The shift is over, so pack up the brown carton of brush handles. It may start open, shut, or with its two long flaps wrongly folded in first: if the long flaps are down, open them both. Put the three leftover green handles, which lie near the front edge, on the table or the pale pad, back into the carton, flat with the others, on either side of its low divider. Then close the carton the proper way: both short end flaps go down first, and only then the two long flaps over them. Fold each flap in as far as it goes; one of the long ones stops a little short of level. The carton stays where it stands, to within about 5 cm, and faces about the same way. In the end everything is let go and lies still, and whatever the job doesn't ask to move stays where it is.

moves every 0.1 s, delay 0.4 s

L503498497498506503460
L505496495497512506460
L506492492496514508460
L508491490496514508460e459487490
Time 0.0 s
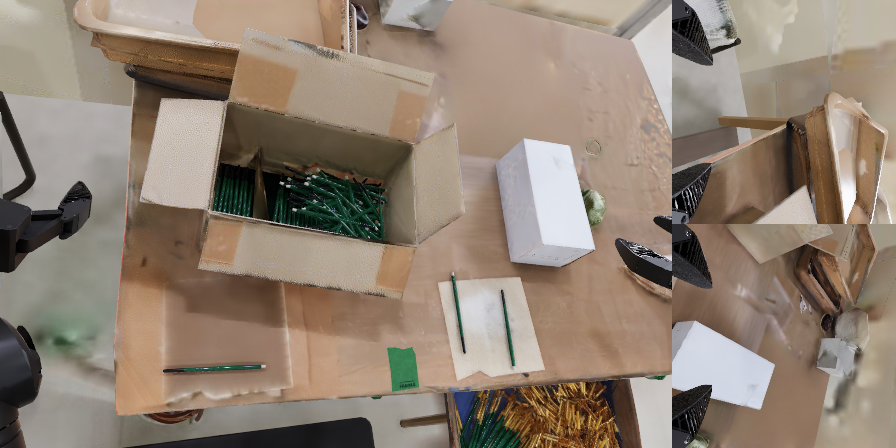C560 R654630330463561570588499547093e629621225 L457659335513555582599500484092e485623207

L511489489496514508473e460486490
L511489486495514509483
L514487486495515508493
L514486486496514508500
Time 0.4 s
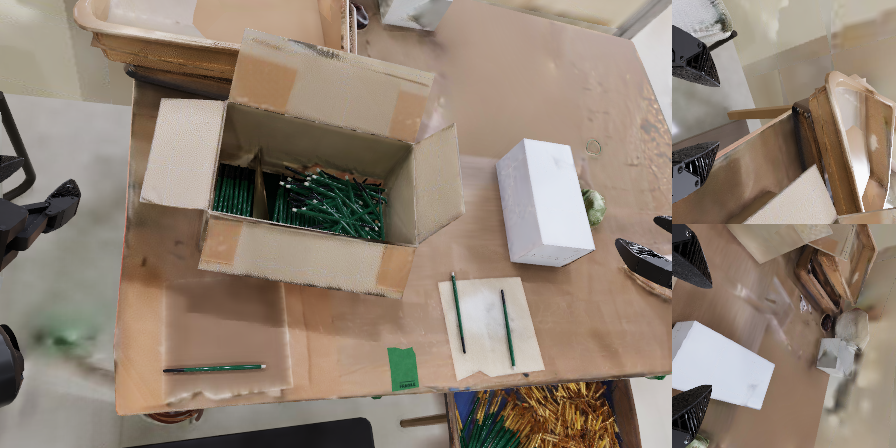C560 R654630330463561570588499547093e629621225 L459657333522560577595506469050e477621206

L513486486496514508500
L514487486495514508500
L507492492497508505500
L503497499500503502500
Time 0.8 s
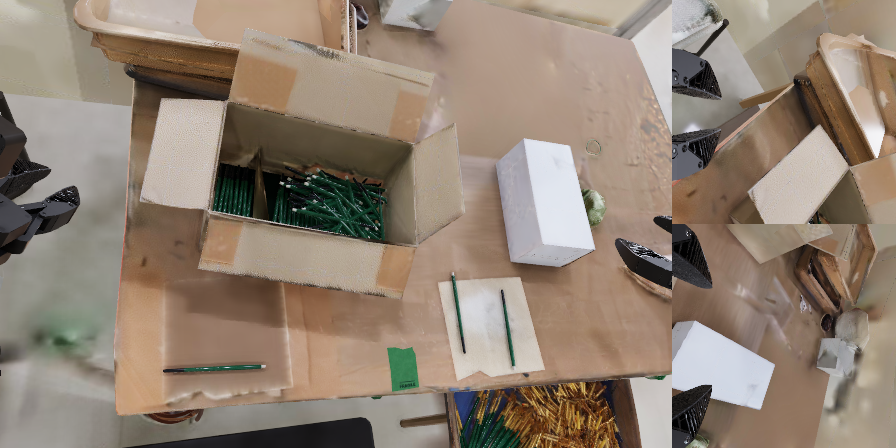C560 R654630330463561570588499547093e629621225 L464652327529568568585513449029e463616203

hold
hold
hold
L512507495498505501500e500500499
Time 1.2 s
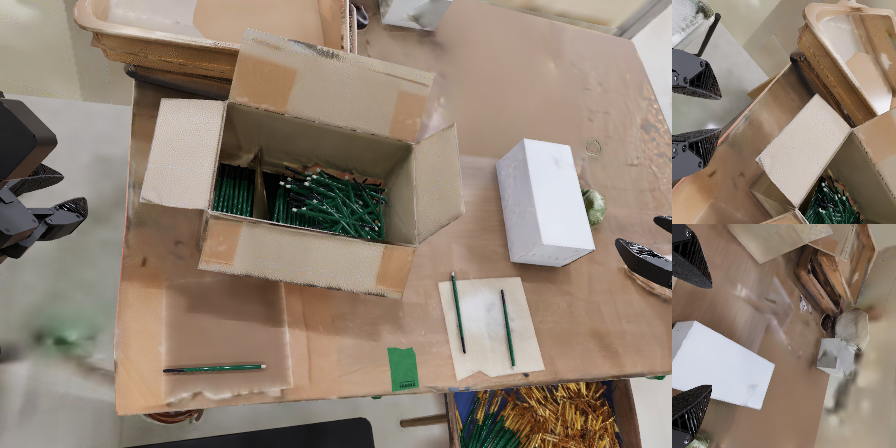C560 R654630330463561570588499547093e629621225 L468648323533573560576518437028e455611203

L544524480495517503500e500499496
L580544456490531504500e500498492
L600557428486541505500e500498490
L598556410485544504500e500497489
L579545408486538503500e499497490
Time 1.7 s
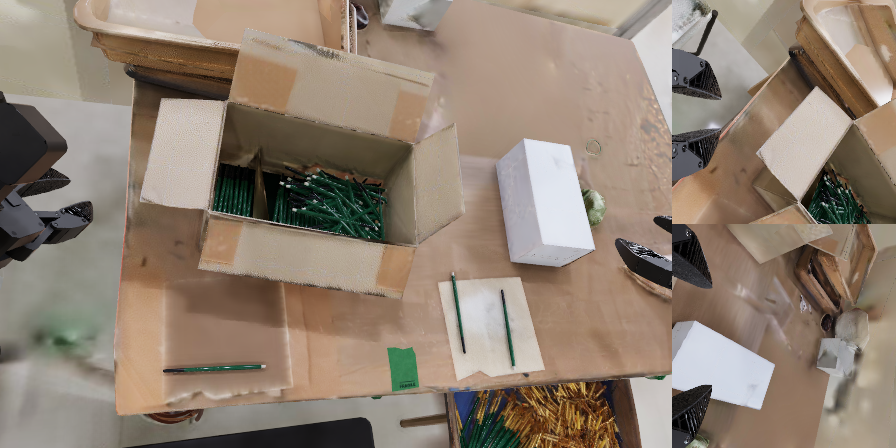C560 R654630330463561570588499547093e629621225 L475651321537576554568518429028e455611202

L547528434490525502500e499498494
L520510471495511500500e500499498
L504502495
hold
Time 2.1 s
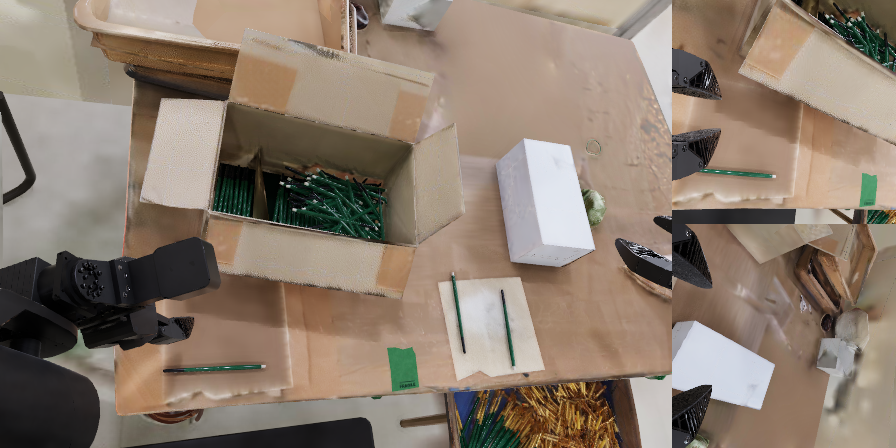C560 R654630330463561570588499547093e629621225 L512673288551585512517504401028e455610199

hold
hold
L501502501
L501505500
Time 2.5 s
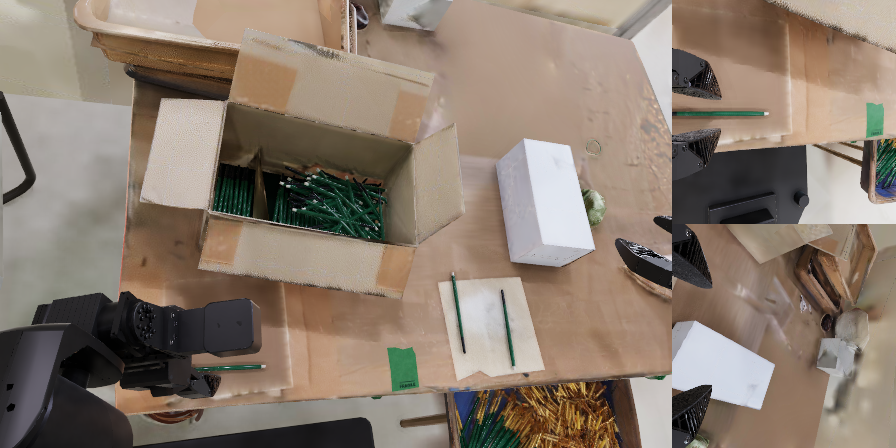C560 R654630330463561570588499547093e629621225 L517675280551586503507500400028e455610198

L501506500501499500500
L501507500
L502508499
L502506500
L502506500
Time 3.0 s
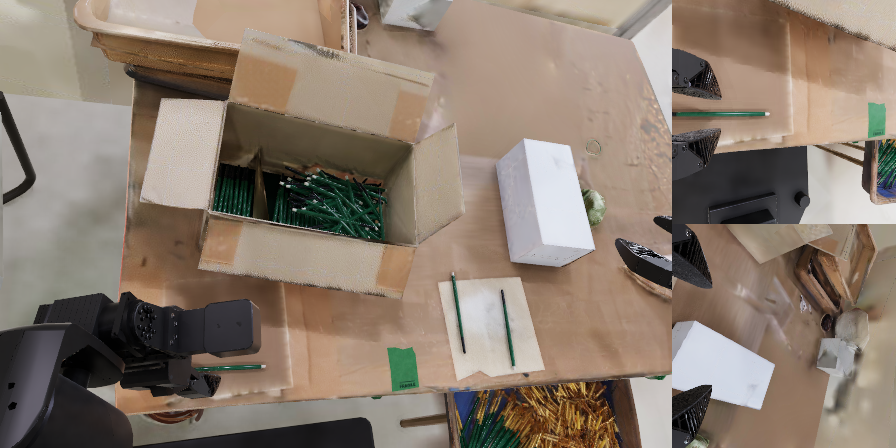C560 R654630330463561570588499547093e629621225 L517677281551586504507500400028e455610198

L501507501
L501506500
L501506501
L501506501
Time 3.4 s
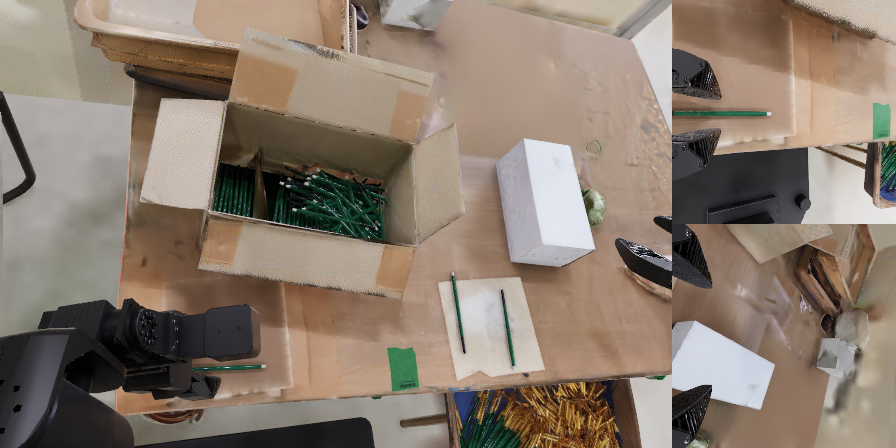C560 R654630330463561570588499547093e629621225 L517680281551586504508501400028e456610198

L501506500
L501506500
L501507500
L501507501
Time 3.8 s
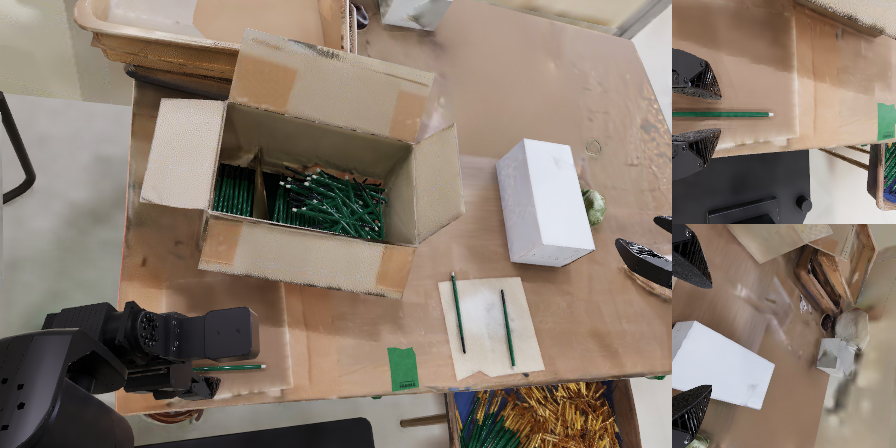C560 R654630330463561570588499547093e629621225 L517682281551586504508501400028e456611198

L500500500
L500500500
hold
hold
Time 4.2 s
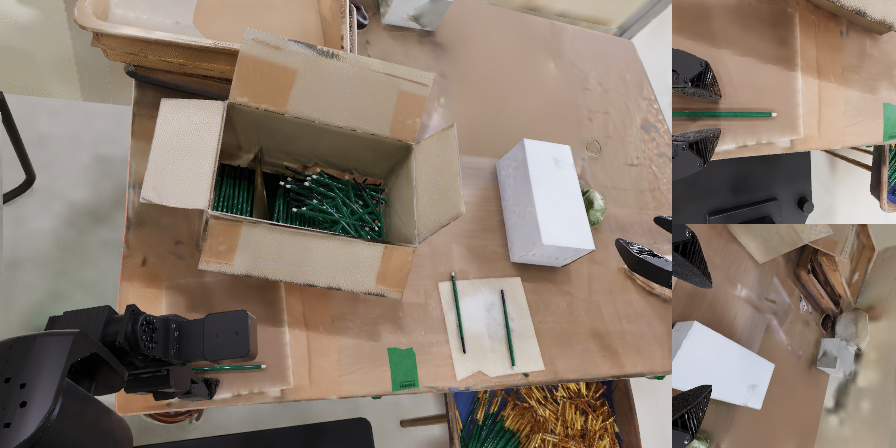C560 R654630330463561570588499547093e629621225 L517684281551586505507501400028e457611198

L500500500500500500472
L500500500500500500472
L500501500500500500481
L500500500
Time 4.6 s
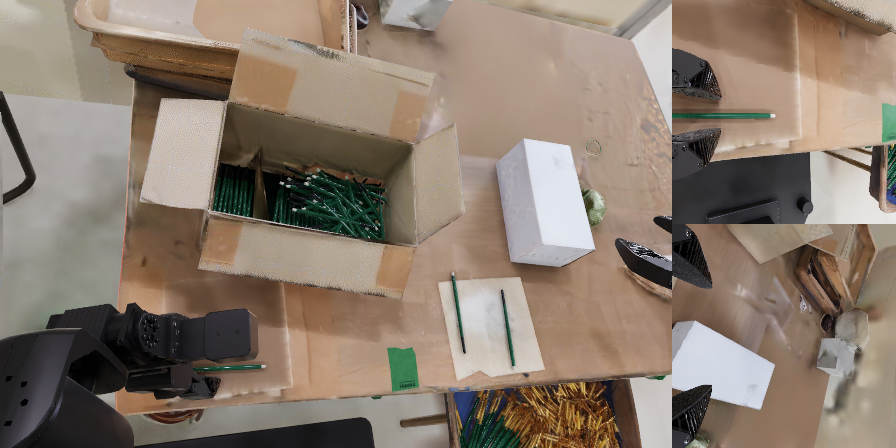C560 R654630330463561570588499547093e629621225 L518684281551586505507501400028e457611198

hold
hold
hold
hold
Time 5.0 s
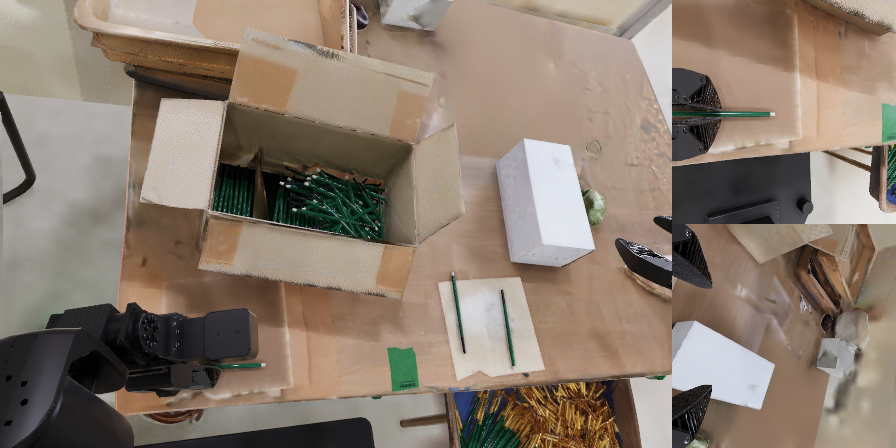C560 R654630330463561570588499547093e629621225 L518684281551586505507501400005e457611198

L502485504502500499496
L504469508504499497496
L510457521507500495496
L514454530508501494496
L519453537509501495495
L520455538509501496495
L524456537509502497495
L524457537509502499495
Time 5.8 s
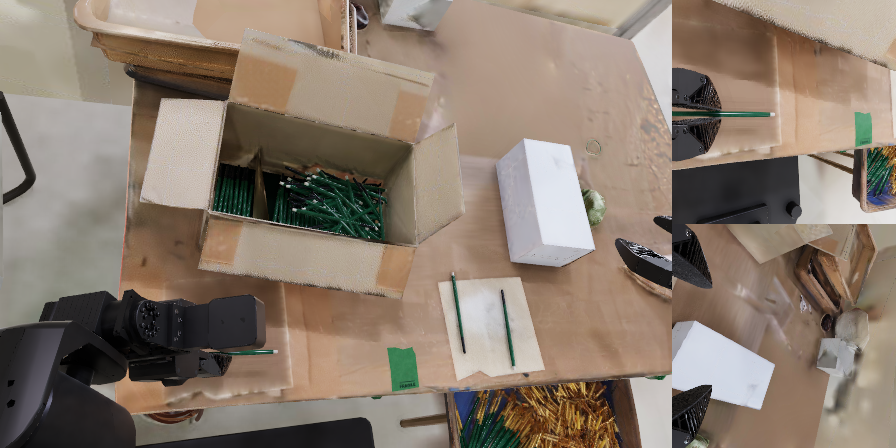C560 R654630330463561570588499547093e629621225 L521672286556583509508506400005e457611199

L528459538509503500495
L530462540508504501495
L528475536506505501495
L525486532505505501495
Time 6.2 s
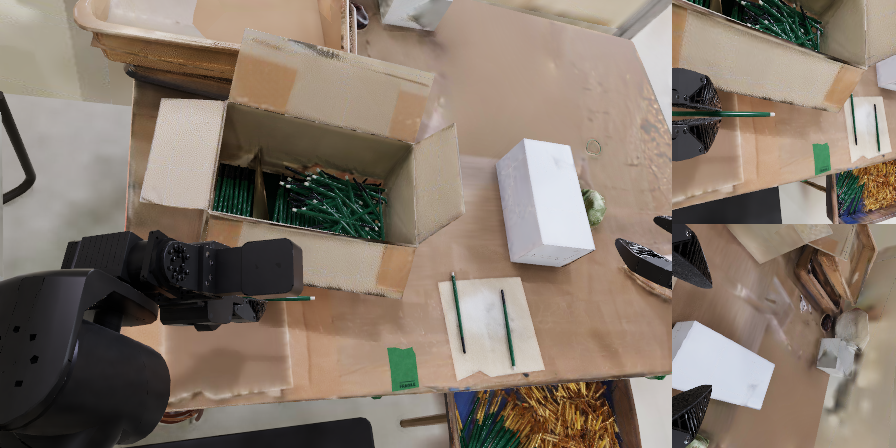C560 R654630330463561570588499547093e629621225 L528655301559579517507517402005e460615210

L522492528503504502495
L514494517502503501495
L514503516499504501495
L517513521497505502495
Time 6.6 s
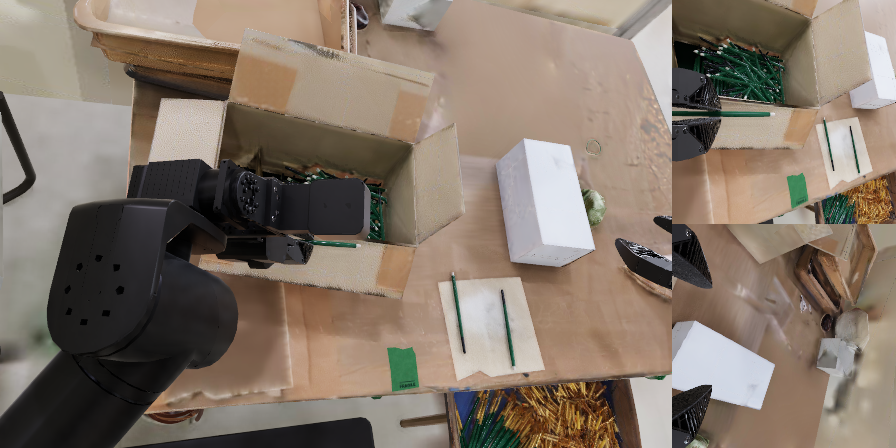C560 R654630330463561570588499547093e629621225 L539644316559577522502526403005e466617227

L521515526497506503495
L513509516498504502495
L510514510495504502495
L512524511491506503495e508486530
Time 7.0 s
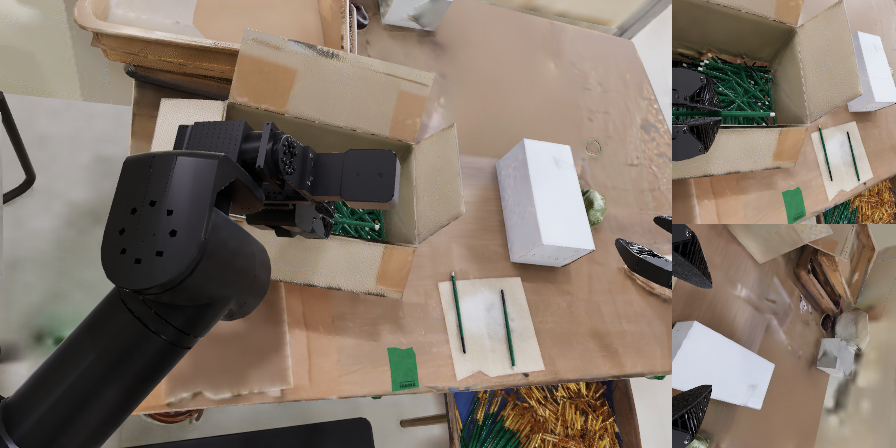C560 R654630330463561570588499547093e629621225 L546644324559579519496526404005e471616238

L513527513491507504495e510483535
L505515510496504503495
L504513504496503502495
L505516502494504503495
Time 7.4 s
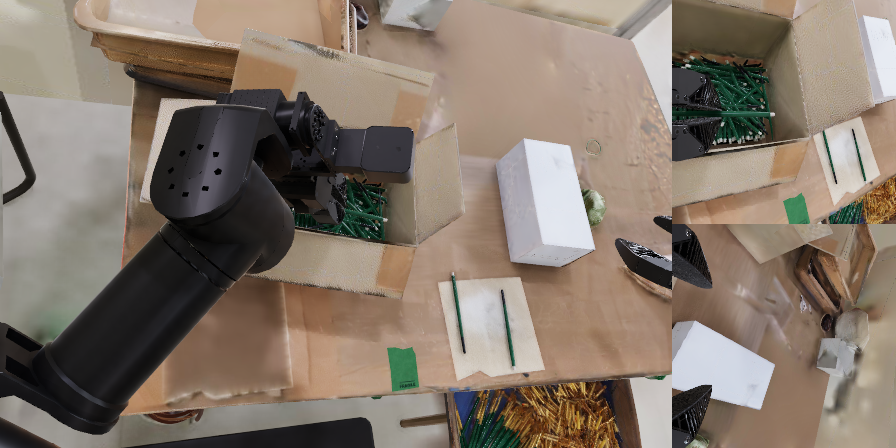C560 R654630330463561570588499547093e629621225 L552651330557582509488519403005e476613248

L505516502494504503495
L504512502495503502495e504487517
L502509501496502502495e500488514
L498508503499502502495
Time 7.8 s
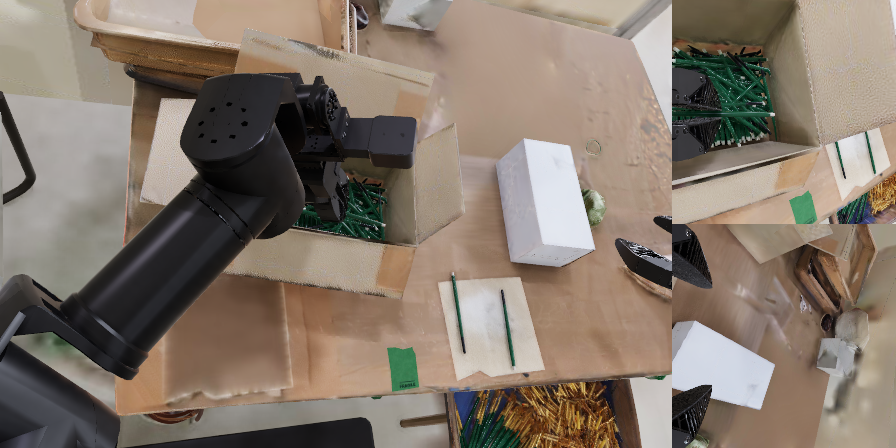C560 R654630330463561570588499547093e629621225 L555661333553585496480508402005e480608259

L499507501
L501507500499500500495
L502506500
L502506500499501501495e498494506
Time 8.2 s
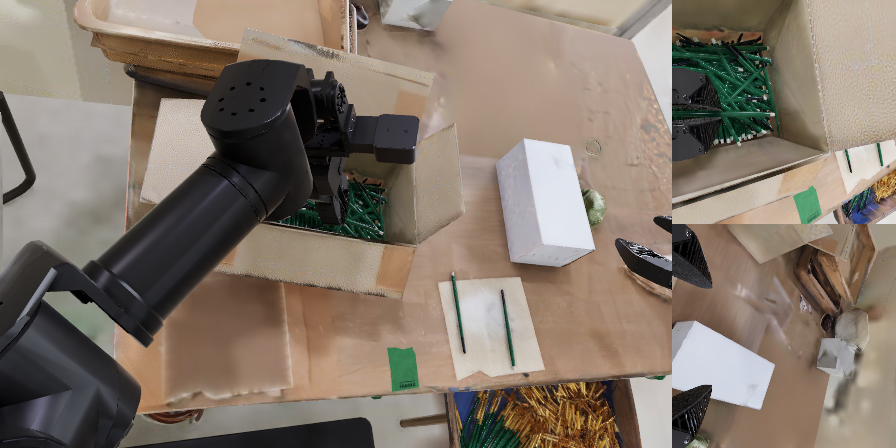C560 R654630330463561570588499547093e629621225 L556665333551586490477502403005e482604263

L501504500e496493506
L497502501
L498501500
hold
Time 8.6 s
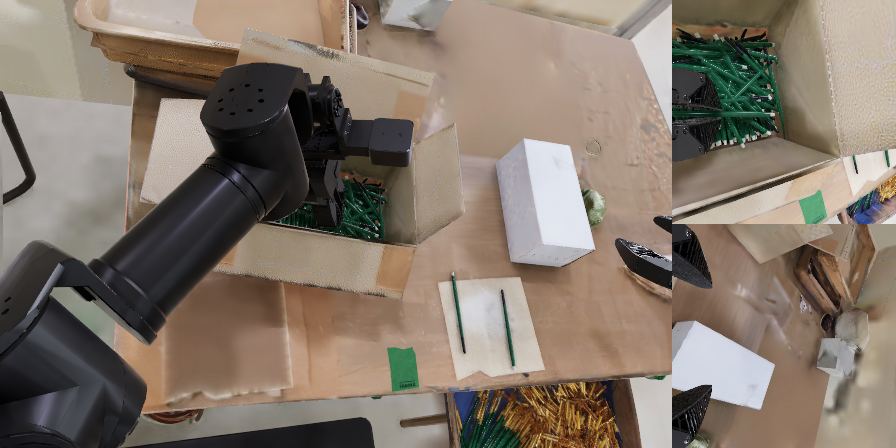C560 R654630330463561570588499547093e629621225 L556668333551586489477501403005e483604264

hold
hold
L499499501500500499514
L500498501500500499513
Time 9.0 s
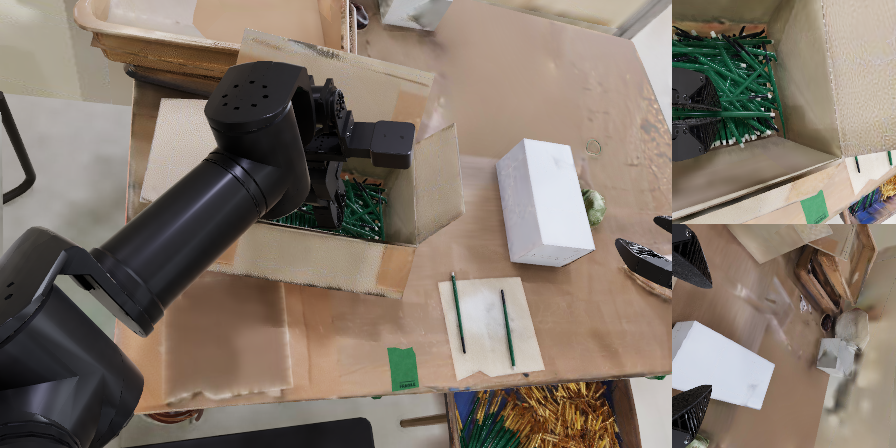C560 R654630330463561570588499547093e629621225 L556669333549586488476500403005e482602266

L499492501501499500511
L499486501
L493476501500495496483
L486468503500489493482e474501489
L476467501502486491489e465505478
L471468498504485490500
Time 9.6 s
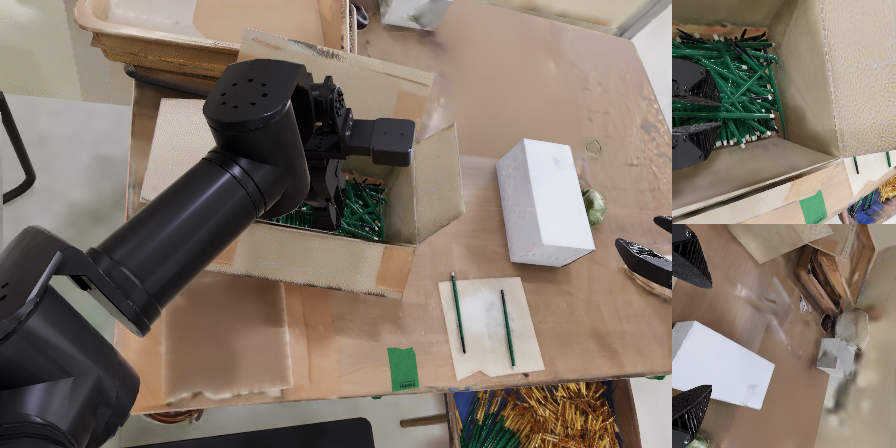C560 R654630330463561570588499547093e629621225 L556667333550586489477501403017e481602265

L467473491503484489500
L466475488504484490500
L467481485504485491500
L470484483504486491500
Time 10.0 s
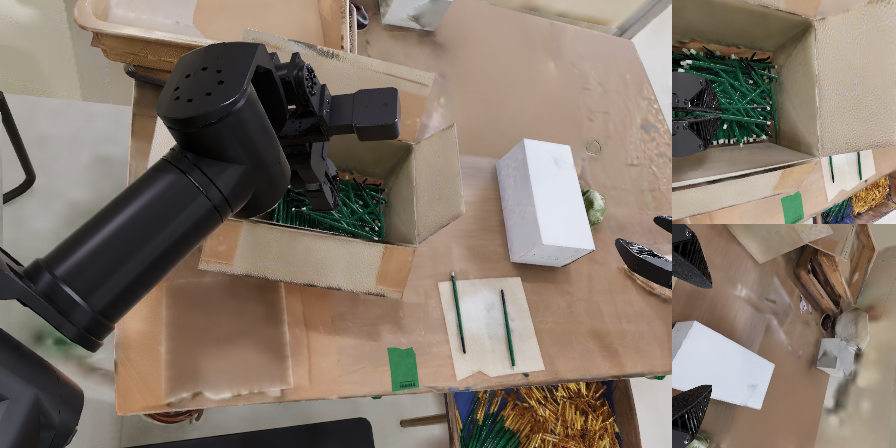C560 R654630330463561570588499547093e629621225 L548653334561579501496505400000e470604257

L478491487502490494500
L478494486502490494500
L474493483504487492500
L478498485503490494500
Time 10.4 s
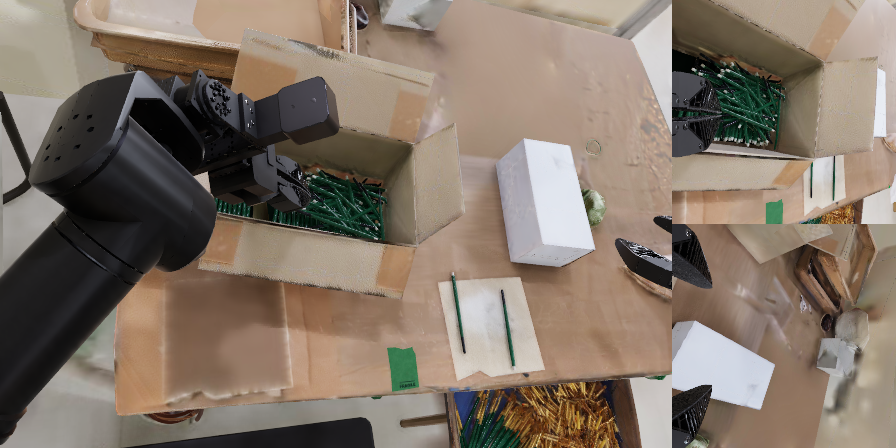C560 R654630330463561570588499547093e629621225 L536645330568571518516509402000e460609241

L478501485502490494500
L473502484503487492500
L478504486502490494500
L478508487502490494500
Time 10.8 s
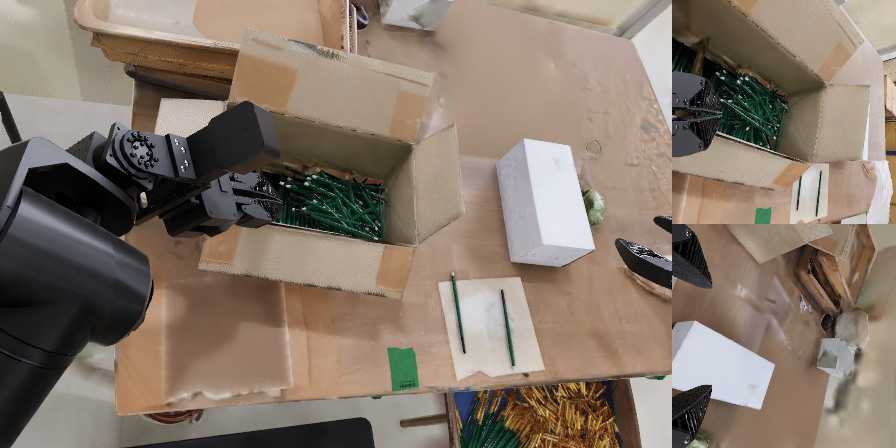C560 R654630330463561570588499547093e629621225 L527642324571563532533510406000e456612223

L474510488504487492500
L479512489502490494500
L478517493501490494500
L474519498503487492500
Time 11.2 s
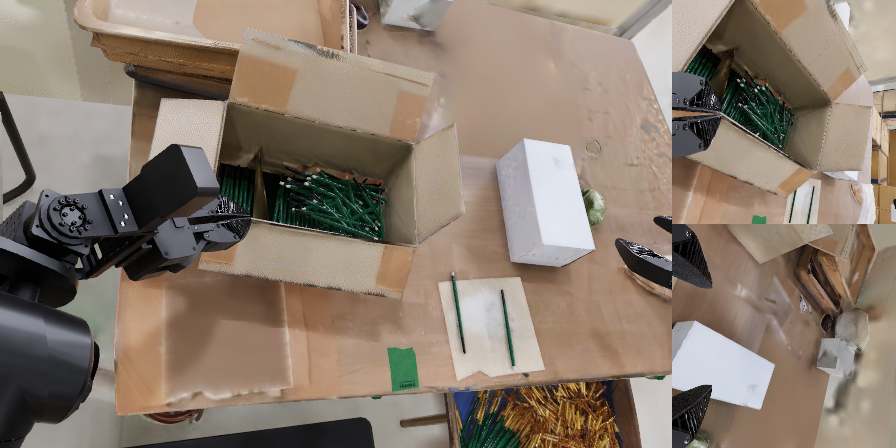C560 R654630330463561570588499547093e629621225 L518643319570555545547510413000e458613206

L478520496501489494500
L480519501501490494500
L479516508503489494500
L479520506501489494500
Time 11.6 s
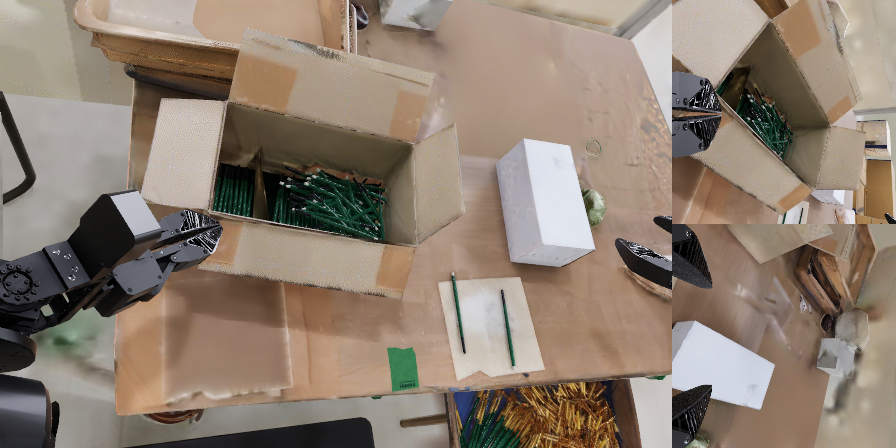C560 R654630330463561570588499547093e629621225 L507649317566544560564509423000e465614192

L489511503501494496500
L491507505501495497500
L490504509501494497500
L490504509501494497500
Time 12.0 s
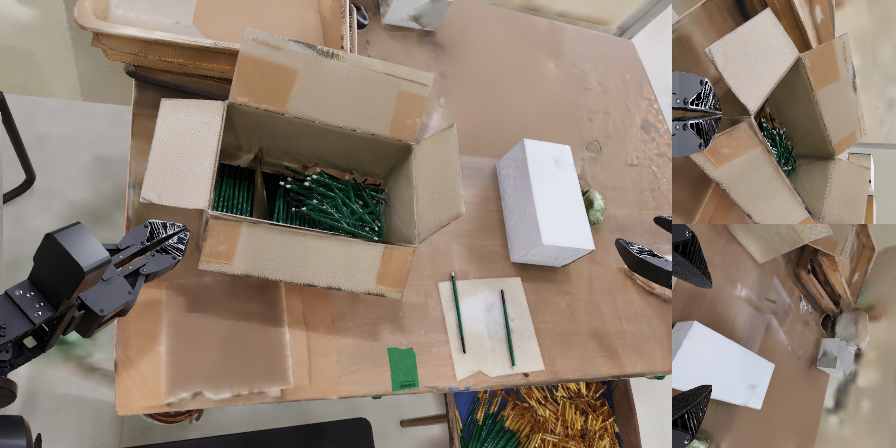C560 R654630330463561570588499547093e629621225 L500655318561539569573506432000e471615188

L492502508502496497500
L493502506501497497500e495499503
L493502505501497498500e493498502
L495503504501498499500
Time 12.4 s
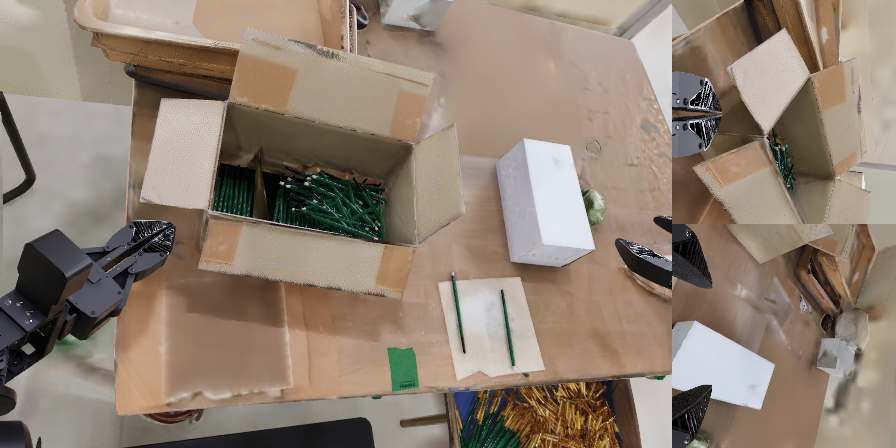C560 R654630330463561570588499547093e629621225 L496658321556535575579503439000e474616188

L495503504501497498500
L495501505501497498500
L497500503
L498499502e495499500
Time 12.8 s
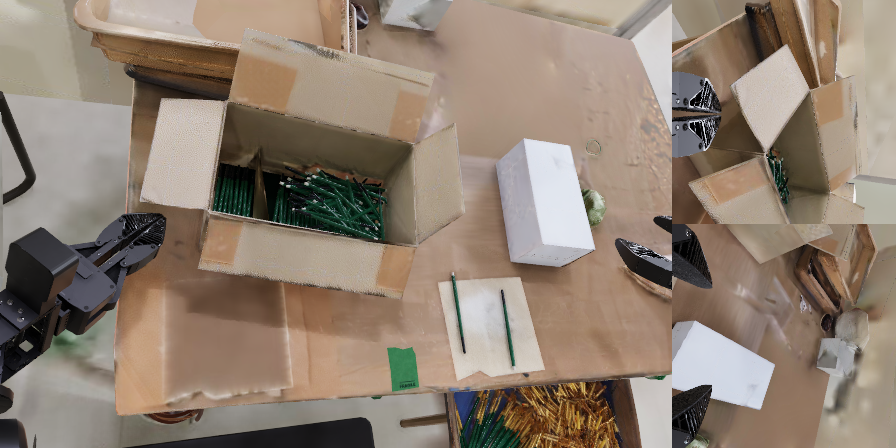C560 R654630330463561570588499547093e629621225 L493659323554532578582502442000e473616189

Le495498500
hold
hold
hold
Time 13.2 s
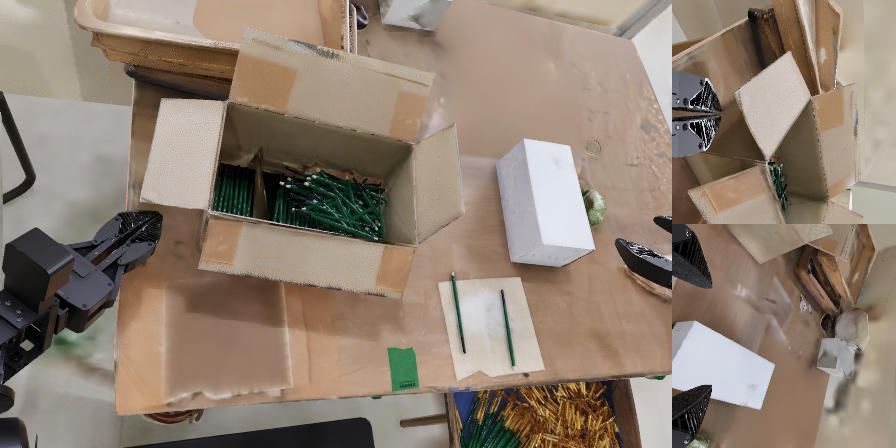C560 R654630330463561570588499547093e630621225 L492659324552531580583500445000e474617190

hold
R500500501e500500500
R499499503e501500500
R498498507502500500500e502499499
R497497511504500500500e502499498
R496497512503501500500e503499498
R495497514504501500500e505499498
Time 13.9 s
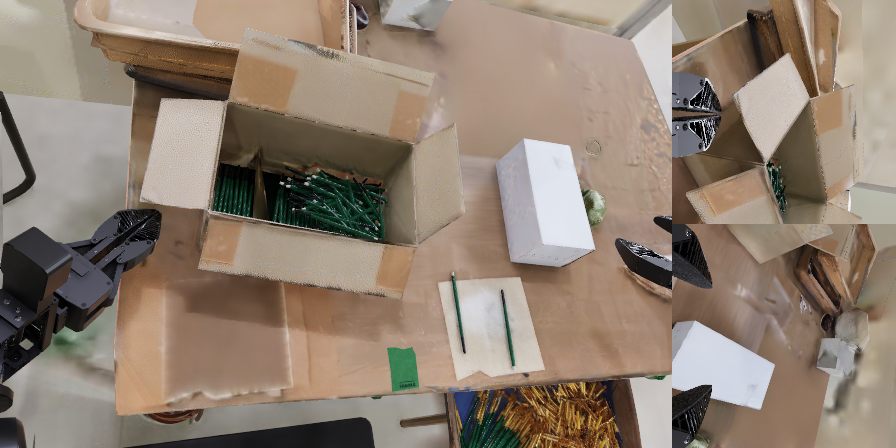C560 R654630330463561570588499547093e630621225 L492659324553531579583501445000e473617190

R493495517505501500500e506498498
R492496518504501500500e507498498
R489496519504501501500e508498498
R488496520505502502500e508497497
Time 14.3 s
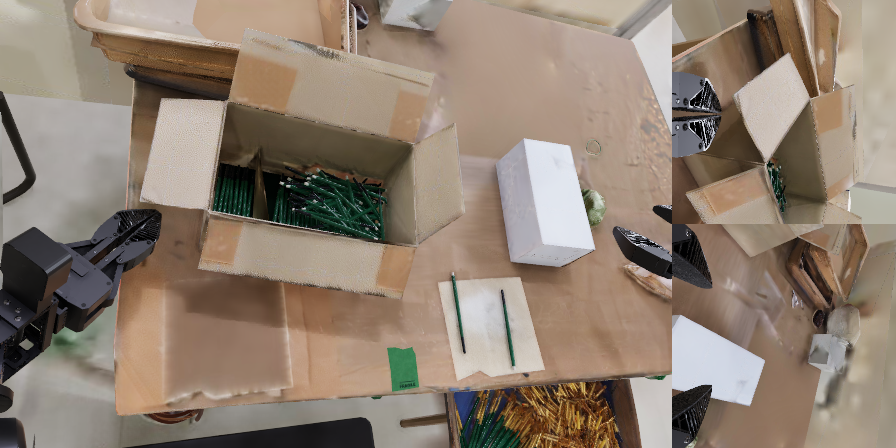C560 R653628335464557574589497546093e631621225 L492659324553531579583501445000e473617190

R487498519504503502500e508497497
R485500518503503502500e509497497
R483500518503502503500e509496497
R482502516502503504500e510496497
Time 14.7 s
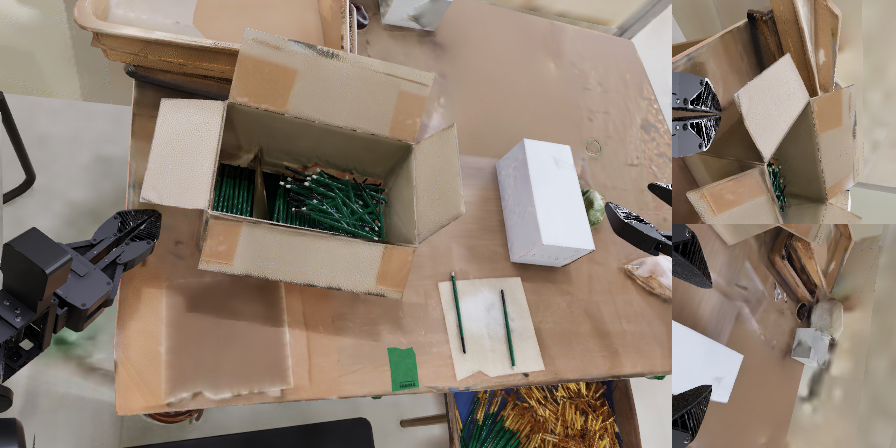C560 R649626344466549580590494542093e634620224 L492659324553531579583501445000e473617190

R482506514500504504500e510496497
R480510511499504504500e510496497
R479512509498504504500e510495496
R478516505496504504500e510495496
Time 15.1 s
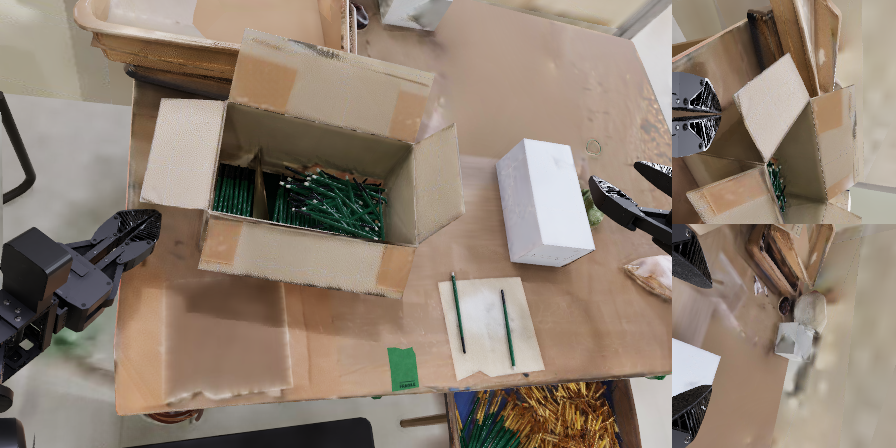C560 R644625351468544584593496538093e637619223 L492659324553531579583501445000e473617190

R478519502495505503500e510495496
R478523498494505503500e510495496
R477526493493504503500e510494496
R479529489491504502500e510494496
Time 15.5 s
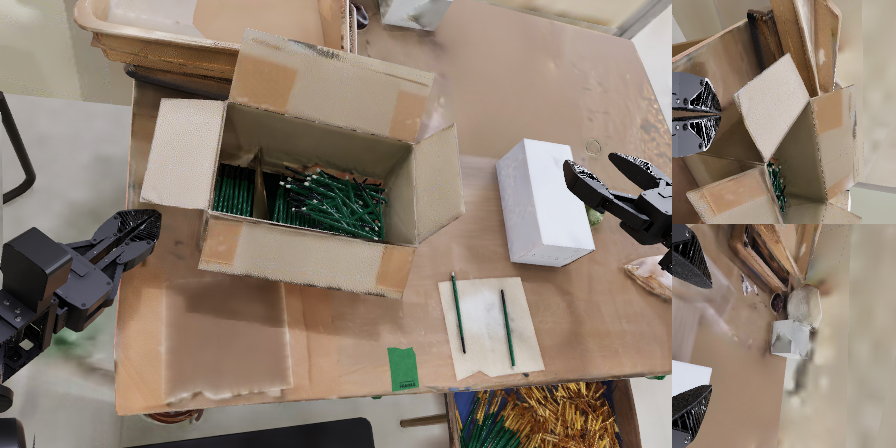C560 R636629357472544586596503529093e642617222 L492659324553531579583501445000e473617190

R480532484489504502500e510494497
R481533480489504501500e510494497
R482534476488504500500e510494497
R483535472487504499500e509494498
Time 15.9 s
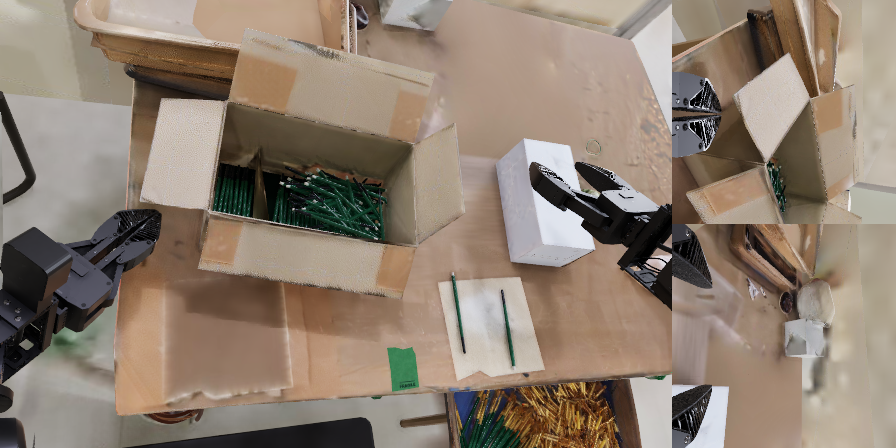C560 R628639355477551583597510521093e646615220 L492659324553531579583501445000e473617190

R485533470487503498500e509494498
R486532466487502497500e508494498
R489530464487501496500e508494498
R490528463487501496500e508495498
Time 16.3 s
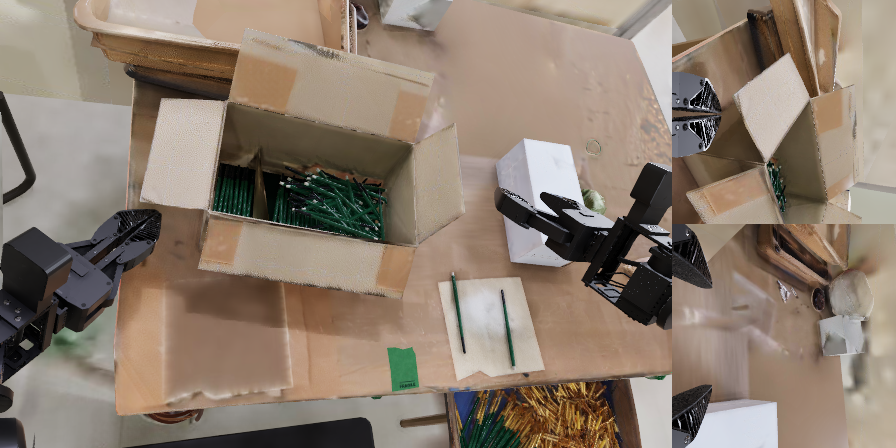C560 R621650348482562576598513513093e649612219 L492659324553531579583501445000e473617190

R492524464488501496500e507495499
R493522464488500496500e506495498
R496519465489499496500e506495498
R498517468490499496500e506495498
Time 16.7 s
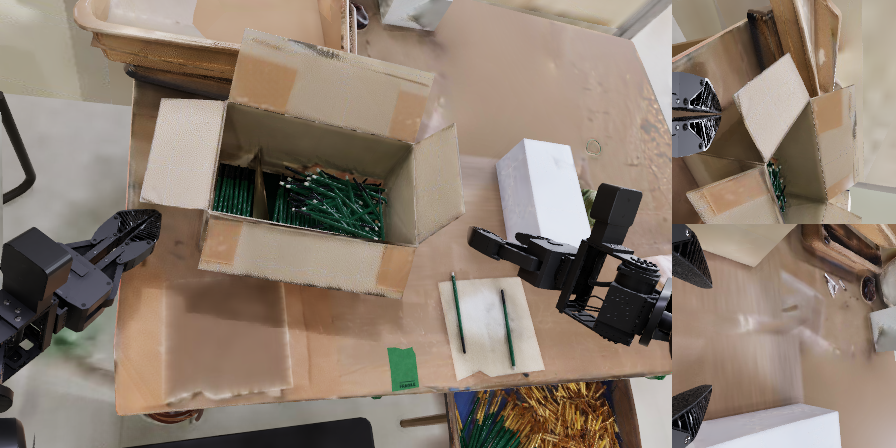C560 R617663334488576564599511506093e653610219 L492659324553531579583501445000e473617190

R499514470491500496500e505496498
R499512473492499496500e504497498
R499509477494499496500e503497499
R500507482495499497500e503497499
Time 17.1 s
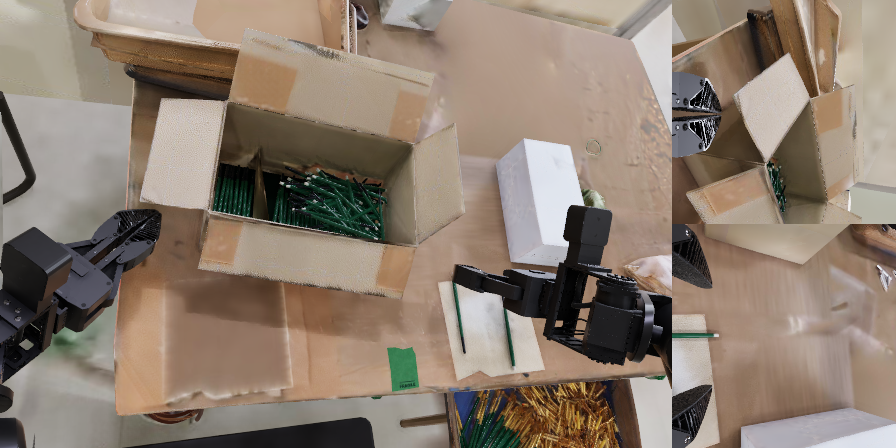C560 R614671320493586551600506504093e655608218 L492659324553531579583501445000e473617190

R499505486496499499500e502498499
R500503492e501499499
R500502496e501499500
hold
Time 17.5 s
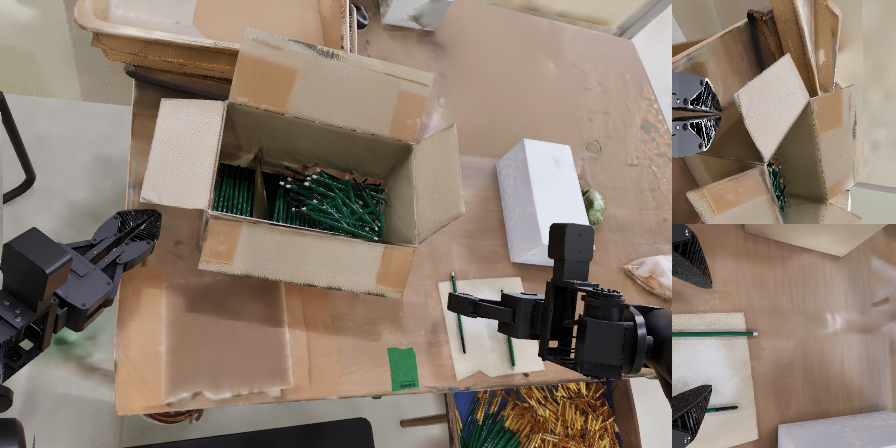C560 R614675310497591541600501504093e657607218 L492659324553531579583501445000e473617190

hold
hold
hold
R500502499500500499460
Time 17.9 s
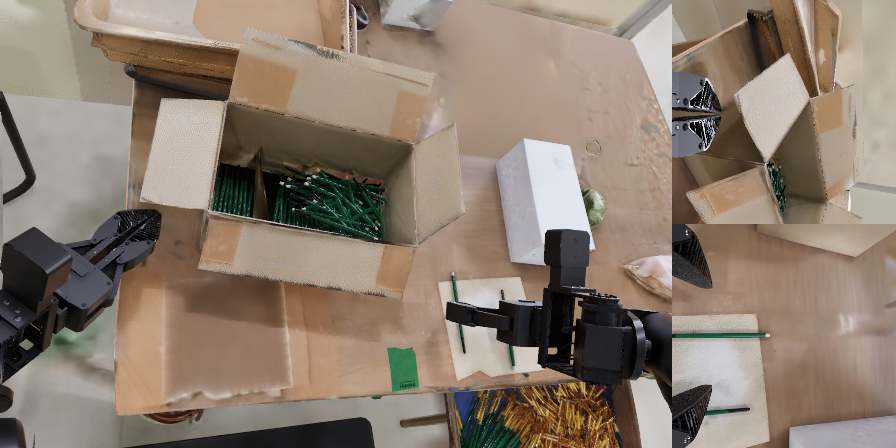C560 R614676307498592539600500505093e657607217 L492659324553531579583501445000e473617190

R500503499500500499460
R499504500500500500460
R499505500500500500460
R500504499500500500472
R499504499500500501482
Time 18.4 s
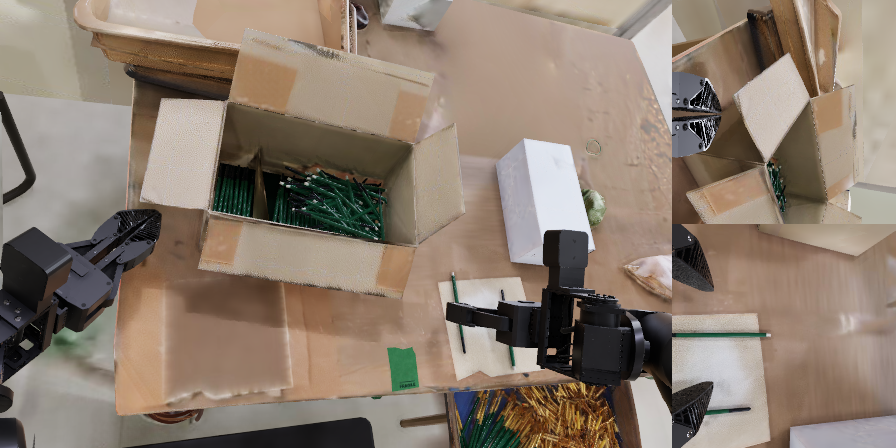C560 R614676307499592539600500505079e657607217 L492659324553531579583501445000e473617190

R500505499499500500493
R500505499
R499505500
R500504501
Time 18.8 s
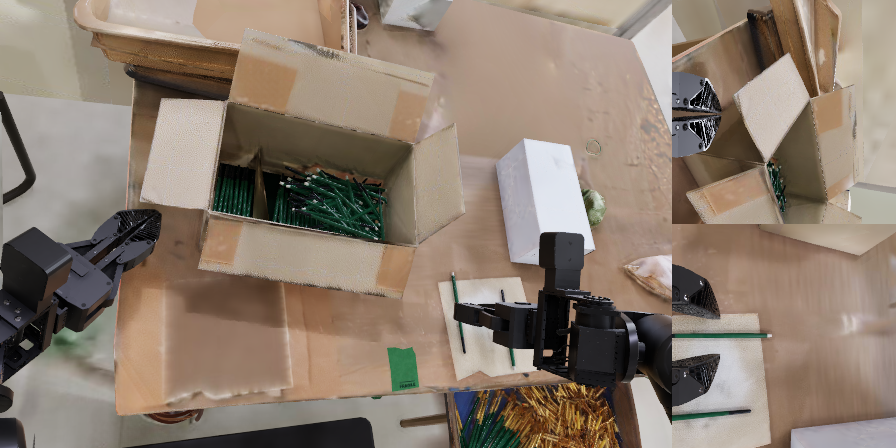C560 R614678307498592539600500505033e657607217 L492659324553531579583501445000e473617190

R500503501
R500504501
R499505500
R499503500
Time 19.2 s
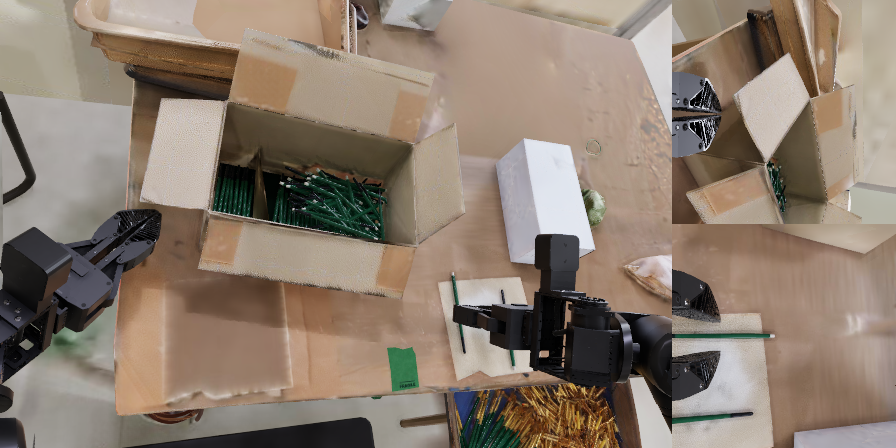C560 R614680307499592538600499505029e657607217 L492659324553531579583501445000e473617190

R499503500
R500504500
R500505500
R500504500
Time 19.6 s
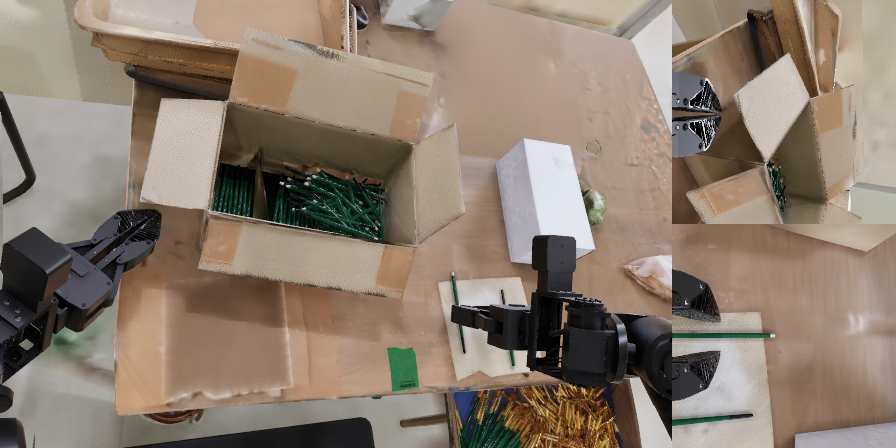C560 R614681307499592539600499505029e657607217 L492659324553531579583501445000e473617190

R500504500
R500504500
R500505500
R499503500
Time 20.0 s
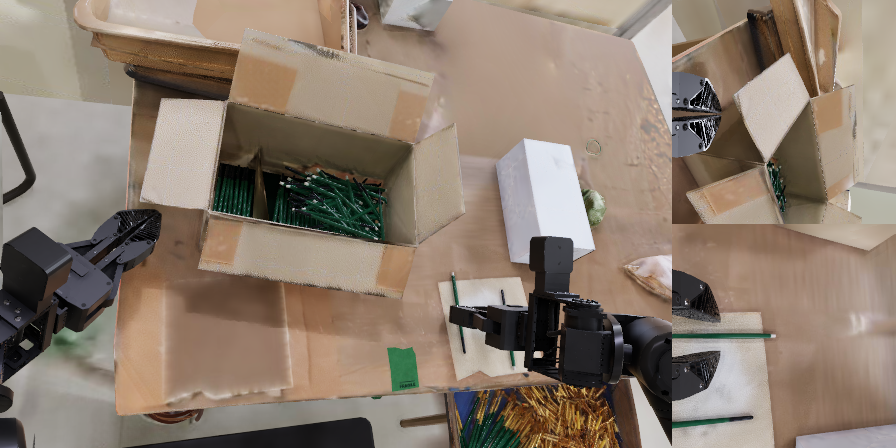C560 R614682307499592539600499505029e657607217 L492659324553531579583501445000e473617190

R500500500
hold
hold
hold
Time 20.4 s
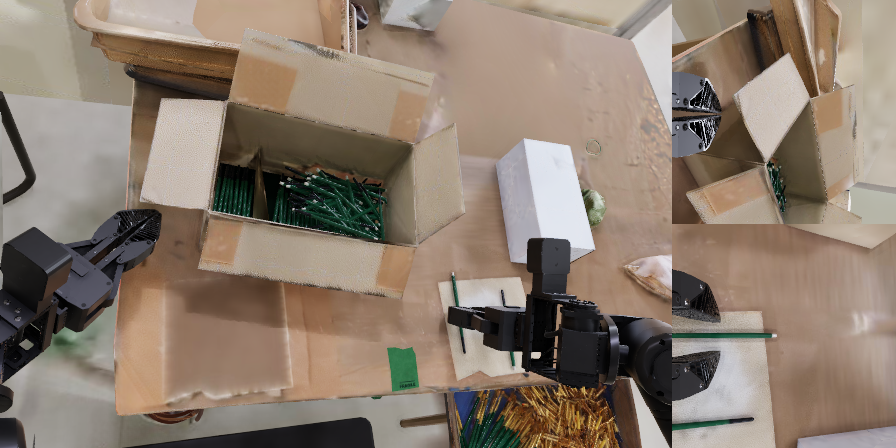C560 R614683307499592539600499505029e657607217 L492659324553531579583501445000e473617190

R501500501500500500471
R501500501500500500471
R501500500500500499481
hold
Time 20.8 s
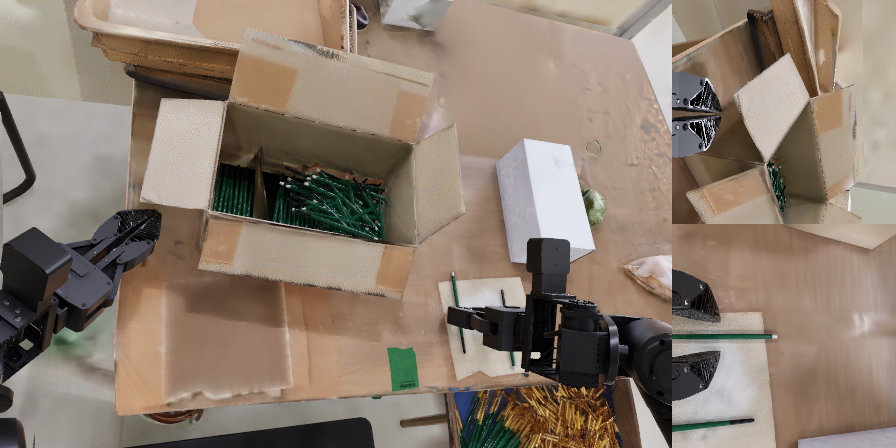C560 R614683307498592539600500505029e656607217 L492659324553531579583501445000e473617190

hold
R499500500500500500496
hold
hold
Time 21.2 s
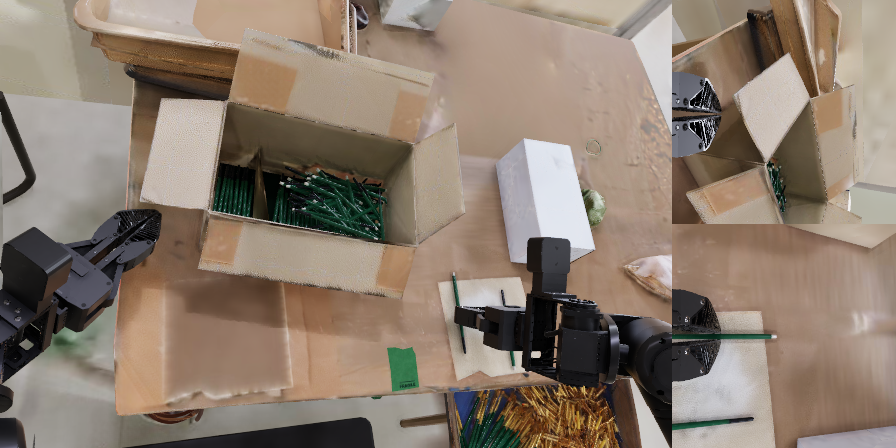C560 R614683307499592539600499505005e657607217 L492659324553531579583501445000e473617190

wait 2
R499483502503498502495
R499467504505495504495
R500453513509492505495
R499447519511490506495
R497447525511488505495
R495449529511488504495
R491451534510487504495
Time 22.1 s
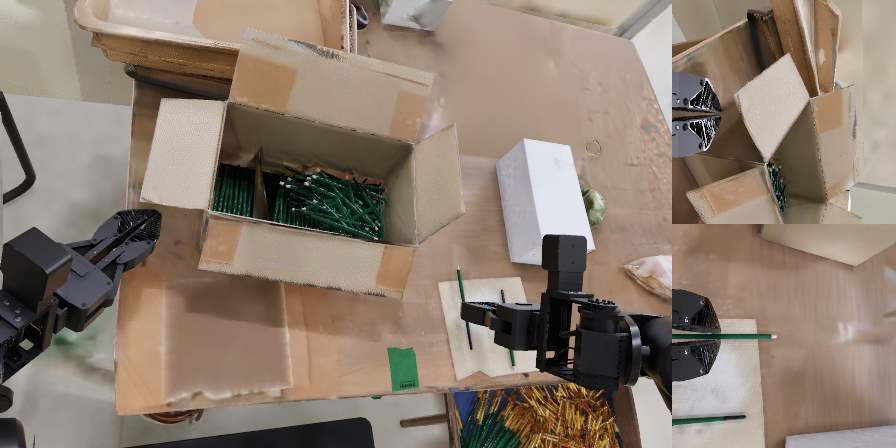C560 R613675308493590543599503510005e660604216 L492659324553531579583501445000e473617190

R488452536510486504495
R486454539509486503495
R484457539508486502495
R479458539507486501495
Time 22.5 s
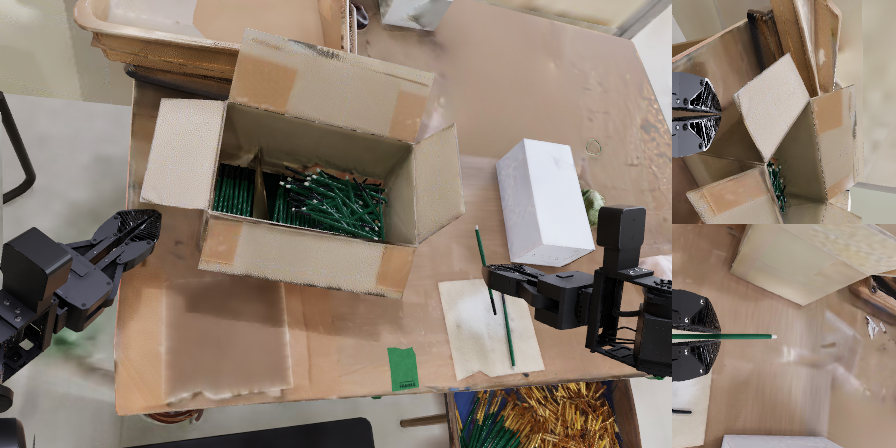C560 R610654318477582552595509529005e669596220 L492659324553531579583501445000e473617190

R477459537507485501495
R472459535506484501495
R471460535506484500495
R466459531505484499495
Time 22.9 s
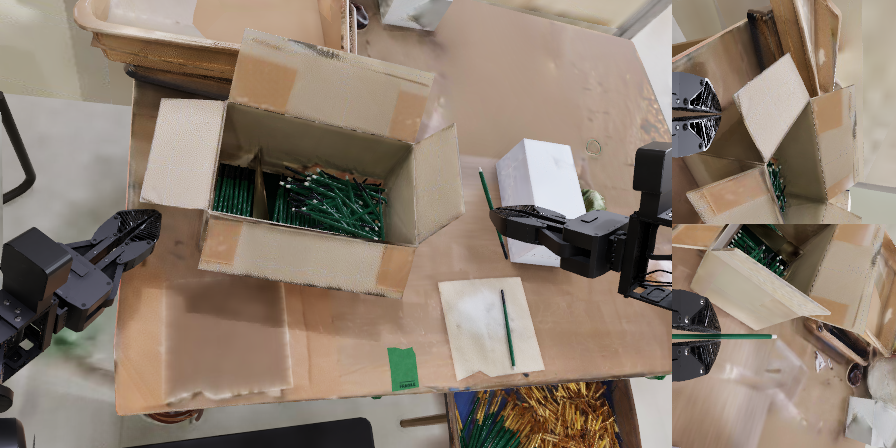C560 R603637333462574555587509549005e674589235 L492659324553531579583501445000e473617190

R463459528505484499496
R458457524505483499496
R458460520504483498496
R473474512503490499496
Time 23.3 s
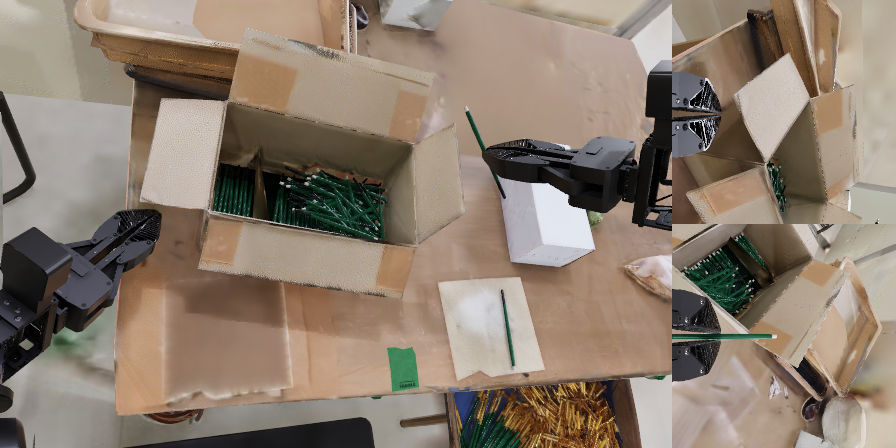C560 R590620347448571548571505571005e672581257 L492659324553531579583501445000e473617190

R492490505502497500496
Re503495500
hold
hold
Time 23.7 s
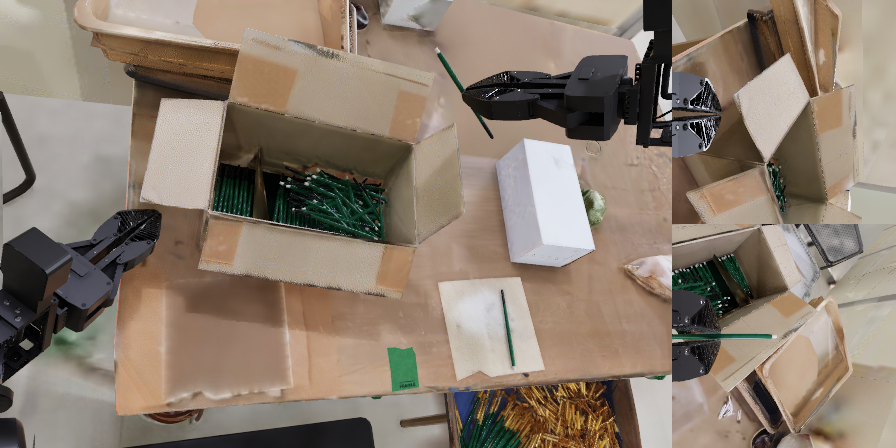C560 R576607354440569540555500583005e665577272 L492659324553531579583501445000e473617190

R498500501e499500502
R492506500499499500495e496500504
R484515498497497500495e493501508
R477525497496495499495e489502510
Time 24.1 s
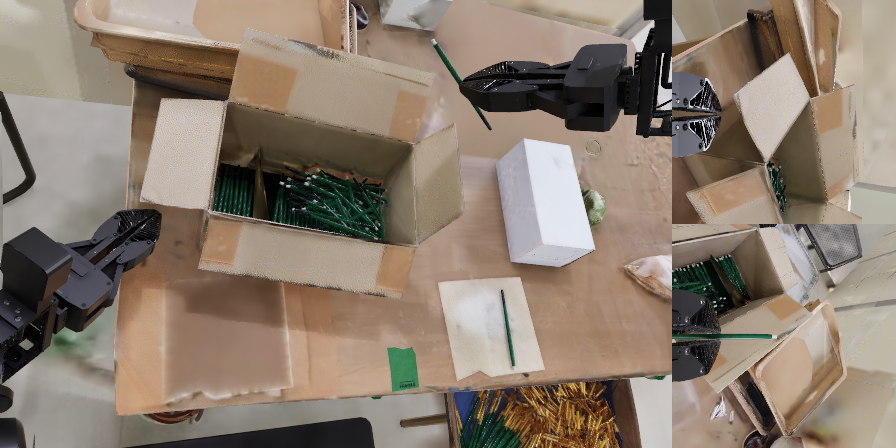C560 R575606354439569539554500584005e664576274 L492659324553531579583501445000e473617190

R472532494496493498495e486503513
R468538491496491497495e484502514
R467544488495490496495e481501516
R468549485495490494495e479500517
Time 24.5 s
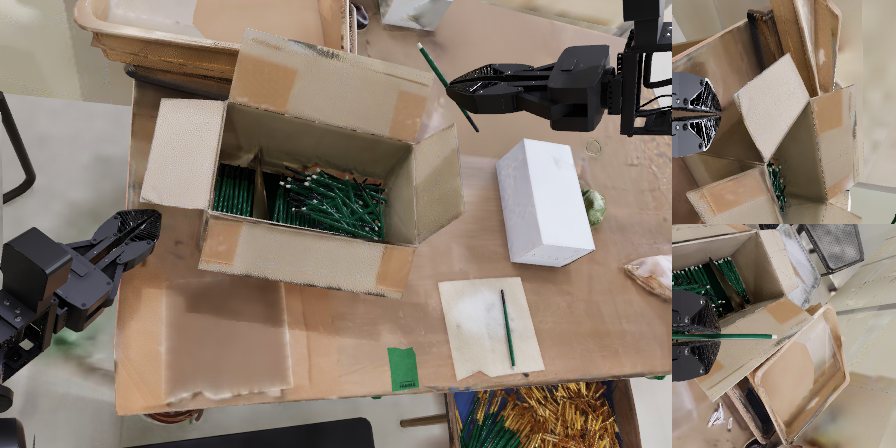C560 R571610355439570536552501586005e662576276 L492659324553531579583501445000e473617190

R472552484496489493495e478499517
R477553482497488491495e478498516
R484554481498488489495e478496516
R489551482499487489495e479495515
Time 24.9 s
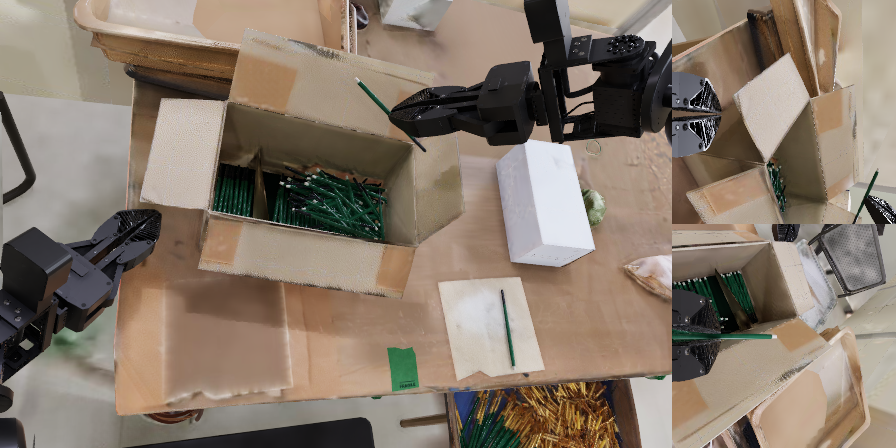C560 R556629351439576522539505592005e654577283 L492659324553531579583501445000e473617190

R498549484499488489495e481494513
R504545487500489489495e483494511
R508538490501490490495e486494509
R510530493501492491495e489494507
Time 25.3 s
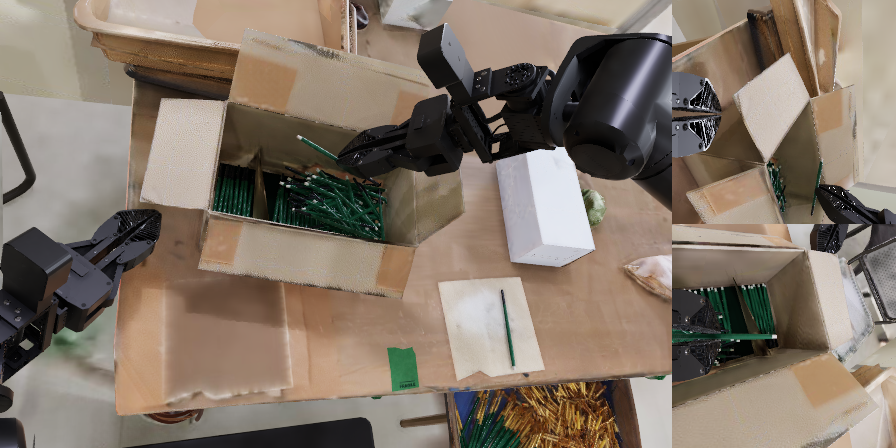C560 R548647344445583511525503597005e646576289 L492660324553531579583501445000e473617190

R510522496501494493495e492495505
R506512498500497496495e495497503
R504505500e499498501
R502501501
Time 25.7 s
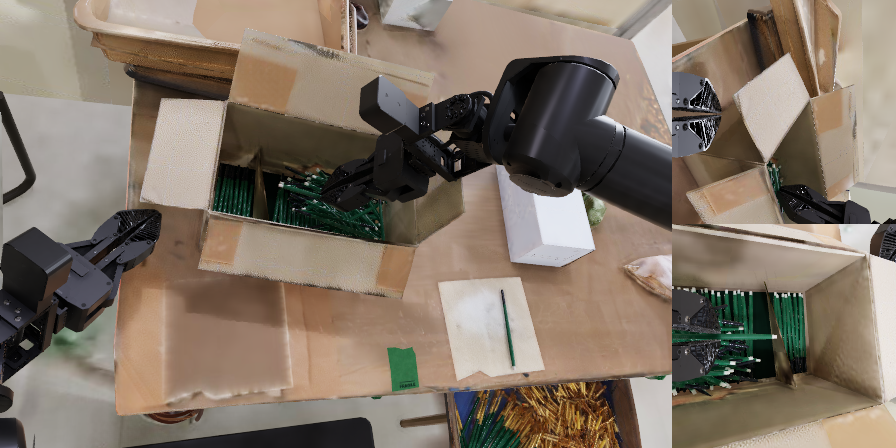C560 R549664339457590504510501600005e639575293 L492660324553531579583501445000e473617190

R502501500
hold
hold
hold
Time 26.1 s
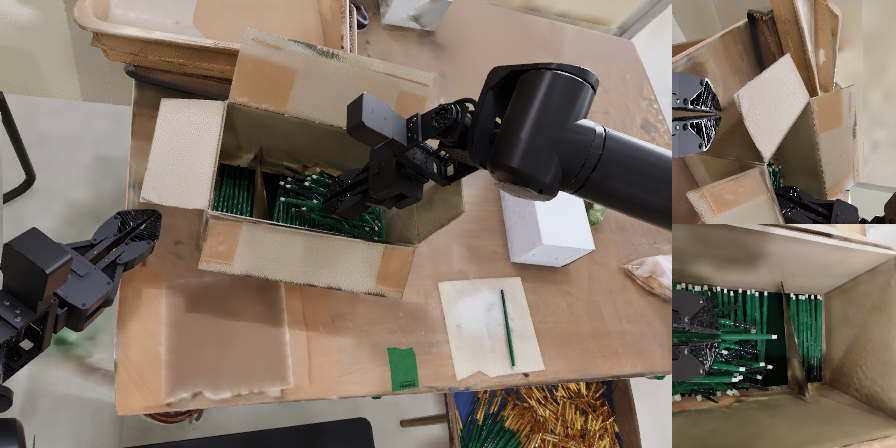C560 R551668339461592502506500600005e637574295 L492660324553531579583501445000e473617190

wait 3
R500500500500500500514
R500499500500500500514
R500494500500500500511
R500489500
R499483501503505501511
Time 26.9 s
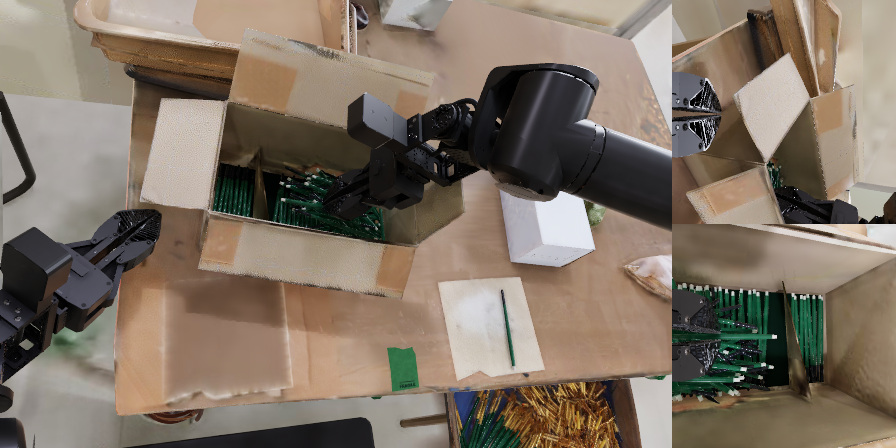C560 R551669339461592502506500600006e637573295 L492660324553531579583501445000e473617190

R498480502504511503511
R498480500505514504508
R500481500506516504500
R500479497505516505500
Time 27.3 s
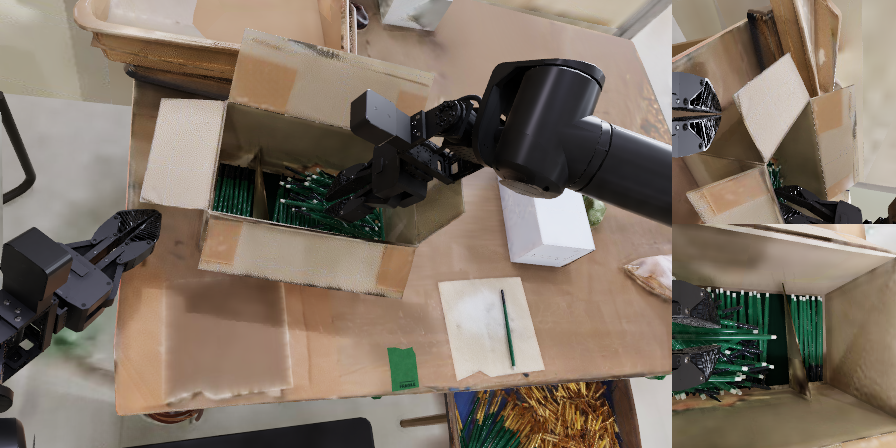C560 R551666339462592504508499600018e638573295 L492660324553531579583501445000e473617190

R502478497505516505500
R505477496505516505500
R507477495505516505500
R511475494505516505500
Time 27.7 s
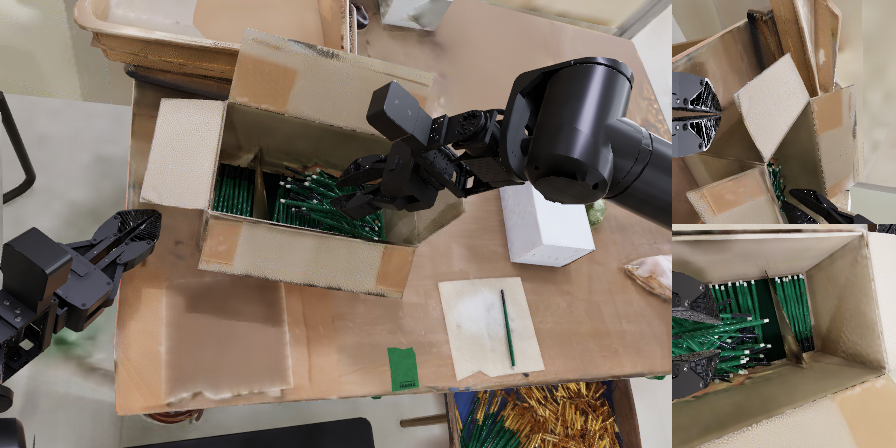C560 R552657340460589522533491594027e644576290 L492660324553531579583501445000e473617190

R513474492505516506500
R517471491505516506500
R522470488505516506500
R528466488505515507500
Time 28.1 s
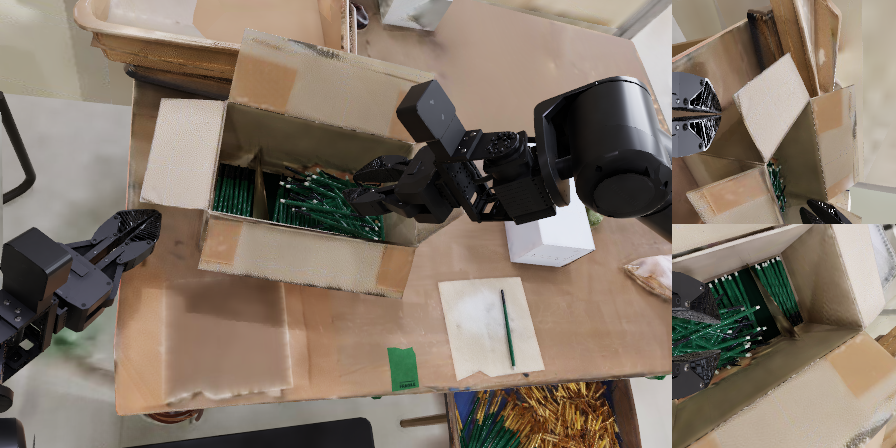C560 R555649339462585537553487584027e650581284 L492660324553531579583501445000e473617190

R533465486505514507500
R537464489505513507500
R539465488503510507500
R542466490503508506500
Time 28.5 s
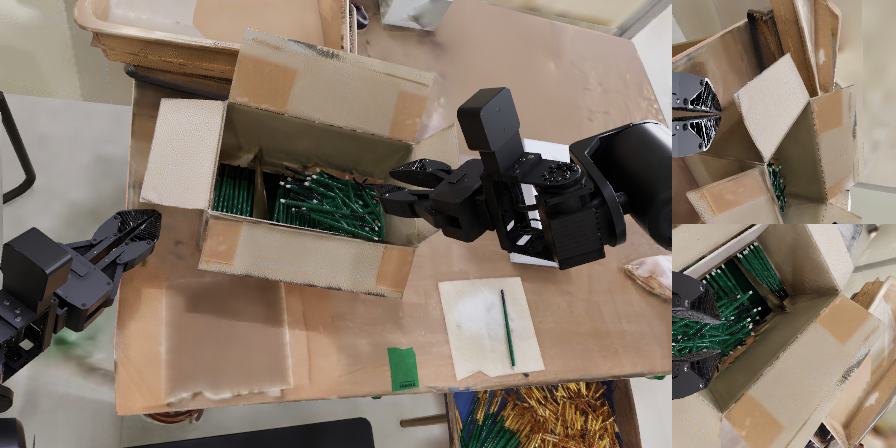C560 R563636335466578552573487567027e660581275 L492660324553531579583501445000e473617190

R543466491503507505500
R526482494502504502500
R510496497
R499501497
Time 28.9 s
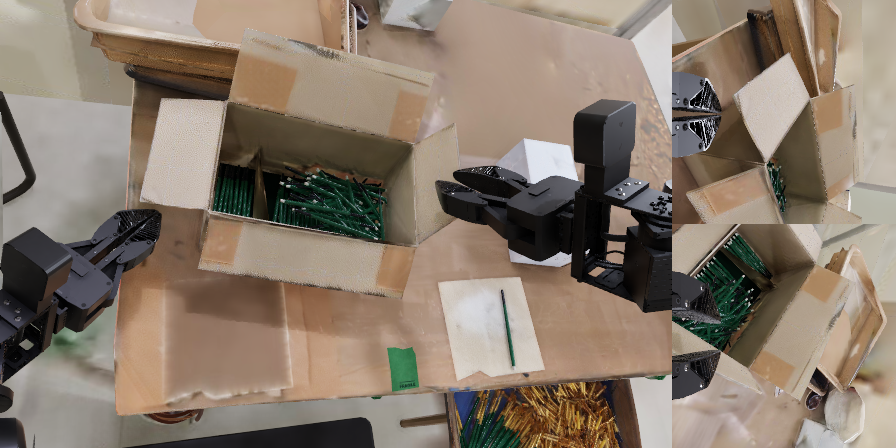C560 R578621331467571562585493553027e675569261 L492660324553531579583501445000e473617190

hold
hold
hold
R500501500497500495500
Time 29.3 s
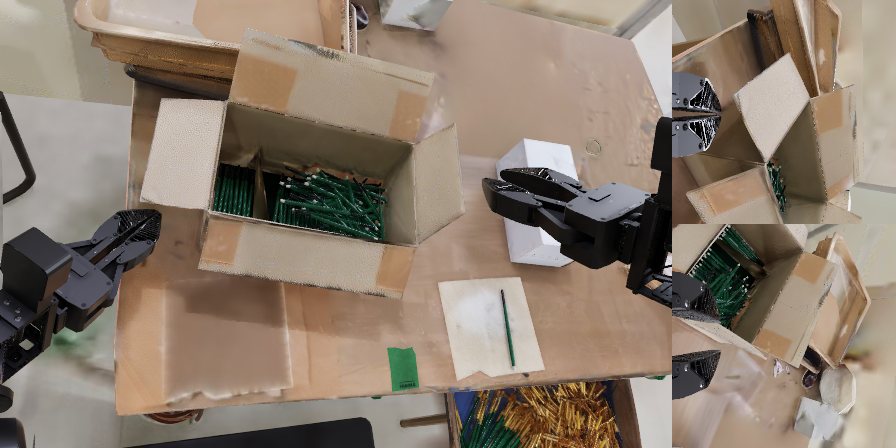C560 R587614329469568566588494548027e682555251 L492660324553531579583501445000e473617190

R500501500493501491500
R498493507496502494500
R499493508498502496500
R502497504499502498500
R502498503501502501500
R505498501503502503500
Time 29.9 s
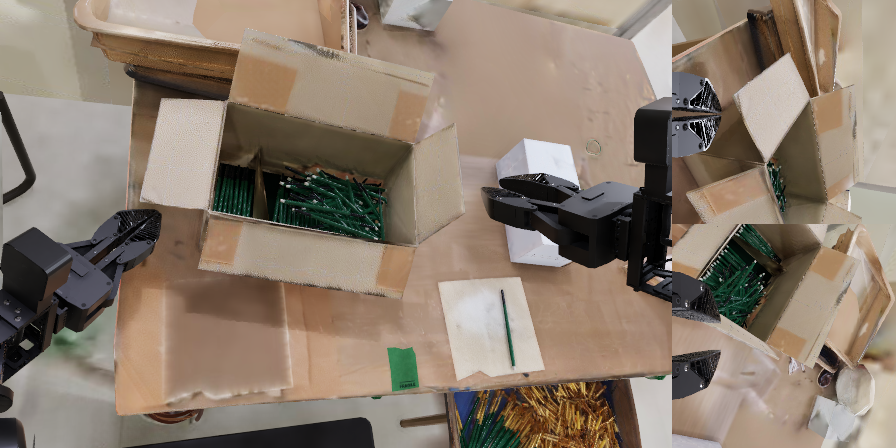C560 R588615329476576561587489547027e679561257 L492660324553531579583501445000e473617190

R505499499504502505500
R505500498503501504500
R503502497
hold
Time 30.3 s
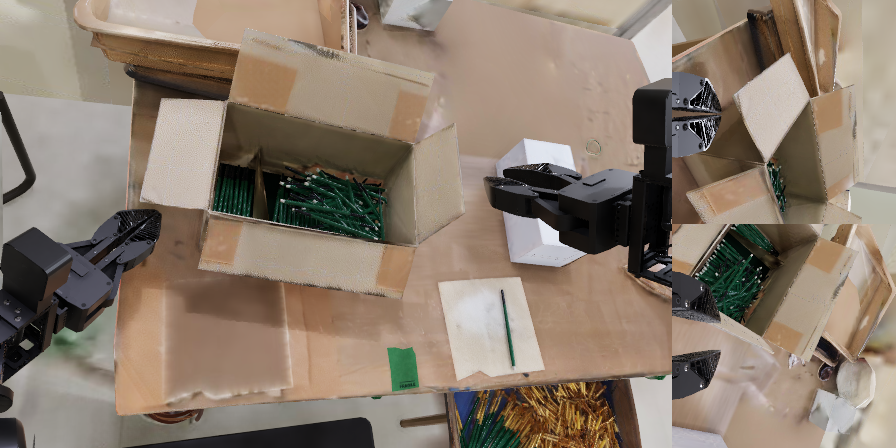C560 R588614330478575562589489545027e678563259 L492660324553531579583501445000e473617190

hold
hold
hold
R501501501e500501500
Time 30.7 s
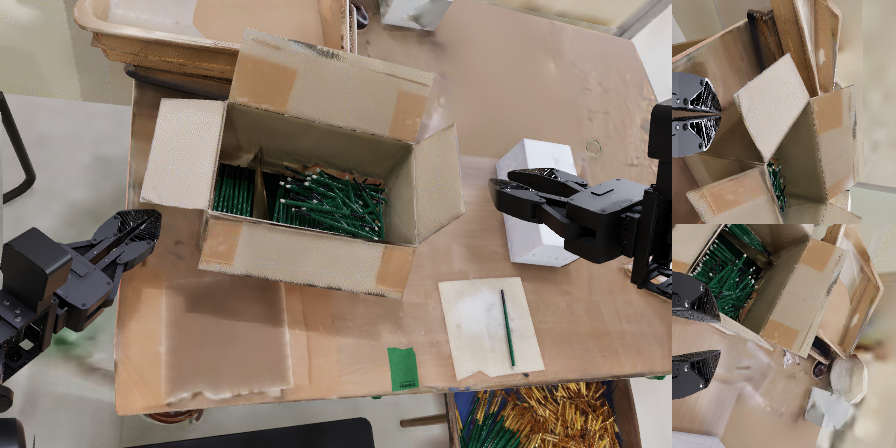C560 R590615329475573564590491544027e681558254 L492660324553531579583501445000e473617190

R503506501498502500500e499504500
R506515501496503500500e499508500
R509524500495504500500e499512498
R513531499494505500500e499516496
R517538497492506499500e498519493
R522544494490508499500e498521491
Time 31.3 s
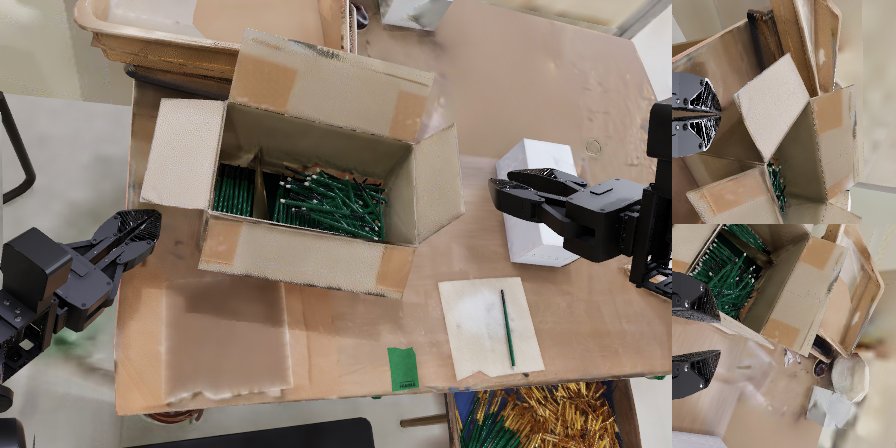C560 R590616330476573564590492543027e681559254 L492660324553531579583501445000e473617190

R527548491490510499500e499521487
R533552486489511498500e499521482
R538555480488511497500e499520479
R542556476488511497500e499518476
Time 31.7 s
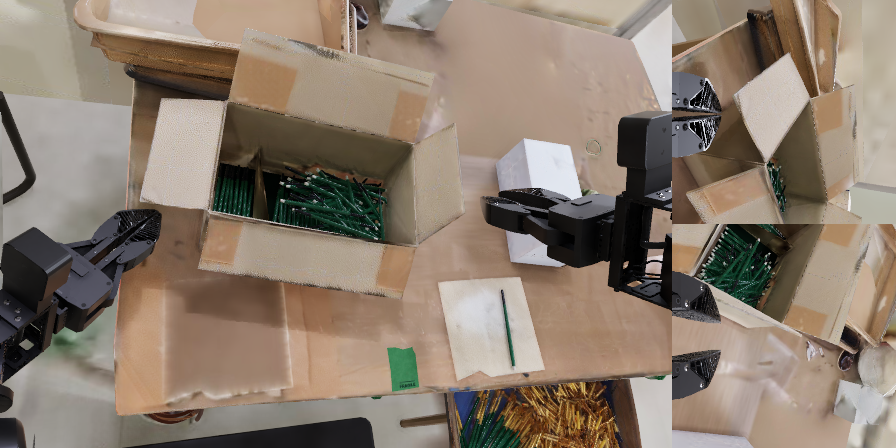C560 R596629329481579558593496536027e680566252 L492660324553531579583501445000e473617190

R544554470488512496500e500515474
R546551466488512495500e500512474
R545546464488510495500e500508475
R543539465489509495500e500505477
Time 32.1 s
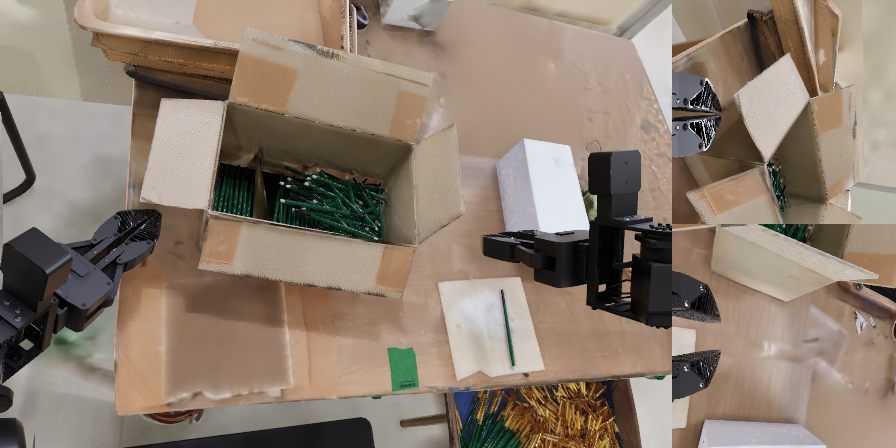C560 R611652322493588546598497521027e680575243 L492660324553531579583501445000e473617190

R537530468492508495500e500503480
R528522474494506496500e500501484
R517513483496504498500e500501491
R508505494e500500497
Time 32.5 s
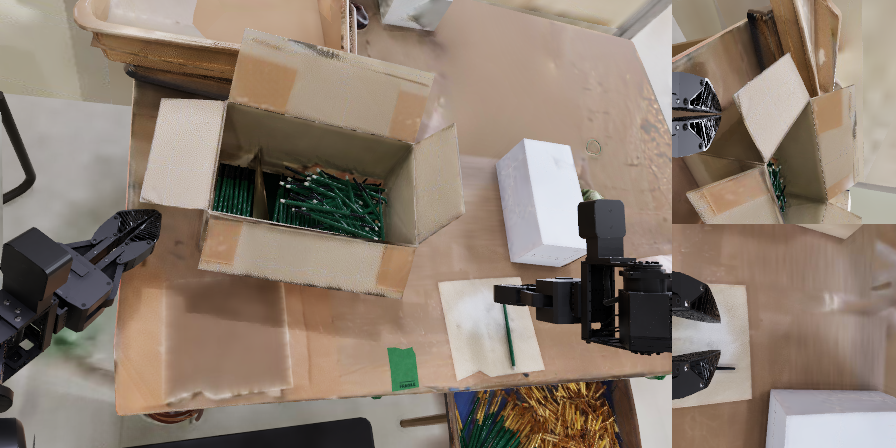C560 R627668310503594534599494508027e680579235 L492660324553531579583501445000e473617190

R503502499
R502501500
hold
hold
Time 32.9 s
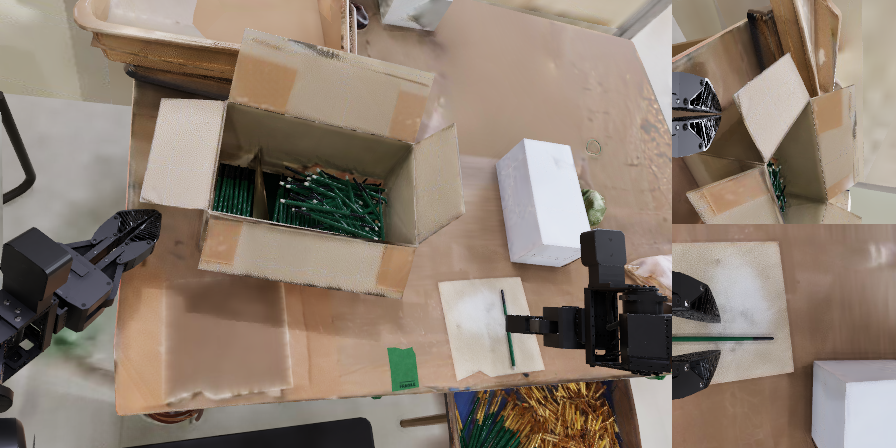C560 R636676302509596526599490502027e680579229 L492660324553531579583501445000e473617190

R501502499
R501504499
R501505499
R500505500
R500504500
R500504499
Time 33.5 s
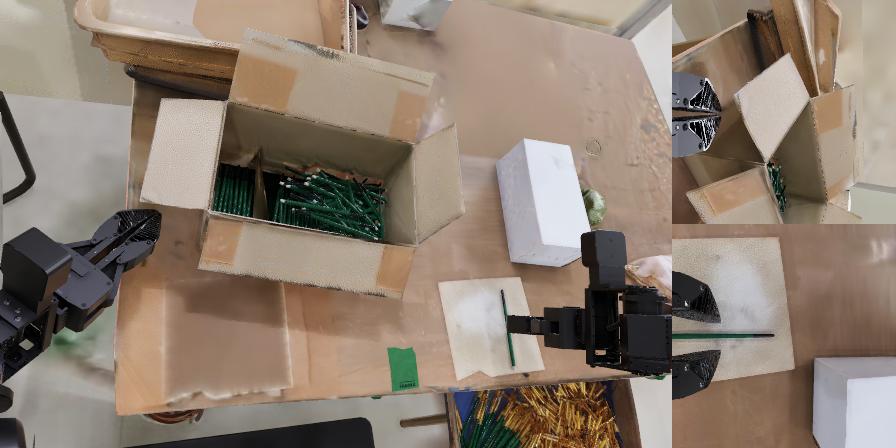C560 R636676302510596526599490501027e679579229 L492660324553531579583501445000e473617190

R500504500
R500505499
R500505500
R500503500
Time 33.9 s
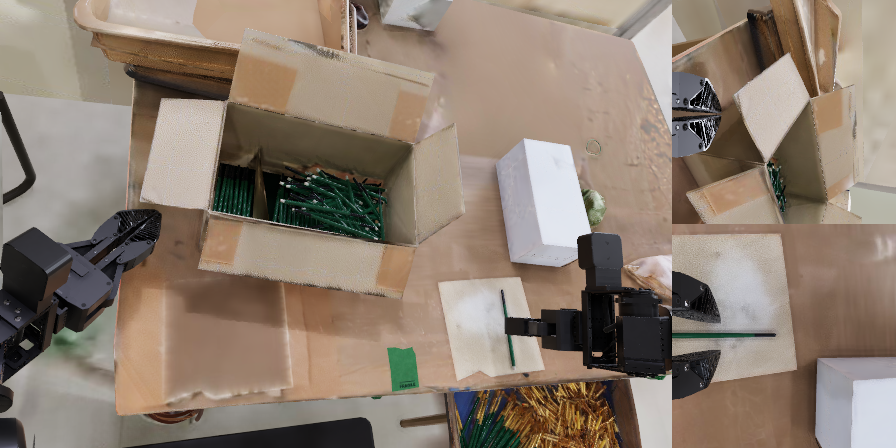C560 R637678301510596526599490501027e679580229 L492660324553531579583501445000e473617190

R500503500
R500504500
R500505499
R499503500
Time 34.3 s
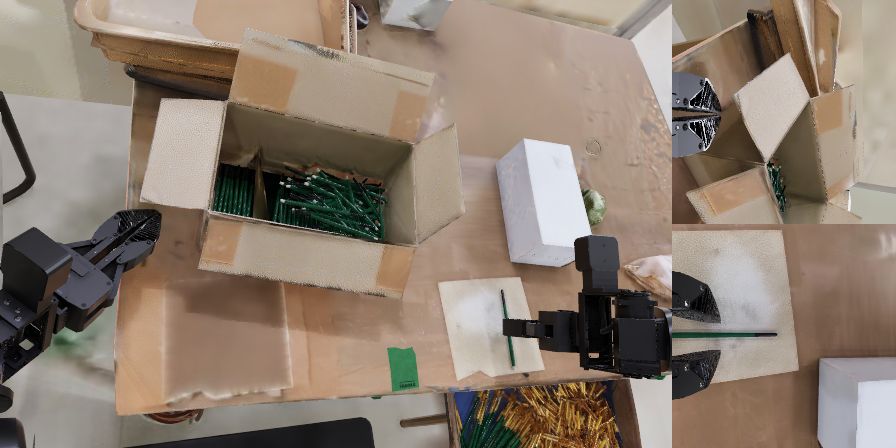C560 R637680301510596526599490501027e679581229 L492660324553531579583501445000e473617190

R499503500
R500504500
R500505500
R500503500
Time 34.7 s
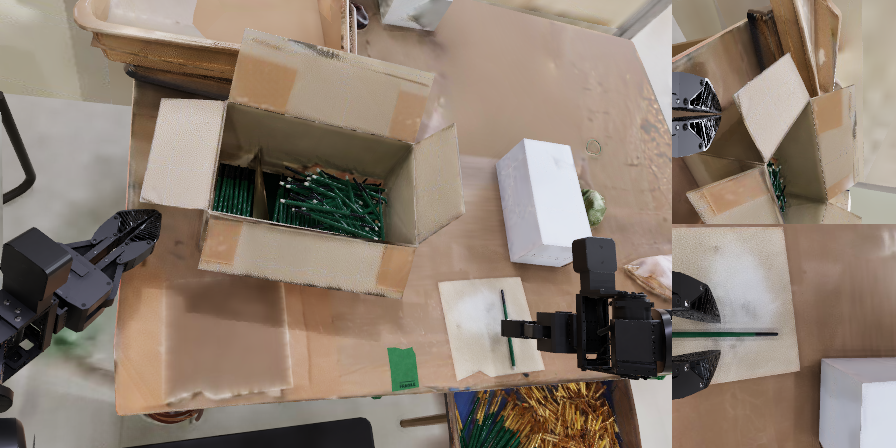C560 R637681301510596526599490501027e678582229 L492660324553531579583501445000e473617190

R500503500
R500504500
R500505500
R500500500
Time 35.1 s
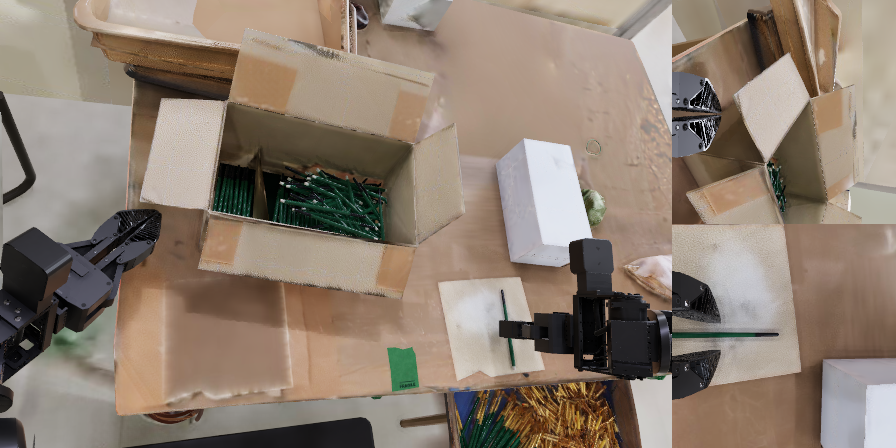C560 R637683301510596526599490501027e678582229 L492660324553531579583501445000e473617190

R500500500
hold
hold
R500501499500500500473
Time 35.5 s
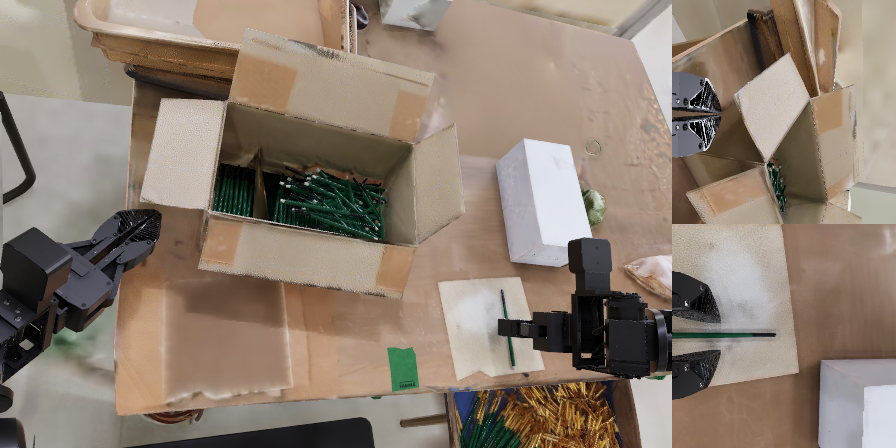C560 R637683302510596527599490501027e678583229 L492660324553531579583501445000e473617190

R500502499500500500473
R501502499500500500481
hold
R500501499500500500496
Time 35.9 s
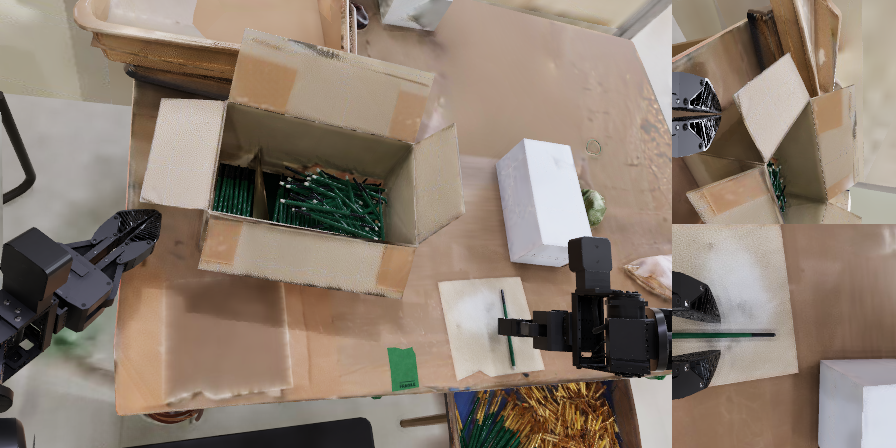C560 R637683302509596526599490501019e678583229 L492660324553531579583501445000e473617190

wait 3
R497490502500496500496
R494478505501493501496
R488472517504488503496
R485473522505484504496
R483473529505483504496
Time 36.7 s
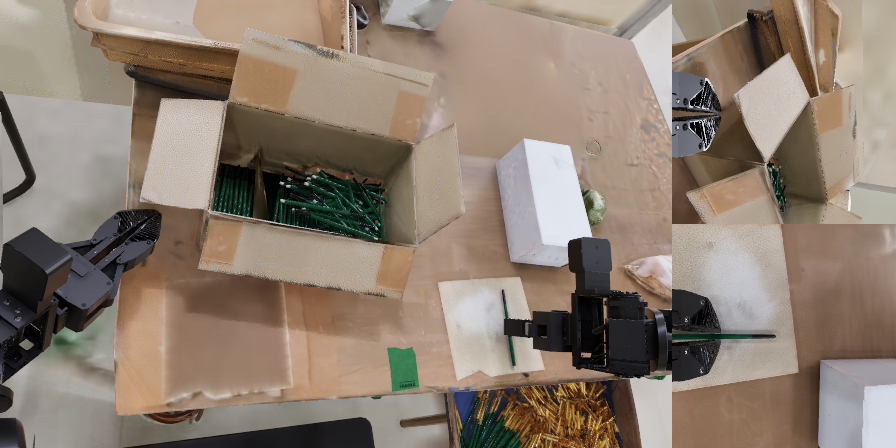C560 R637683302509596526599490502005e678582229 L492660324553531579583501445000e473617190

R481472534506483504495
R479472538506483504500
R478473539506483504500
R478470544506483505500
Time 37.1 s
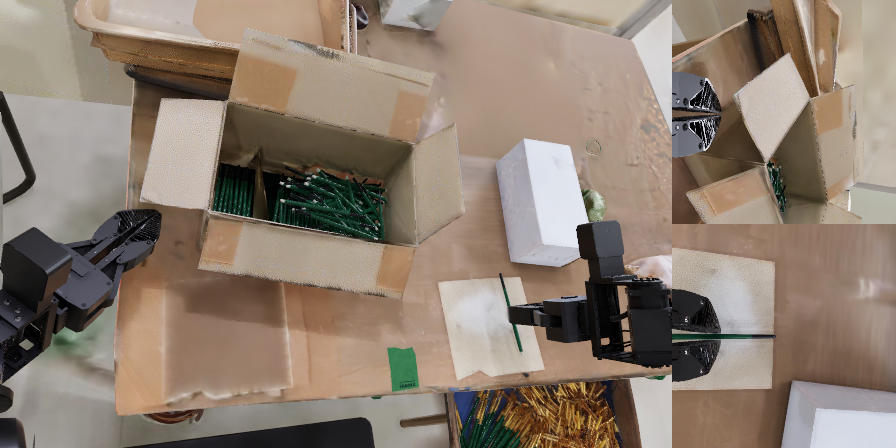C560 R632673308499595531598494520004e681576234 L492660324553531579583501445000e473617190

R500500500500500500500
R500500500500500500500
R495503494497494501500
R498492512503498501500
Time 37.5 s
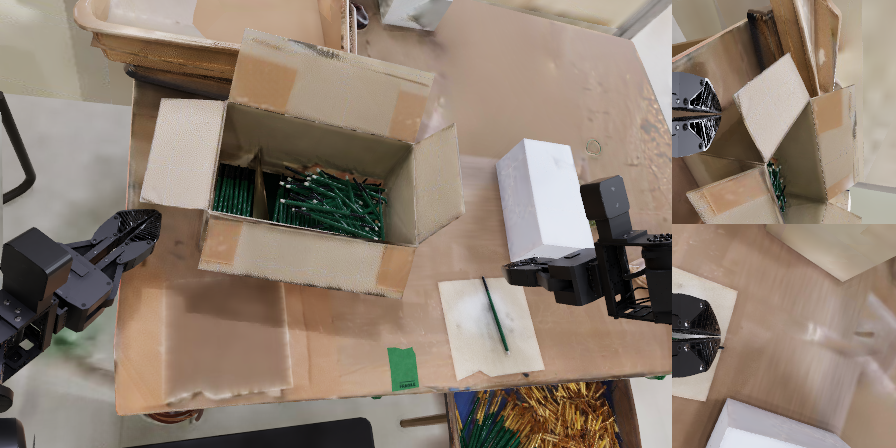C560 R623662322484592535590498545000e681573242 L492660324553531579583501445000e473617190

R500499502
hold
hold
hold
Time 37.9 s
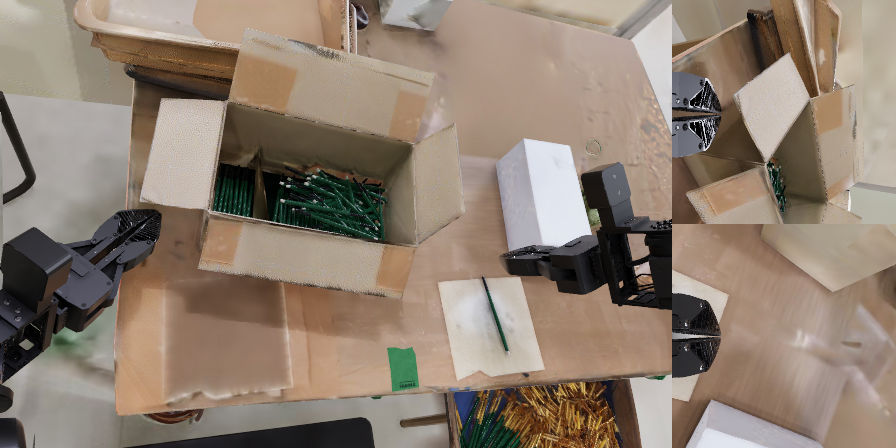C560 R622661324482592535588499547000e680573244 L492660324553531579583501445000e473617190

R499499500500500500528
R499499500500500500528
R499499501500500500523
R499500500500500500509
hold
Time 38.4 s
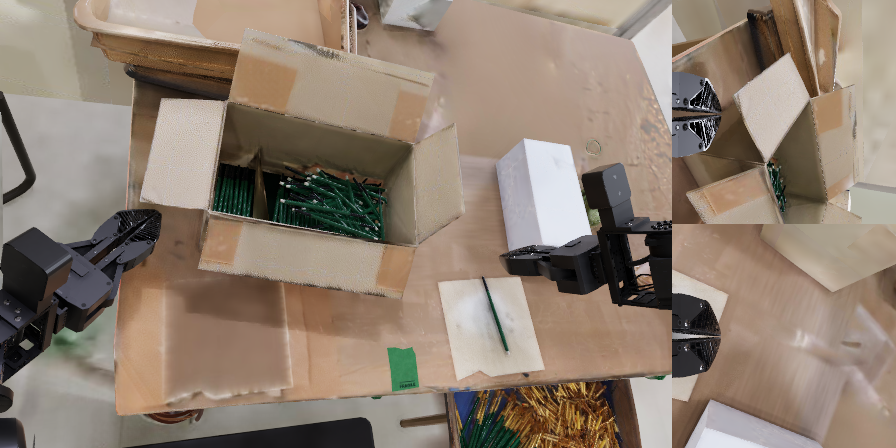C560 R622661324482592535588499548002e680573244 L492660324553531579583501445000e473617190

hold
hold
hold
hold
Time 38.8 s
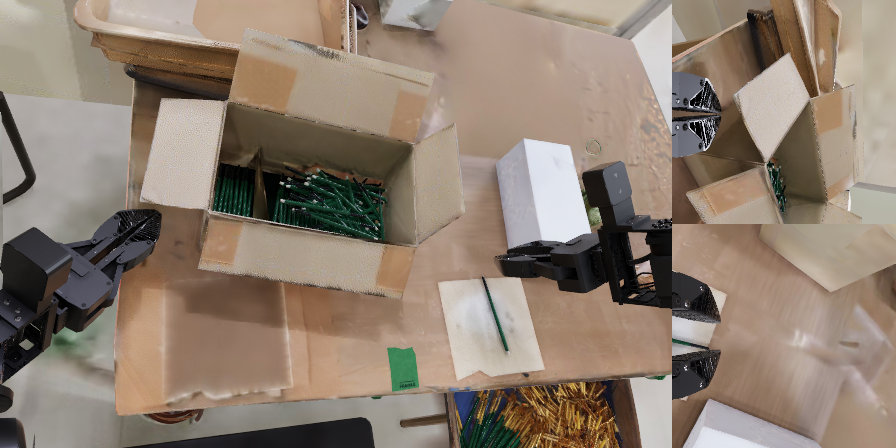C560 R622661324482592535588499548027e680573244 L492660324553531579583501445000e473617190

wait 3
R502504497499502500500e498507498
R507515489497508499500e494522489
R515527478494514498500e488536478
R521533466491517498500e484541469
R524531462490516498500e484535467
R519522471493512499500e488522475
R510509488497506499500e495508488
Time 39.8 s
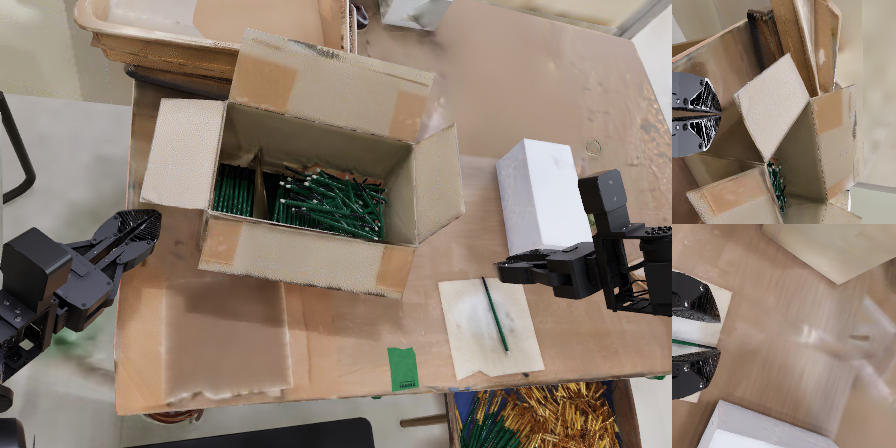C560 R624665321486593534591499541027e678579241 L492660324553531579583501445000e473617190

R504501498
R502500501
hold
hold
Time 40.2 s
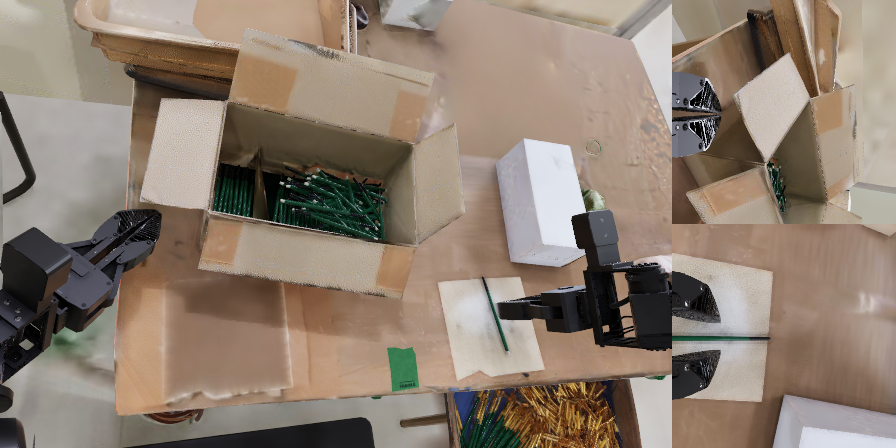C560 R631676308494597525597500523027e673591230 L492660324553531579583501445000e473617190

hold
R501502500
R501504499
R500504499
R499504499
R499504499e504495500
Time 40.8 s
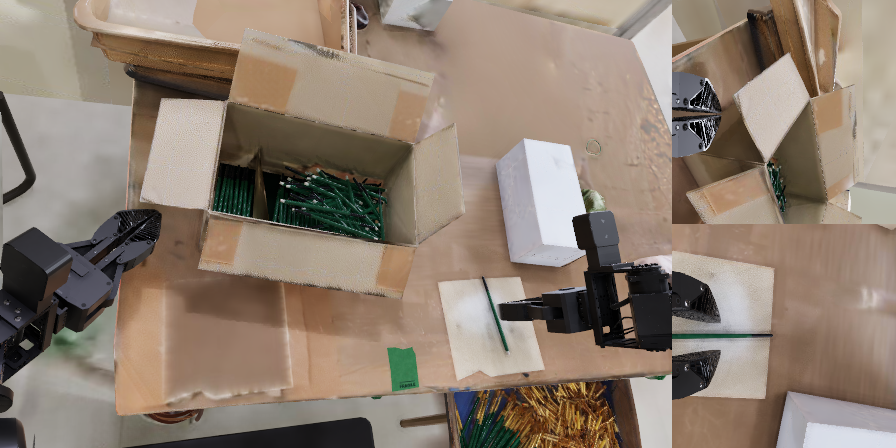C560 R631676308495597525597500523027e673591230 L492660324553531579583501445000e473617190

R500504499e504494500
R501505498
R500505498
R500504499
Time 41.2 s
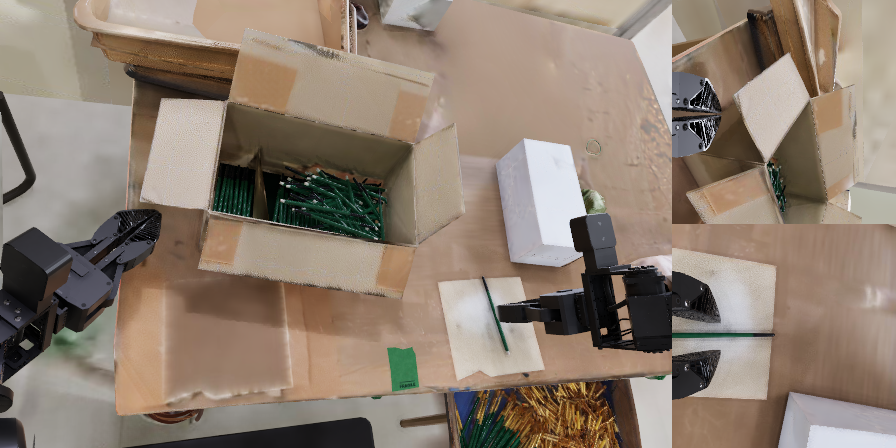C560 R631677308495597525597499523027e673591230 L492660324553531579583501445000e473617190

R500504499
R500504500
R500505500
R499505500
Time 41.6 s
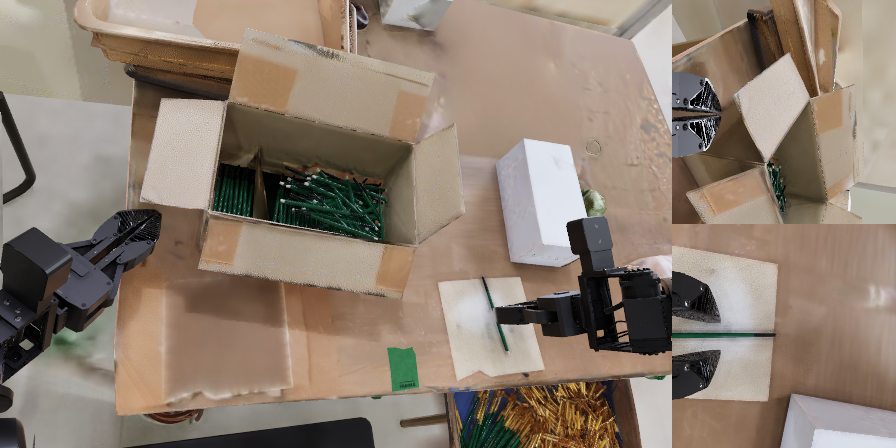C560 R632679307495597525597499523027e673590230 L492660324553531579583501445000e473617190

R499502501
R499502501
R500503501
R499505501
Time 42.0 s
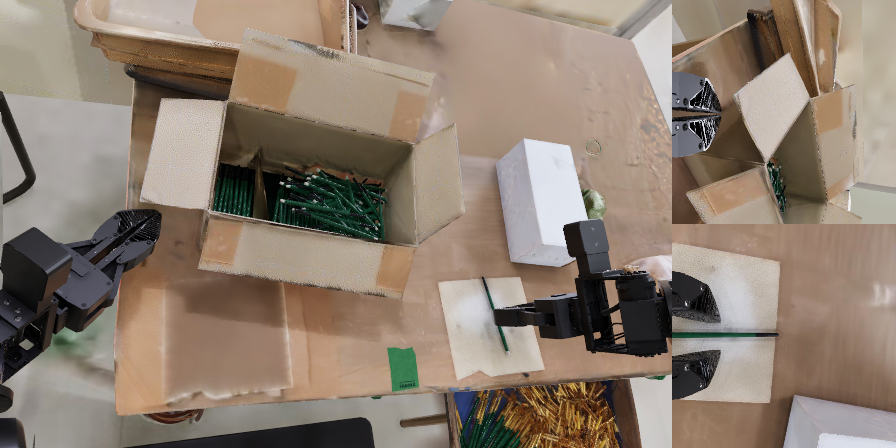C560 R632681307495597524597499523027e673591230 L492660324553531579583501445000e473617190

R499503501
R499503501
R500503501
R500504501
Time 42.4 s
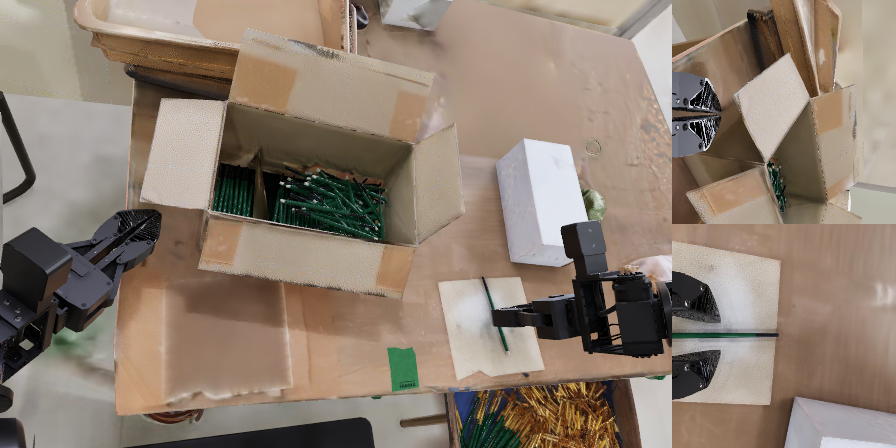C560 R632682307495597525597499523027e673591230 L492660324553531579583501445000e473617190

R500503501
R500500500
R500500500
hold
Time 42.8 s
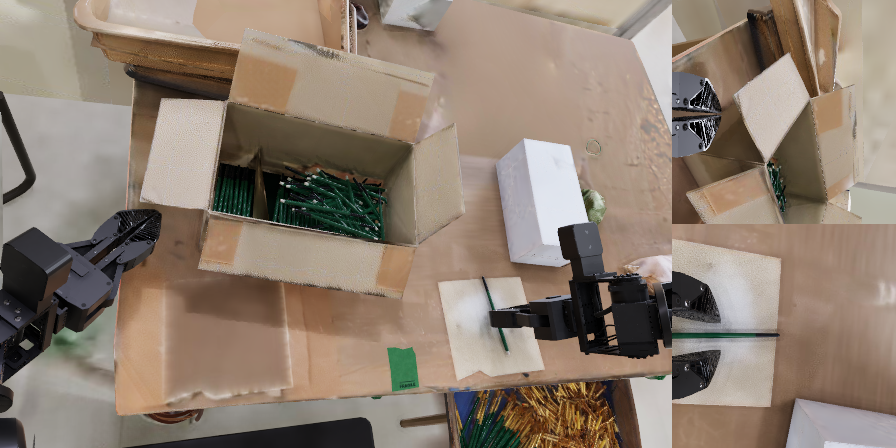C560 R632683307495597525597499523027e672592230 L492660324553531579583501445000e473617190

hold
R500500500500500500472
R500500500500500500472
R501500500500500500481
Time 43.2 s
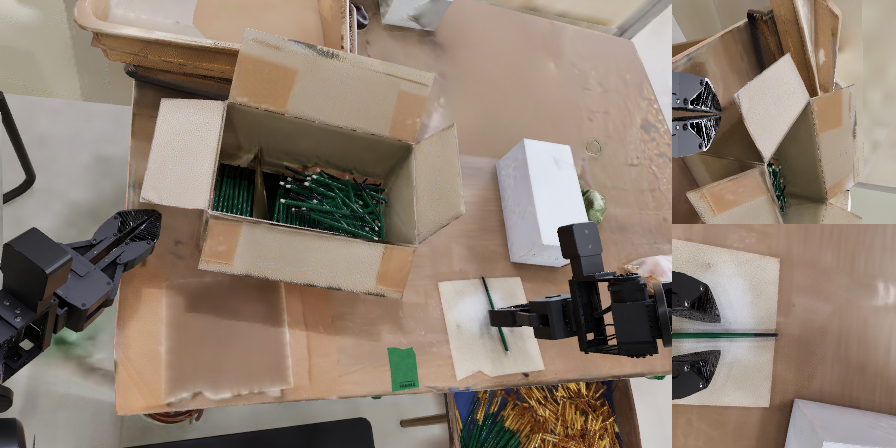C560 R632683307495597525597500523027e672592230 L492660324553531579583501445000e473617190

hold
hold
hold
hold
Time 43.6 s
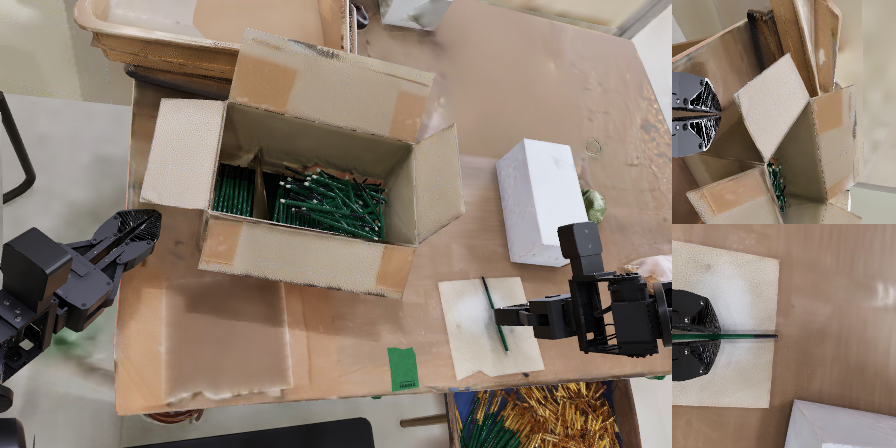C560 R631683307494597525597500523005e673591230 L492660324553531579583501445000e473617190

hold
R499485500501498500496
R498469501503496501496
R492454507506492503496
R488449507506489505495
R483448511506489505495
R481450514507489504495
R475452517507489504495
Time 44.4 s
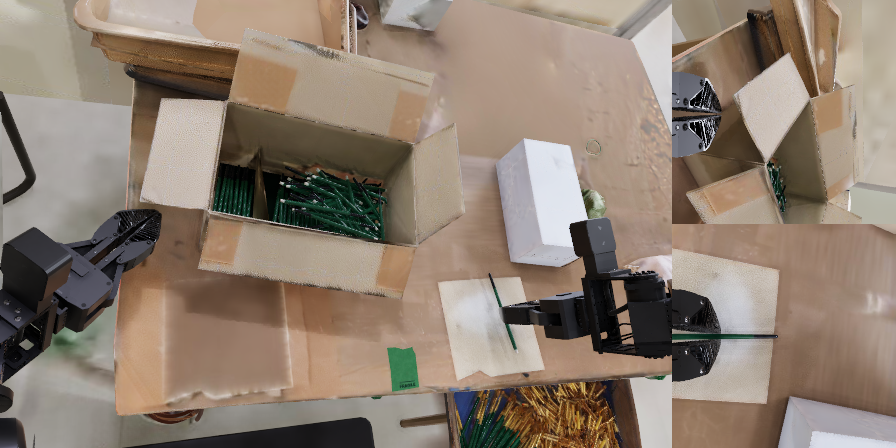C560 R630673307491596527596501529005e675587229 L492660324553531579583501445000e473617190

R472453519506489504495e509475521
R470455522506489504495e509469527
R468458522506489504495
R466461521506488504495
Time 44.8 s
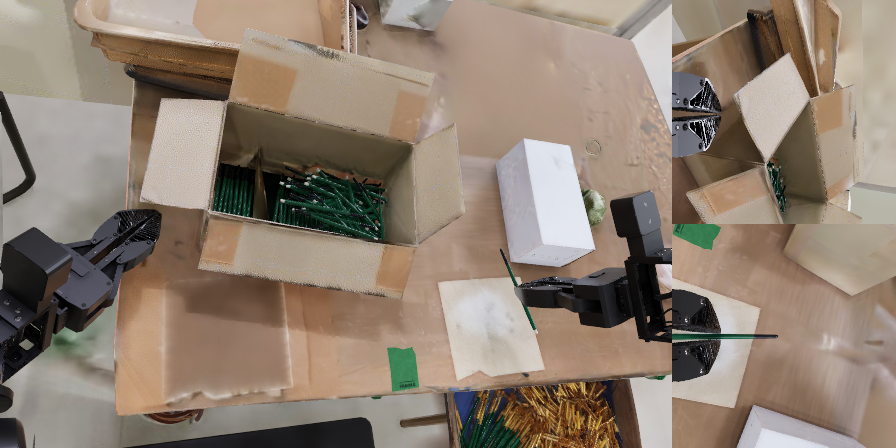C560 R622653311479592532590505544005e680578233 L492660324553531579583501445000e473617190

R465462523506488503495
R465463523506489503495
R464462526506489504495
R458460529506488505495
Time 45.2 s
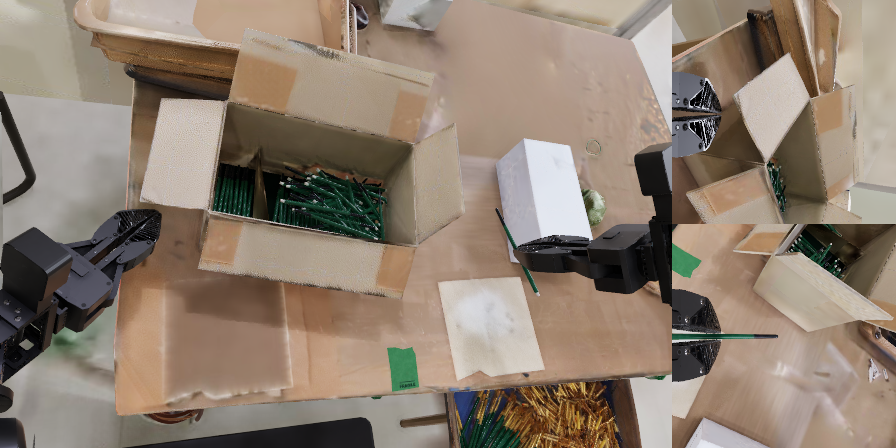C560 R611638319469589535583507556005e682569242 L492660324553531579583501445000e473617190

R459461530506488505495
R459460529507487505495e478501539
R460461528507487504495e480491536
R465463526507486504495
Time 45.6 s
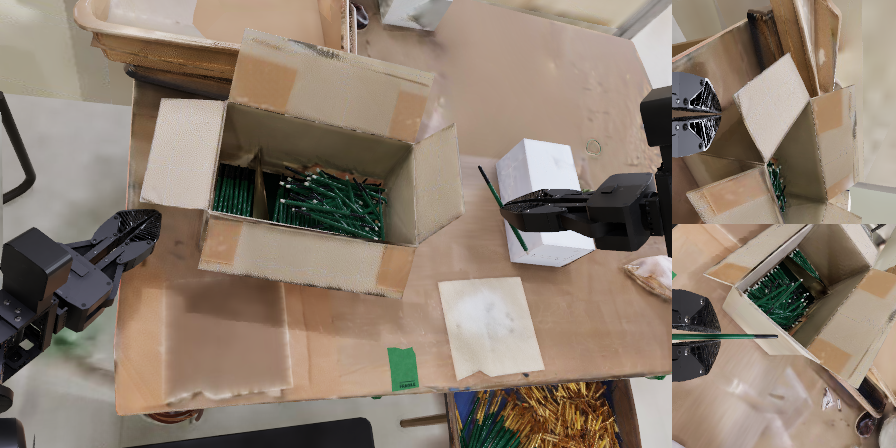C560 R595623329459585534570506571006e677568258 L492660324553531579583501445000e473617190

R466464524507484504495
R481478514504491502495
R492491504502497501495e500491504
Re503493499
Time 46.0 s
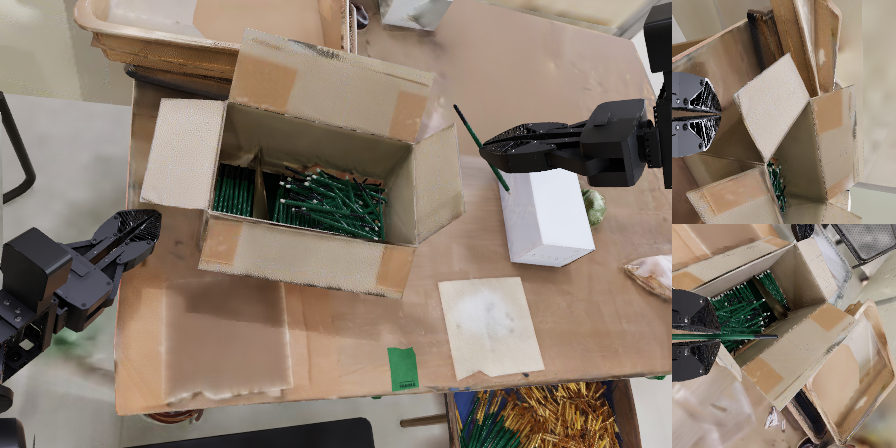C560 R582611338449580532557504582005e669570271 L492660324553531579583501445000e473617190

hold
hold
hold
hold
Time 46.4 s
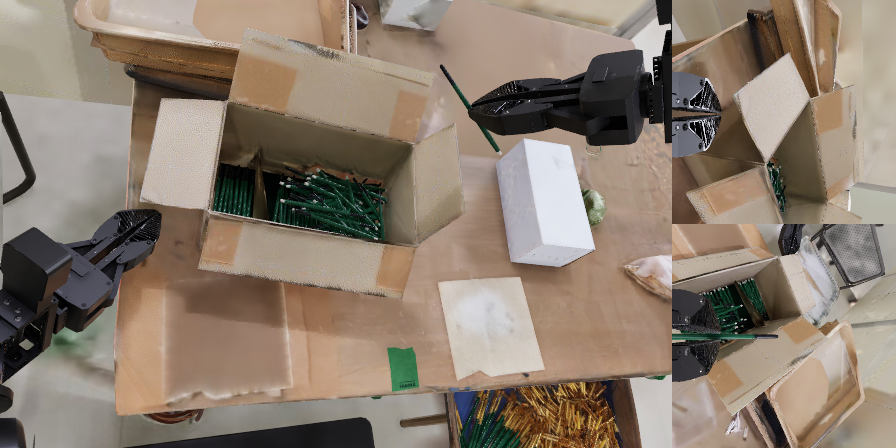C560 R575604344443577530548501588006e666568276 L492660324553531579583501445000e473617190

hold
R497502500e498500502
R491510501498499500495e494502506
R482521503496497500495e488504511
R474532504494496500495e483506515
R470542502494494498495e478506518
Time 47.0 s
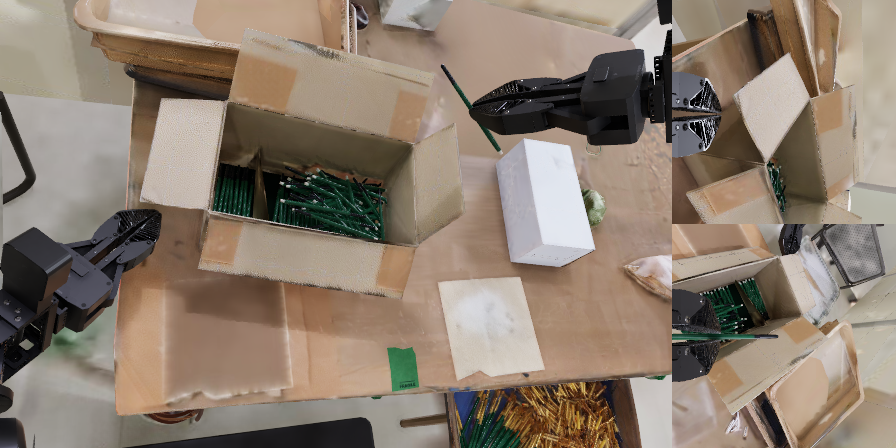C560 R575604344443576530548501588006e666567277 L492660324553531579583501445000e473617190

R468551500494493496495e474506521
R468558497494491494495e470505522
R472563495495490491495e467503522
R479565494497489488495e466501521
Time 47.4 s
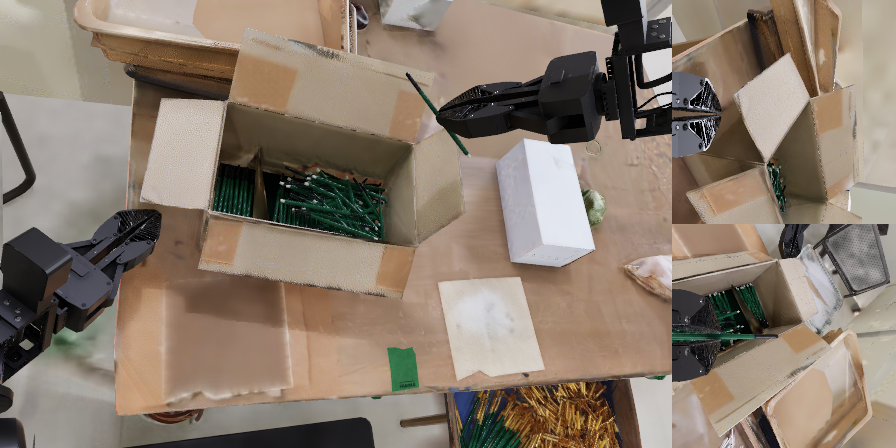C560 R567613345441578523543506590006e661569281 L492660324553531579583501445000e473617190

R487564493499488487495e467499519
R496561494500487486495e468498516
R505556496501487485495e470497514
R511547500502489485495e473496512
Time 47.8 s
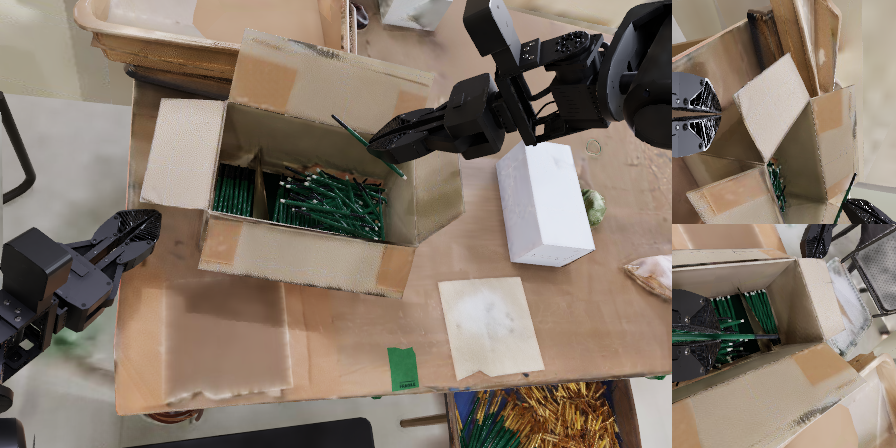C560 R554636344447584510532509594006e649571290 L492660324553531579583501445000e473617190

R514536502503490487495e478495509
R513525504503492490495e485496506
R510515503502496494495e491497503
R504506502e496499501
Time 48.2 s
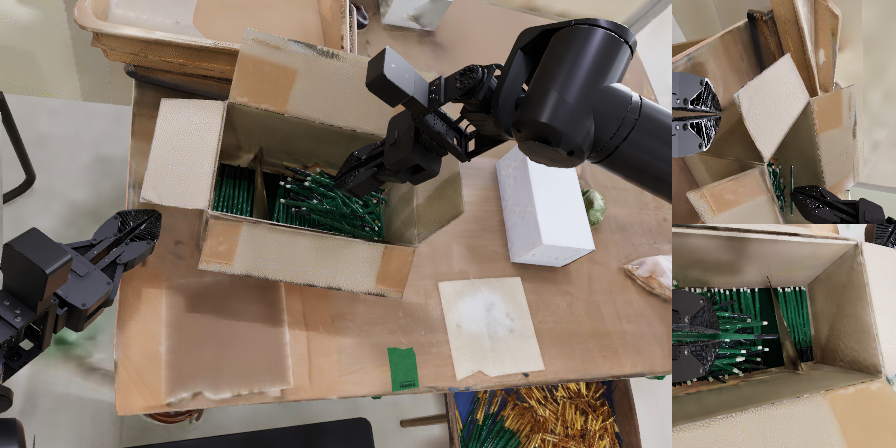C560 R553662342466594502513503599006e636570296 L492660324553531579583501445000e473617190

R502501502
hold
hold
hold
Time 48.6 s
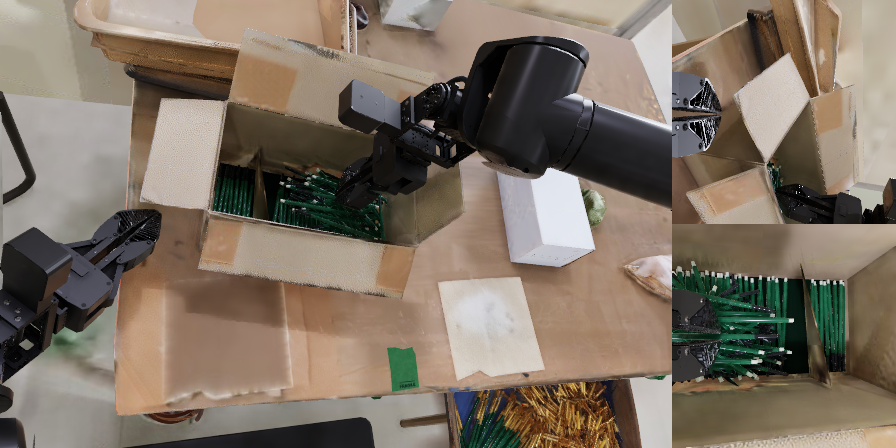C560 R556668343474596502506500600006e631569298 L492660324553531579583501445000e473617190

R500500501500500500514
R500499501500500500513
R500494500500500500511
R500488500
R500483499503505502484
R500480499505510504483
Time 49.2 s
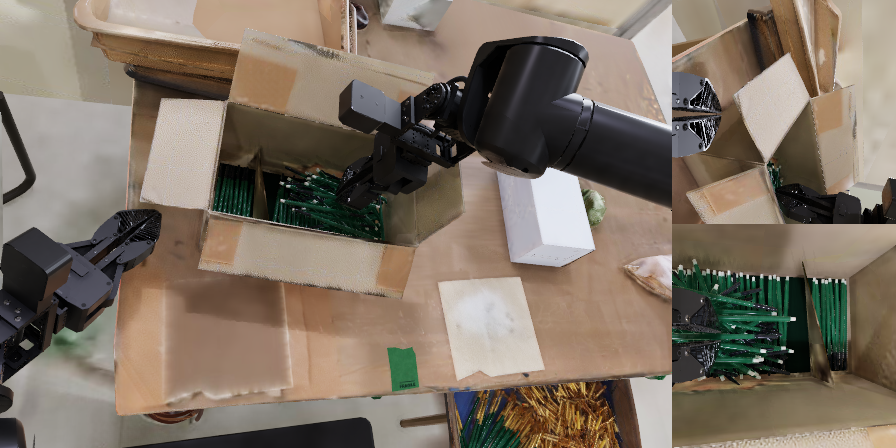C560 R556669343474597502506500600010e631569299 L492660324553531579583501445000e473617190

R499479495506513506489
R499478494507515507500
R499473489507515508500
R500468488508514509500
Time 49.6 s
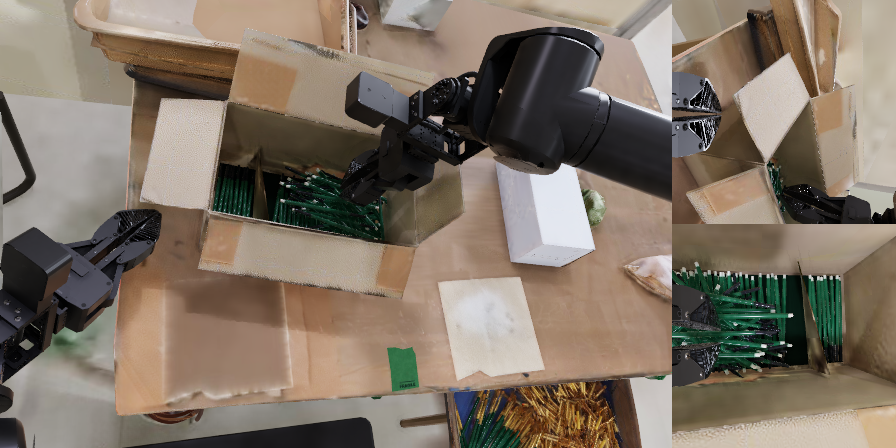C560 R557664344473596507511496599006e634568298 L492660324553531579583501445000e473617190

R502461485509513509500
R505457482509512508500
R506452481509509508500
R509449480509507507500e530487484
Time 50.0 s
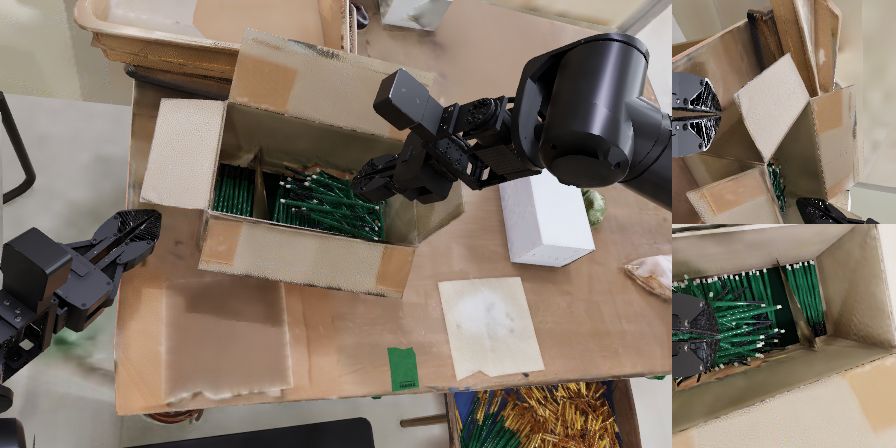C560 R557653342468592524534487593000e644573292 L492660324553531579583501445000e473617190

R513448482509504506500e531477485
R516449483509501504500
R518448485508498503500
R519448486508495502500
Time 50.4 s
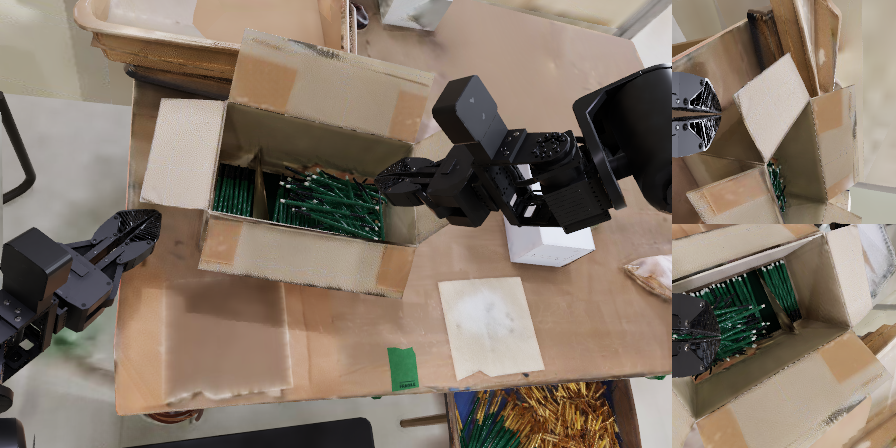C560 R560635334463583542550480584000e654575284 L492660324553531579583501445000e473617190

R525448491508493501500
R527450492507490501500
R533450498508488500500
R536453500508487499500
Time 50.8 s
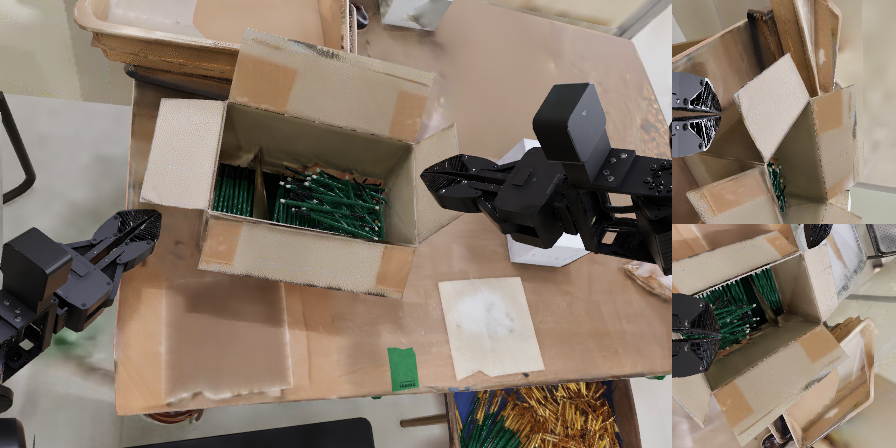C560 R567612326458575551551473582000e668563274 L492660324553531579583501445000e473617190

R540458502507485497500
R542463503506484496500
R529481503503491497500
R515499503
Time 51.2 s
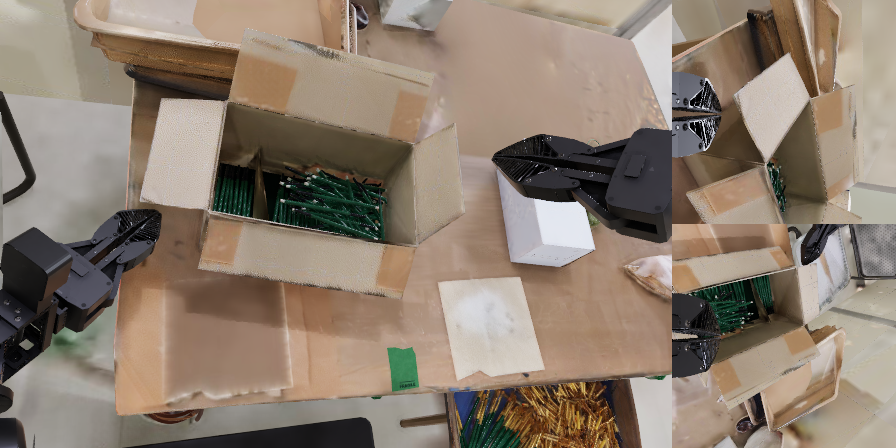C560 R577594324449571549538467587000e679551259 L492660324553531579583501445000e473617190

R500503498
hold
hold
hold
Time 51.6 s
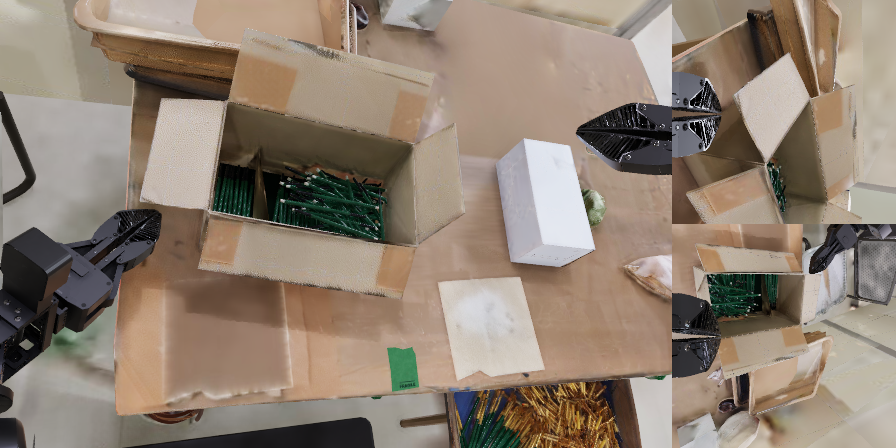C560 R589582325443569545522460589000e685539238 L492660324553531579583501445000e473617190

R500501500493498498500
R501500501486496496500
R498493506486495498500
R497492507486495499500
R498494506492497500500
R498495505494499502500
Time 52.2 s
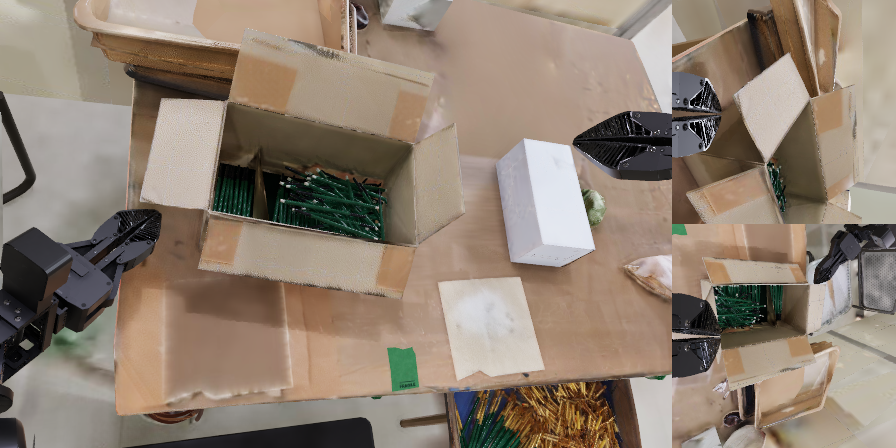C560 R590584324445575537519468593000e684541243 L492660324553531579583501445000e473617190

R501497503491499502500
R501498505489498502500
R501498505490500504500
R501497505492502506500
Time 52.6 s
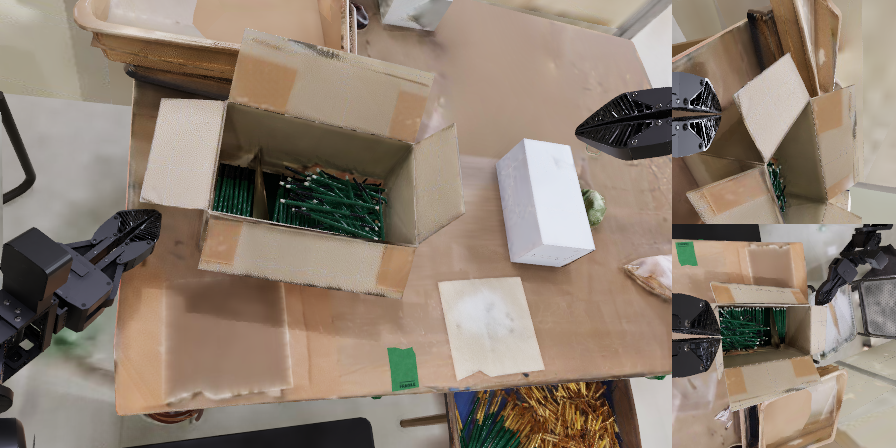C560 R590582325444580520513484598000e680549259 L492660324553531579583501445000e473617190

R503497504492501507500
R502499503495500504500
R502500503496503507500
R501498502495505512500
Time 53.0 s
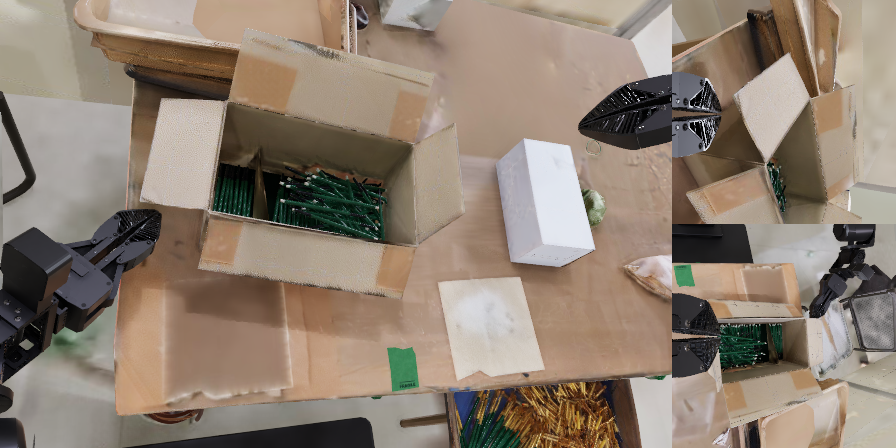C560 R590581326440580508512499599000e677551264 L492660324553531579583501445000e473617190

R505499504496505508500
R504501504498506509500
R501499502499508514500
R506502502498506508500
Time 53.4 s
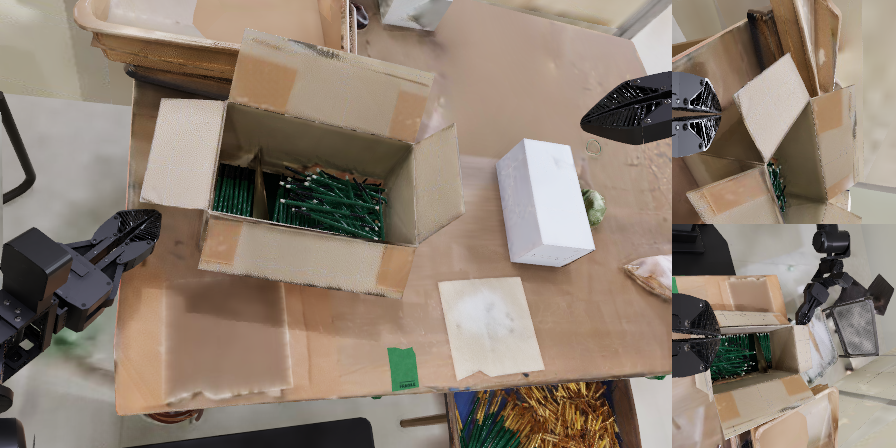C560 R590580327432573503513508599000e678551262 L492660324553531579583501445000e473617190

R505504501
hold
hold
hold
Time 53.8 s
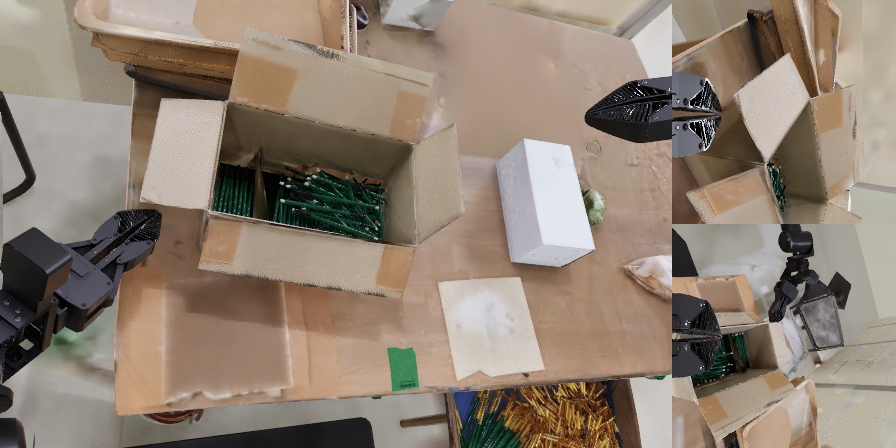C560 R591580328421561508520514597000e682549254 L492660324553531579583501445000e473617190

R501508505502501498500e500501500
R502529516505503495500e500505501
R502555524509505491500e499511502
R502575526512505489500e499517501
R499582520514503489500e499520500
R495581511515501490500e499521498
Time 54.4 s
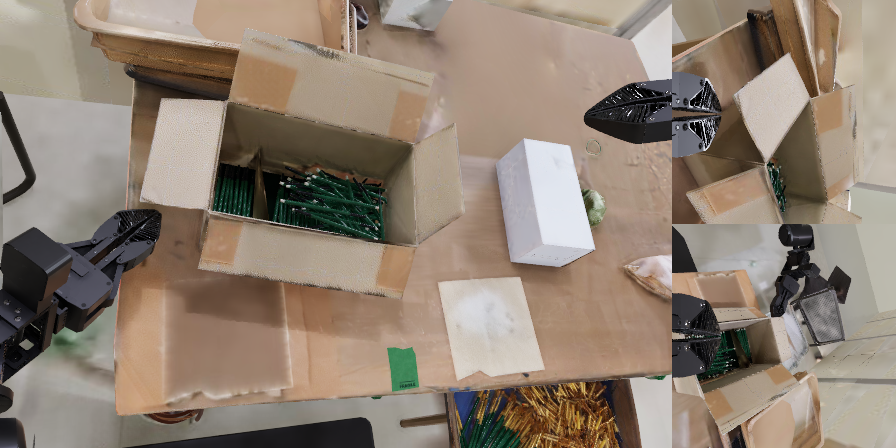C560 R593584332424563513524509597000e682550253 L492660324553531579583501445000e473617190

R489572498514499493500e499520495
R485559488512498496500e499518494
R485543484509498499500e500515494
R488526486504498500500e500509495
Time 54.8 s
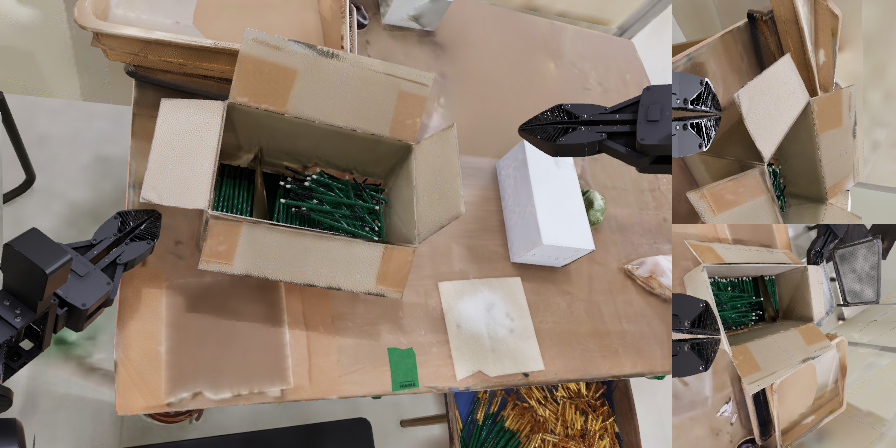C560 R593614344436569534530481594000e682557252 L492660324553531579583501445000e473617190

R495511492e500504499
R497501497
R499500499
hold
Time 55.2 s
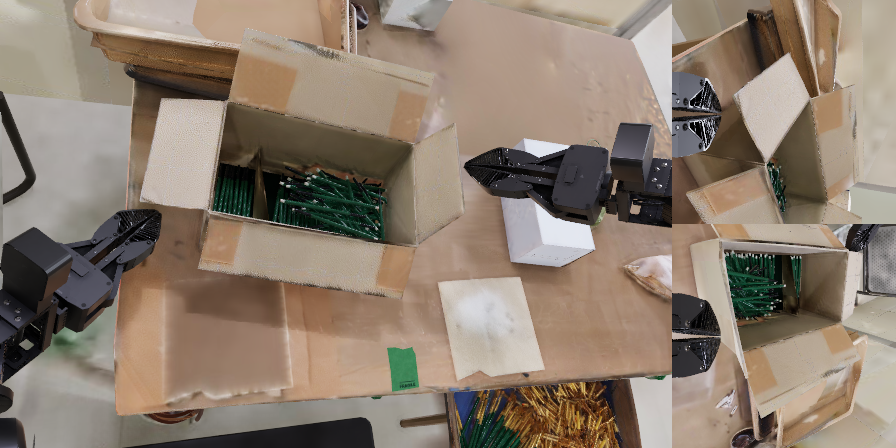C560 R589631341438566543527467590000e681562251 L492660324553531579583501445000e473617190

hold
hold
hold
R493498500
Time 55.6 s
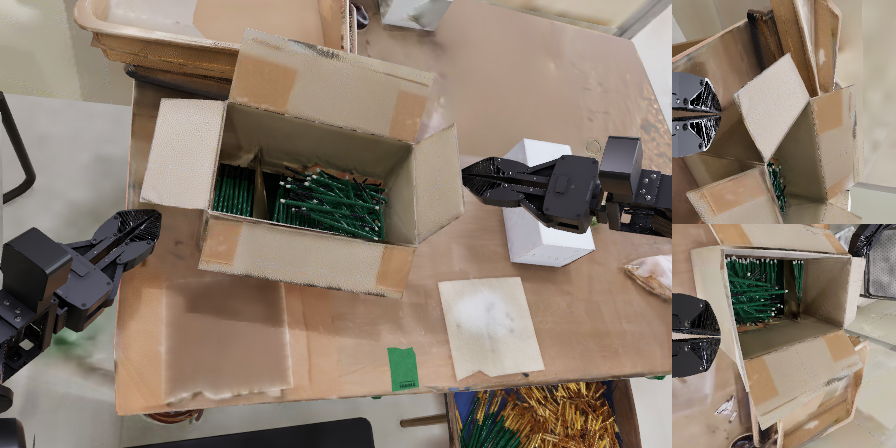C560 R588633340438566542526467591000e681563251 L492660324553531579583501445000e473617190

R488497500
R483494500
R484494501
R484494500
R484494500
R485495500
R485499500
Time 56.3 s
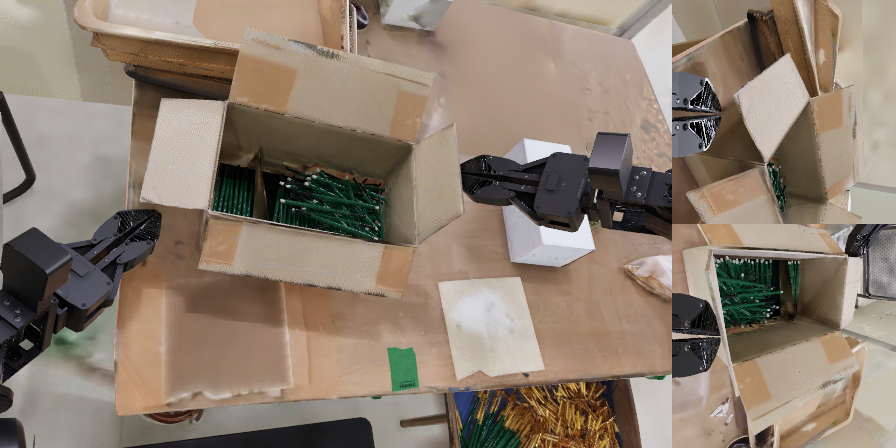C560 R583632340438566542527467591000e680567252 L492660324553531579583501445000e473617190

R485503499
R485506499
R485506499
R485506499
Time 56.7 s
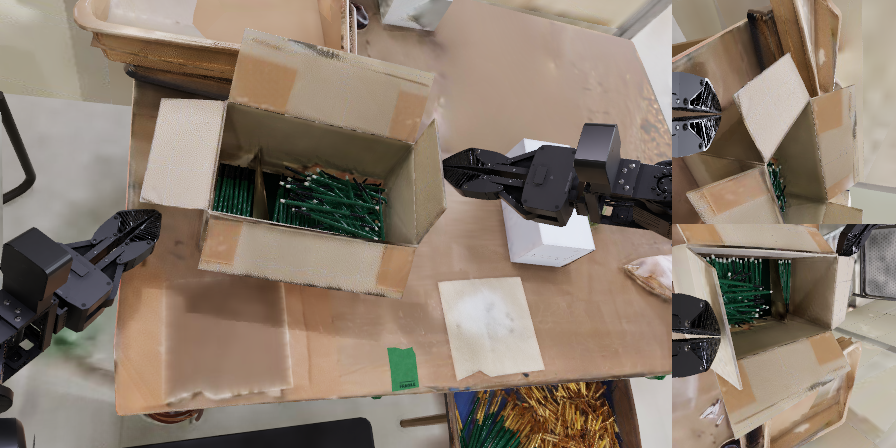C560 R578631340438566543527467590000e678571254 L492660324553531579583501445000e473617190

R486506499
R488505499
R491508500
R492511501
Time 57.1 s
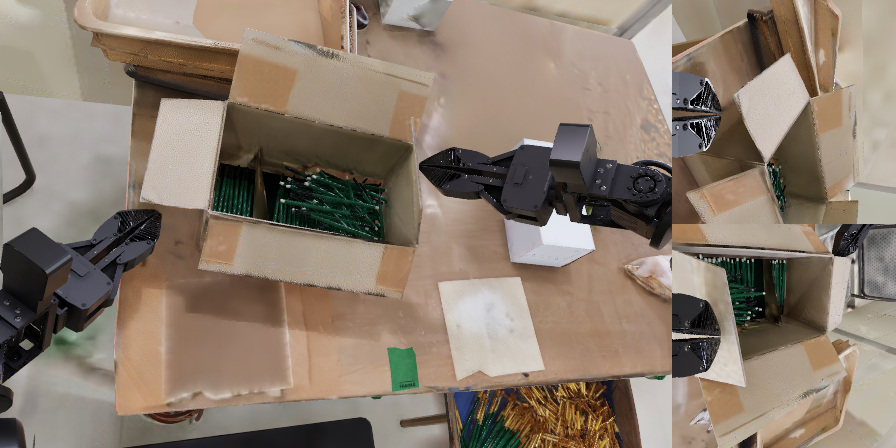C560 R572633340438566543526466590000e675576257 L492660324553531579583501445000e473617190

R493514500
R493514500
R493514500
R492514500
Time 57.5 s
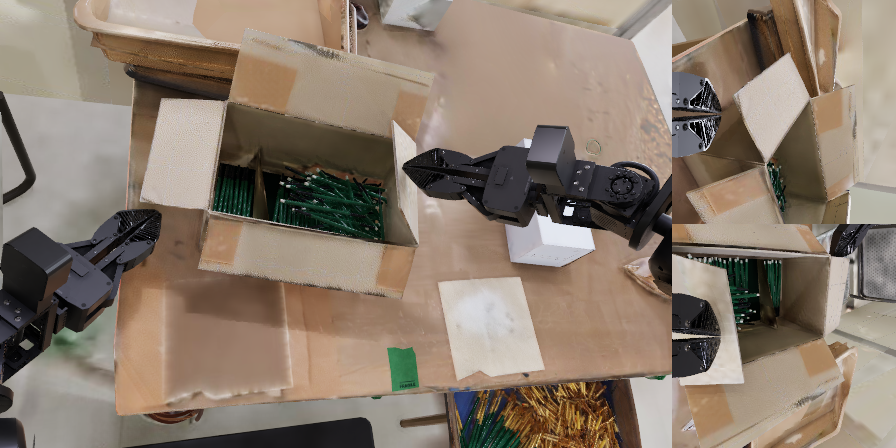C560 R568636341438565543526466590000e672581259 L492660324553531579583501445000e473617190

R494515500
R497515500
R499514499
R500509498
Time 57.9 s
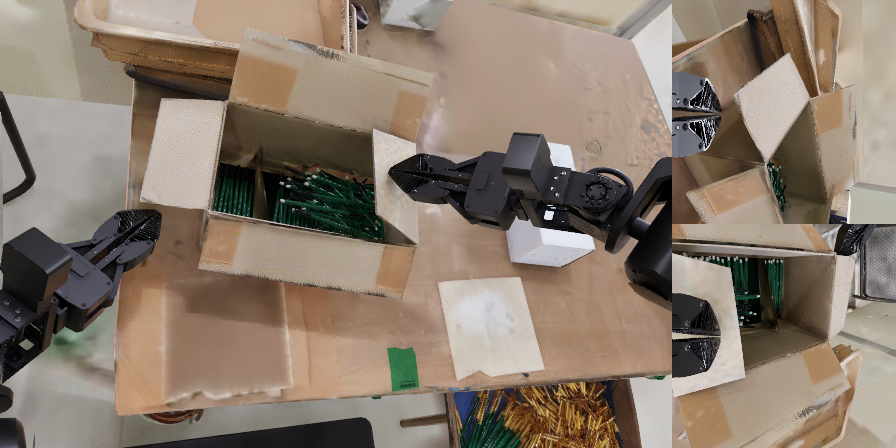C560 R565641341438566543526466590000e669584260 L492660324553531579583501445000e473617190

R501505498
R507495501499498501500
R514486502498496502500
R523477512497493505500
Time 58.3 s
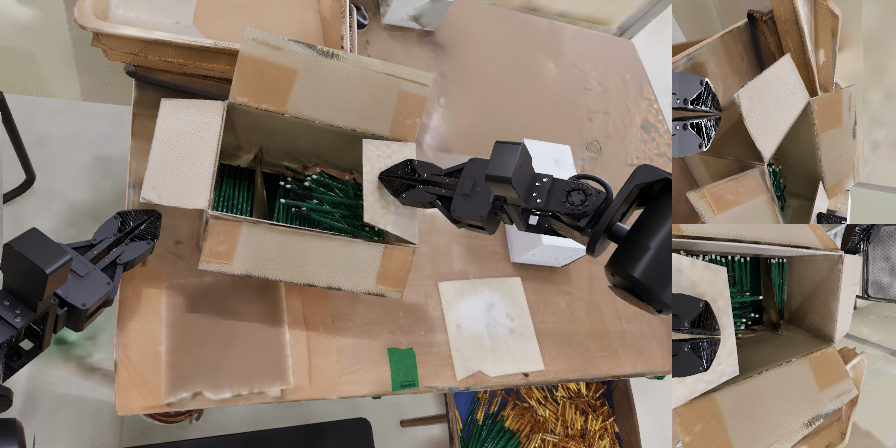C560 R564645342438565543526466590000e668586260 L492660324553531579583501445000e473617190

R527473519496489508500
R534473529497489507500
R534472532497489507500
R531470533496488508500
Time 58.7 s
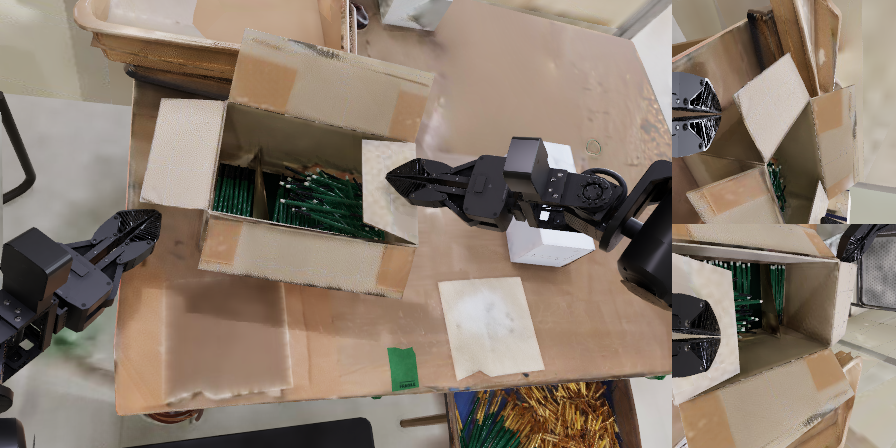C560 R567640341431563535520471594000e670583260 L492660324553531579583501445000e473617190

R529470533496487508500
R518481523499493504500
R506492512
hold
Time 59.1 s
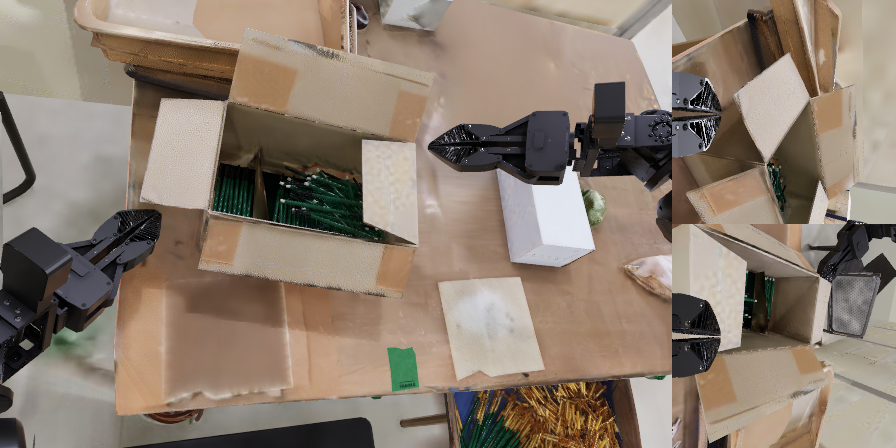C560 R580629351419556515503479598000e670580263 L492660324553531579583501445000e473617190

hold
hold
R500502507499502501500e496503503
R503508524498506501500e486511509
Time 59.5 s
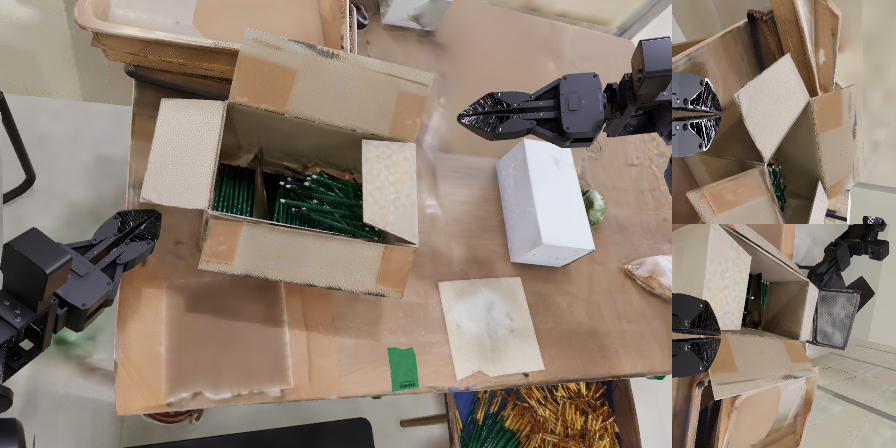C560 R584624356416553510498479598000e665581269 L492660324553531579583501445000e473617190

R505517540495511502500e473519516
R503523545491514504500e463523519
R500530538488514505500e460522519
R495530526488512506500e464517515
R495521514492508504500e476511509
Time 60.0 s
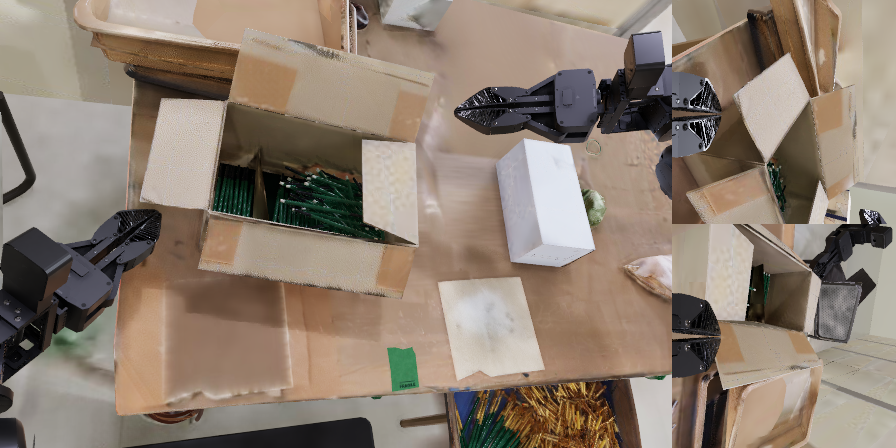C560 R585627363416553513504482598000e661584272 L492660324553531579583501445000e473617190

R498508505497503502500e490504504
hold
hold
hold
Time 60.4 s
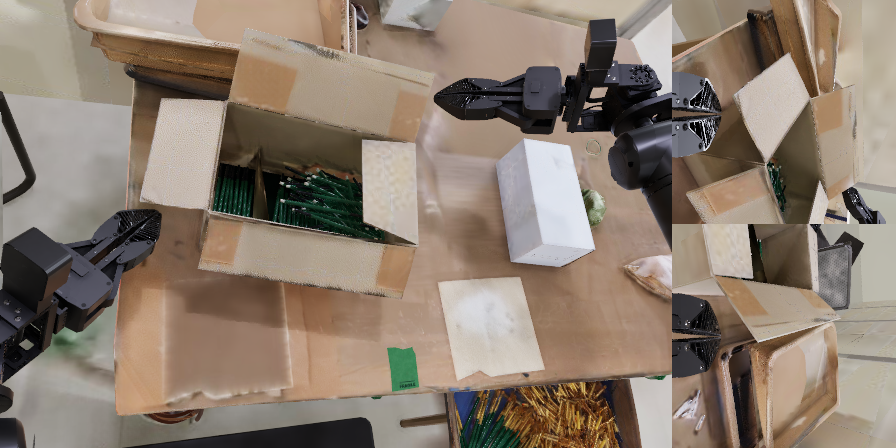C560 R584639375416551520521497598000e648592278 L492660324553531579583501445000e473617190

hold
L512503508
L523507516
L515496515
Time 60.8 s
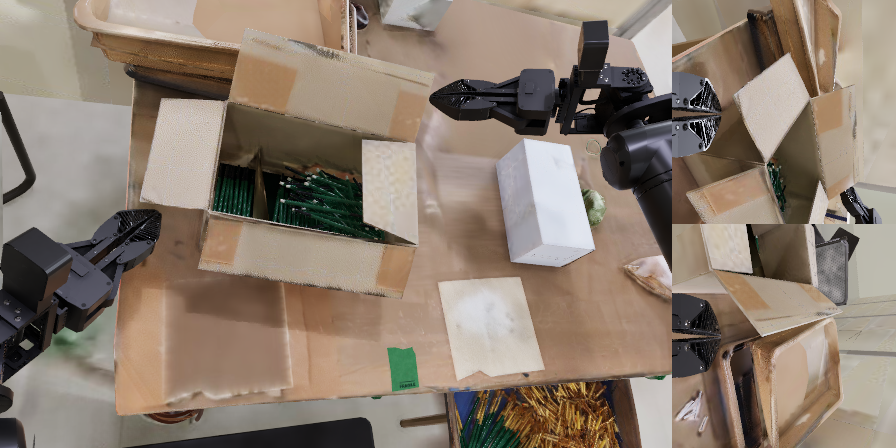C560 R584640376416550520523499597000e645593279 L492660324553531579583501445000e473617190

L498485511
L486467508499504502500e475493507
L484455505498508504500e464488510
L497446506498513507500
L512448506497516507500
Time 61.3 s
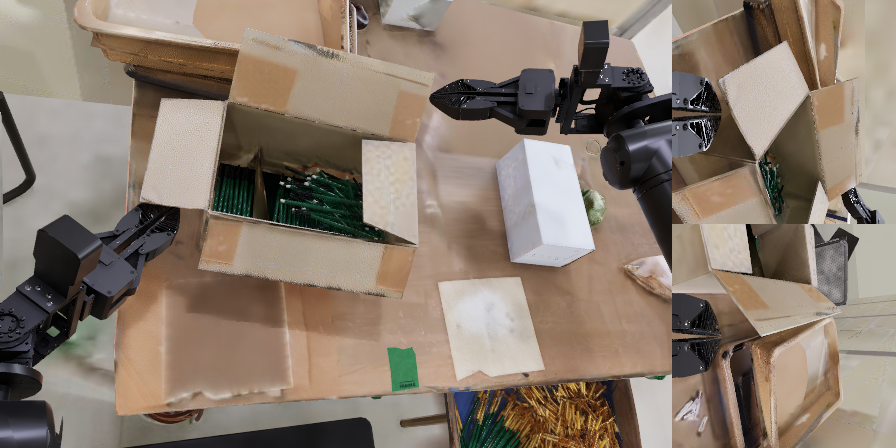C560 R584640376416550520523499597000e645593279 L497660329553531579583500445000e473618194

L524458507498515506500
L529473506498513506500
L532482503497512505500
L533491504497513505500
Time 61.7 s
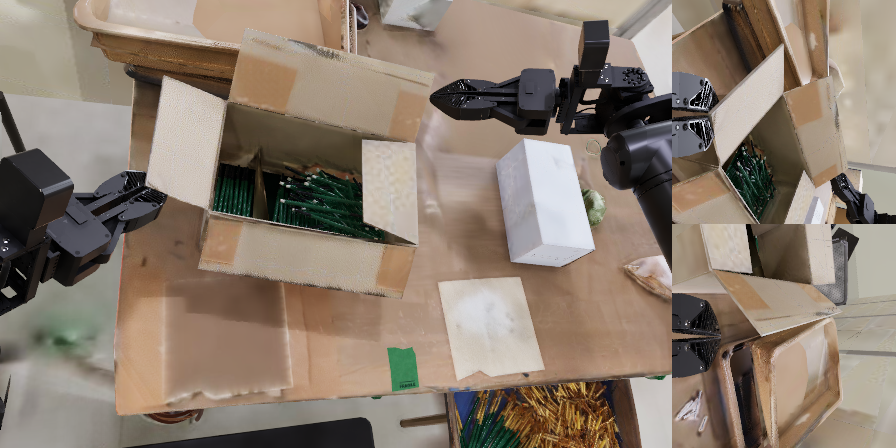C560 R584640376416550520523499597000e645593279 L495644330561538569575500434000e462614199

L536500504497513505500
L533505504497512504500
L529514504496512504500
L525524506496512505500
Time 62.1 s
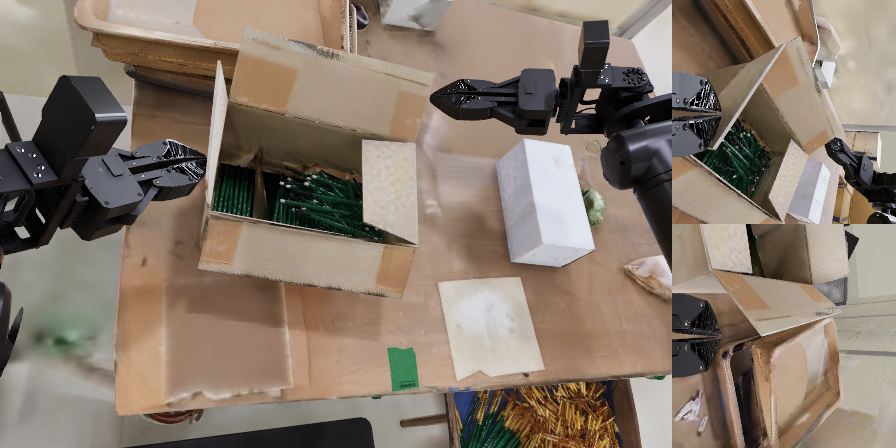C560 R584640376416550520523499597000e645593279 L506634332569546555561503421000e453611212

L521524505497511504500
L514523504497507502500
L508523503498505502500
L504516502499503501500
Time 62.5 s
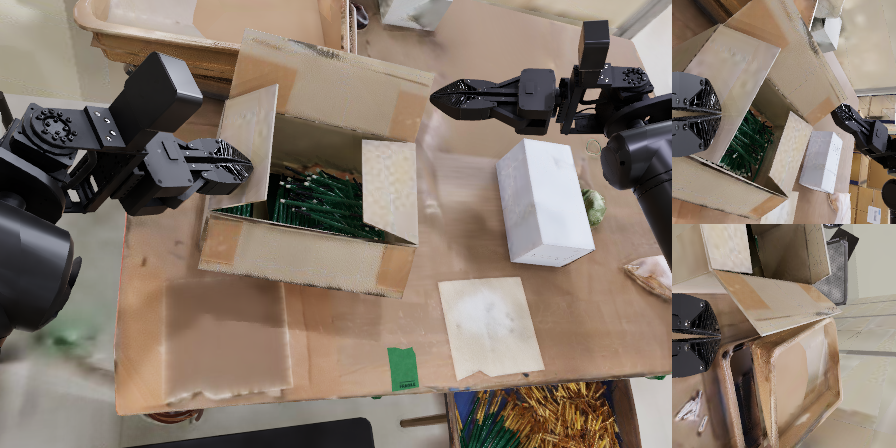C560 R584640376416550520523499597000e645593279 L519639334575555538544502410000e452609225

L502507501
L491498497499501499500
L481490494499502498500
L470490491501503497500
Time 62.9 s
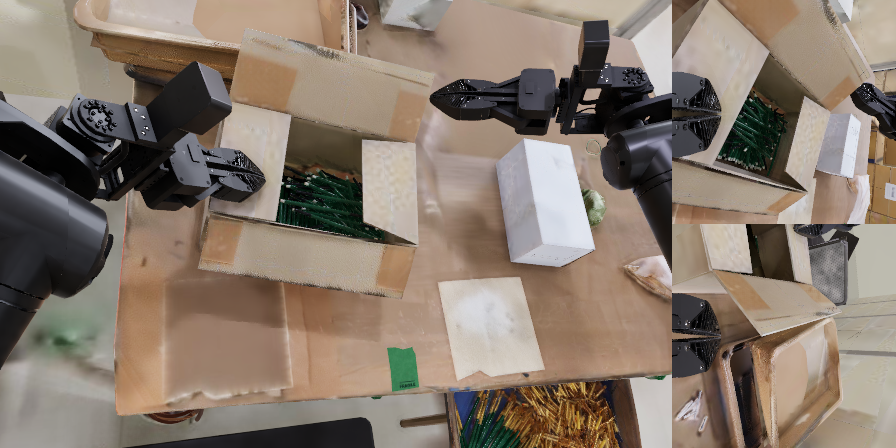C560 R584640376416550520523499597000e645593279 L523646335576557531537501407000e453608232

L466494488502504496500
L464500485500504496500
L477501492
L483511491500502498500e501503492
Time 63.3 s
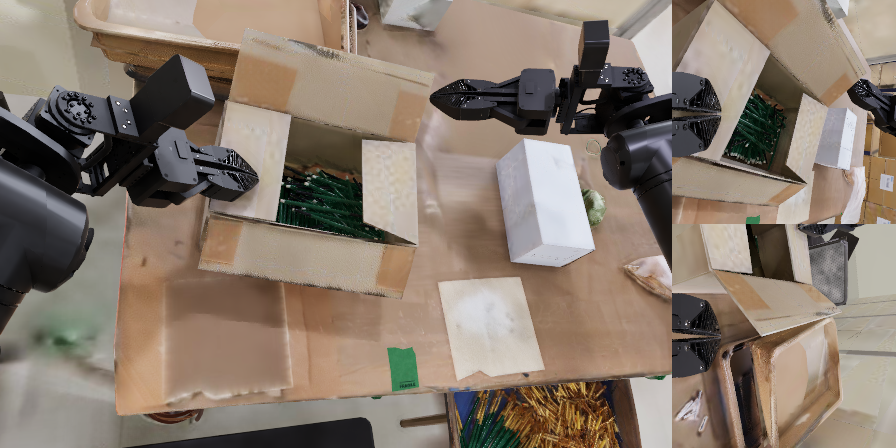C560 R584640376416550520523499597000e645593279 L519644333579555528533500406000e452607231

L485520484501505496500e505506490
L482527482500504495500
L489530484500503496500
L495533486500502497500
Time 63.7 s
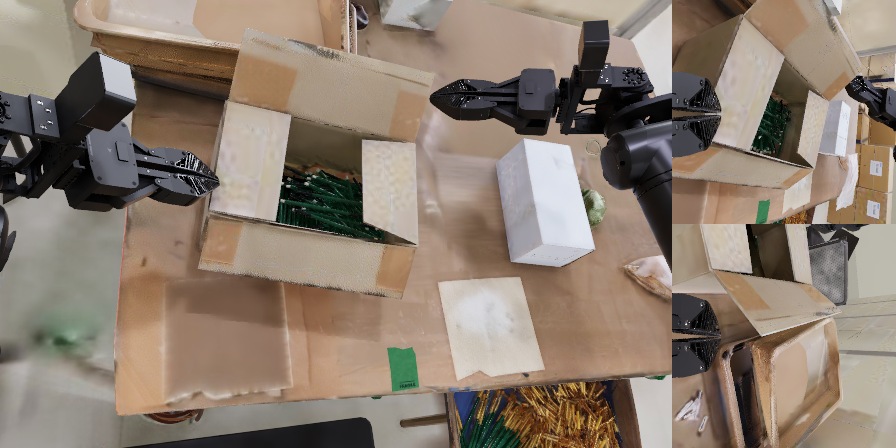C560 R584640376416550520523499597000e645593279 L508643329583551524528500404000e448605227

L499534486500503497500
L500525490500502497500
L501520493500501498500
L502518493501502498500
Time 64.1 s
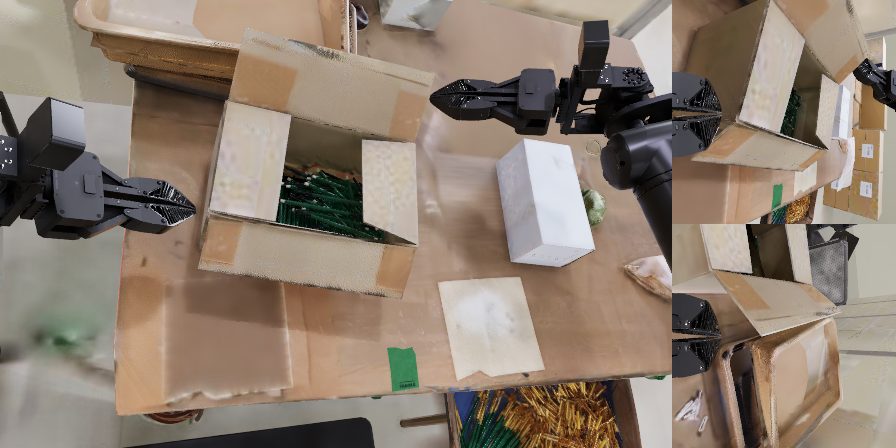C560 R584640376416550520523499597000e645593279 L503653322587546520522501402000e450607224

L502517493
L502514495499501498500
L501510496
L502509497500501499500
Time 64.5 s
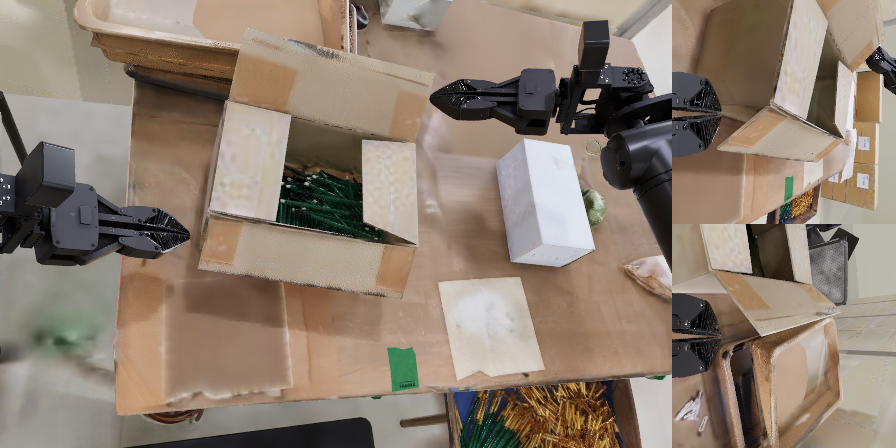C560 R584640376416550520523499597000e645593279 L503663318589543517518501402000e453609225

L502507497
L502507498501501499500
L501507498
L501507498500501499500
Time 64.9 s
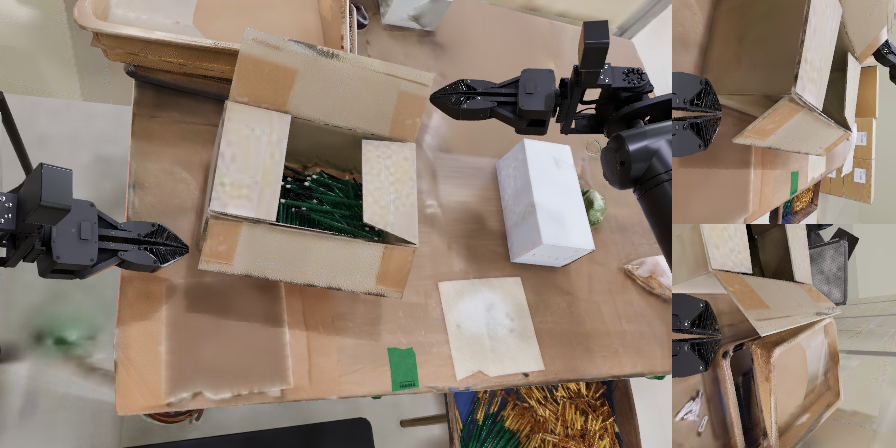C560 R584640376416550520523499597000e645593279 L503669315590541515517500401000e456611226

L501504498
L502502500
hold
hold
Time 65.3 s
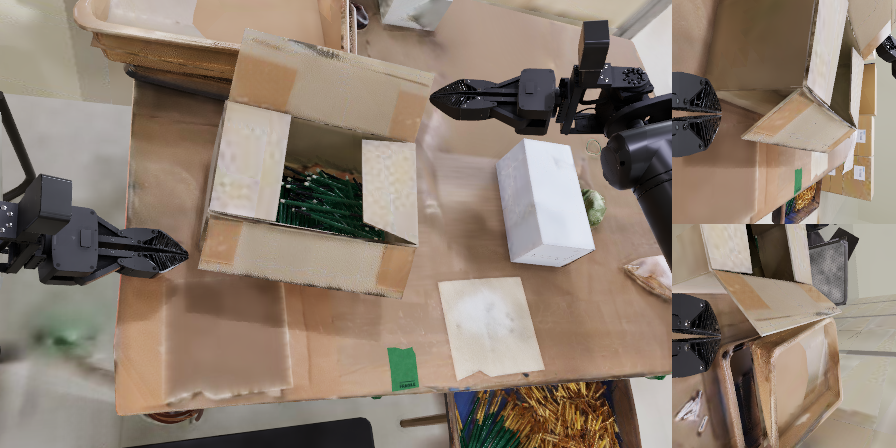C560 R584640376416550520523499597000e645593279 L503671315591540515516501401000e457612228

hold
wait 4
L514502499
L528503499
L530494496
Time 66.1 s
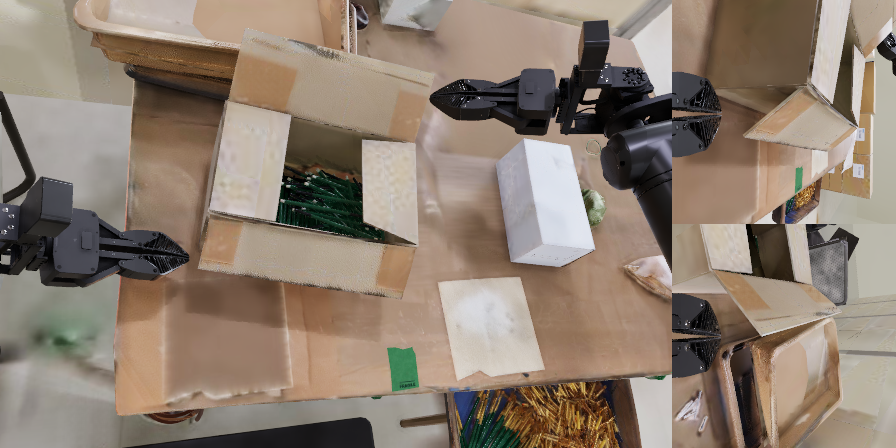C560 R584640376416550520523499597000e645593279 L503672314591539514515501401000e458612228

L523483496
L511471490
L505462483
L501453482501501502500
L499452480499502505500
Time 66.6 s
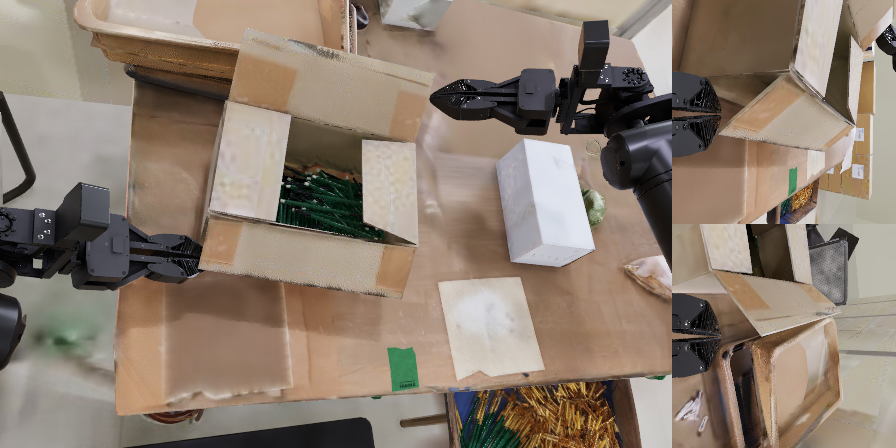C560 R584640376416550520523499597000e645593279 L513671314591540514515501401000e458613225

L499449493500502508500
L499449503500502509500
L500452520501502509500
L501458533501502509500
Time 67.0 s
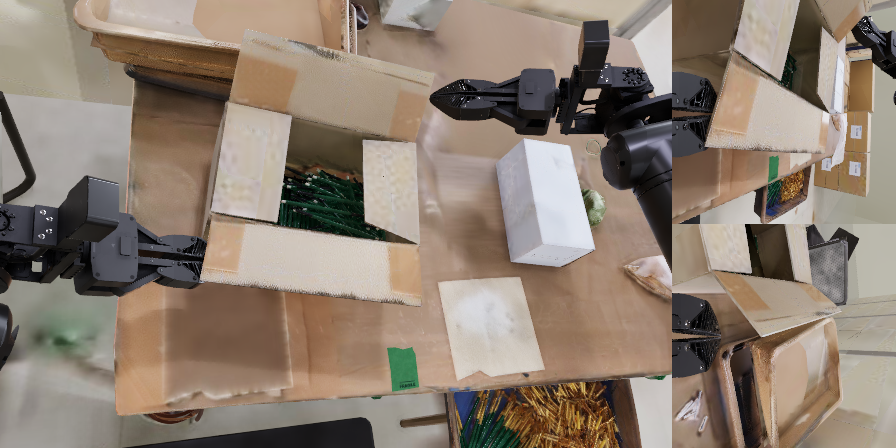C560 R584640376416550520523499597000e645593279 L515656308590541513515500401000e451609216

L503474537500502508500
L503487537500501507500
L503496533499501505500
L503505532500501503500
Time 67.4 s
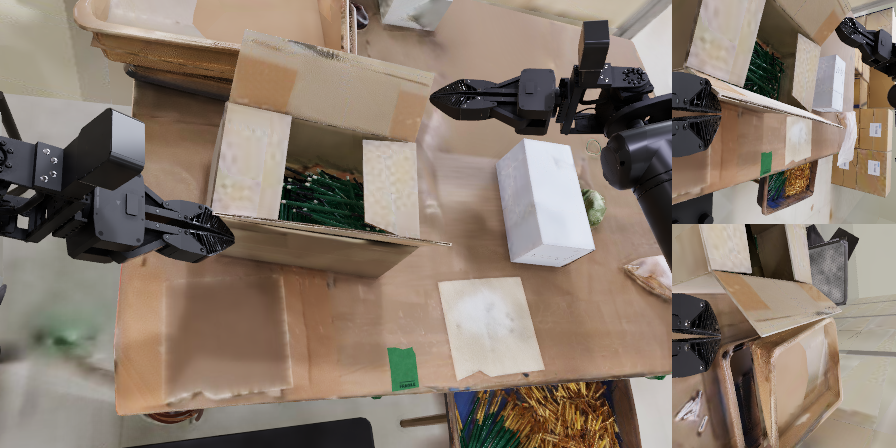C560 R584640376416550520523499597000e645593279 L514635313584554511513500401000e444602221

L502515532500500502500
L503518527499500502500
L503523521
L502528517
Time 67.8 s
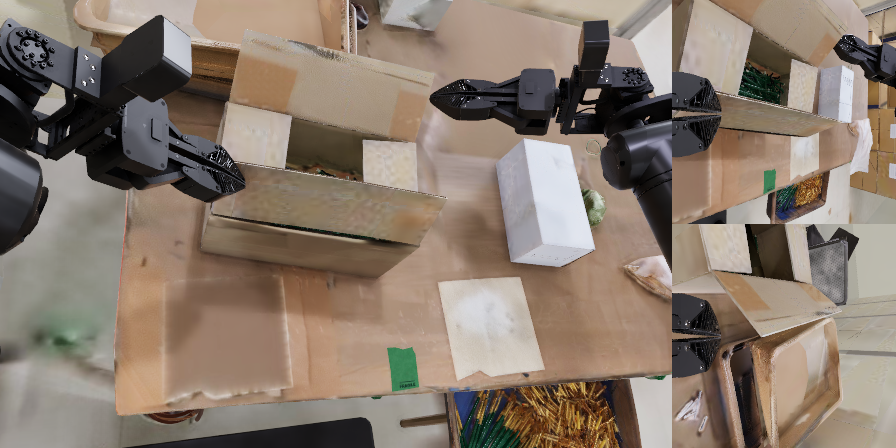C560 R584640376416550520523499597000e645593279 L515633326579560509511501401000e446600235

L501523510
L500516505
L500513503
L499507501
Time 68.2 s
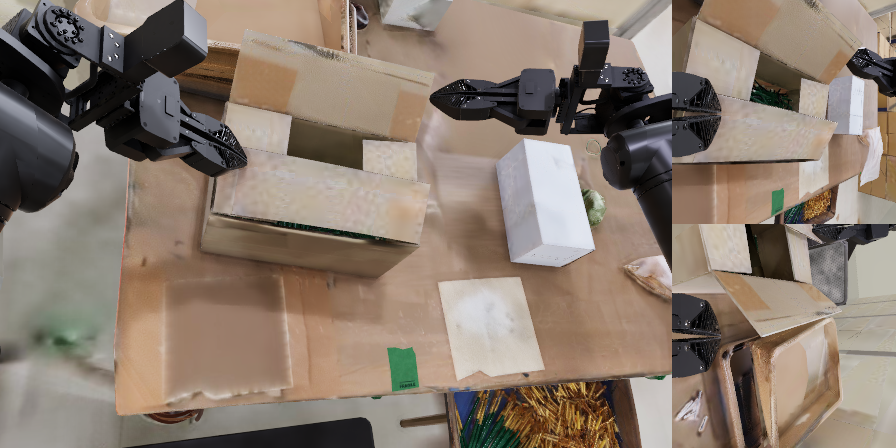C560 R584640376416550520523499597000e645593279 L516641336578562509511501401000e451601244

L497503499
L486490497
L475477496
L464464497
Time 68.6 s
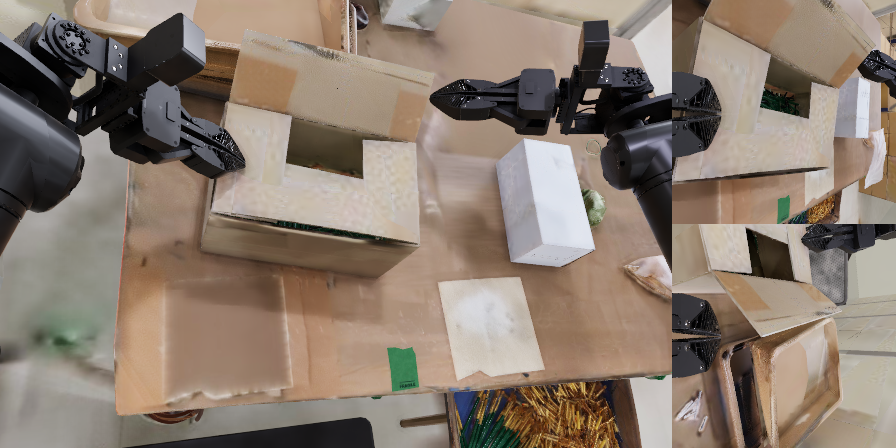C560 R584640376416550520523499597000e645593279 L516646339579561509510502401000e454602246

L459458496e481485493
L457457494501499500540
L458456494501499500540
L474475497501499501540
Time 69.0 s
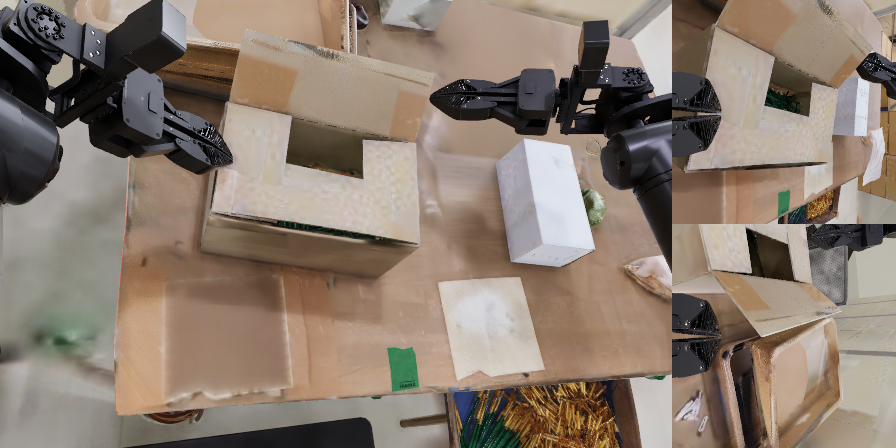C560 R584640376416550520523499597000e645593279 L510641337578562508511500401000e450599245

L491491501501499501540
L500500499500500500540
L500500499500500500540
L500500499500500500529
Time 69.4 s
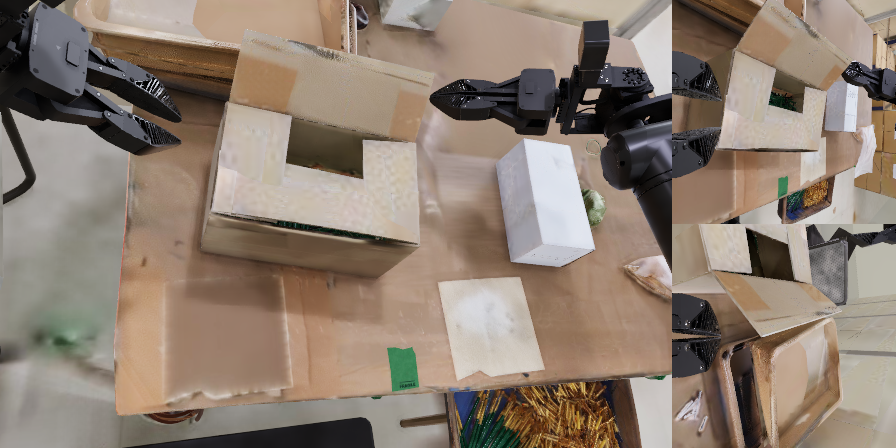C560 R584640376416550520523499597000e645593279 L495625335578562509511500401032e443594243

L500500500500500500516
L499500500500500500507
hold
hold
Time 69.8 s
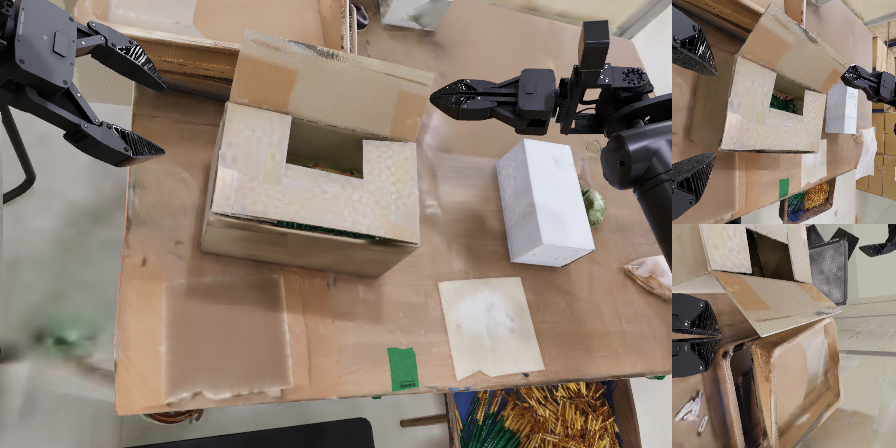C560 R584640376416550520523499597000e645593279 L494623335578562509511501401081e443593243

hold
R494502501
R489504502
R485505501
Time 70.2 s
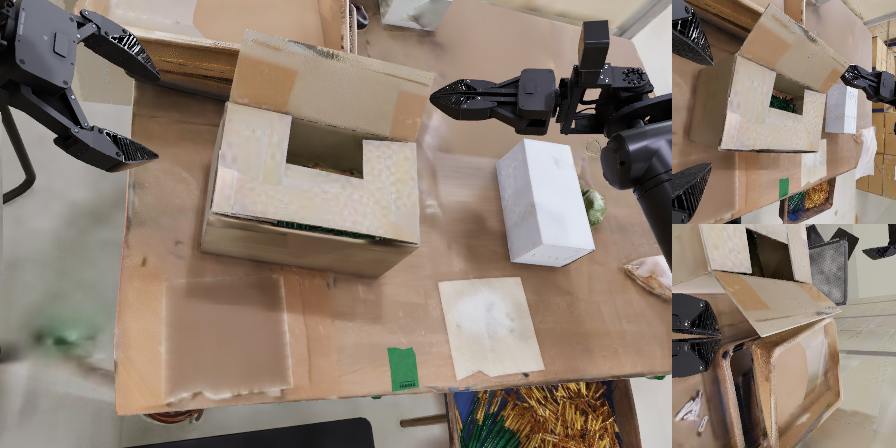C560 R584640376416550520523499597000e645593279 L494623335578562509511501401092e443593243

R485505501
R486505501499499500500
R484492497
R482477493500499499500
R486465481501499496500
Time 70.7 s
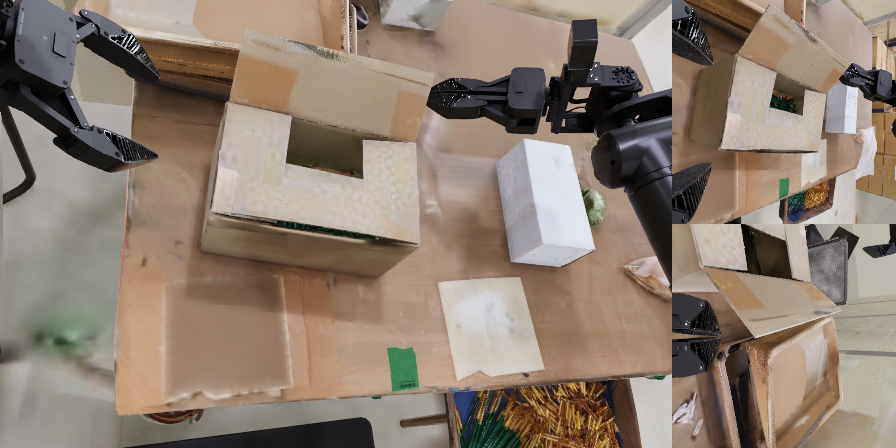C560 R579641377416550520523499597000e644593279 L493624335578562509511501401092e442593243

R493461470500499494500
R495473473500499496500
R496488482501499497500
R498497484
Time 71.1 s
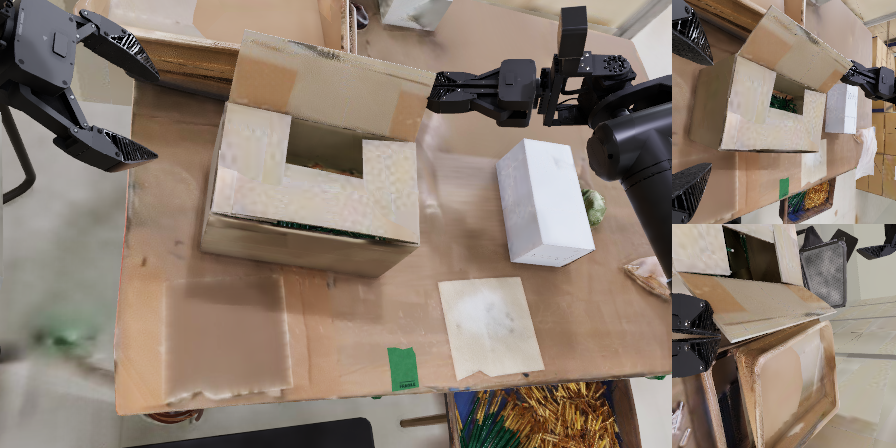C560 R574637375417552519523501597000e645593279 L493624335578562509511501401092e442593243

R498495485499499498500
R499496485499500497500
R499495486
R499496485500500498500
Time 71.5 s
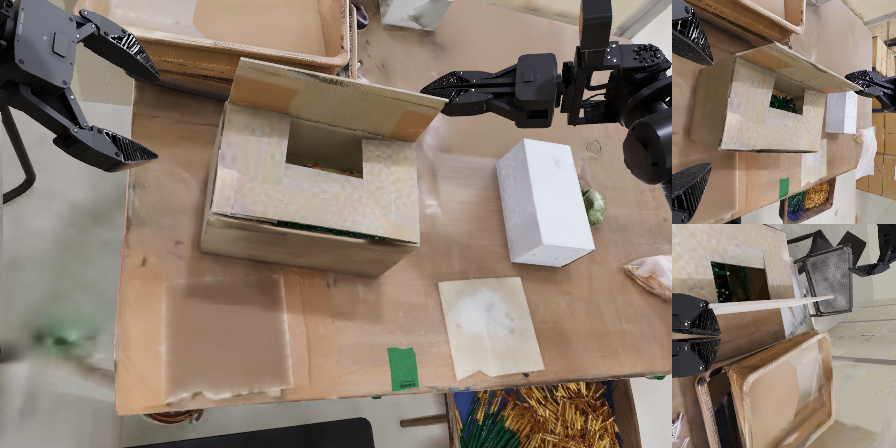C560 R573627365420557519522499598000e653592273 L493624335578562509511501401092e442593243

R500498490
R498500490500499498500
R499503488
R499504485499500498500
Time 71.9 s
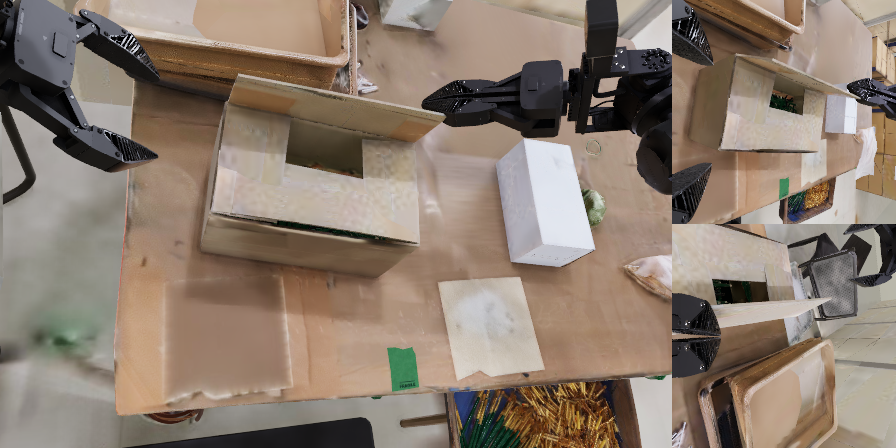C560 R573626360422560518522500598000e656591271 L493624335578562509511501401092e442593243

R500505485499500497500
R499504486
R499504485500500498500
R499505484499500497500
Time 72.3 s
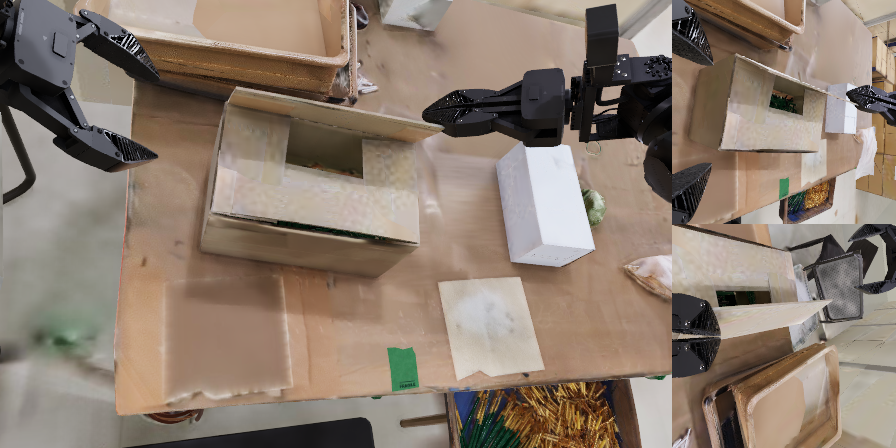C560 R572626355423562517522500598000e658591269 L493624335578562509511501401092e442593243

R499502490
R499505492
R500509491
R499511489499500499500
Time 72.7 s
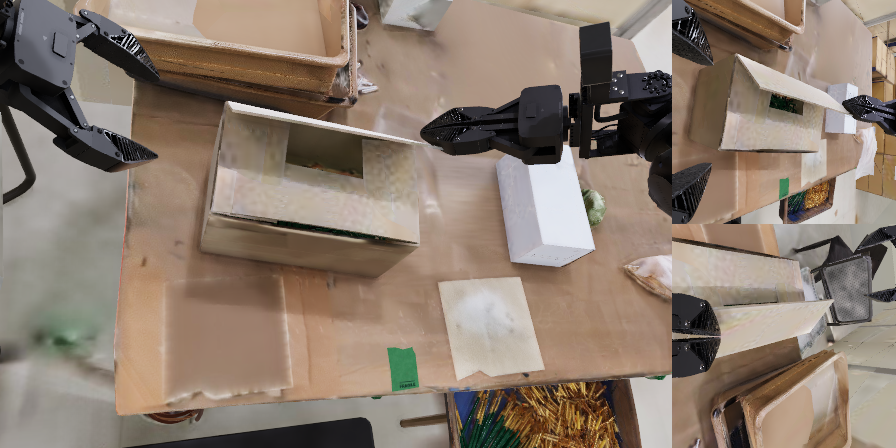C560 R572628349426565517522500598000e661591266 L493624335578562509511501401092e442593243

R500511489
R500510489
R500509490
R499510492
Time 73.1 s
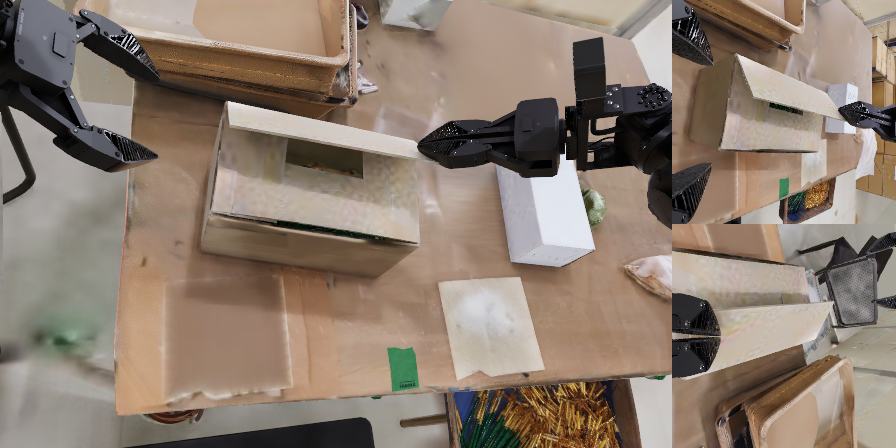C560 R572631346427566517522500598000e662591264 L493624335578562509511501401092e442593243

R499512493
R500509495
R501506495
R502505495
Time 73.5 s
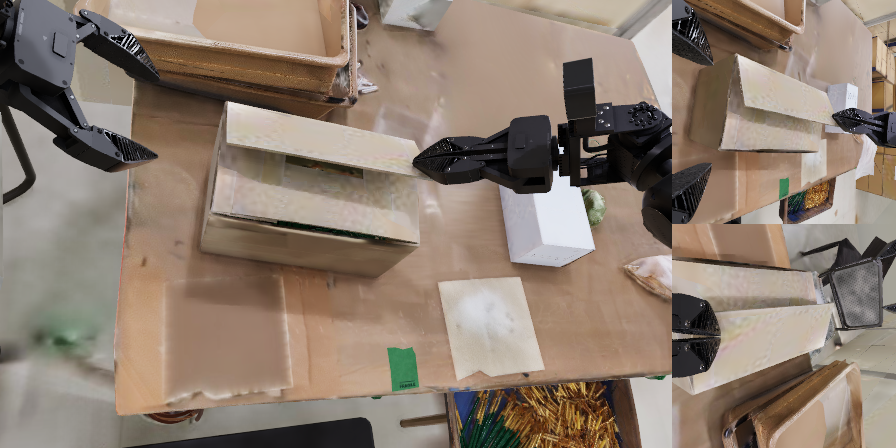C560 R572635342427566516522500598000e663592261 L493623335578562509511501401092e442593243

R511493493
R520481492
R531468493
R537460492
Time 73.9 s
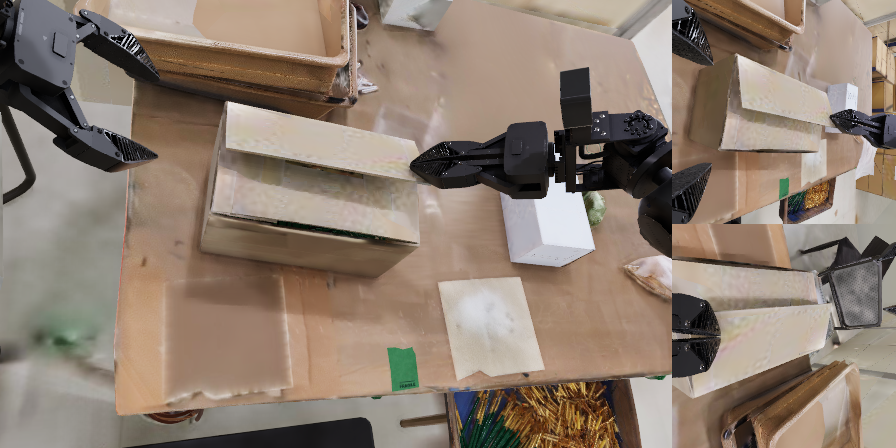C560 R572636342427566517522498598000e664592260 L493623335578562509511501401092e442593243

R541459491501501499540
R541460490501500499540
R540459489501500499540
R540460489501501499540
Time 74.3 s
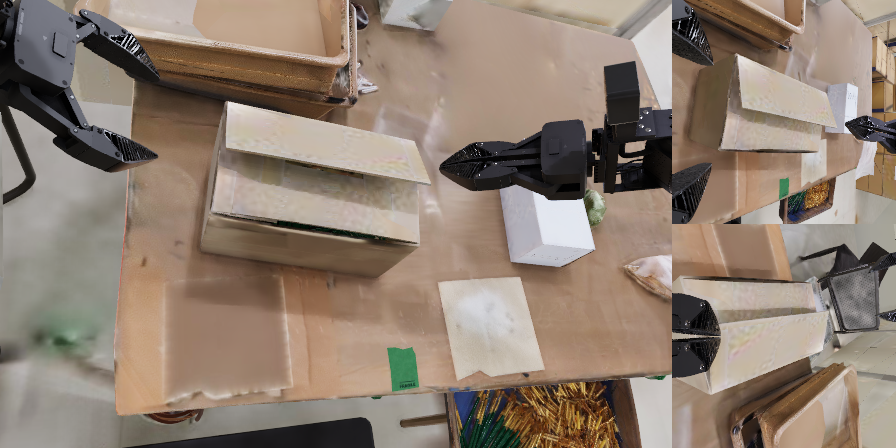C560 R581627338427566516521501598000e670585256 L493623335578562509511501401092e442593243

R523477494501500499540
R507494499500500499540
R500501498499500500530
R501501499500500500517
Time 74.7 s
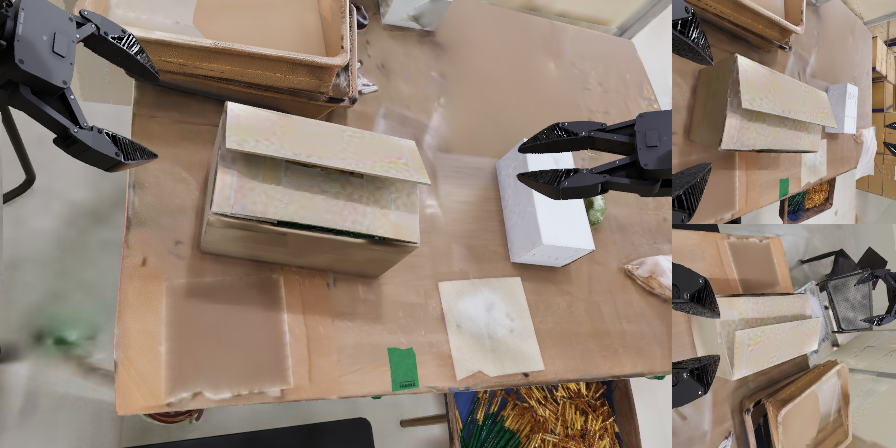C560 R599607333427567516522500598048e680572248 L493623335578562509511501401092e442593243

R501501500500500500507
hold
hold
hold
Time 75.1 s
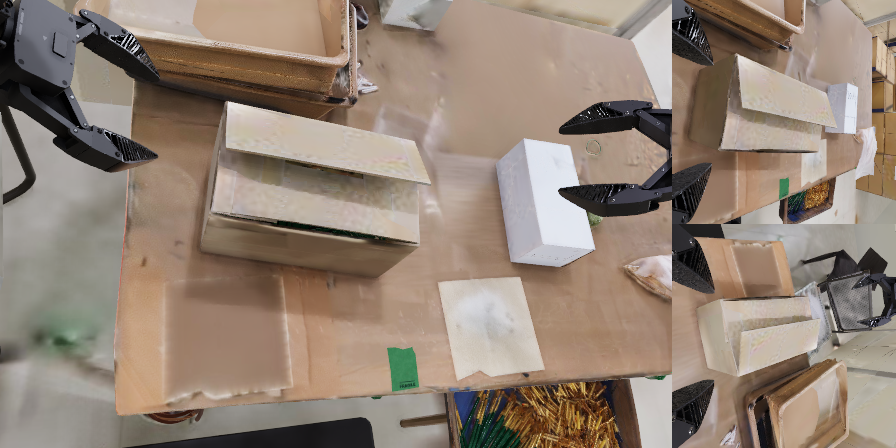C560 R601606332428567517522499598088e681568246 L493623335578562509511501401092e442593243

hold
hold
hold
hold
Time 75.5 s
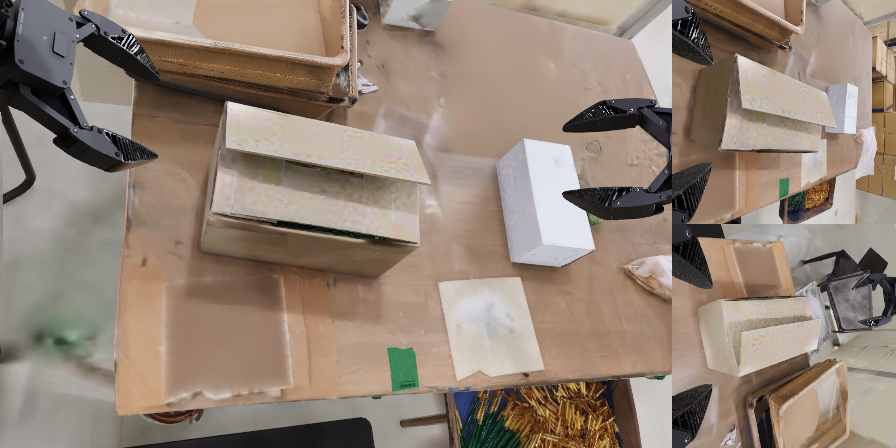C560 R601606332428567516522499598092e681568246 L493623335578562509511501401092e442593243

hold
hold
hold
hold
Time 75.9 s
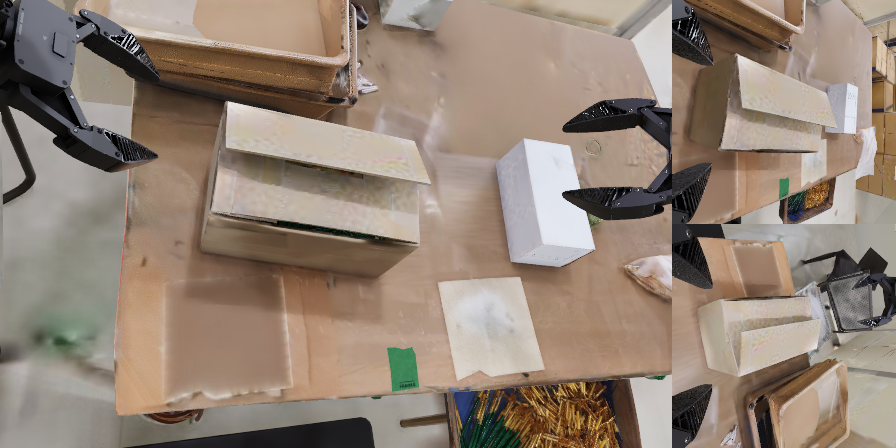C560 R601606332428567516522499598092e681568246 L493623335578562509511501401092e442593243

hold
hold
hold
hold
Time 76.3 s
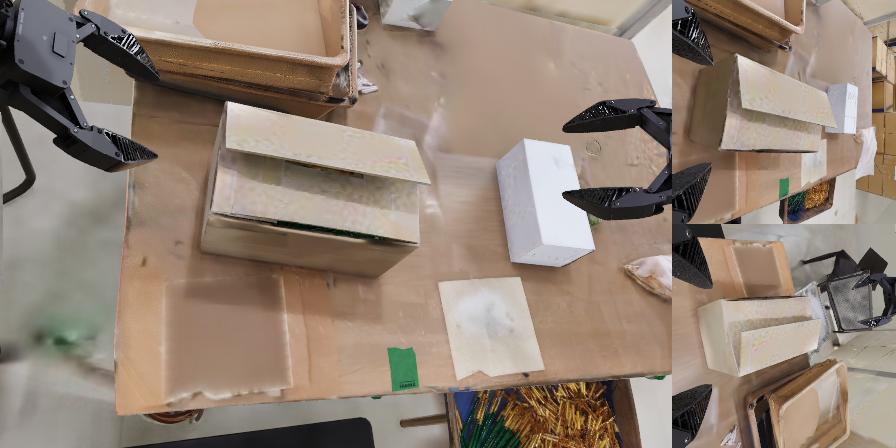C560 R601606332428567516522499598092e681568246 L493623335578562509511501401092e442593243

done
